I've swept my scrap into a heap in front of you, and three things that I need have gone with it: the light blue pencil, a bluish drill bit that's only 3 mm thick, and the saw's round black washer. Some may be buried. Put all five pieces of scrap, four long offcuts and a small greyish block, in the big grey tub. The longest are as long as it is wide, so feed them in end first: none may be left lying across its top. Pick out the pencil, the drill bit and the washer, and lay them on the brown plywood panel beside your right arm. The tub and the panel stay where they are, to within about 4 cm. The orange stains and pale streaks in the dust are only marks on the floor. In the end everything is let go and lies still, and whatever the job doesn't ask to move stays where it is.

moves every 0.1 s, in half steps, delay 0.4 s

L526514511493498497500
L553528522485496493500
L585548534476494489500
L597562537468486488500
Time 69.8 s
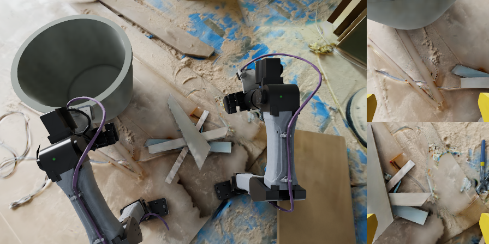C568 R550664331491591540595496530093 L426657306491587548597497525093

L604572532463480489500
L605574528461474491500
L605572524463472491500
L605566524463470493500
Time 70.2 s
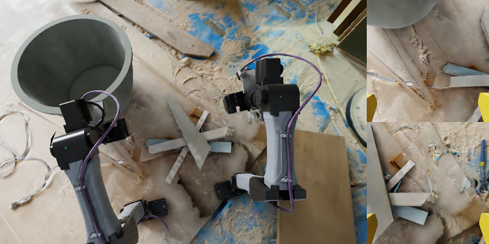C568 R550664331491591540595496530093 L439662313496591541598494521093

L605558524466472496500
L607556524468472496500
L608560518468474496500
L607564516468474498500
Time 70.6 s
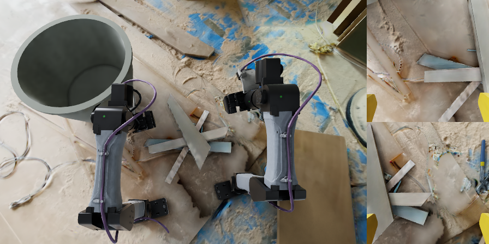C568 R550664331491591540595496530093 L459677320500598522596494527093

L610568513466476496500
L610572509466476496500
L604578501466478496500
L596580496466480498500
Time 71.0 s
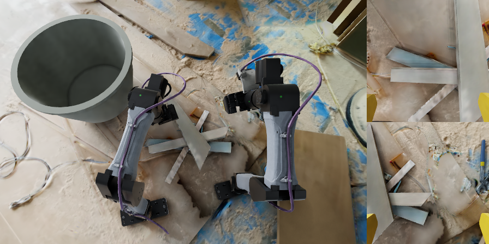C568 R550664331491591540595496530093 L477688328501600509594496535093

L573578489468484498500
L551572487471486501500
L526558481477490502500
L517544485484492501500
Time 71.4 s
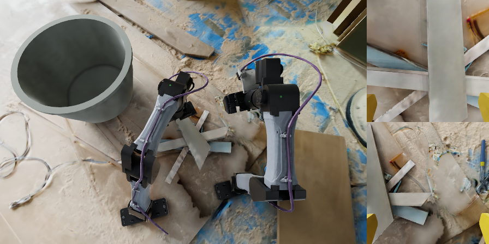C568 R550664331491591540595496530093 L495702333502600497591499542093

L513524486488496500500
L509518483487498502500
L506518479487498502500
L506514481487498502500
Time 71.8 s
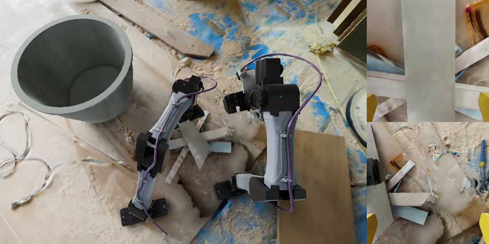C568 R550664331491591540595496530093 L500713334503599489589503546093

L506510481489498502500
L504510478487500502500
L504510480489500502500
L499506482489500502500
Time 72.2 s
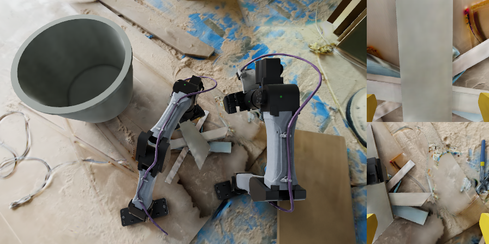C568 R550664331491591540595496530093 L501714334503599489588502547093

L497502485491500502500
L494498489493500503500
L495498493
L498496498
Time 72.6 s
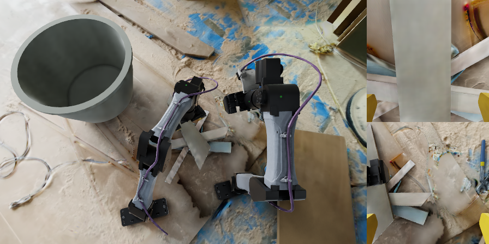C568 R550664331491591540595496530093 L502715333503599486588503547093

L500496502
L501496504
L501496504
hold
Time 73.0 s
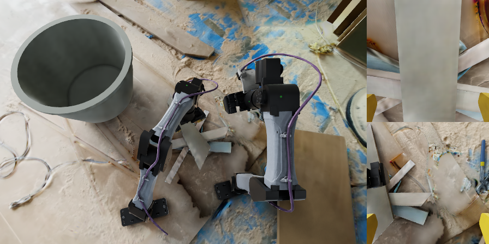C568 R550664331491591540595496530093 L501716331502598482588506547093

hold
hold
hold
L500516500
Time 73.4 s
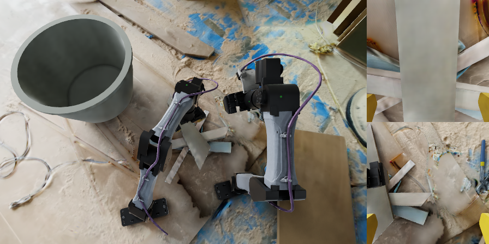C568 R550664331491591540595496530093 L501715331502599483588506547093

L500528498
L501546496
L502560498
L507556503
L509552508509500498500
L510544510509500496500
L508538510509500496500
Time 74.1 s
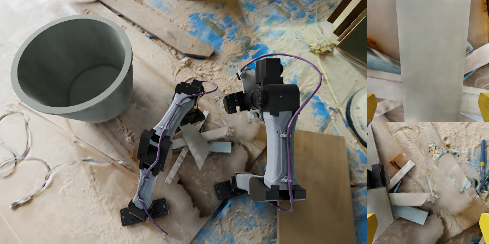C568 R550664331491591540595496530093 L500720329501598479588509547093

L508528510509500496500
L506522509507500497500
L507514507507500497500
L505510507507500497500
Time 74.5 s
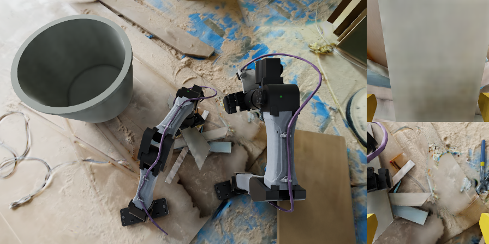C568 R550664331491591540595496530093 L501727328501598480588509546093

L503510505
L504508503
L504506503
L504506503
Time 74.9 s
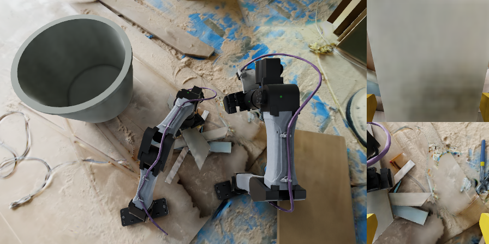C568 R550664331491591540595496530093 L501729329501598481588508547093

L503502505504500499460
L503496507504500499460
L501494504504500499460
L499494504502500500460
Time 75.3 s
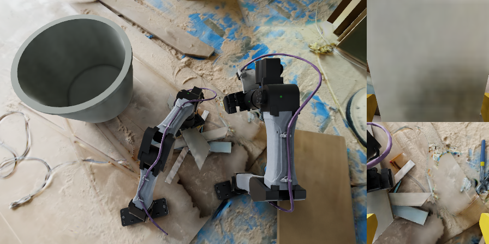C568 R550664331491591540595496530093 L501730329501598481588508547093

L499494504502500500460
L500494502502500500460
L500486502
L502478502
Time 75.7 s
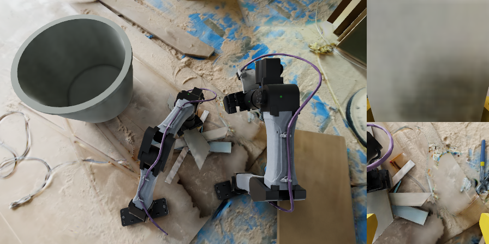C568 R550664331491591540595496530093 L501731329502598482588507547072

L500458502
L500440502
L500410500502500498490
L495390493502500498490
L492378486
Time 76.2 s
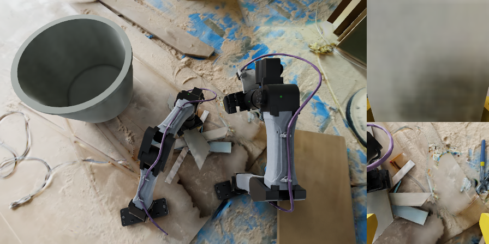C568 R550664331491591540595496530093 L502730329502598482588507547072

L490370480500500500490
L488394479
L486424475
L485452473
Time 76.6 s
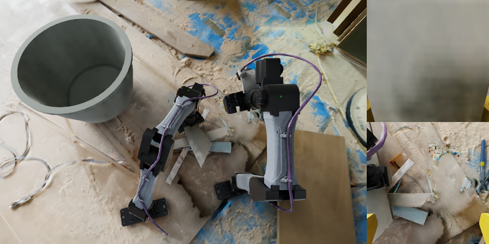C568 R550664331491591540595496530093 L503722332503599484588505547072

L488462479
L490462486
L492464486
L494466491
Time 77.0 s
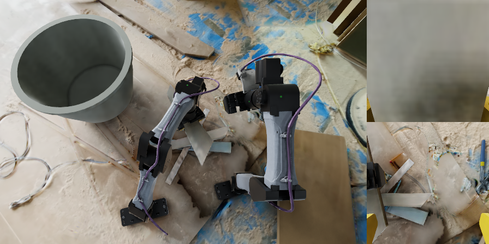C568 R550664331491591540595496530093 L502713331503599485588504547072

L495470493
L498480498
L498494498
L498504498
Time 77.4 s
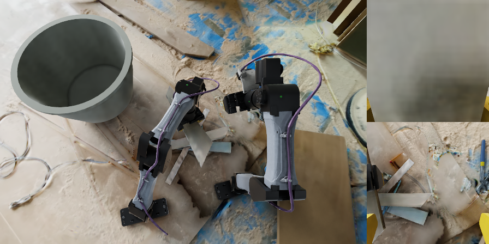C568 R550664331491591540595496530093 L502711329503599483588505547072

L498508498
L498508498
L498508498
L498508498
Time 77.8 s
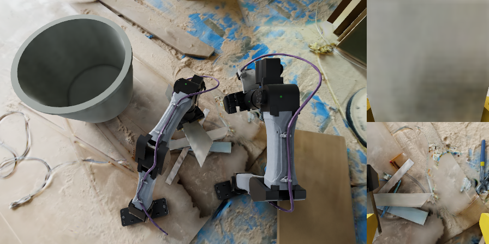C568 R550664331491591540595496530093 L502707329504599485588504547072

L498508498
L498506498
L498506498
L498506498
L496482501506500499490
L493456503515502497490
L480428508525506499490
L469404512535510500490
L452390517541514508490
L441390521546518513490
L430390527547522519490
L420388534550524524490
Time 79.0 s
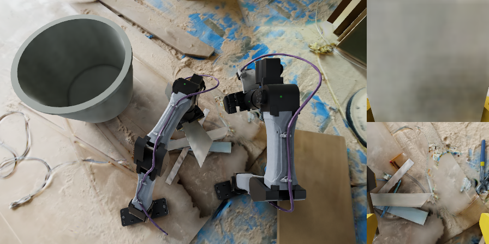C568 R550664331491591540595496530093 L501701330505600492589500546072

L413384541552524528490
L410378544553526530490
L410374546555526533490
L406370545554526537490
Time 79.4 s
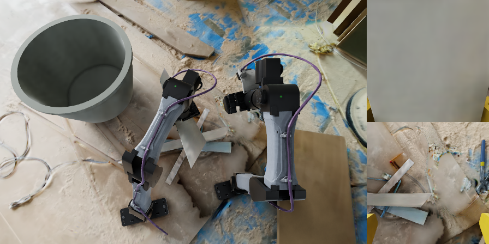C568 R550664331491591540595496530093 L493685330499599510593497538072

L406366547554526539490
L407362552553526541490
L406360555555524541490
L406356557555524543490
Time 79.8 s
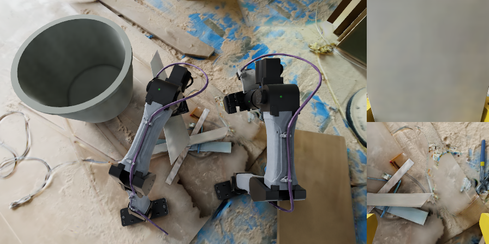C568 R550664331491591540595496530093 L481669333489595529596504526072

L405350559557522545490
L434376557551516534490
L436370561553516532490
L430360568556516535490
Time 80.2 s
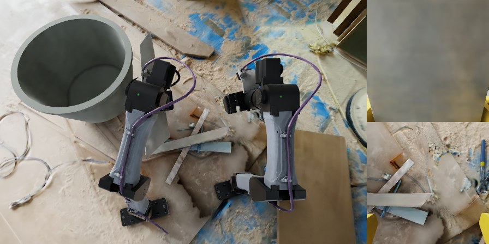C568 R550664331491591540595496530093 L468654335478587544597517515072

L445374567554512527490
L432362571559512532490
L429356576559514534490
L446368569556512527490
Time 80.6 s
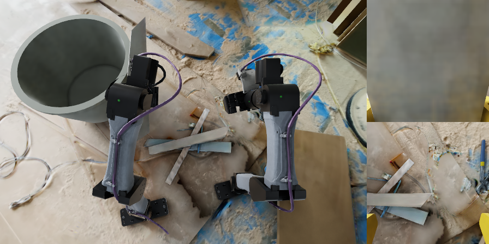C568 R550664331491591540595496530093 L459642338472578555595530506072

L437354576562512526490
L442372589558512525490
L439376598558514525490
L457392589554510518490
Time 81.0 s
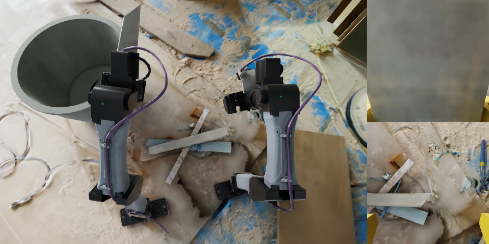C568 R550664331491591540595496530093 L448631342466568565591541504072

L471406586550510516490
L470418596548512513490
L455418610551512512490
L444424616551510512490
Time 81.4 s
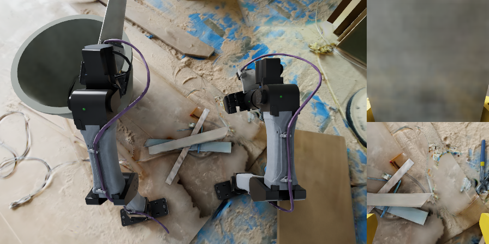C568 R550664331491591540595496530093 L439623346463558573587549505072

L442444621547508509490
L451448621548510507490
L453448619548510503490
L465442601546508505490
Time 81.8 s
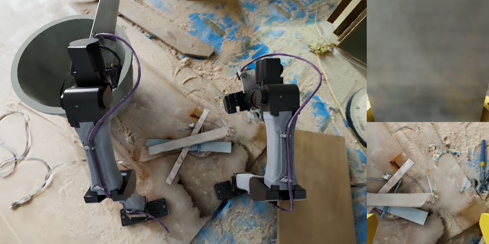C568 R550664331491591540595496530093 L433622353463553577585552505072

L465456599544506502490
L466458593543506500490
L461462598545504496490
L461456590543502498490
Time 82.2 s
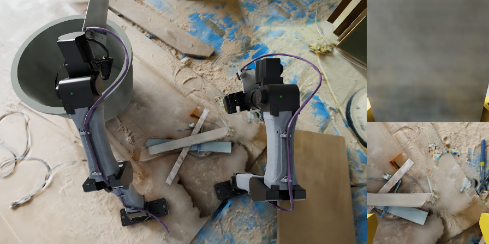C568 R550664331491591540595496530093 L425627363466553578586550504072

L463472591540500495490
L465476589540500491490
L463480589541500489490
L466468581542498494490
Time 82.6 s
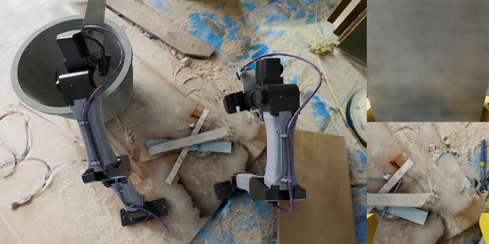C568 R550664331491591540595496530093 L421634370468554578588547503072

L464486583536498493490
L466502583532496490490
L465516587531496486490
L467500579532496490490
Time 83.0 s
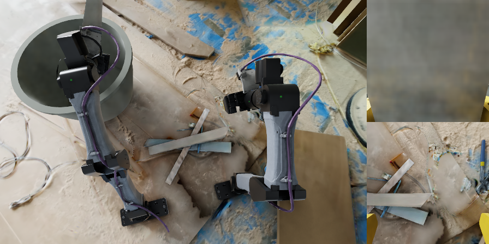C568 R550664331491591540595496530093 L417641375471557577591540504072

L467504575530496489490
L467510575529494489490
L467522575527494487490
L468510571528494491490
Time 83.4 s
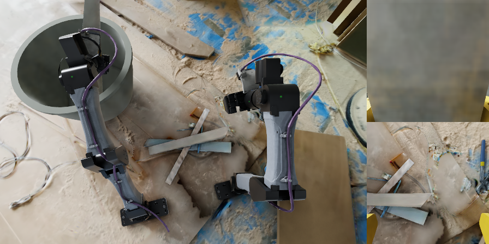C568 R550664331491591540595496530093 L414651380474562573594533506072

L469516567527494489490
L469522565525494486490
L469532565521492486490
L470550563517492485490
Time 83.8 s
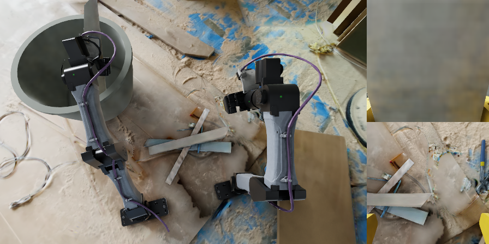C568 R550664331491591540595496530093 L412662382476568569596525508072

L472558560516492483490
L476536552517494487490
L479526549518494489490
L479524547518494491490
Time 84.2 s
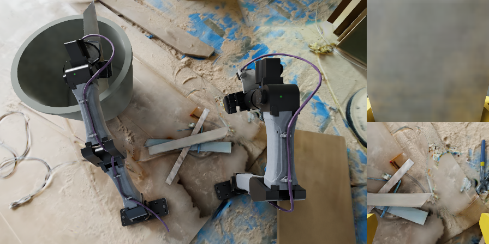C568 R550664331491591540595496530093 L409672384479573565598517512072

L481524545518494491490
L481524545518494491490
L480528543516494491490
L480530539514494490490
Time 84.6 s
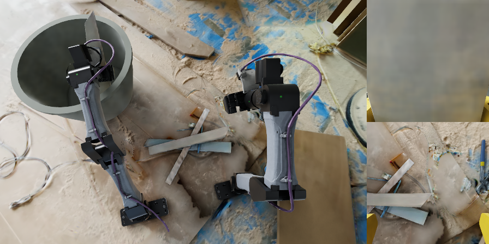C568 R550664331491591540595496530093 L408681384483578560598510515072

L483534537512494490490
L483534535510494492490
L485538534510494492490
L486542532508494491490
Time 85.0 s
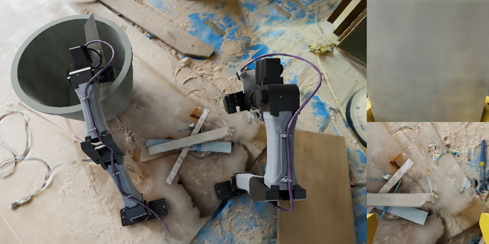C568 R550664331491591540595496530093 L408683385484578561598508516072

L486546530506494489490
L487540528506494489490
L487538526506494489515
L487538526506496491515
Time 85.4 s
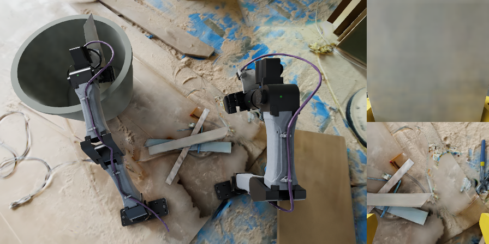C568 R550664331491591540595496530093 L407685386484578561598507517072

L489536526506496491513
L487534528507498495500
L486532530507498495500
L486528530507500497500
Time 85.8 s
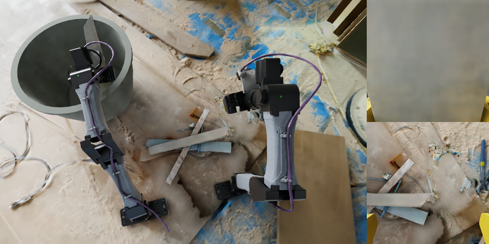C568 R550664331491591540595496530093 L407685385485578560598505519084

L488516530510500500500
L491492527511500504500
L496470522515500505500
L497470516513502505500
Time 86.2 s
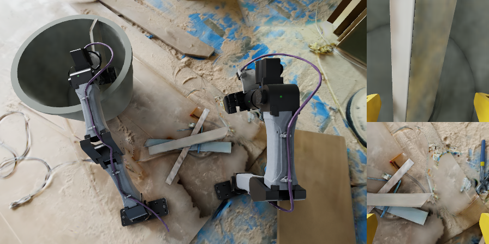C568 R550664331491591540595496530093 L406691386487581558598501520085

L500476510509502504500
L502482502
L503488496
L503490494
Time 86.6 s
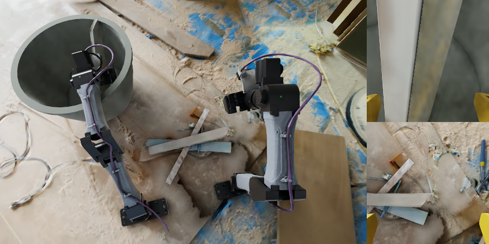C568 R550664331491591540595496530093 L405692388487578561598501520085

L503490494
L501486494
L501486494
L501486496
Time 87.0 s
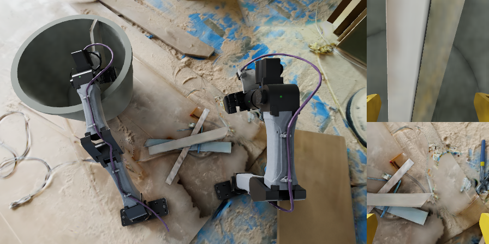C568 R550664331491591540595496530093 L405692389487577562598501520085

L503484496
L500486498
L500490498
L500496498
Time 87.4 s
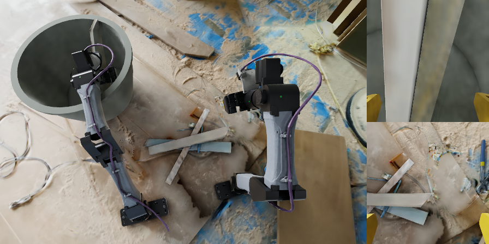C568 R550664331491591540595496530093 L405692389487577562598501520085

hold
hold
hold
hold
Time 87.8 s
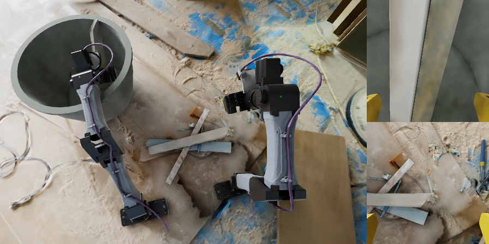C568 R550664331491591540595496530093 L405690389486577562598501520085

hold
L500496500
L500496500
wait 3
R503506496497506507500 L500484490
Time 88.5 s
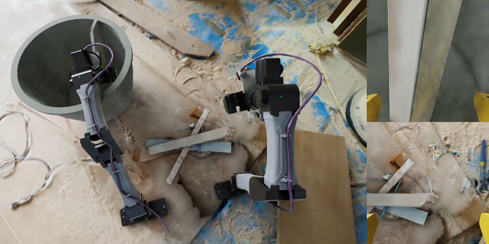C568 R550664331491591540595496530093 L405690389487577562598501520085

R508512491495512515500 L500468480
R509520485491518525500 L499442463502502500500
R508522481490524533500 L497424453504504501500
R504516478493526537500 L493410442504506501500
R501512476495528540500 L492408435504510501500
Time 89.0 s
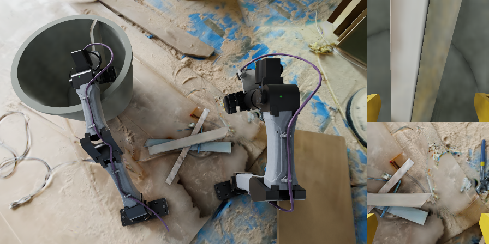C568 R550665331491592539596498529093 L405688388486577562598501520085

R501510476494528542500 L500418437502514500500
R498510479494530544500 L509422441502516500500
R498512479494530544500 L527428442502520502500
R496514479493528546500 L539432444500522502500
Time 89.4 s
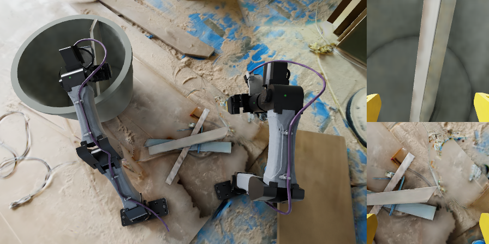C568 R554670328483593533598513514093 L404671380486573567598503518085

R496512479496528544500 L558438442497526504500
R494510480496528544500 L570442442497530504500
R494510480496528544500 L585462439491532504500
R494510480496530544500 L597472441489536506500
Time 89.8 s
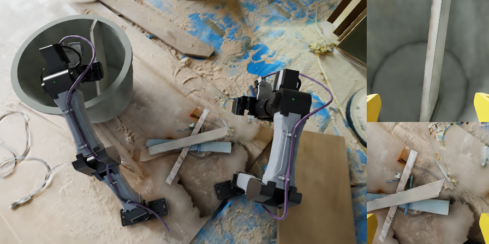C568 R556674325472591531595531495093 L406655371489569571599505511085

R495510481494530544500 L610490446484538509500
R494510480494530544500 L614506446480540508500
R493508482496528542500 L616530445473540511500
R491508482496526542500 L618546445467542512500
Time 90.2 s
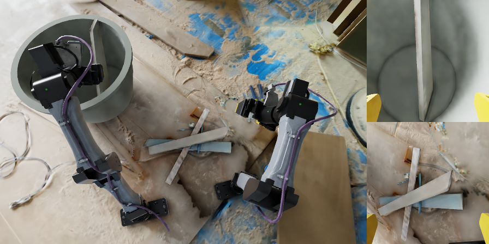C568 R559678322461586531585547477093 L417642361494568573599510498085

R488502486497522536500 L618564449463542513500
R488498488498520532500 L613572452463540515500
R488494490501516527500 L603586452460536517500
R487492492501514525500 L594586455462534519500
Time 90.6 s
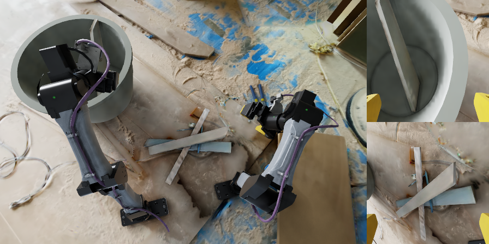C568 R561683320451580534570559461093 L437637351505571570596516476085

R485488493503508519500 L591590458461534521500
R483486495503504515500 L591594460461534521500
R483486495502502511500 L589604458461534523495
R483486495502502511500 L588610456461534523495
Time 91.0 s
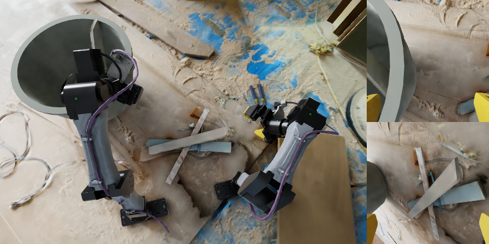C568 R562685319447576537560565453093 L458645343515581557586517453085

R483488493502502511500 L586612455461534523493
R485490493500502510500 L585610459463534524500
R489492494499502508500 L583616459463534524495
R491496494497502506500 L583630459461534525500
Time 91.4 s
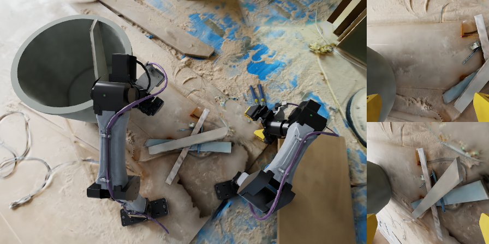C568 R562684319445575538558567453093 L476657337518590540573515433081

R495498495 L580644462460534527495
R497500495 L579654468460534527500
L576662474465534526495
L574664475467532524500
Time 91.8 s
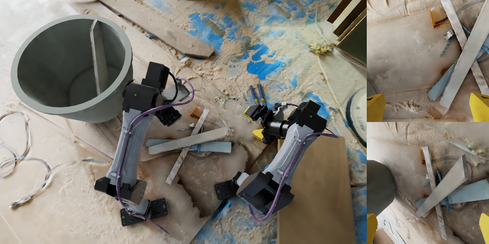C568 R560683319443572540555569454093 L492668328517595524556511418075

L564660475471530523495
L557658476474526521500
L538648481478520518500
L523638486483514517500
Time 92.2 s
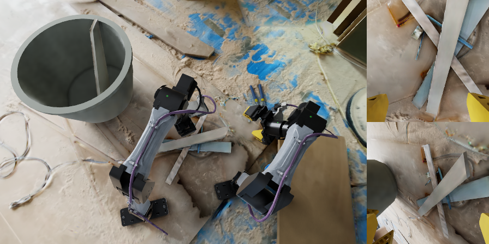C568 R560683318443572539555569453093 L506687321511599506539502408070

L508618491487508514500
L501604492488504512500
L497582493490504512500
L496568491490504512500
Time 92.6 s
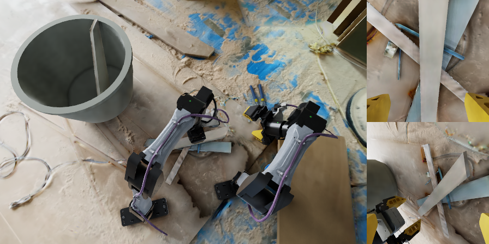C568 R560683318443572539555569453093 L515704318507600498527496404067

L492560486487502514500
L491558484485502513500
L489558482485502515500
L487558481485502515500
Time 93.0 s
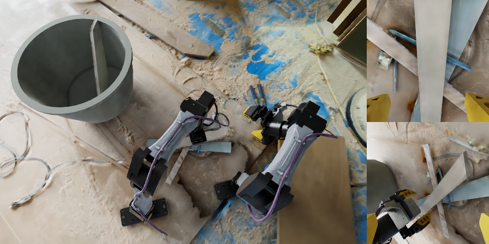C568 R560683318443572539555569453093 L516710319507600499526497404067

L487552481487502514500
L490532488492500509500
L494510497
hold
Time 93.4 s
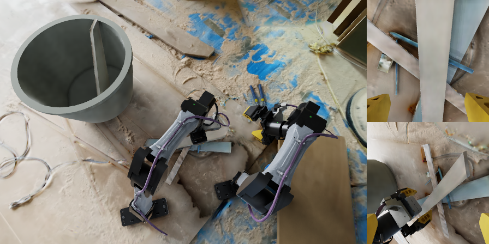C568 R560683318443572539555569453093 L516713318505600497526496403067

hold
hold
hold
L494514497502500500500
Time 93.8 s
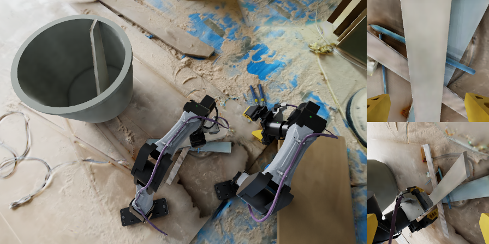C568 R560683318443572539555569453093 L515718316501600493525493404067

L491528496506500501500
L487542495510500502500
L491540502514500501500
L502526511515500497500
L509514516516500493500
L513504519514500492500
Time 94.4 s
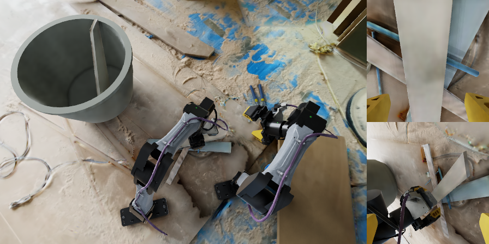C568 R560683318443572539555569453093 L513724314498600491526492404067

L510500514511500494500
L508496510507500493500
L506494503505500495500
L506492501505500495500
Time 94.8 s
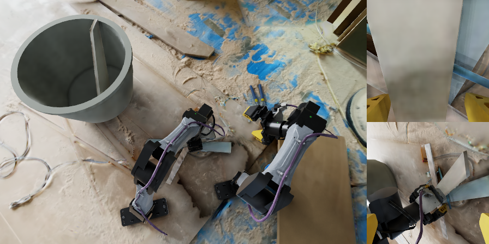C568 R560683318443572539555569453093 L512730314497600495525496403067

L504492501
L504492499
L504492499
L504492499501500496460
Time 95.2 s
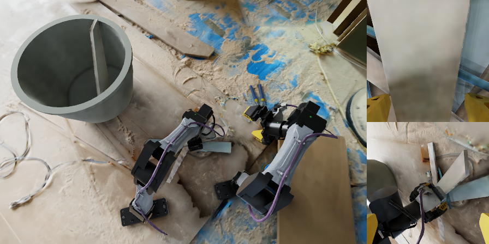C568 R560683318443572539555569453093 L512731315498600497525498403067

L504492499500500498460
L503494494498500498460
L501494494496500499460
L501494494496500499460
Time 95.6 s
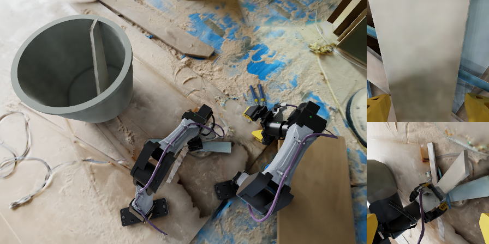C568 R560683318443572539555569453093 L513731316499600499525500403048

L501494494496500499460
L501486494
L501478494
L501458494
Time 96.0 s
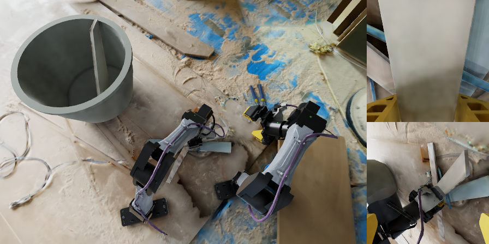C568 R560683318443572539555569453093 L513730316499600500525500403043

L501440496
L504412503
L503390507507498497490
L501380506507498497490
L496380501
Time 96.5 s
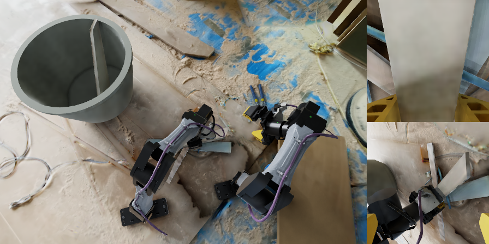C568 R560683318443572539555569453093 L512729314498600496525496403043

L492416499
L491452496
L491478494
L494484499
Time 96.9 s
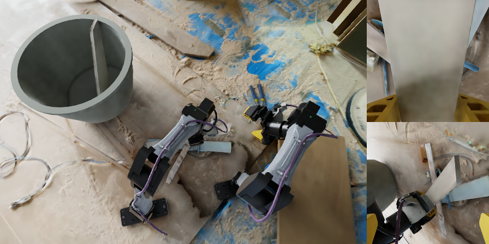C568 R560683318443572539555569453093 L514714316501600499525498403043

L497484506
L500484508
L500484508
L500486508
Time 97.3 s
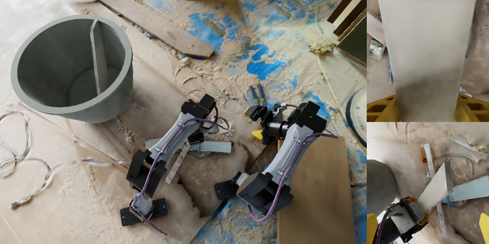C568 R560683318443572539555569453093 L513710314499600496525497403043

L499490506
L497492504
L497494504
L497496504
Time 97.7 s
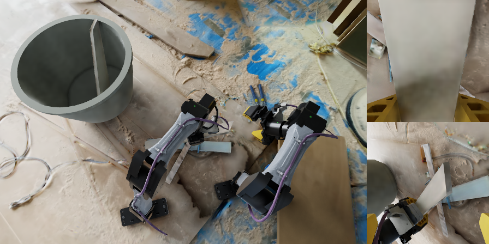C568 R560683318443572539555569453093 L513709315500600497525497403043

L497498504
L497500504
L497500504
hold
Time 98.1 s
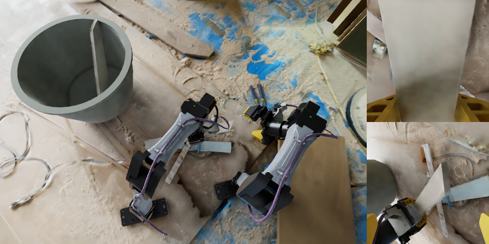C568 R560683318443572539555569453093 L513708315500600498525498403043

hold
L497476504
L497450504504500501490
L488422508508500501490
L477412506510500502490
L458400506515500505490
L443392510523500506490
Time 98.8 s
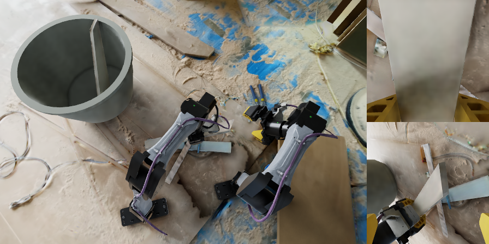C568 R560683318443572539555569453093 L514704316501600500525499403043

L430384517531498506490
L423382522535500507490
L419384529539500507490
L418386535541500508490
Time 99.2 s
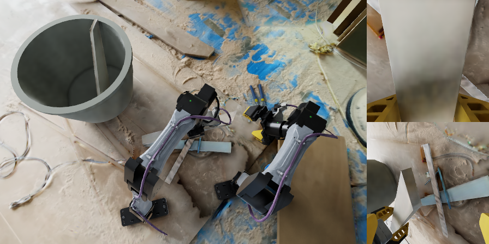C568 R560683318443572539555569453093 L511687319502600510527509404043

L415392539543500508490
L415392543543500510490
L413392551545500509490
L414392559546502507490
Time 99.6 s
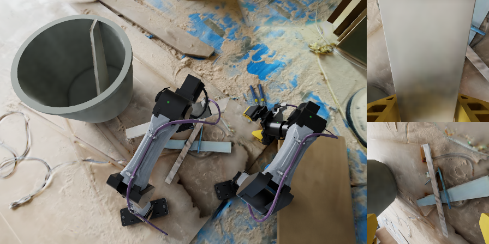C568 R560683318443572539555569453093 L499666322502596530530528409043

L412398565546502505490
L413398571546502503490
L415404582547504497490
L419408597551506491490
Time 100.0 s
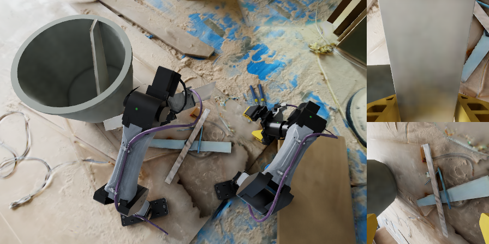C568 R560683318443572539555569453093 L484648327499587549533547418043

L435436608543510488490
L450450615539514485490
L461458619538516483490
L480466604533518486490
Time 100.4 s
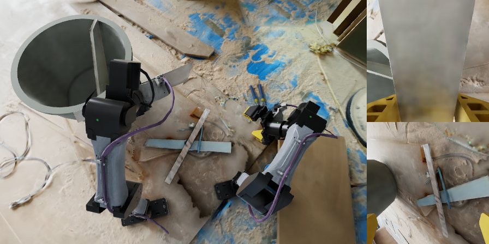C568 R560683318443572539555569453093 L465632331495575566539562432043

L474468603534516484490
L466466605536516480490
L452464613539514477490
L462470603536512482490
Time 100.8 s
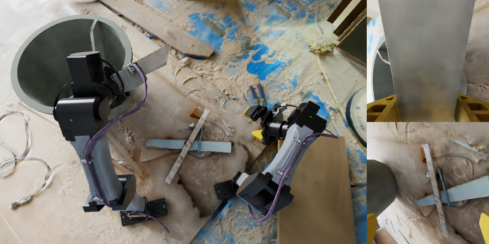C568 R560683318443572539555569453093 L453627339499568573545566440043

L462476603534514482490
L460480602535514478490
L447486610534514472490
L451490599531510477490
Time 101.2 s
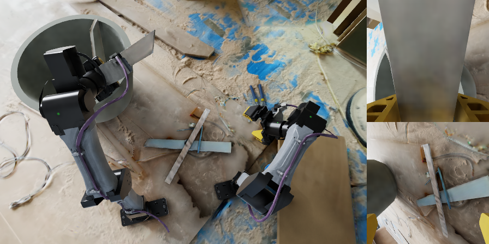C568 R560683318443572539555569453093 L443625346504562579552566446043

L453502597527512477490
L454504593527514475490
L445508597528516471490
L451512588525514476490
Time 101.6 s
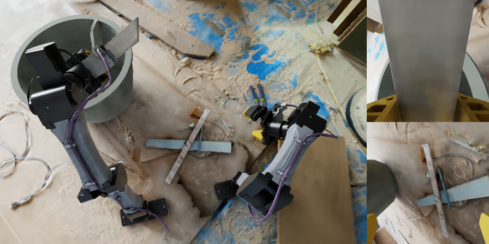C568 R560683318443572539555569453093 L435625353510555583559563451043

L449524584520512479490
L457526577520514481490
L451536578518516479490
L458536571517516483490
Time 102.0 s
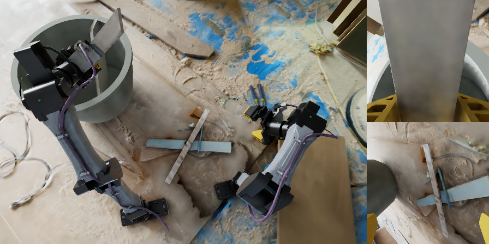C568 R560683318443572539555569453093 L426628360517550585567557453043

L457554567511514486490
L465558558510516490490
L467568557508518491490
L469566555505516493490
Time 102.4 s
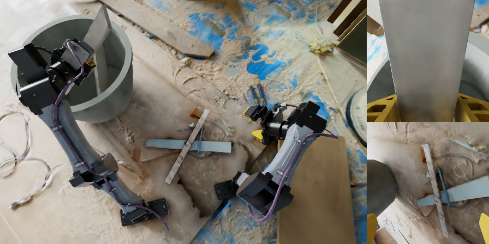C568 R560683318443572539555569453093 L419633366523547585572550453043

L470582551501518496490
L473590544498518500490
L480594533496520501490
L487570526500518502490
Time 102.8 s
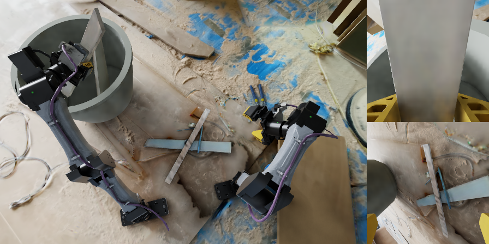C568 R560683318443572539555569453093 L415641369527547584575545450043

L489584524496520501490
L491606525489520502490
L489614524486520499490
L490624521483520503490
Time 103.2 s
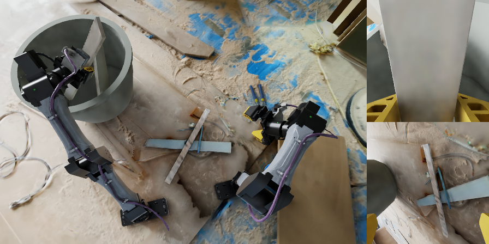C568 R560683318443572539555569453093 L411650371529552580573542446043

L491624517481518505490
L493590515489516506490
L493586513491514506490
L495584515491514506490
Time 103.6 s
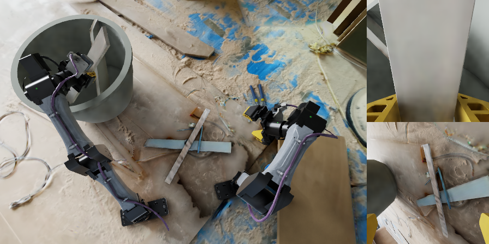C568 R560683318443572539555569453093 L411662372533559574569538439043

L497576516493514505490
L497576516493512505490
L497578516491512504490
L499574516491512502490
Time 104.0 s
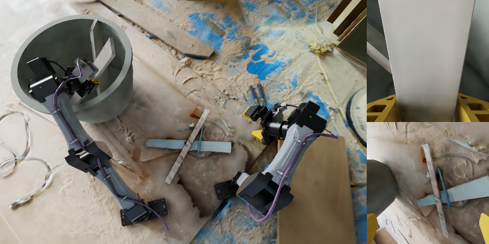C568 R560683318443572539555569453093 L410671370533566567565535433043

L501572518494512501490
L503568519494512501490
L505562519496512501490
L506558520496510499490
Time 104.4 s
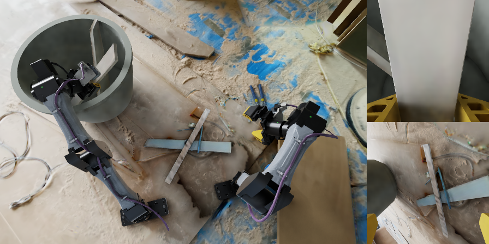C568 R560683318443572539555569453093 L410677369532571563563534430043

L506560522496510499490
L505562519496510499490
L505568517494510499490
L503566517494510497490
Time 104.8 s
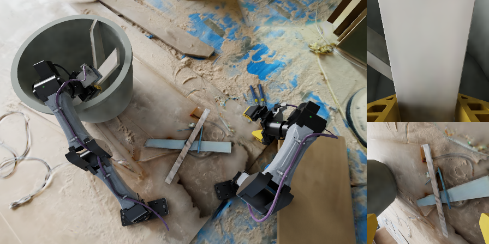C568 R560683318443572539555569453093 L410680369532573560561533428043

L501562518494508497515
L499556518497508495515
L499554518497506495514
L501556516497506495500
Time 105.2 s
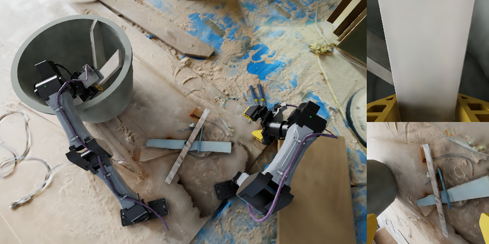C568 R560683318443572539555569453093 L410681369532574559559533426043

L501558516495506495500
L499554516497506495500
L501540516499504496500
L502516511
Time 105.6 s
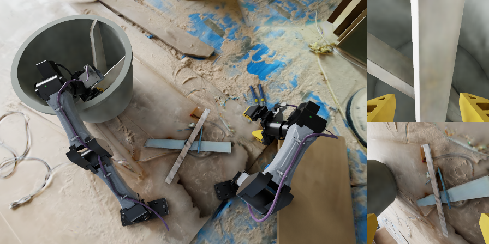C568 R560683318443572539555569453093 L410681369532575559558534426056

L505496507
L505492505
L506490503
L506492501
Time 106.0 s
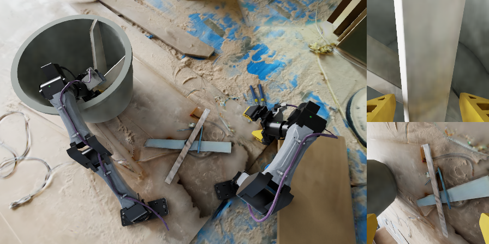C568 R560683318443572539555569453093 L410690370534576555558530424056

L504494501
L502494498
L500494498
L500494498
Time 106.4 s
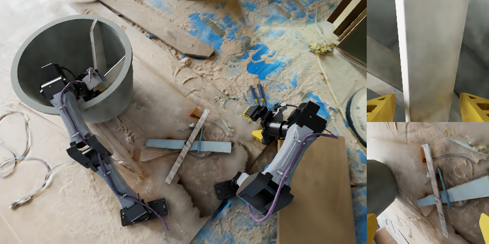C568 R560683318443572539555569453093 L410689371535575556557531424056

L500494498
L500494498
L500496498
L500494498
L500496498
L500496498
L500496498
L496478491502498500500
L491460484504498503500
L489434482509492504500
L491408484513488505500
L498386489517482505500
L500368500523476506500
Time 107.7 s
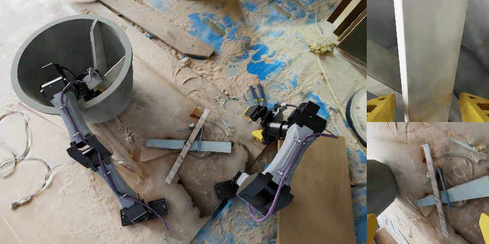C568 R560683318443572539555569453093 L410689371535575556557531424056

L507358505525470507500
L511354508527468507500
L526362503523466506500
L533374498518466503500
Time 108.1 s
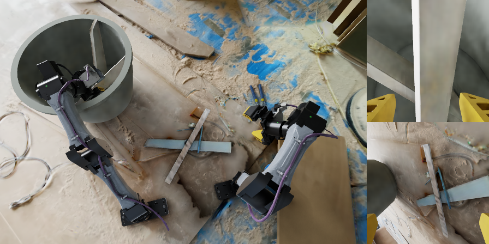C568 R560683318443572539555569453093 L411677370532572562560535428056

L541392485510466502500
L549404477506464501500
L560422461498466500500
L571432448494466501500
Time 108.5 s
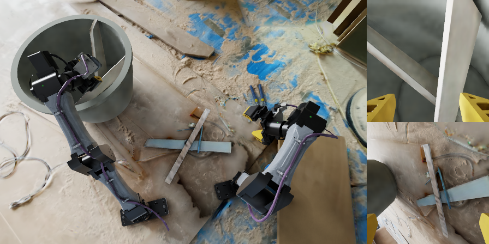C568 R560683318443572539555569453093 L417656370523564573567544440056

L578458443486468499500
L580488442478468498500
L582520444468468498500
L582542444464468499500
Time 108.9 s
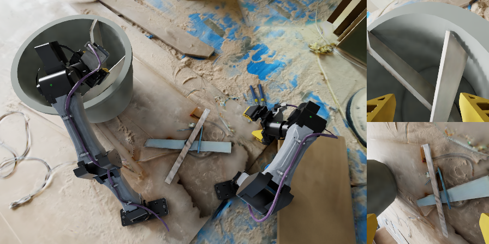C568 R560683318443572539555569453093 L430643367516562577572546448056

L579556446461470501500
L576562443461470503500
L570562444463470503500
L567566446464470505500
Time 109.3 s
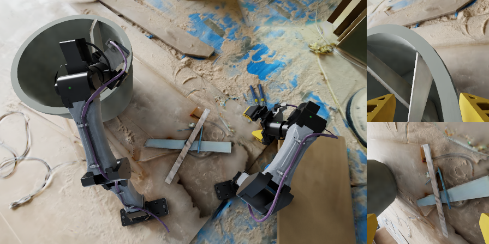C568 R560683318443572539555569453093 L450642360513570570575539447056

L567574446464472505500
L571578448464472507500
L570580450464474507500
L570584452466474508500
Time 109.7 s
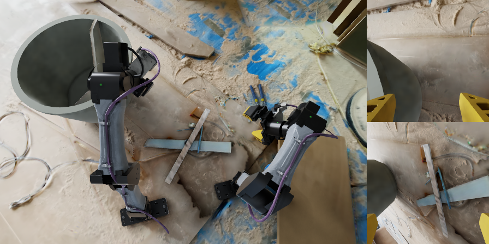C568 R560683318443572539555569453093 L469653353511583554578527443056

L567604458462474509496
L566618462459474511500
L565626468461476511500
L565632468461478513500
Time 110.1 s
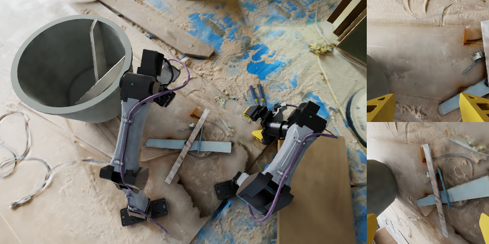C568 R560683318443572539555569453093 L486664345510591539580516442056

L563634469463480513500
L566632474468480510500
L559634477472482509500
L557632480477484506500
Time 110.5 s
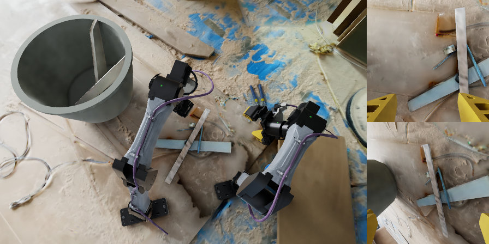C568 R560683318443572539555569453093 L500682337507598520583505444054

L543622488483486505500
L529612495487488504500
L514592503493490505500
L507576507497490506500
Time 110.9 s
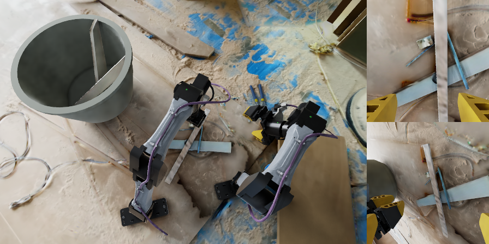C568 R560683318443572539555569453093 L511701331503600504585499447054

L500552510499492506500
L499538508499494506500
L495530505499496506500
L494530501497496507500
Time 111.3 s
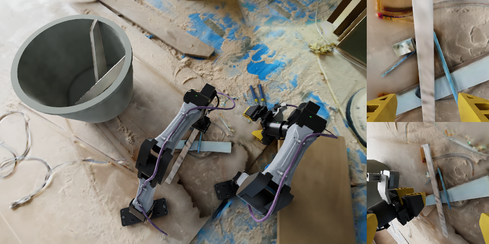C568 R560683318443572539555569453093 L515713330504600500587497450054

L492528500495496507500
L492524500495496507500
L492524500497498507500
L492516500499498506500
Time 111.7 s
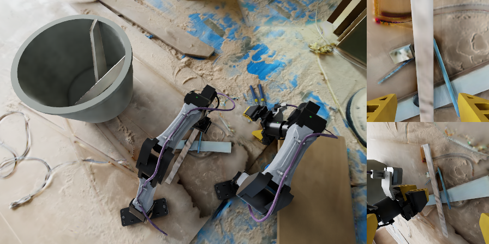C568 R560683318443572539555569453093 L516715331505600501587496451054

L494506501
L494502501
L496500501
L496500501
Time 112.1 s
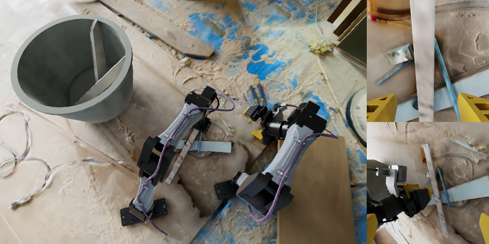C568 R560683318443572539555569453093 L516718330503600499588497452054

L496500501
hold
hold
hold
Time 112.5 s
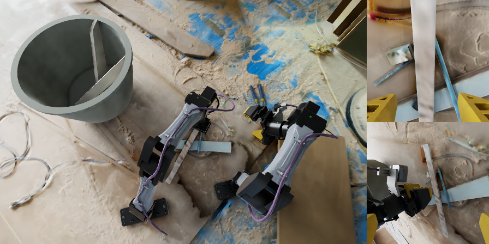C568 R560683318443572539555569453093 L515718330503600499588497452054

hold
hold
L500516500
L500534502
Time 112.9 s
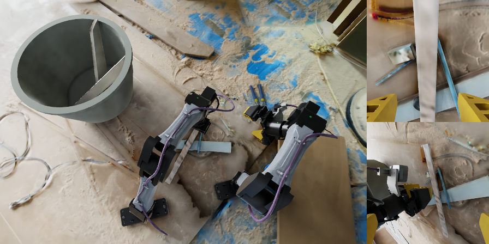C568 R560683318443572539555569453093 L515719331502600499588498452054

L502550502
L505556507
L506556509
L506552509
L506538511
L506526511
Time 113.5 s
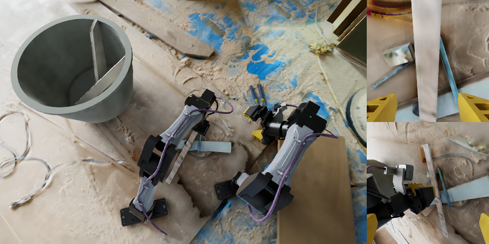C568 R560683318443572539555569453093 L514725330501600498588498452054

L504514509
L503508507
L502506502
L500506502
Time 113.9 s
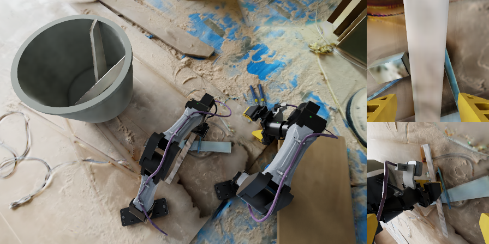C568 R560683318443572539555569453093 L515731330502600499588498452054

L500506502
L500506500
L500506500
hold
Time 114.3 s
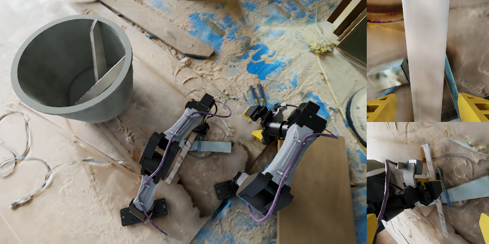C568 R560683318443572539555569453093 L515732331502600500588498452054

hold
hold
L500498502500500500460
L500498502500500500460
L500498502500500500465
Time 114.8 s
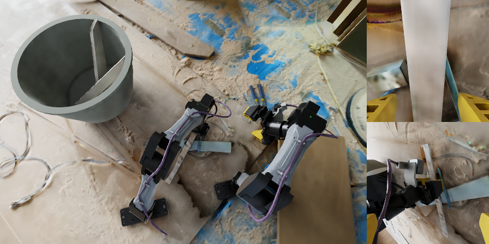C568 R560683318443572539555569453093 L515733331502600499588498452054

L500498500500500500475
L500498500500500500475
L500498502500500500475
L500490500
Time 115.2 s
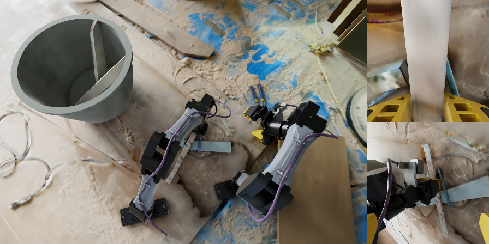C568 R560683318443572539555569453093 L515733331502600499588498452025

L500482500
L500462500
L500442500
L498414498
L495398493
L492386486
L489380484
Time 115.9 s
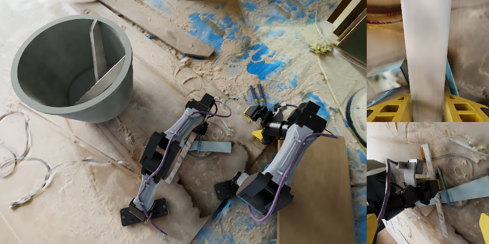C568 R560683318443572539555569453093 L515730331502600500588498452025

L488406479
L486436477
L484460475
L487464481
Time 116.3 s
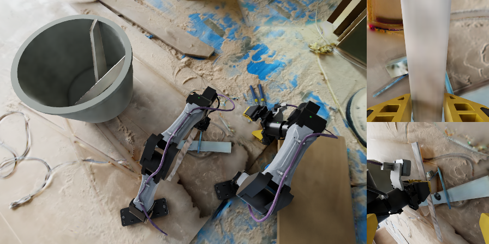C568 R560683318443572539555569453093 L517718333503600501588498452025

L492464486
L494464489
L495464493
L499466496
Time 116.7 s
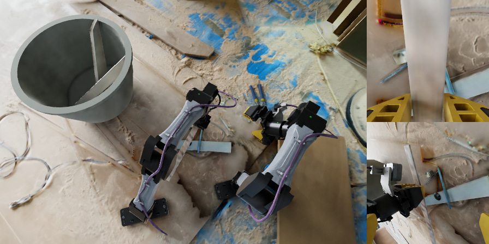C568 R560683318443572539555569453093 L516715332501600498588498452025

L500474500
L502488502
hold
L502508500
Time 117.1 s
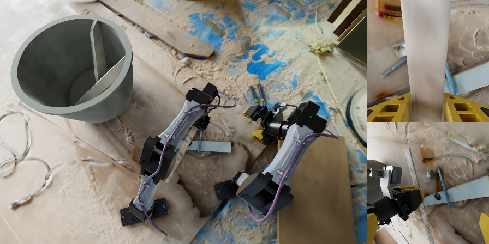C568 R560683318443572539555569453093 L515712330501600498588498452025

L502506500
L502506500
L502506500
L502506500
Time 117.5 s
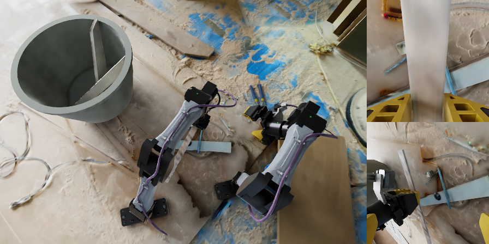C568 R560683318443572539555569453093 L515709331502600500588498452025

L502506500
L502506500
L502506500
L502506500
L500482502
L497456504502502502490
L486430508507506505490
L473424505508508510490
L448422504513512517490
L433416510520516522490
L415404517528520526490
L406384523536524525490
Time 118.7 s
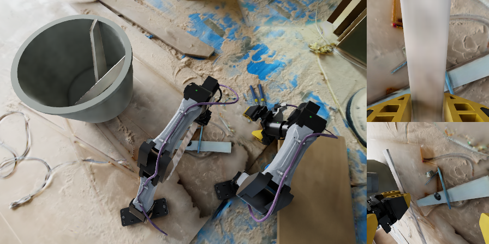C568 R560683318443572539555569453093 L516698333504600507587500452025

L395368527542524526490
L393364529545526529490
L395368529543526533490
L394376531540526534490
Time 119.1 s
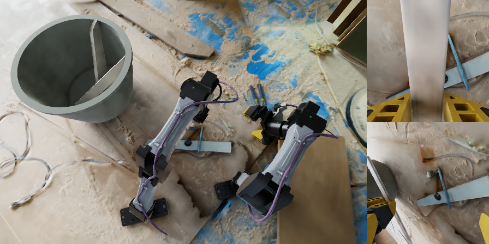C568 R560683318443572539555569453093 L508687335495598517582513444025

L396376535540526536490
L392376534540524538490
L393370537540524538490
L395368539540524536490
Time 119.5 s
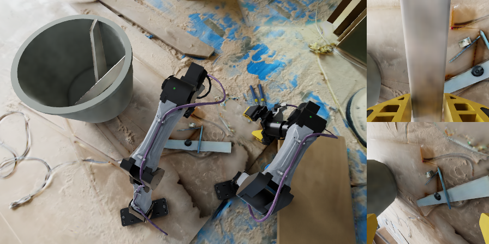C568 R560683318443572539555569453093 L495668339487592538572535440025

L400372542540522534490
L404382545539522532490
L413390553540522526490
L417392562543522520490
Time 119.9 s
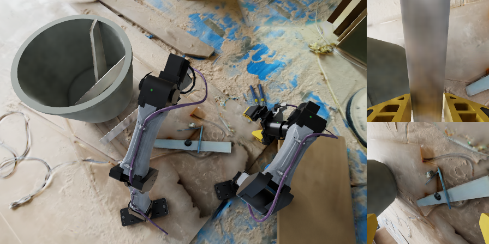C568 R560683318443572539555569453093 L480651344479582554558555440025

L428400568545522511490
L438406572546524503490
L457416565543522498490
L461430568540522491490
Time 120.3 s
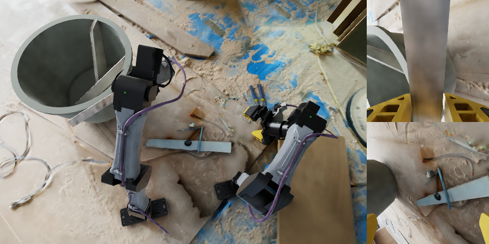C568 R560683318443572539555569453093 L465640349473572564545568442025

L460440574539522485490
L467448569536520484490
L459464576534518480490
L459478586531518475490
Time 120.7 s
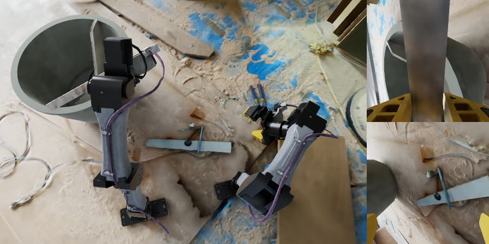C568 R560683318443572539555569453093 L454633356476563574541575449025

L468488583529518477490
L461504586524514472490
L462510582523514466490
L467506575523512466490
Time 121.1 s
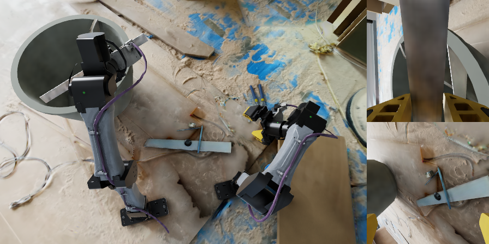C568 R560683318443572539555569453093 L445629361485557581546576455025

L462516572520508461490
L465522569518508459490
L472520564517508463490
L472538560509506461490
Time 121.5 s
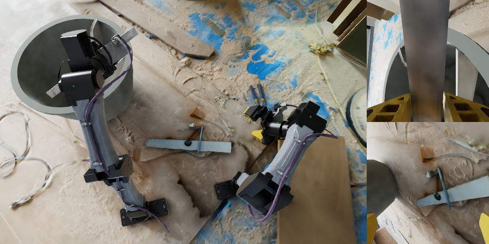C568 R560683318443572539555569453093 L437634370495557582556570455025

L475556558504504460490
L482552552502504466490
L483560546498502465490
L484566542495500464490
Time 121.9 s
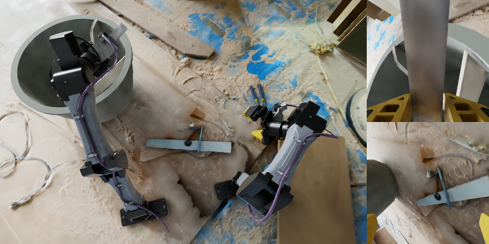C568 R560683318443572539555569453093 L431639375504556583567560457025

L487552536497502471490
L488560532493500472490
L493558527491500472490
L496542520494500477490
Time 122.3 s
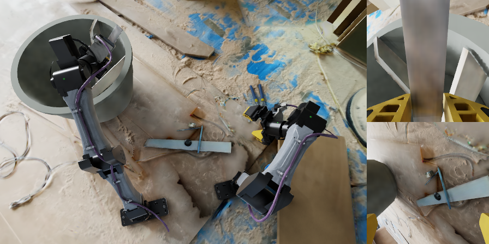C568 R560683318443572539555569453093 L428649379512560579576546454025

L497540516494500478490
L496538511494500480490
L495540513494500480490
L495546513494500480490
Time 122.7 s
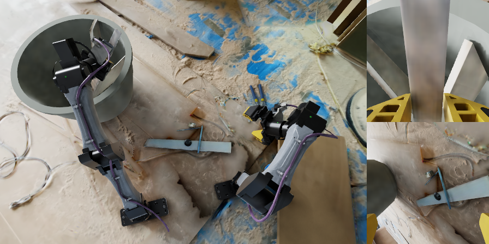C568 R560683318443572539555569453093 L427659382517564575581534453025

L495540513495500483490
L496534511497502485490
L495526513499502486490
L495532513497502485490
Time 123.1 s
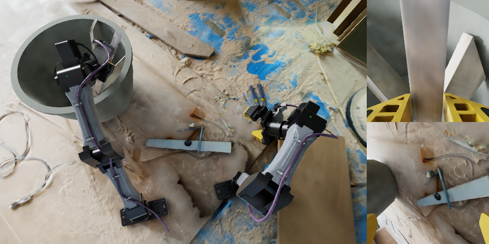C568 R560683318443572539555569453093 L427663382520567572584527452025

L495536513495500485490
L496528511496500487490
L494520509498500487517
L495518507498500489517
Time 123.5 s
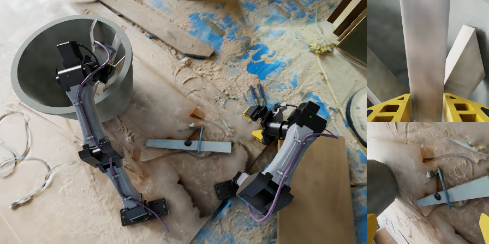C568 R560683318443572539555569453093 L427666382522568570585522452025

L495518507500500490515
L494514511502500490500
L494514511502502490500
L493506513505502493500
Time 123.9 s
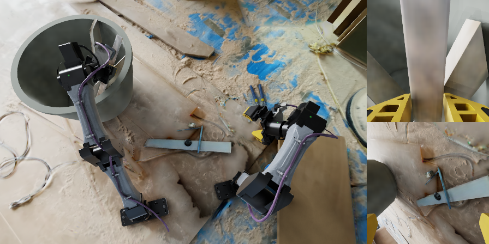C568 R560683318443572539555569453093 L427668382523569568585520452040

L495506513505502497500
L496502511
L498502510
L499504506
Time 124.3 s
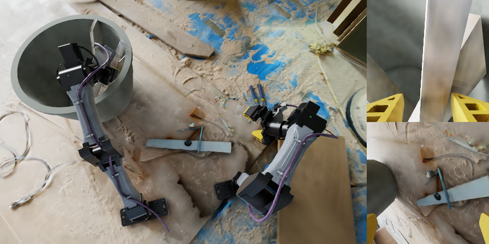C568 R560683318443572539555569453093 L427669382525570567586516451040

L499506504
L500504500
hold
hold
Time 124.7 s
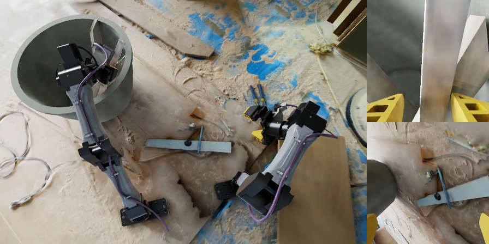C568 R560683318443572539555569453093 L426669383526568569586517451040

hold
hold
hold
hold
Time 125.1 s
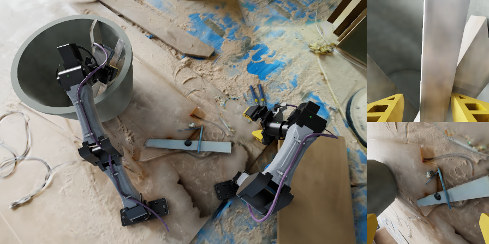C568 R560683318443572539555569453093 L426669383526567569586517451040

R487508502495494495500 L494490487
R475516505490486488500 L486476475500498498500
R460530509486480479500 L473456460503496496500
R453538510482476474500 L461438448505494495500
R451546511480476468500 L451410434510490490500
R453552511478478465500 L451386424517488487500
R451558513476478463489 L477364408516486481500
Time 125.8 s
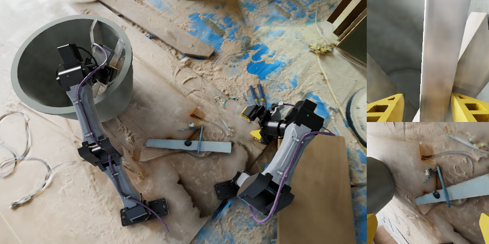C568 R556684318442575533560566454093 L424670383526568569586516452040

R454564516476480463489 L504356395513486476500
R454568518475482461482 L538366383504486470500
R454570520477482459488 L561390373493484464500
R452570519480482457482 L576416366483482458500
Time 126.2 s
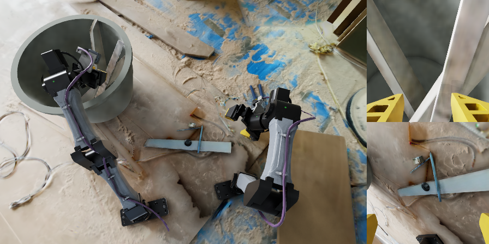C568 R544689318449585515576552462088 L412665375524566571591511460040

R449568521482482458488 L583432361480480455500
R449570523486480457482 L585446361478480455500
R446570526488480457488 L585454363478480457500
R448576527491480460483 L584466369477480459500
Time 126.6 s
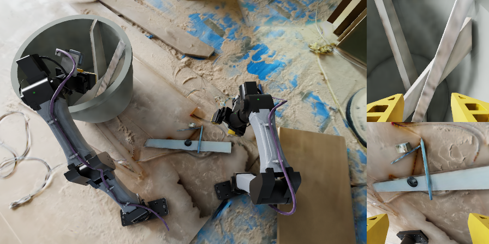C568 R533699318463593495589534470066 L415650359526563573595498469040

R450580525493482462488 L583478375475482459500
R467582522498488469488 L582494379473482458500
R479578523502492476494 L581506383472482456500
R494564521507498483500 L579520383470482456500
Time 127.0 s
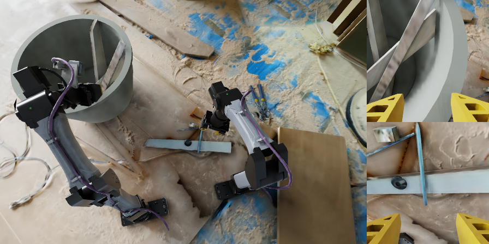C568 R522711318482596479597514482043 L425646342531566568595476480040

R504558513505498487500 L578522387472482456500
R509544506502500488500 L575524394473484458500
R509532504500498488500 L572522400475484461500
R508524501500498490500 L563518412478486465500
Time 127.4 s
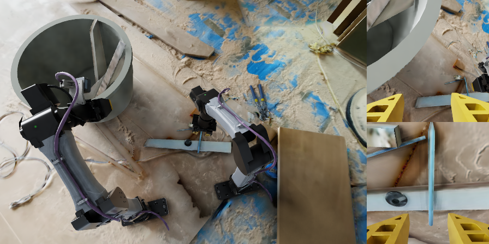C568 R516722320493597476599504488032 L435650326538570561590456494040

R508522500500498490500 L557514423481488470500
R509522498498498489500 L548506438486490475500
R511520496498498489500 L540500449490492480500
R509518496498498489500 L531490463495496485500
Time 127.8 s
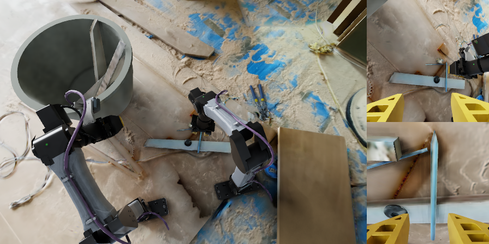C568 R516725321493597478599504488032 L443658313546571554580441509040

R507510497499500494500 L524484472498498489500
R504504499 L521482477500498492500
L519482477500500492500
L519484477499500494500
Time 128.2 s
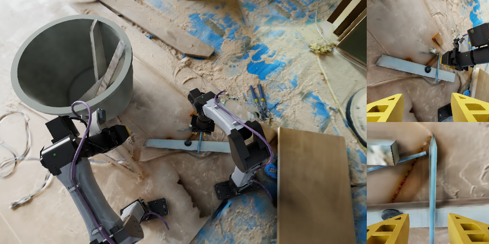C568 R517727320497597477599501488032 L447662307549570552575435516040

L519484477499500494500
L516484481
L513486486
L505492493
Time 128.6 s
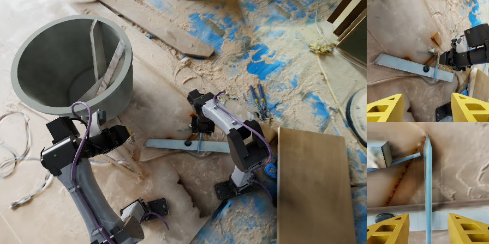C568 R517728320498597477599499488032 L447662307550569552573434517040

L500494498
L498496502
L497496504
L497496504
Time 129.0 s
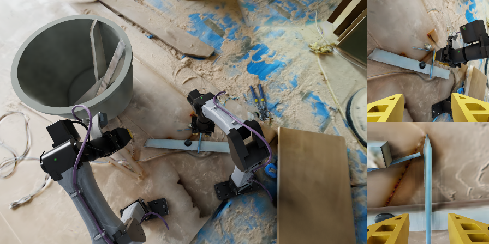C568 R517728320498597477599499488032 L450660304552568551572433517040

L497496504
L497498504
hold
hold
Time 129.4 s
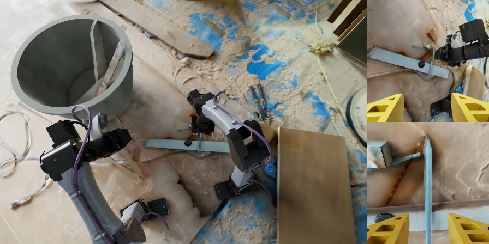C568 R517728320498597477599499488032 L450660304552568551572432517040

hold
R498512500
R498526500498500500500
R498536500
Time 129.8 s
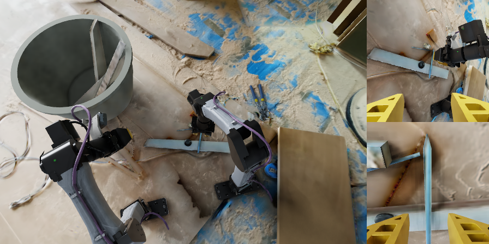C568 R517728320498597477599499488032 L449660304552568551572433517040

R496542501
R496544499
R496540499
R494530501
R493522503
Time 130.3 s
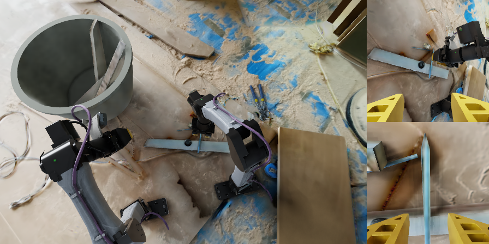C568 R518731319499597477599499488032 L449660304552568551572433517040

R493516503
R494512501
R496512499
R496510497
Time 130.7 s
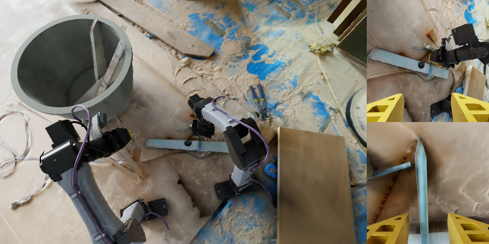C568 R518735319498597477599499488032 L449660304552568551572433517040

R496508497
R498504498
hold
hold
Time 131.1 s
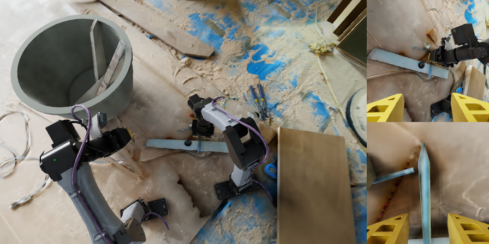C568 R517736319498597477599499488032 L449660304552568551572433517040

R500500500498500500468
R500500500498500500468
R500500500498500500488
R500498500498500500494
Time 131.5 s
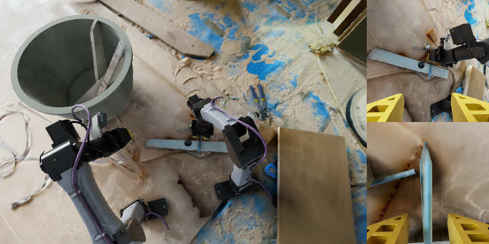C568 R517737319499597477599499488032 L449660304552568551572433517040

R500498500500500500494
R500498500500500500495
R500490500
R500482500
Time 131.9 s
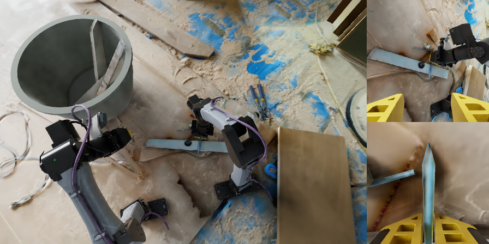C568 R517737319499597477599498488006 L449660304552568551572432517040

R500462500
R500442500
R500416500
R503396496
R505382493
R506374489
R509406485
R512438480
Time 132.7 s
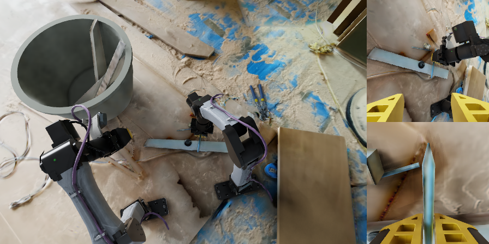C568 R517731320500597475599497488006 L449660304552568551572432517040

R512464478
R509470485
R506472491
R505472493
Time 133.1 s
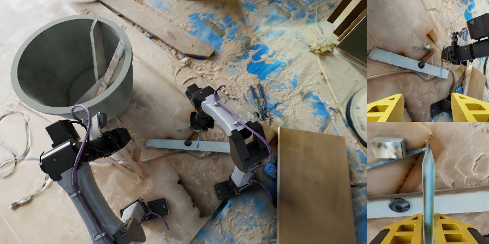C568 R516719321499597476599498488006 L449660304552568551572432517040

R503474496
R502480498
R500490502
R499498504
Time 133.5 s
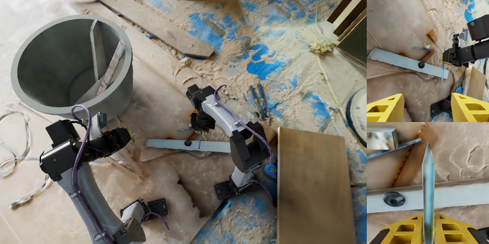C568 R517717319500597475599497488006 L449660304552568551572432517040

hold
hold
hold
R516500499
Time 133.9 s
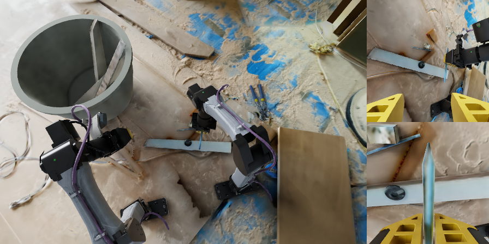C568 R517715319499597476599498488006 L449660304552568551572432517040

R533498496
R554498492
R572498483
R590502474498496498494
R599504470498492498494
R614504467499490496494
R622504466499488494494
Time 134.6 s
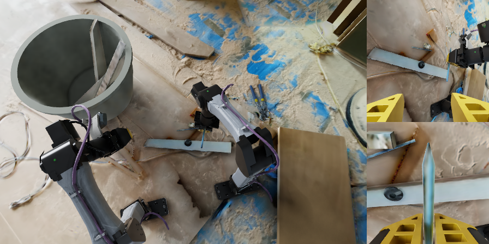C568 R523713320496598479599500485006 L449660304552568551572432517040

R631504462499486494494
R636504459499486494494
R639506455501484494494
R637506453501482494494
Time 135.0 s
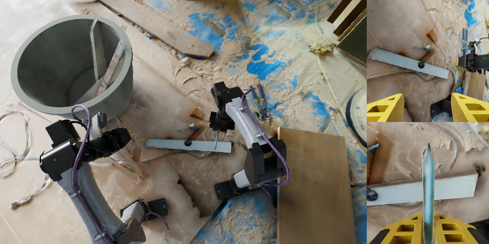C568 R539711317495598481598502482006 L449660304552568551572432517040

R636506450499480494494
R634508450499478494494
R632510450499478494494
R631510452501478494494
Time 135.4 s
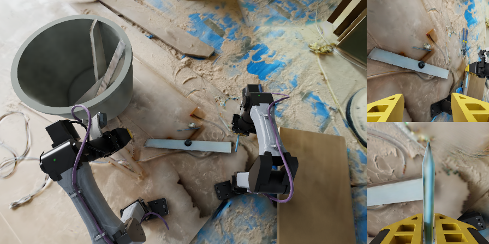C568 R562709313496599485598501479006 L449660304552568551572432517040

R631512455505476495494
R635512464507476493494
R637518475510476492494
R636526479510478492494
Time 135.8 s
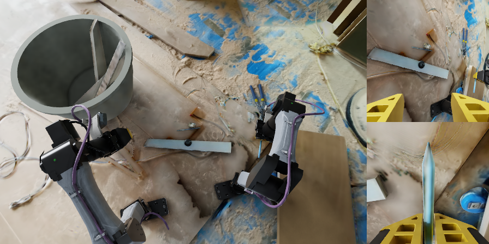C568 R583709305497599487597500478006 L449660304552568551572432517040

R623536483510478492494
R613544485510480492494
R589558492508482491494
R572568497508484491494
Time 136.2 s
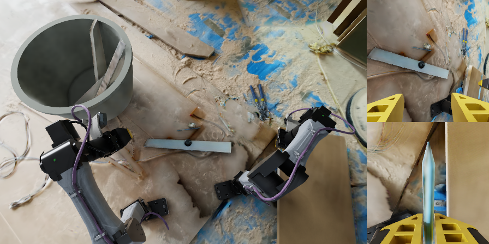C568 R603709297497600491598501479006 L449660304552568551572432517040

R550570505505486493494
R529574506505490495494
R517572507502492498494
R513566507502494498494
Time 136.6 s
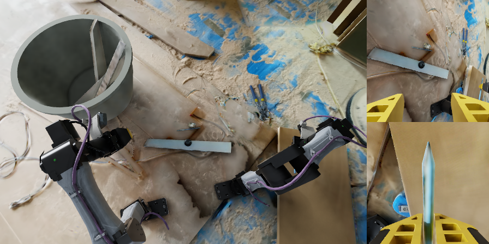C568 R616715293500600494599499483006 L449660304552568551572432517040

R513552507
R511542506
R509534504
R506532503
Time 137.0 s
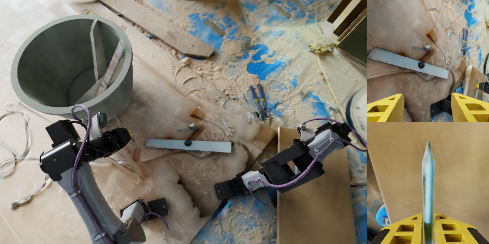C568 R618722293502600495599497486006 L449660304552568551572432517040

R504532501
R502532500
R500528500499496504518
R502516502502498502518
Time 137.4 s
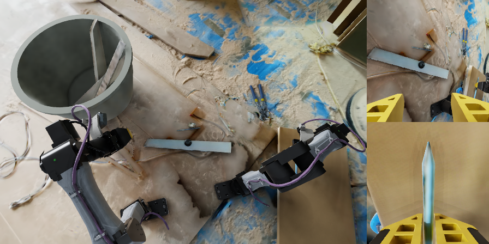C568 R619723294504600496599496486006 L449660304552568551572432517040

R504506503502498500514
hold
hold
R496500501
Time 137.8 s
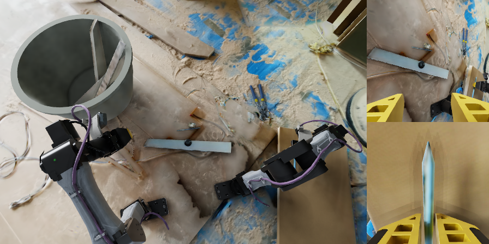C568 R619727294502600495599497488022 L449660304552568551572433517040

R496500501
hold
hold
hold
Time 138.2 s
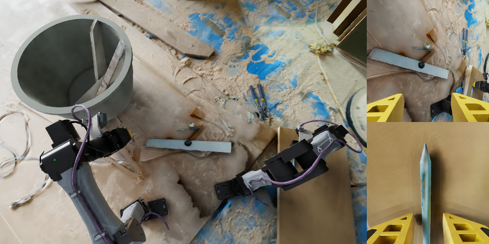C568 R620727294503600495599497488023 L449660304552568551572433517040

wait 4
R496482499
R494462501
R477436506
R467412514
R432404524499500494500
R402402532499500494500
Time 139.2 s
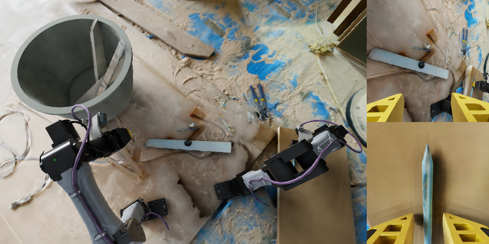C568 R619727294501600495599498488023 L449660304552568551572433517040

R376418531499500496500
R367438524496504497500
R361460516494508501500
R355476511491510502500
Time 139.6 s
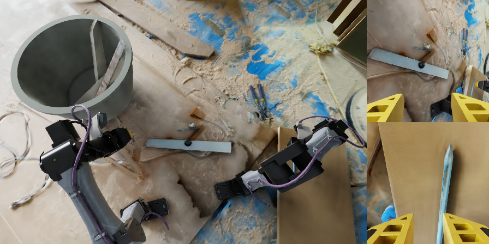C568 R611717298501600495600498493023 L449660304552568551572433517040

R358486510494512501509
R362488508496512499509
R364490509498514498509
R366492509498516498505
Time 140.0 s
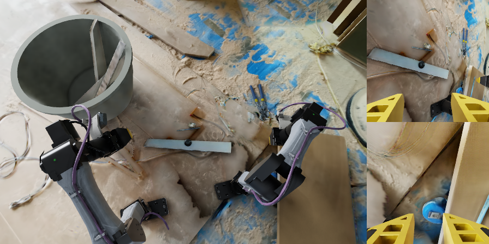C568 R589710305502600494600498500023 L449660304552568551572433517040

R366494507500516500508
R367496505502518500506
R369500504502518500508
R368504508502518500505
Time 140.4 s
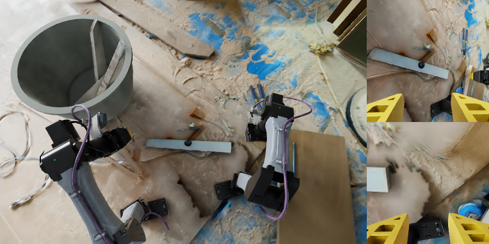C568 R566709309502600492600498506035 L449660304552568551572433517040

R369508514504518501507
R365508525510518502505
R361504535516518503508
R356504538519518506505
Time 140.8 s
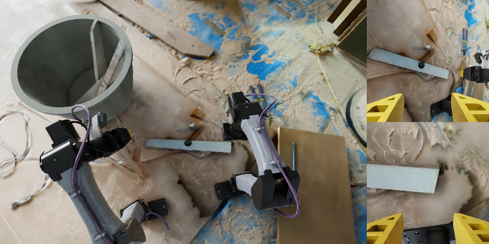C568 R543710308503599489600498509045 L449660304552568551572433517040

R361512535519518506507
R368518530519516508505
R395528529517514507500
R415536529517514507500
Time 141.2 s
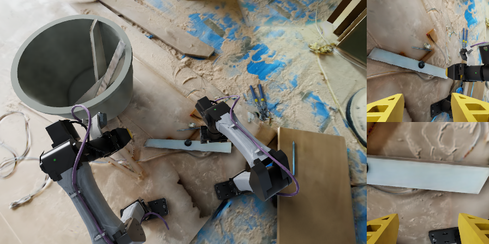C568 R522715308506599488599495511054 L449660304552568551572433517040

R443532530517514507500
R460528527515510509500
R476516522513508507500
R487510514509506504500
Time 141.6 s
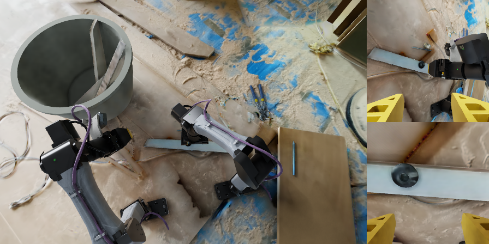C568 R507721308506599490599494509059 L449660304552568551572433517040

R490504512510506502500
R492502511508504501500
R492500509508504501500
R495500507506504501500
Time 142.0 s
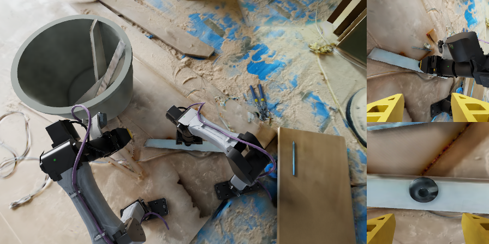C568 R503725311503600493600497506059 L449660304552568551572433517040

R497500506506504499500
R499498506
R501498504
R503498505
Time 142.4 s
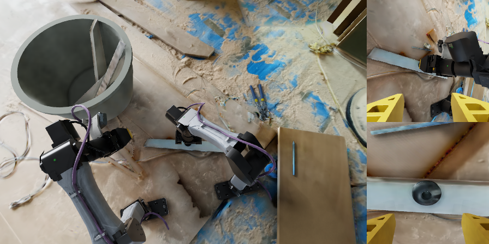C568 R502725311502600494600498505059 L449660304552568551572433517040

R503498505
hold
hold
hold
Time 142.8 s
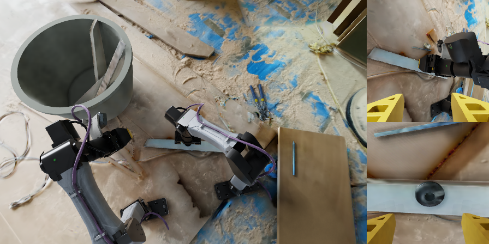C568 R501725311502600495600498503059 L449660304552568551572433517040

hold
R500512500
R500526500
R500540500
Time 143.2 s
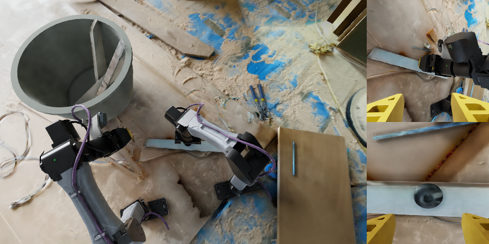C568 R502725312503600496600497503059 L449660304552568551572433517040

R498544502
R495542505
R493538507
R493530507
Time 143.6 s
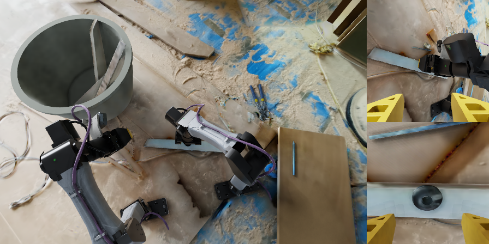C568 R502728311503600496600497503059 L449660304552568551572433517040

R493524505
R495516503
R498512502
R498512502
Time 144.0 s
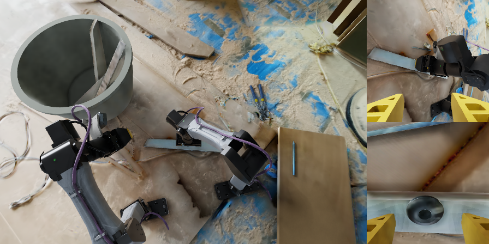C568 R502733311503600496600497503059 L449660304552568551572433517040

R498512500
R500512500
R500512500
R500512500
R500512500
R500512500
R500512500
R500512500498498500460
R500512500498498500460
R498512500496498499460
R500512498496500499466
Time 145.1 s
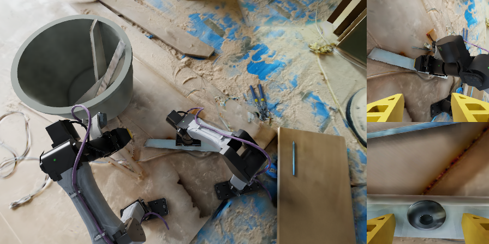C568 R502734311503600496600497503059 L449660304552568551572433517040

R500512498496500499466
R500512498496498499466
R500502498
R500494498
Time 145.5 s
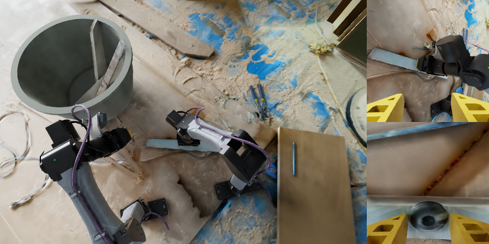C568 R502734312503600497600497503035 L449660304552568551572433517040

R500474498
R498454498
R498422500
R500392498
R503376494
R511370486
R516394481
R518422479
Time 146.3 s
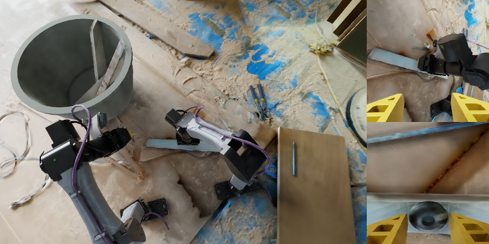C568 R500729313503600497600497503035 L449660304552568551572433517040

R521448477
R516456483
R511456486
R508456489
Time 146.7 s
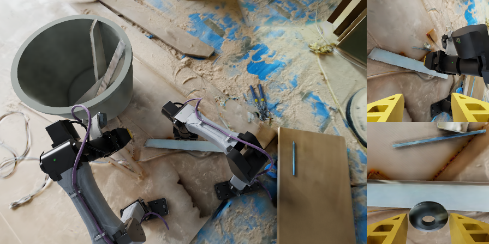C568 R500718314503600497600497503035 L449660304552568551572433517040

R506460491
R503470493
R503488493
R503500494
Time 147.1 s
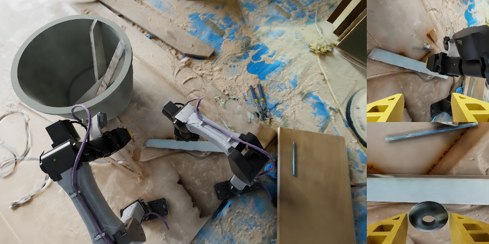C568 R501716312504600496600496503035 L449660304552568551572433517041

hold
hold
R498504502
R498502502
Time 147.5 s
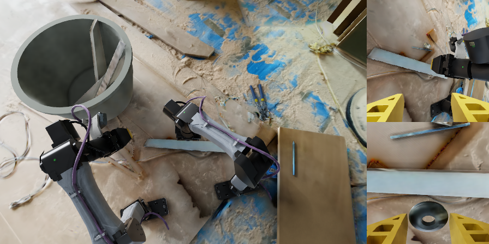C568 R502712312503600496600497504035 L449660304552568551572433517041

R498502502
R498502502
R498502502
R498502502
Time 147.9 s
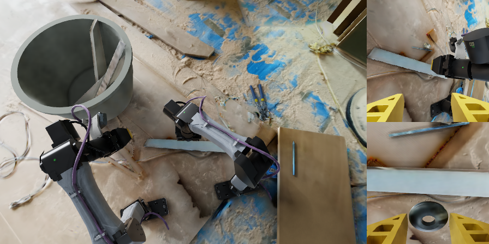C568 R502712311503600496600497505035 L449660304552568551572433517041

R498502502
R516500501
R534498502
R557496499
R578494494
R594494489498498500490
R602494487496496497490
R617496482493496497490
R629498476493494495490
R640498471493492495490
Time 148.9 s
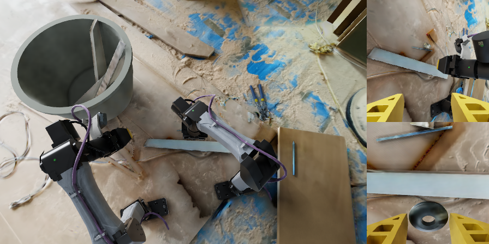C568 R511710313501600497600499503035 L449660304552568551572433517041

R642496468493488495490
R643496466493488495490
R642500462493486495490
R640502457491484494490
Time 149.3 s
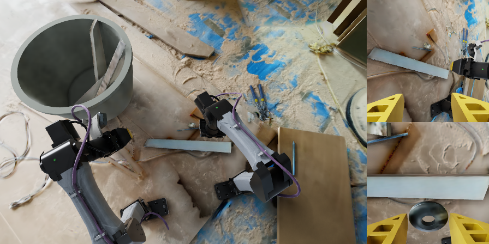C568 R531708313501600497600499499035 L449660304552568551572433517041

R637502455491482494490
R635502454493480497490
R633500456494480497490
R632498458497478495490
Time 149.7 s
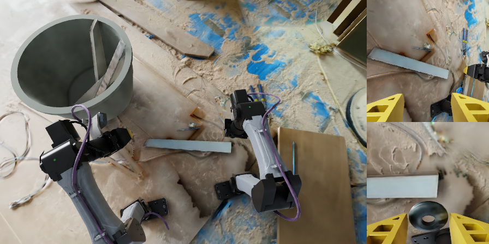C568 R555706311501600498600499495035 L449660304552568551572433517041

R629496461497478495490
R633496466499478496490
R635498466499480496490
R637500465501480494490
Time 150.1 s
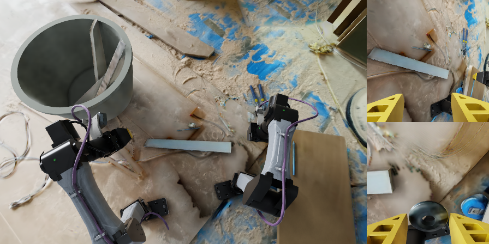C568 R578705305502600497600498493035 L449660304552568551572433517041

R640504468503480493490
R642510468505480493490
R644518468507482493490
R637528473509484494490
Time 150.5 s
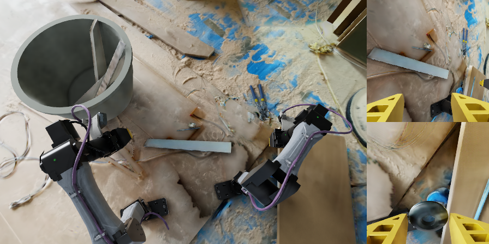C568 R599704298501600497600498495035 L449660304552568551572433517041

R629536476509484496490
R611548482511486496490
R600558486511488496490
R577566492509490496490
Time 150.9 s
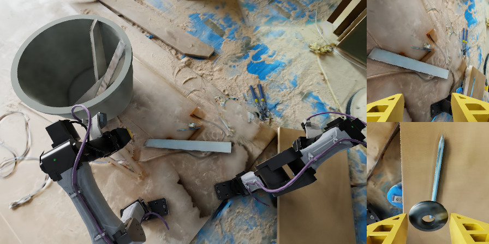C568 R621706291503600499600497498035 L449660304552568551572433517041

R564568498509492496490
R544564504507494495490
R529564506507496497490
R513564507
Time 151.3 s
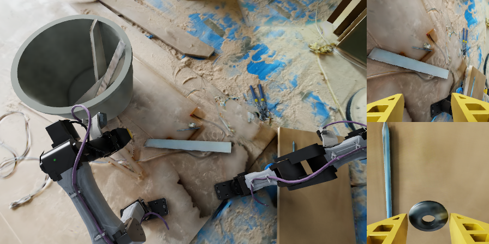C568 R636714286502600502600498501035 L449660304552568551572433517041

R505564505
R504552503
R504538503
R502530502
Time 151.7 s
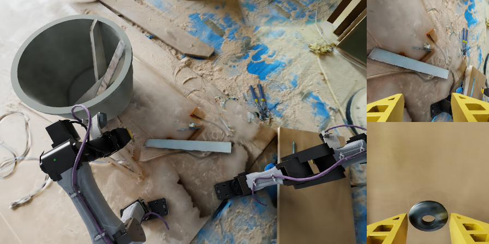C568 R641720286505600504600494504035 L449660304552568551572433517041

R498528502
R496528501
R494528501
R494526501501500504517
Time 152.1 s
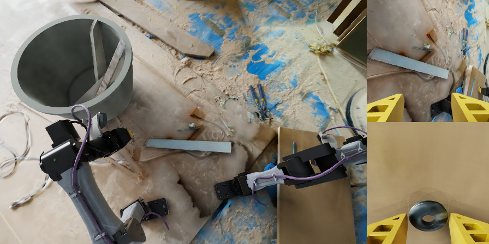C568 R642723286506600504600494504035 L449660304552568551572433517041

R496516501502500502517
R500506500502500500516
hold
hold
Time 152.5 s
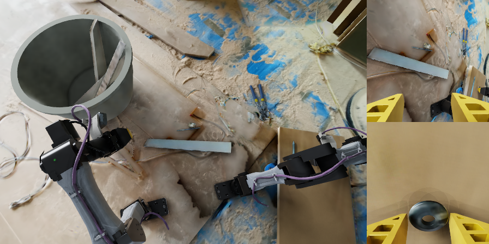C568 R641726286504600505600495504035 L449660304552568551572433517041

hold
hold
hold
hold
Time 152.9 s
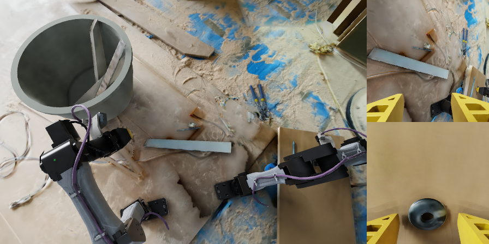C568 R641727286505600506600495504051 L449660304552568551572433517041

hold
R498482502 L510508502501510504500
R496464501 L520516504502520509500
R484434507501502504500 L531528506503532515500
R473406513503506507500 L539538509504540521500
R442390526506512513500 L538548513503546525500
R409384532508520520500 L535548517507548528500
R374388543511526529500 L533550518509548528500
R356394550512530533500 L533552518511548530500
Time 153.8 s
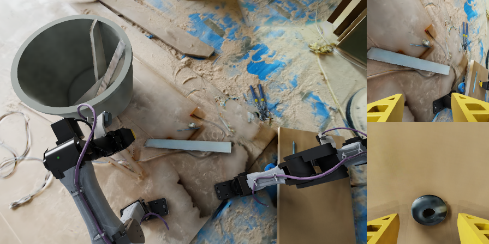C568 R641723287503600506600497504051 L455662304555570545576435509041

R348410553513534537500 L533550518511550530500
R344424552513536541500 L535550521511550530500
R336436548512538545500 L533552520511550529500
R333442546511538549500 L533554518511550529500
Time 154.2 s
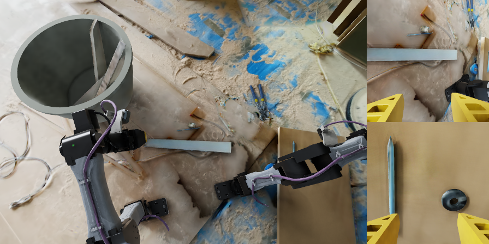C568 R629710293493599510600508497051 L463668306557576532582444489041

R335442546511538549500 L533554518513550529506
R337440546511540549500 L535554519513550529506
R339438545511540551500 L535554519513550529507
R339438543510540553500 L535554519511550529500
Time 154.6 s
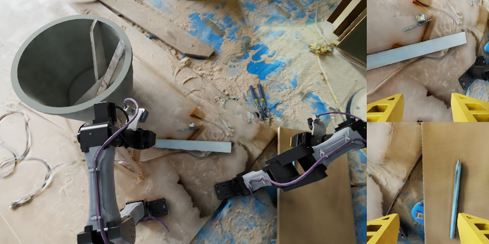C568 R608702302477596518595526485051 L472674307554582520582454466041

R351436537510536553500 L535554519511550529505
R358436532508534552500 L535556519511550529500
R379438524507532548500 L535554519513552527505
R395444519506528544500 L535554519513552527500
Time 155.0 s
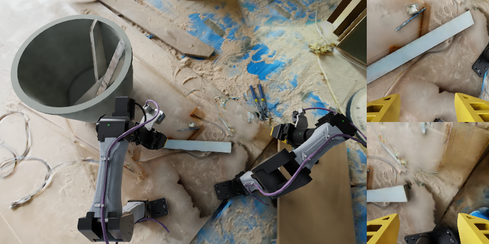C568 R586696310461588528585546475051 L480681308547588510576465445049

R422452512504524535500 L535554519513552527506
R439460509503518529500 L537554519513552527500
R462470507503514519500 L537554521513552527505
R475478503504508513500 L537554521513552527500
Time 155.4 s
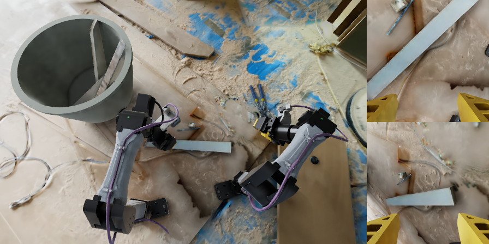C568 R568689315448577537571563468051 L488688308538592501563475426054

R484480501505506507500 L538552524515552527505
R486482499506504503500 L538550525516552525500
R486484497 L540550526518552526506
R488486498 L538552527518552524500
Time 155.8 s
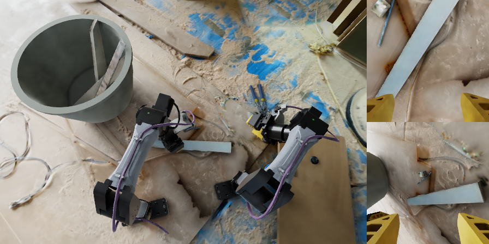C568 R562686316443572540561570463051 L496698308526596494544483412060

R488488498 L538558525516550523500
R492492499 L536560525516550523500
R496498501 L530568524514542521500
R500500500 L524572523513536517500
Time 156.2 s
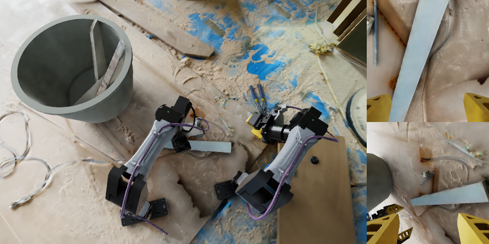C568 R561685316442570542560571463051 L503707308513599493522490403067

L513566519512526512500
L502564511508518510500
L497546506504512509500
L499530506503508507500
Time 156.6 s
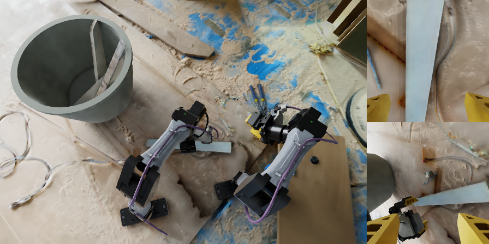C568 R560684316442570543559572463051 L509716309503600496502496400067

L499520504503508505500
L498516502501506506500
L496516499501506506500
L494516497501506506500
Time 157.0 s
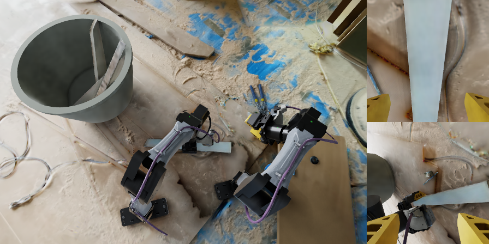C568 R560684316442570543559572463051 L510722310501600498497498400067

L496514497499506506500
L496510497
L498506498
hold
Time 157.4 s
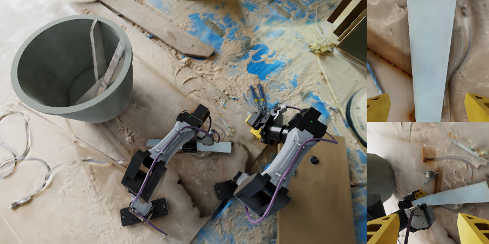C568 R560684316442570543559572463051 L510723310501600499496499400067

hold
hold
L500514500
L500530500
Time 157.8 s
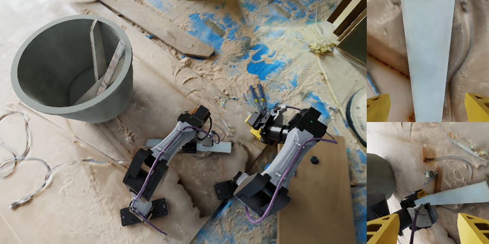C568 R560684316442570543559572463051 L509724310499600498494498400067

L500548500
L500556500500500498500
L503552505
L507542507
L508528512505498495500
L506522509
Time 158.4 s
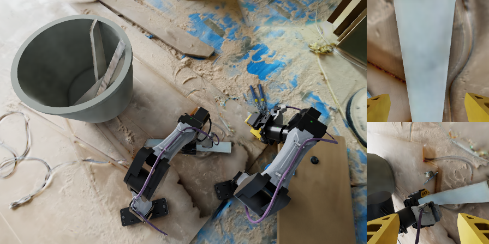C568 R560684316442570543559572463051 L509730309498600497494497400067

L505512507
L503508505
L502506502
L500506500
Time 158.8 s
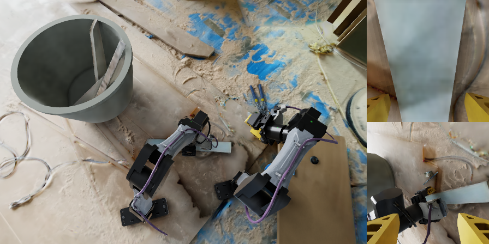C568 R560684316442570543559572464051 L509735309498600498494498400067

L500506500
L498506498
L498504500498498500460
L500502500498498500460
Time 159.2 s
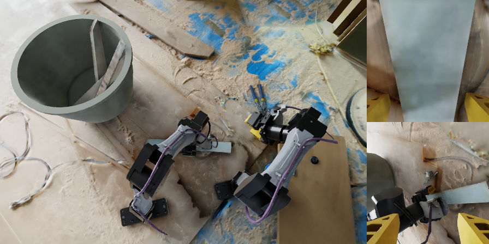C568 R560684316442570543559572464051 L509736310499600499494499400067

L500500500500498500460
L500500500498498500460
L500500500498500500460
L500500500498500500460
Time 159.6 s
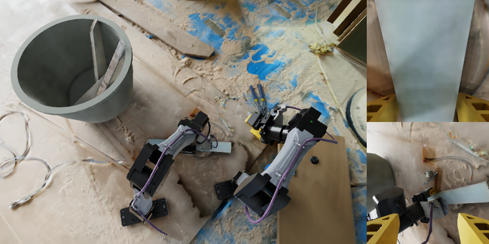C568 R560684316442570543559572464051 L509736310499600499494499400045

L500492500
L500484500
L502464498
L502444498
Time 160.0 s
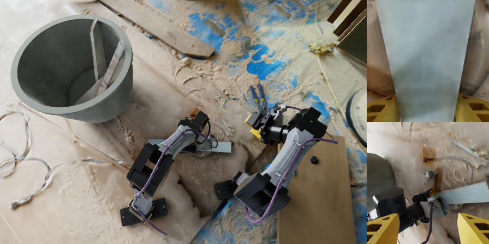C568 R560684316442570543559572464051 L509736310499600499494499400045

L502414500
L502390500
L500376498
L497366493
L494388491
L492416488
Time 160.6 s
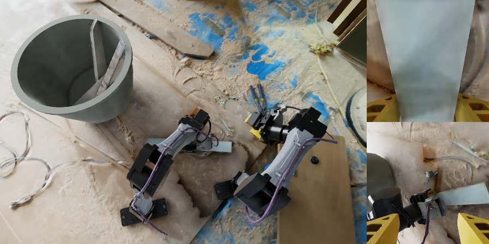C568 R560684316442570543559572464051 L510732310498600497494497400045

L490444486
L494454489
L499454494505500495490
L502456498507500493490
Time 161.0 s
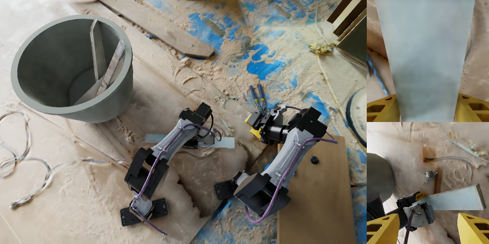C568 R560684316442570543559572464051 L510720311498600498494497400045

L504466503507500493490
L504482503
hold
L502508500
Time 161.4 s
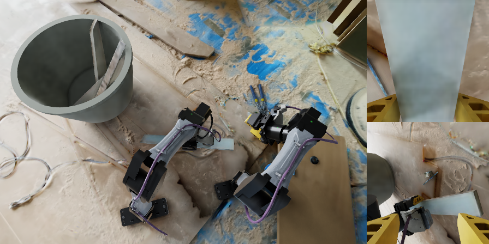C568 R560684316442570543559572464051 L509717309498600497494497400045

L502508500
L502508500
L502508500
L502508502
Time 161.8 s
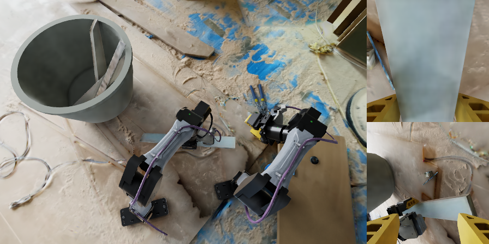C568 R560684316442570543559572464051 L509713309500600499494499400045

L502508502
L502508502
L502508500
L502508502
L499480504
L497454504502498502490
L491422506506498503490
L479402504509496506490
L459386502514494511490
L440372503522490514490
L423354508532488514490
L413342510538486513490
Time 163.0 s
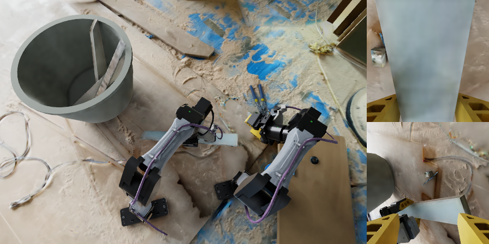C568 R560684316442570543559572464051 L511705312502600502494502400045

L406340515544484514490
L403344518546482515490
L400354524548482515490
L396358531548484513490
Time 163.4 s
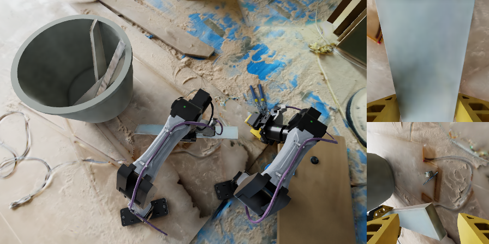C568 R560684316442570543559572464051 L506687315500599514497514401045

L394362543549484511490
L393362551551486510490
L392372563550488505490
L395384572548490503490
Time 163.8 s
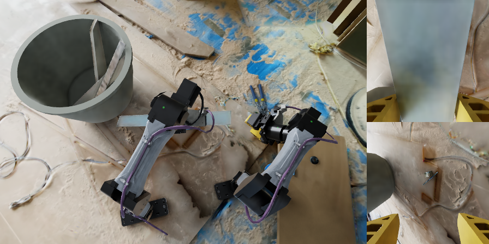C568 R560684316442570543559572464051 L494666320496594533505533406045

L407406574543494500490
L428428578537498497490
L448444584534502492490
L472452574530504491490
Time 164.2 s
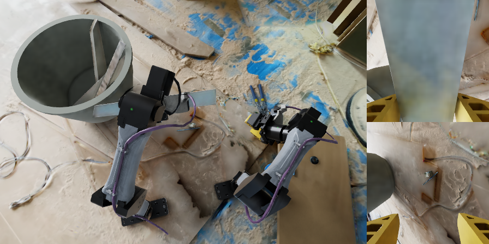C568 R560684316442570543559572464051 L477647328492585553514553416045

L469450578533502488490
L462446580536502484490
L453442589539500479490
L459448578536500484490
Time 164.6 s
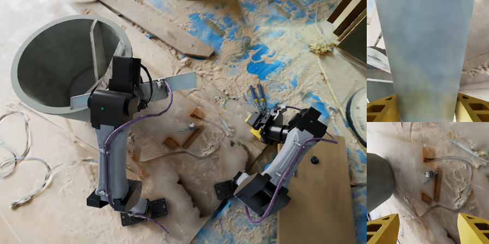C568 R560684316442570543559572464051 L465642337491580560519560422045

L463454578536502482490
L460458580535502478490
L451458588538500473490
L459462576532500480490
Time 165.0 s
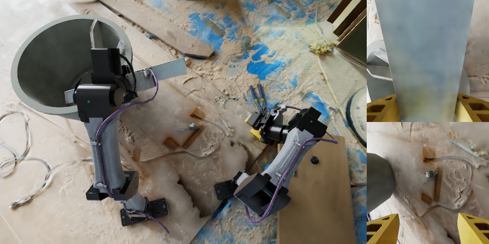C568 R560684316442570543559572464051 L456639345496576565527564428045

L462466574533500478490
L460464574533500474490
L454464581534498470490
L440478582531494467490
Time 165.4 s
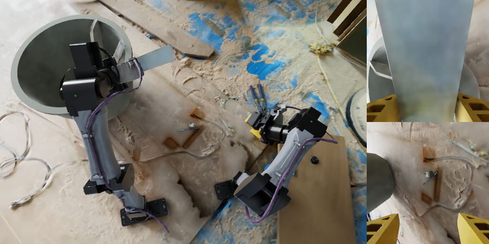C568 R560684316442570543559572464051 L447640353502572569536564432045

L438490580529494465490
L443494573527496464490
L447504565523498466490
L449518564518500467490
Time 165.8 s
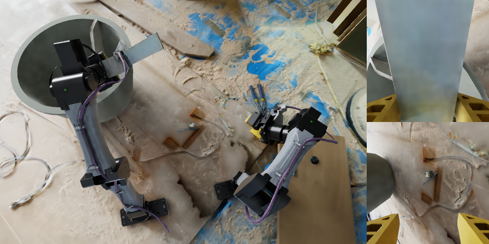C568 R560684316442570543559572464051 L439641361510568573546562437045

L450532560512500468490
L466518549513502476490
L470524539508502479490
L472522531508504481490
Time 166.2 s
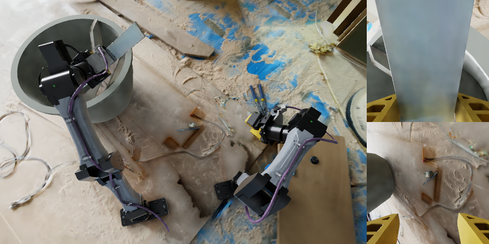C568 R560684316442570543560572464051 L429646367518563575560554441045

L472522527508504481490
L468536520501502482490
L469548514497502483490
L477540512497502485490
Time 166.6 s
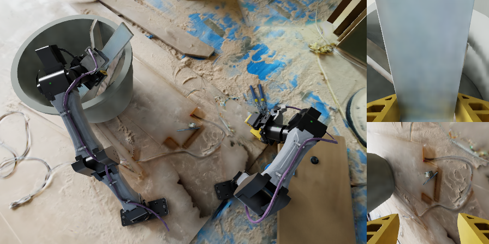C568 R560684316442570543560572464051 L422656371525565572567542439045

L484538507496504487490
L487534504496504489490
L489528502498506489490
L493512503503506493490
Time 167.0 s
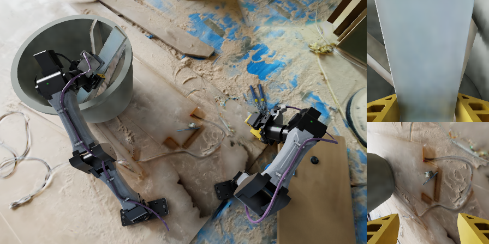C568 R560684316442570543560572464051 L416666372529566569571533438045

L495508503503506494490
L497506504503506496490
L497512504503506496490
L497514504503504494490
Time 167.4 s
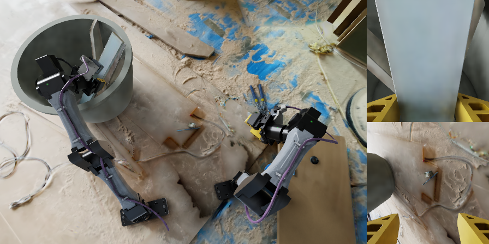C568 R560684316442570543560572464051 L414673372533569564573525436045

L498512502503504494490
L495506503505504497490
L493496505506504499490
L491500502505504497490
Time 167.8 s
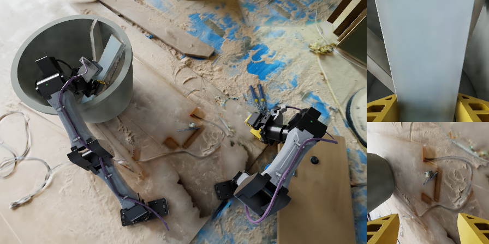C568 R560684316442570543560572464051 L413676371534570562573522435045

L493500503505502497490
L495502503505502497516
L495502503505502497516
L495498503504502499515
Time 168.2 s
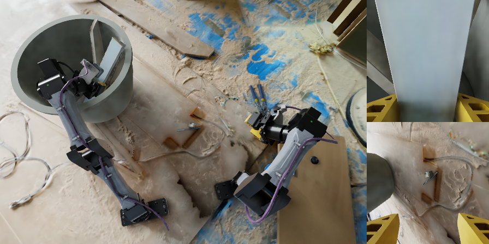C568 R560684316442570543560572464051 L413678371535571561573520434045

L495496505
L497496506
L497496506
L497498506
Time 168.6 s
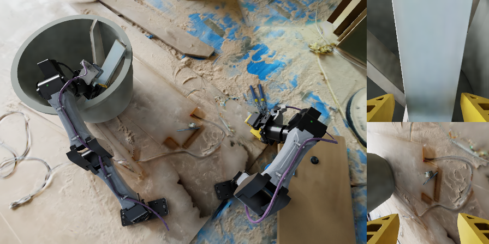C568 R560684316442570543560572464051 L413678371536571561573519434059

L497498506
L497500506
L497500504
L497502504
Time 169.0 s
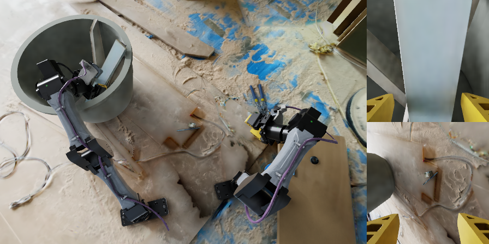C568 R560684316442570543560572464051 L413678371537570561572519434060

L500504502
L500508502
L500510500
L500510500
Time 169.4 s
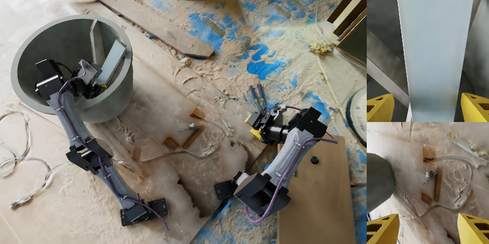C568 R560684316442570543560572464051 L413677371537569562572521434060

L500510500
L500510500
L500508500
L500506498
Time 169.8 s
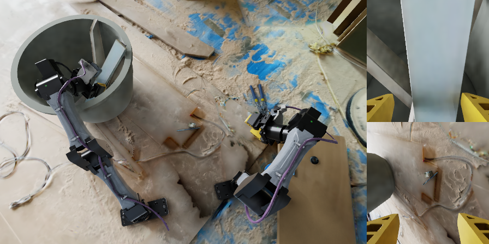C568 R560684316442570543560572464051 L412677371536569563572522434060

L500506498
L500506498
R489504504501490496500 L494492489500498500500
R480508506503480493500 L487478481502496500500
R470512511505468487500 L483448483506488499500
R465516514510462481500 L482412486514480499500
R464518518512456478500 L493374495519470495500
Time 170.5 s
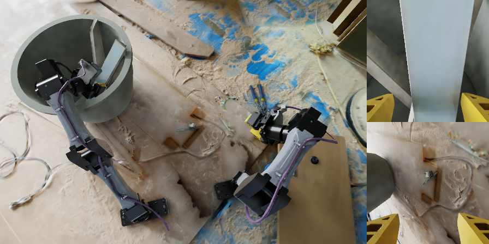C568 R560684316442570542560572464051 L412677371537569563572521434060

R466520520517454477500 L504338501526462493500
R467522522517454475500 L521324486522458490500
R467522524519454475500 L531320467517456487500
R467522524519454475500 L553338445507458483500
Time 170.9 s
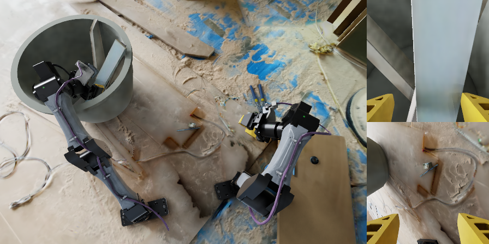C568 R553686316439572531569569476051 L409677371536568564577518439060

R469522527519452475500 L566366429498460477500
R469522527521452475500 L576396411487462471500
R468520529523452476500 L581414397481464470500
R467516533525452476500 L585434384476466467500
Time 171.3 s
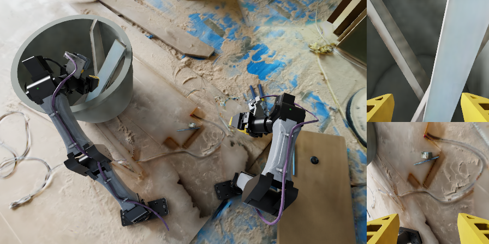C568 R545689317439577519578563498051 L411658369528562574588514455060

R465514534525452476500 L591448373472468466500
R465514534525452476495 L592460369470468466500
R465516534525452476495 L590466370472470466500
R465516534527454477494 L585482376469472468500
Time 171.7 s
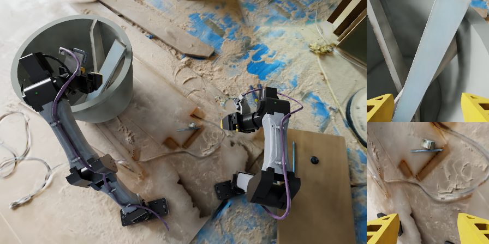C568 R538694318443582507581555521051 L421647358526564572595497468060

R463516536526454479500 L580492381469472468500
R461516535526452479500 L576506386467474467500
R460516537526452479500 L574516388467474467500
R460518537526452479495 L572522389467476467500
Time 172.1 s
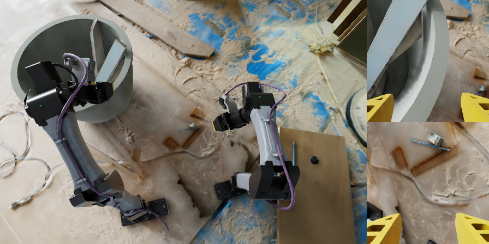C568 R531697319450587498577545545045 L434645342531569565595476481060

R459518535526452479495 L571524393467478467500
R458520537526452481495 L568522401469480470500
R456520537524452480500 L568522407471482470500
R456522537524452480500 L563518416475484471500
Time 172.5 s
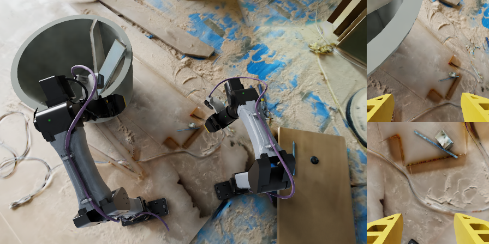C568 R524701320460591492566535566042 L444651328537574556590457497060

R454522536526452481500 L555514423479486474500
R455524534526452481494 L544504437486488479500
R454524536526452482494 L539498446489492484500
R454526538526450482495 L530490459494494489500
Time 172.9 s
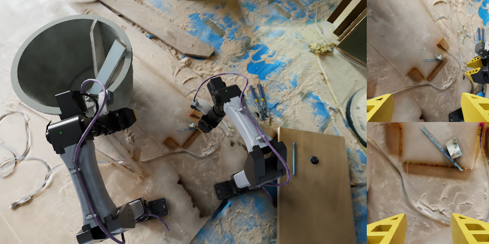C568 R518706322472595489550524583037 L452659317544577546583446513060

R452528538524450482500 L522486468499498494500
R453530536524450482500 L520484471
R453532534524450482500 L518484471
R455536532524452482500 L517484473
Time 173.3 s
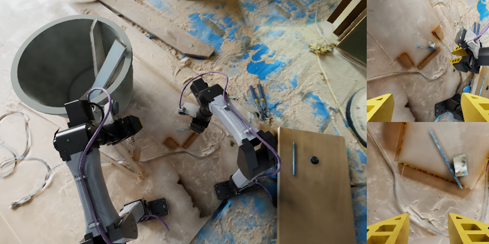C568 R511711323483598490529515595031 L456662312548577542577440521060

R455540532524454482500 L517484473
R461548533523460486500 L515484476
R465556532520466490500 L509492483
R476552530518476493500 L503500493
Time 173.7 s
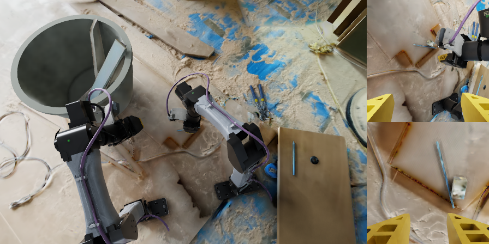C568 R504716324495600493505507600030 L456662311549577542577439522060

R485552524515484495500
R495540515511492496500
R495528513509494498500
R495516513506496499500
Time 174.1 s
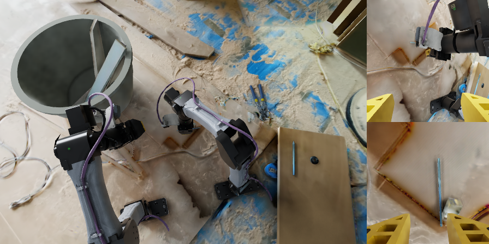C568 R499724327501600499487501599030 L458659308549576543576439521060

R496514509504496499500
R499514508
R499514508
R499512506
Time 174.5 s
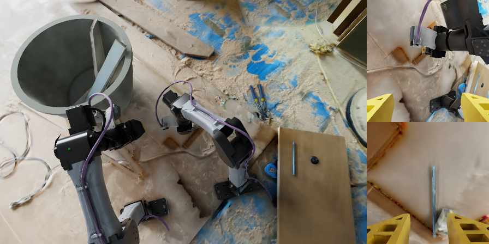C568 R499727328501600502485499599030 L458660308549576543576439521060

R500508502
R500504500
hold
hold
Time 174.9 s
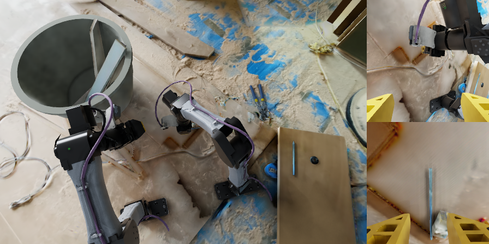C568 R498728329502600503484498599030 L458660308549576543576439521060

hold
hold
hold
hold
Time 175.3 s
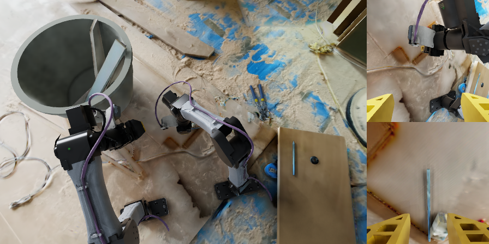C568 R498729329502600503483497599030 L458660308549576543576439521060

hold
R500514500
R500528500
R500540502
R497544506
R494536509
R492528511
R492518511506500503500
R494512509
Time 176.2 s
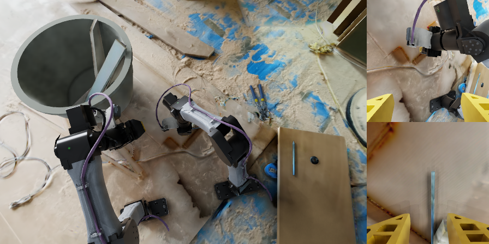C568 R499734328504600501483499599030 L458660308549576543576439521060

R497512507
R497512506
R497512506
R497512506
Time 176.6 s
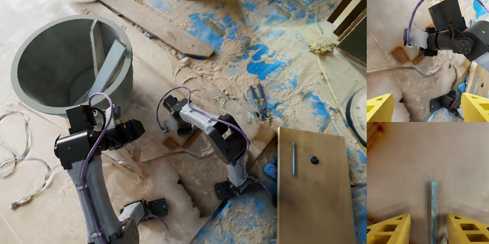C568 R499737328504600502483499599030 L458660308549576543576439521060

R497512506
R497512506
R497512506
R497512506
R497512506
R497512506
R497512506502500502470
R497512506502500502470
R498510500500500502488
R498508500
R498508500
R500508498
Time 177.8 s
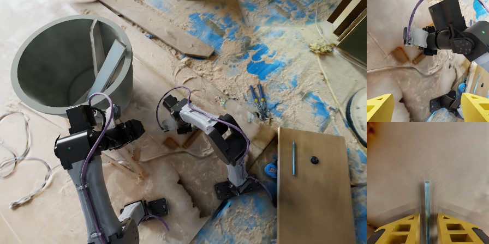C568 R499737329503600504483497598002 L458660308549576543576439521060

R500498498
R500490498
R500470498
R500450498
R500418498
R500386498
R498366502
R503358494
R508388489
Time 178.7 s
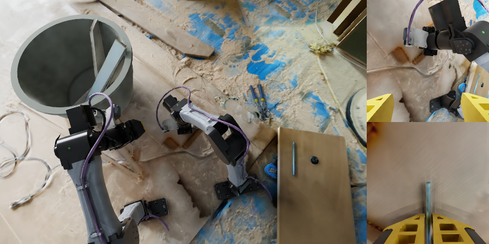C568 R499736328505600502483498598003 L458660308549576543576439521060

R511420484
R513448484
R508456487
R503456493
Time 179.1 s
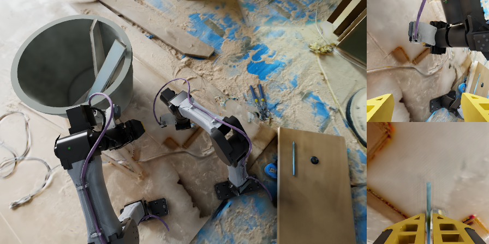C568 R497722331503600504483496598003 L458660308549576543576439521060

R503456496
R500458498505500505498
R498466500503500505498
R498482500
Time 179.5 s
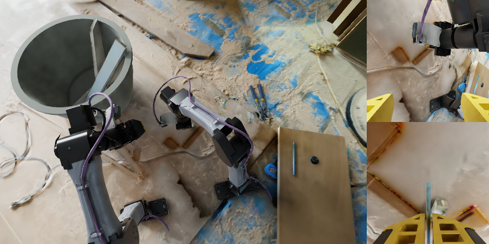C568 R499721329505600502483499598003 L458660308549576543576439521060

hold
R500506498
R498508500
R498508500
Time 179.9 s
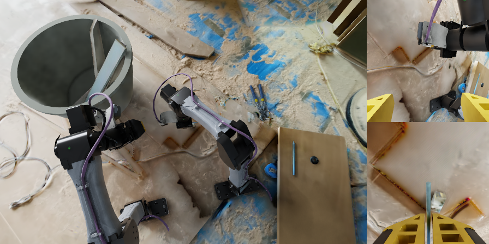C568 R499715329503600504483496598003 L458660308549576543576439521060

R498508500
R498506500
R498508500
R498506500
R498506500
R500506500
R517504497498506500498
R534502492498510500498
R558498484496516499498
R573488481498522502498
R587474482501528504498
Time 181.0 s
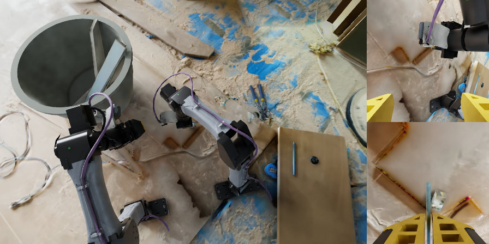C568 R499715329503600504483497598003 L458660308549576543576439521060

R594470477503532505498
R606474469500536502498
R617478465498540500498
R628480457496542499498
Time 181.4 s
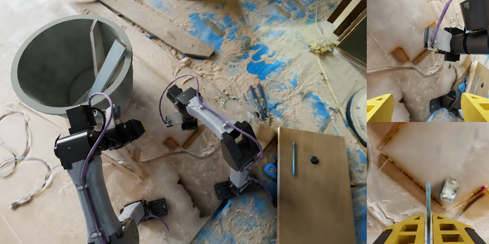C568 R509716326505600499490501599003 L458660308549576543576439521060

R636480448494544499498
R637480441494544497498
R634482436493542497498
R633486432493540497498
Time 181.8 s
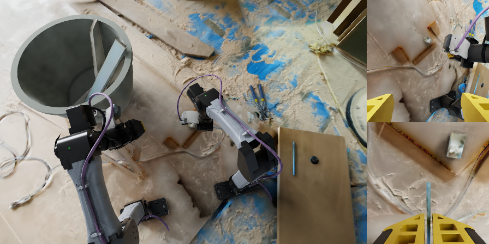C568 R526712322503600499509500600003 L458660308549576543576439521060

R633488430491538496498
R632490425491538496498
R628490425491536496498
R627492420491534494498
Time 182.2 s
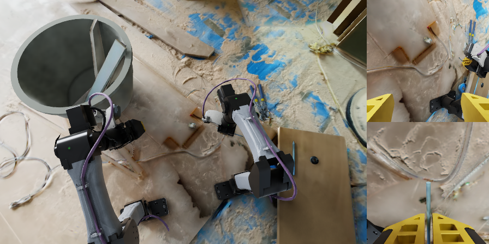C568 R548709316502600498535501594003 L458660308549576543576439521060

R623492419491532494498
R622492415491532492498
R620492413491532492498
R620490413491532492498
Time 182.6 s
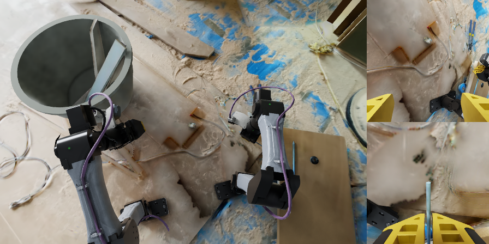C568 R570707308501600497559502580003 L458660308549576543576439521060

R620488417494530491498
R623490419494530491498
R623494419496530491498
R627502422498530491498
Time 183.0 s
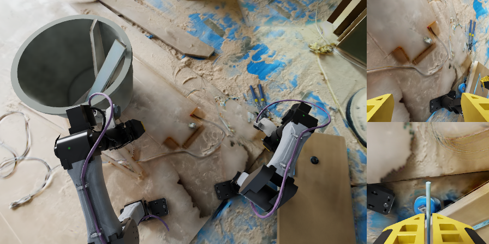C568 R590706296501600495578502563003 L458660308549576543576439521060

R630508425498530489498
R628520428498530487498
R623528432498528487498
R607538439500524490498
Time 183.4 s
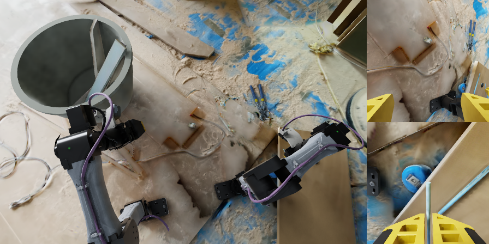C568 R608706283500600495590502544003 L458660308549576543576439521060

R598546445500522490498
R579554460500518490498
R565558470500514490498
R546554482500508490498
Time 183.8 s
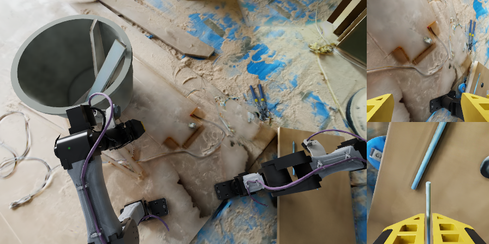C568 R625711272500600496596501527003 L458660308549576543576439521060

R531556488500506492498
R514554490
R510552492
R510536492
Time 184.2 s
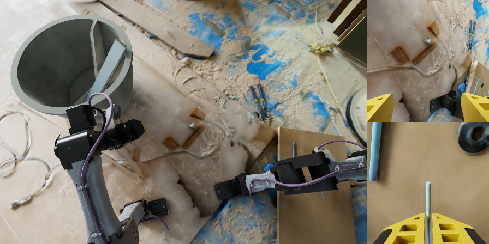C568 R634719268503600496598498520003 L458660308549576543576439521060

R508524491
R505518493
R501516492
R500516492
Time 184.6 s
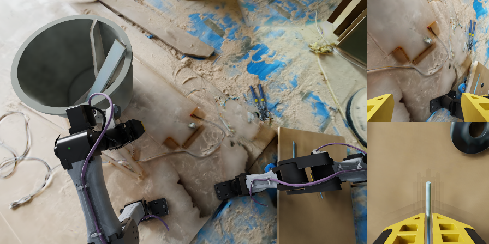C568 R635725267504600496598497519003 L458660308549576543576439521060

R498516491
R498514491499502504517
R499510494500502502517
R500504498500502502513
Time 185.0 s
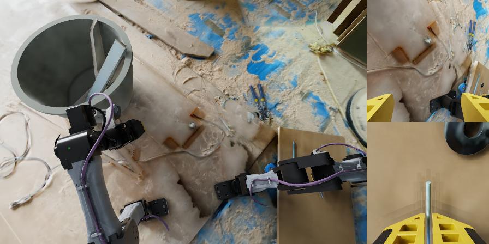C568 R636725267505600496598495519003 L458660308549576543576439521060

hold
hold
hold
hold
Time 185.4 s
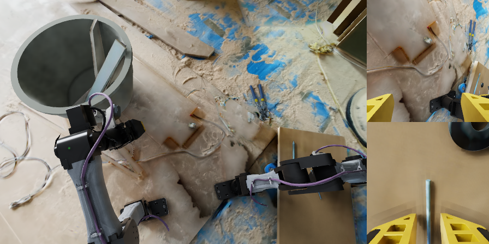C568 R636727267504600496598497518018 L458660308549576543576439521060

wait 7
R500478500 L507506507502508500500
R500460498 L514512513506518503500
R500428498 L525522521511530504500
R494406499 L530528526515540507500
R486386499 L533530529519546506500
R478374498500500502500 L536528533523550506500
R472378497 L539530532526552505500
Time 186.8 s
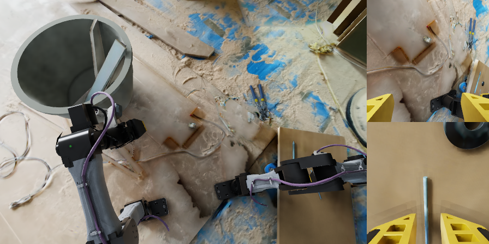C568 R637723267504600496598497518018 L460662309551576540578439517060

R468388496 L541528532526554505500
R464412497 L543528533526554503500
R466432498 L543530533528554503500
R468458498499500506500 L543532531528554503500
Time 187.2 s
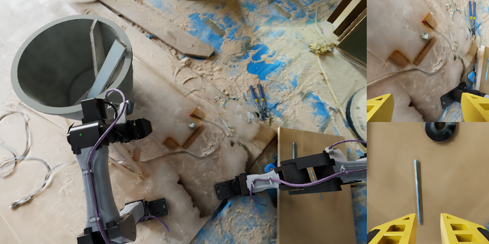C568 R640707267506600496598495518018 L466667314556576533581442495060

R476474498 L543532529528554503500
R480484498 L543532529526554503500
R486486497 L543534529526554503500
R490486498 L541534528526552501495
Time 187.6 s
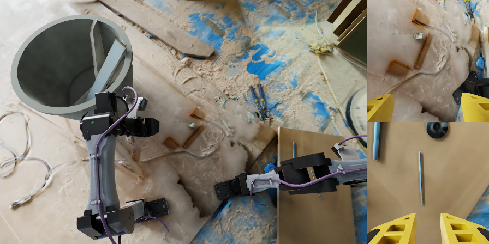C568 R638696267505600496598496518018 L473673319561575525579446470060

R492486499 L541532528528552501495
R494486499 L541530528528552501495
R496486499 L541530528528554501500
R496486497 L541528530529554499500
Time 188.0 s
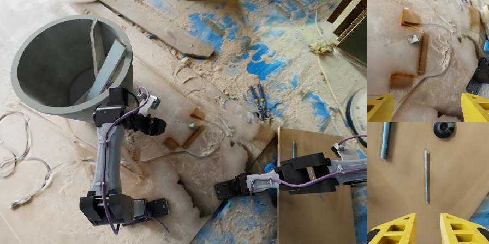C568 R637696267503600496598498518018 L480680323564575516570453446059

R498488498 L541526532531554498500
R498492500 L541526532531554498495
L541528532529554497495
L541530532529552497495
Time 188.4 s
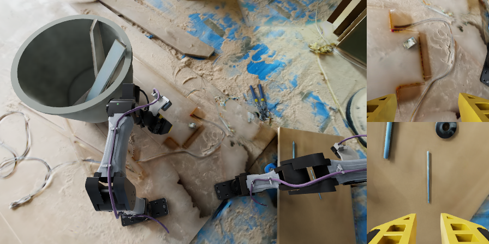C568 R636696267502600496598498518018 L486688326564576507555460427054

L537534529529552497500
L535538529527552497500
L535540529527552497500
L533546529527552499495
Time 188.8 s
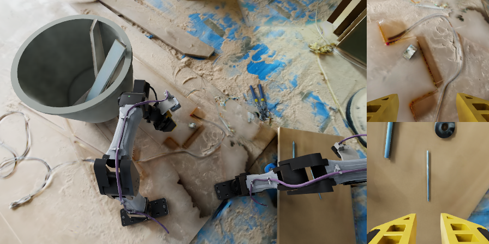C568 R636694267504600496598497518018 L493695330564577500535471411049

L532550524527554499495
L530554524526552501500
L526560523524548501500
L519566516520540502500
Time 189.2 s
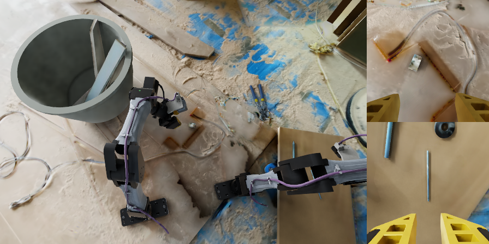C568 R636694267504600496598497518018 L499703334563577493512481403046

L514570513518532501500
L506560509512522502500
L501552504508516501500
L497538495502510502500
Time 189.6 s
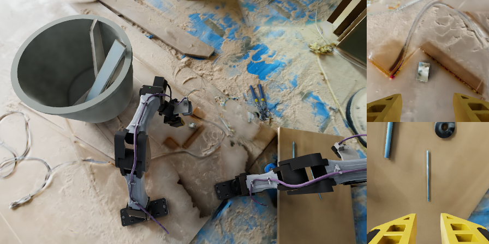C568 R636694267504600496598497518018 L504713336561578487489492401044

L496528489498506502500
L496518487496504501500
L496516487494504501500
L496514487494504501500
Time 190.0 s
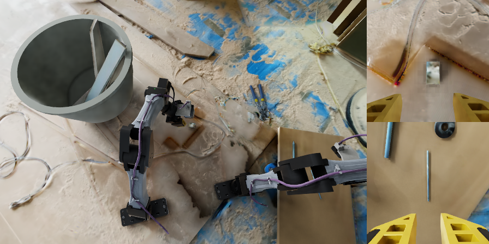C568 R636694267504600496598497518018 L505720338560579488481499402044

L496512487493504503500
L496512487493502503500
L496508487493502503500
L498504487494500501500
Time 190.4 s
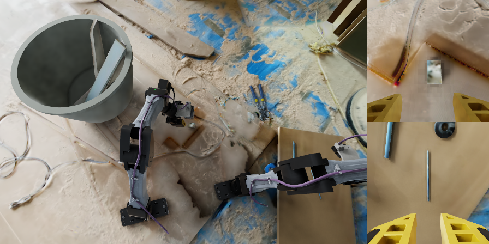C568 R636694267504600496598497518018 L505720338560579489480501402044

L498504489494500501500
L498502491
L499502494
hold
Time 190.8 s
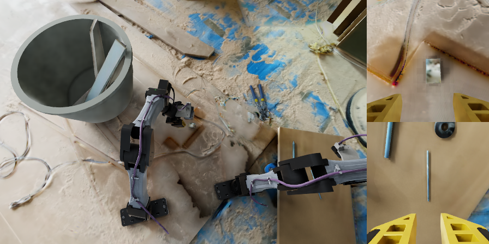C568 R636694267504600496598497518018 L505722338559579487479500402044

hold
hold
hold
L506514499
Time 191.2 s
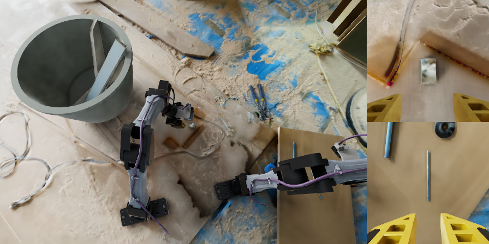C568 R636694267504600496598497518018 L504722337559579486479498402044

L511528498
L516540499500498500500
L523546506
L526538513506496499500
L525530517509494498500
L521520520511494498500
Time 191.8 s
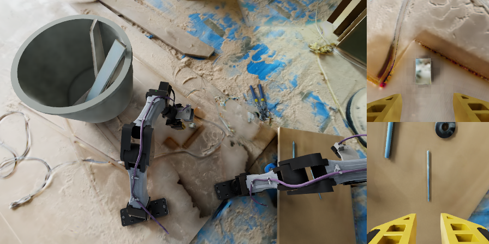C568 R636694266504600496598497518018 L505725334558579483478495402044

L516514521509494498500
L512506523509496498500
L508504520509496498500
L506500520507496497500
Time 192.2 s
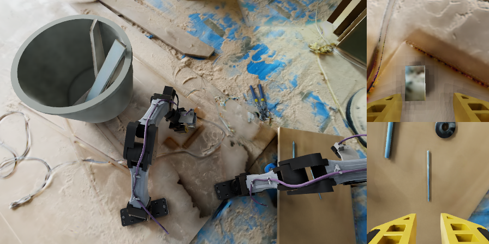C568 R636694266504600496598497518018 L508731333558579482478494403044

L507500518506496499500
L507498518506496499500
L507498518506496499500
L505498515506498499500
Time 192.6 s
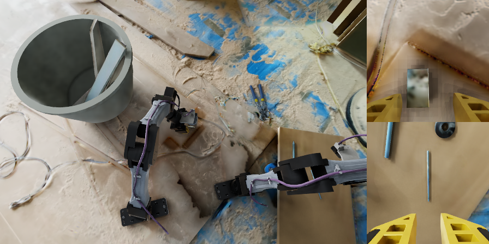C568 R636694266504600496598497518018 L509732333558579483479495402044

L502498511
L501498506504500499460
L501498504502500500460
L500500502500500500477
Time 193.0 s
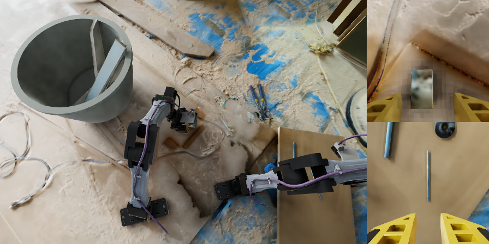C568 R636694266504600496598497518018 L509732335559579485480496402044

L500498500500500500483
L500498500500500500483
L500498500500500500483
L500490500
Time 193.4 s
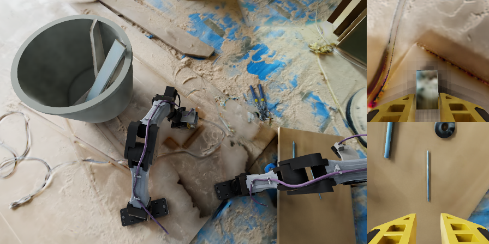C568 R636694266504600496598497518018 L509732335559579486481498402018

L500482500
L500462500
L500442500
L498414498
L497390495
L496374491
L494362491
L492388488
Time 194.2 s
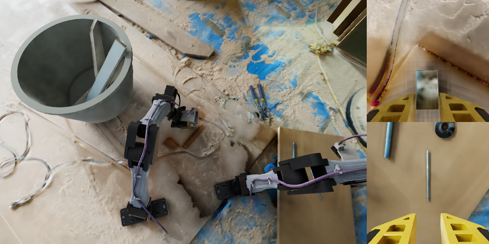C568 R636694266504600496598497518018 L510730336559580486481497402018

L493422484
L492452480
L493464484
L494462489
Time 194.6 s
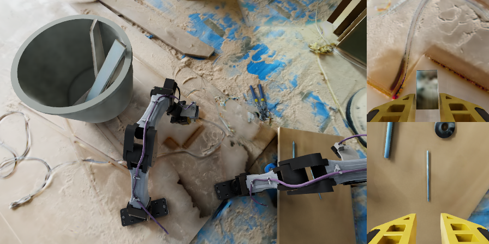C568 R636694266504600496598497518018 L510716338559580487481498402018

L494462491
L495464495
L496470499
L498482502
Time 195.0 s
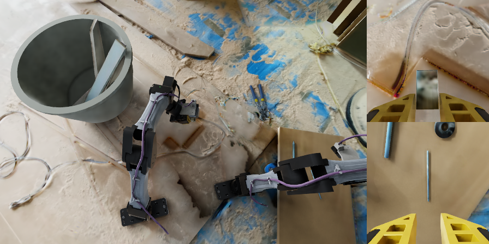C568 R636694266504600496598497518018 L510715336559580485481495402018

L500496502
hold
hold
hold
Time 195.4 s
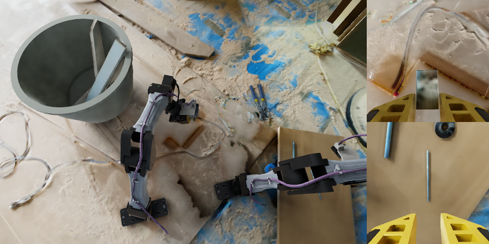C568 R636694266504600496598497518018 L509710335559580486481497402018

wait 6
L499478504
L497452506500498500490
L488422508502492500490
L477410504502488500490
L459398500502480502490
L446382504504472503490
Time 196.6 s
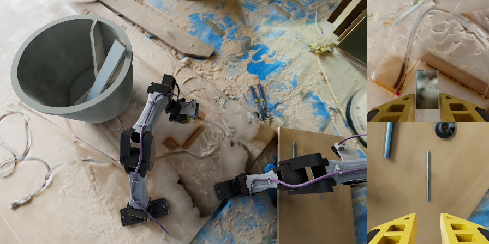C568 R636694266504600496598497518018 L510707336559580487480499402018

L433370508507464503490
L425370510509458506490
L417380509509454506490
L413386510509450506490
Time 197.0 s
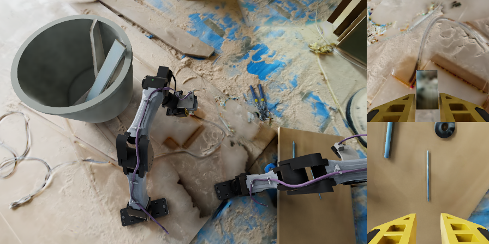C568 R636694266504600496598497518018 L506693339561579495486504401018

L408398511509448504490
L408402515511448504490
L406410515513448505490
L405414517516446503490
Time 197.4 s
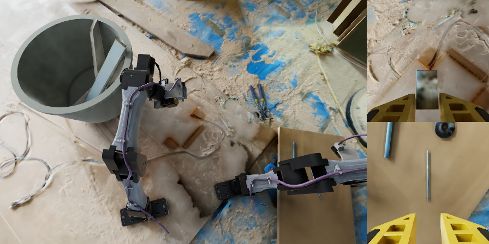C568 R636694266504600496598497518018 L493672343559579516506515401018

L405420517516446503490
L403420520518446503490
L406428523518448503490
L408442523516450503490
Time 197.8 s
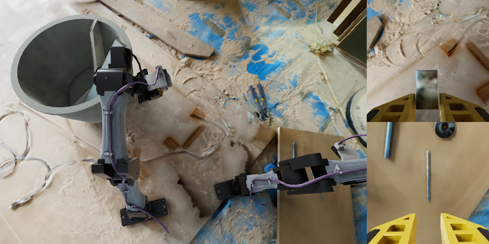C568 R636694266504600496598497518018 L479657347552578536530523407018

L425462520512458502490
L422464526514458503490
L417458531518456503490
L420452534522460504490
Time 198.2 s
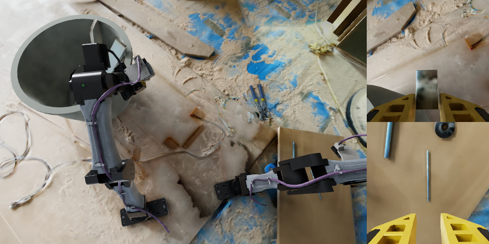C568 R636694266504600496598497518018 L464646349540574554550531419018

L413454541521458506490
L408464546521458506490
L409478550517458505490
L404508557509458504490
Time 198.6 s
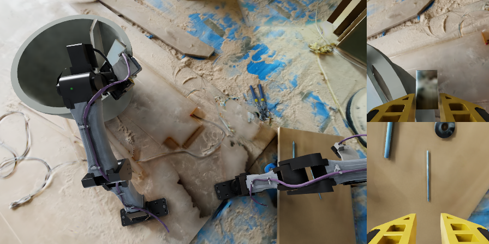C568 R636694266504600496598497518018 L453644351529574561563532430018

L401518563507456503490
L398524566507456503490
L394534567505456505490
L392540565503456505490
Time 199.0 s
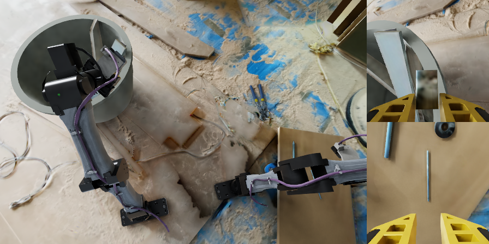C568 R636694266504600496598497518018 L442638353517570569573539444018

L390548565501456504490
L414538557503466505490
L417538551503466505490
L416534547505464505490
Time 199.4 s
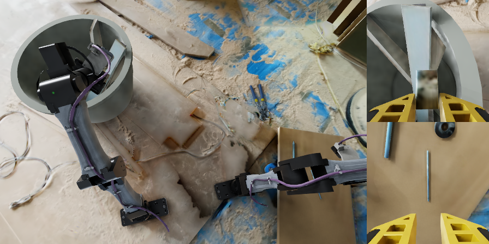C568 R636694266504600496598497518018 L429641358503570571581539457018

L406546547503460505490
L418548546501466504490
L418566544495466503490
L419572540491466502490
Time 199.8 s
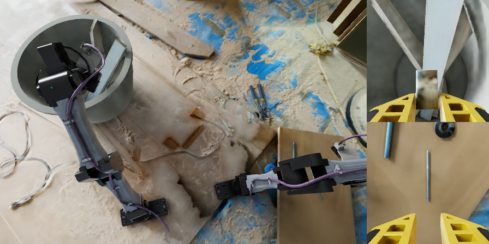C568 R636694266504600496598497518018 L419647361494573568586539467018

L414576535491464502490
L412584524487462502490
L418584513486462501490
L421588509484462501490
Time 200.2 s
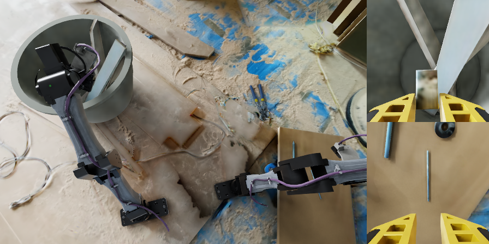C568 R636694266504600496598497518018 L410655364485576564590538476018

L439574511487470502490
L442582503484472499490
L444582495482472499490
L443592491478470498490
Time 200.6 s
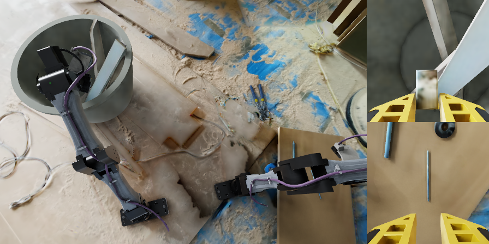C568 R636694266504600496598497518018 L400665365478581555593535486018

L440610485474470495490
L441610481474470495490
L450586482480476496490
L454580483482478497490
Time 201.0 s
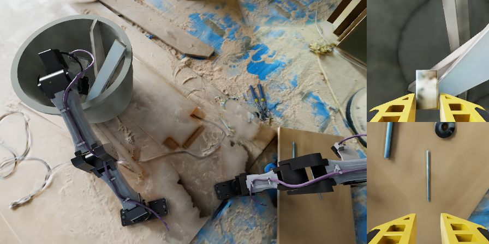C568 R636694266504600496598497518018 L394674364475585546594533492018

L462582485482480497490
L466582485480482496490
L471570492484484497490
L471564492486486497490
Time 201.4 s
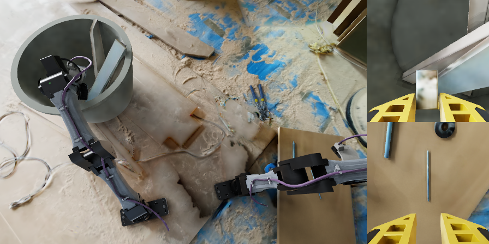C568 R636694266504600496598497518018 L388684360474590536596529497018

L471552492490486500490
L471544492491486502490
L472546495492488500490
L474546495492488500490
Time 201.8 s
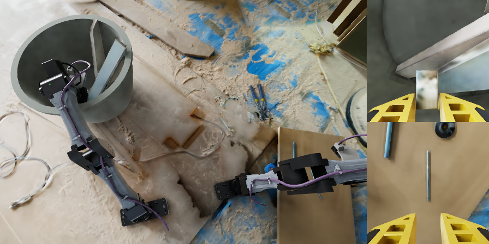C568 R636694266504600496598497518018 L387691358476593529597525499018

L476550496490488500490
L477556494490488500490
L477558494488488500490
L478554496490490500517
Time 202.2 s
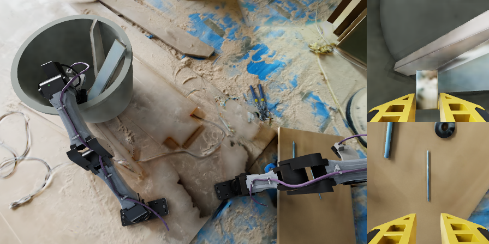C568 R636694266504600496598497518018 L385692357476593528597525500018

L478540500493490503517
L480538500493490503515
L480538500493490503500
L480538500493490503500
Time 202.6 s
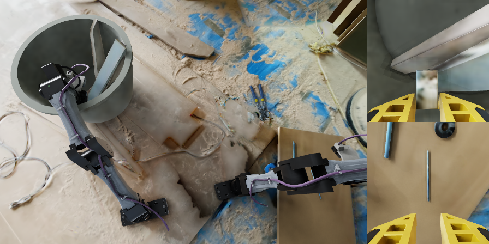C568 R636694266504600496598497518018 L384695356477594525597523501019

L482534501495492503500
L485524503497494504500
L491510504
L495498507
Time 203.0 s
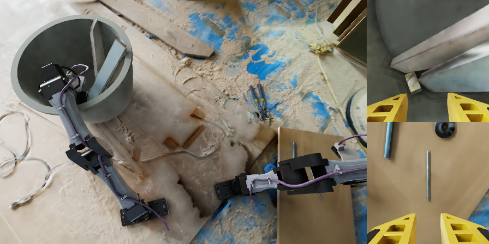C568 R636694266504600496598497518018 L383697356477594523597523502033

L497494506
L501496504
L502496500
L502496500
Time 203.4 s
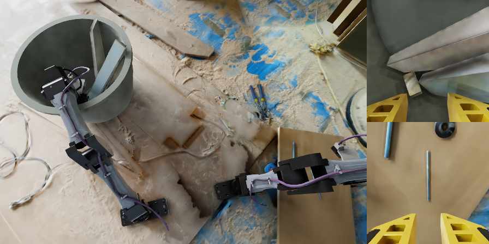C568 R636694266504600496598497518018 L382700356475595521597524505033

hold
L502498500
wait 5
L510480500
L516462501504502501500
L529440508509500504500
L542432514511500504500
L562412528521500508500
L571384542530498512500
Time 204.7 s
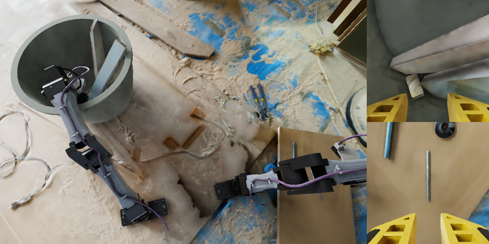C568 R636694266504600496598497518018 L381698356474594522597526505033

L575360545541496510500
L570338548553492510500
L556324527559490501500
L546316507560488495500
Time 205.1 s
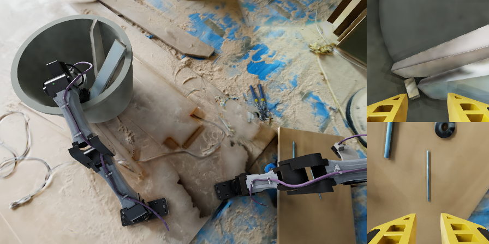C568 R636694266504600496598497518018 L388693361473592527596527505033

L548328483554488486500
L559346470547492478500
L574364451538496471500
L590376432531498465500
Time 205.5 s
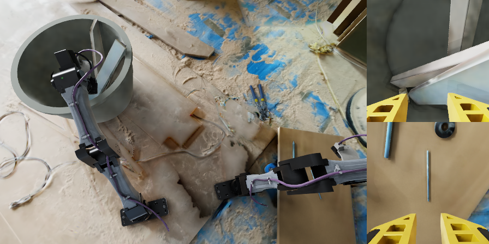C568 R636694266504600496598497518018 L398675366470585544595527513033

L605396410522500459500
L615418398514502456500
L619442396509504455500
L619458398505506454500
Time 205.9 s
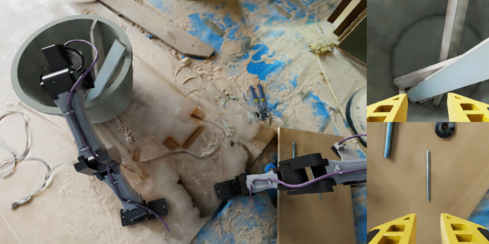C568 R636694266504600496598497518018 L404656361475578557596514522033

L616476402499508453500
L614486402497508451500
L617500400492508448500
L619510398490508447500
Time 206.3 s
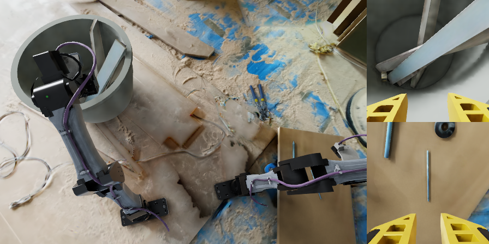C568 R636694266504600496598497518018 L418646346489579561597495524033

L621518399488508445500
L621524401486510442500
L616526406484510444500
L610524413486510446500
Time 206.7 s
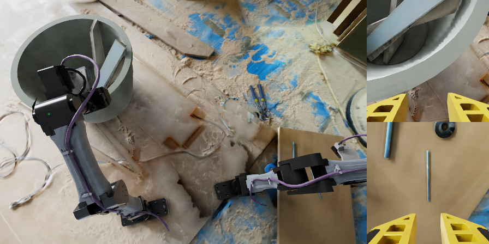C568 R636694266504600496598497518018 L431648332507582557594475523033

L598520423487508451500
L586516431490508455500
L571504446493506464500
L561498457495506471500
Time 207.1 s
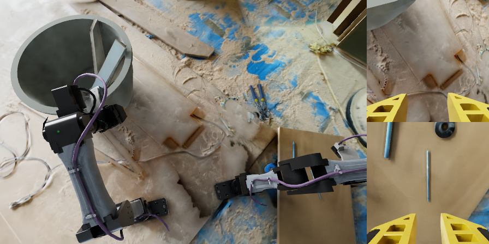C568 R636694266504600496598497518018 L446656319528583549586456525033

L544490470498506477500
L533488476501504484500
L526484481502504488500
L524486480502504490500
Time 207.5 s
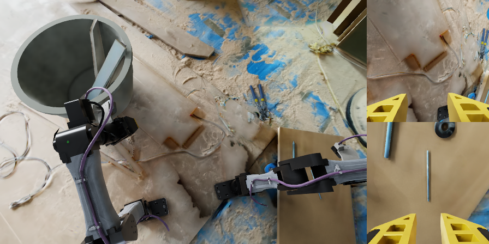C568 R636694266504600496598497518018 L454661311542580543579445527033

L524484482502504490500
L524484482502504490500
L519486483501504492500
L512492488501504494500
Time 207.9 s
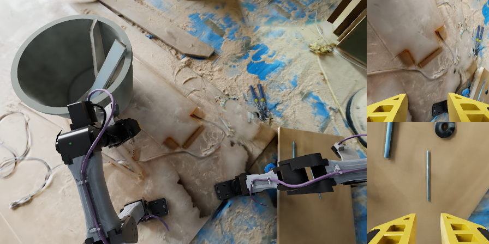C568 R636694266504600496598497518018 L456662310544579542577443527033

L507498493
hold
hold
hold
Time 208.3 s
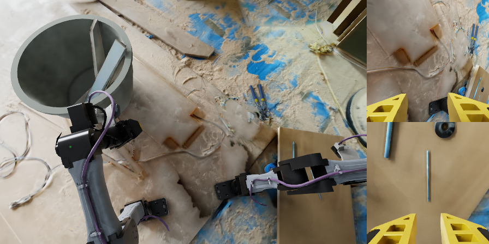C568 R636694266504600496598497518018 L458659309547577543575439525033

hold
hold
hold
hold
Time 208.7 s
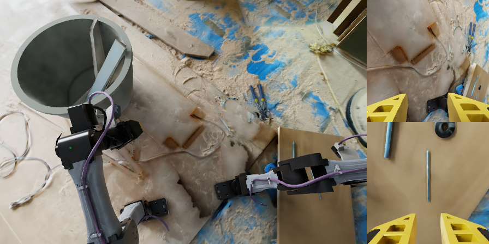C568 R636694266504600496598497518018 L459659308548576543575438525033

hold
hold
hold
hold
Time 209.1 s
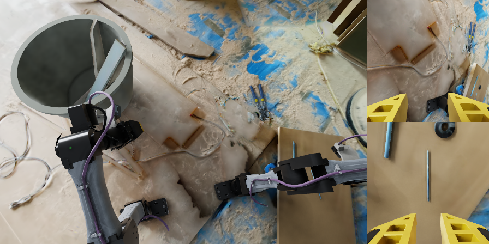C568 R636694266504600496598497518018 L459659308549576543575438525033

hold
hold
hold
hold
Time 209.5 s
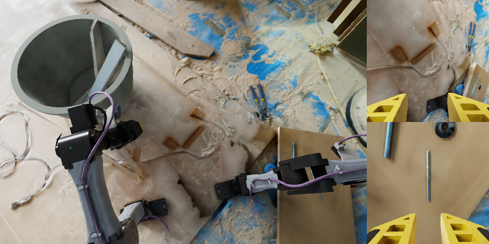C568 R636694266504600496598497518018 L459660308549576543575439525033

done
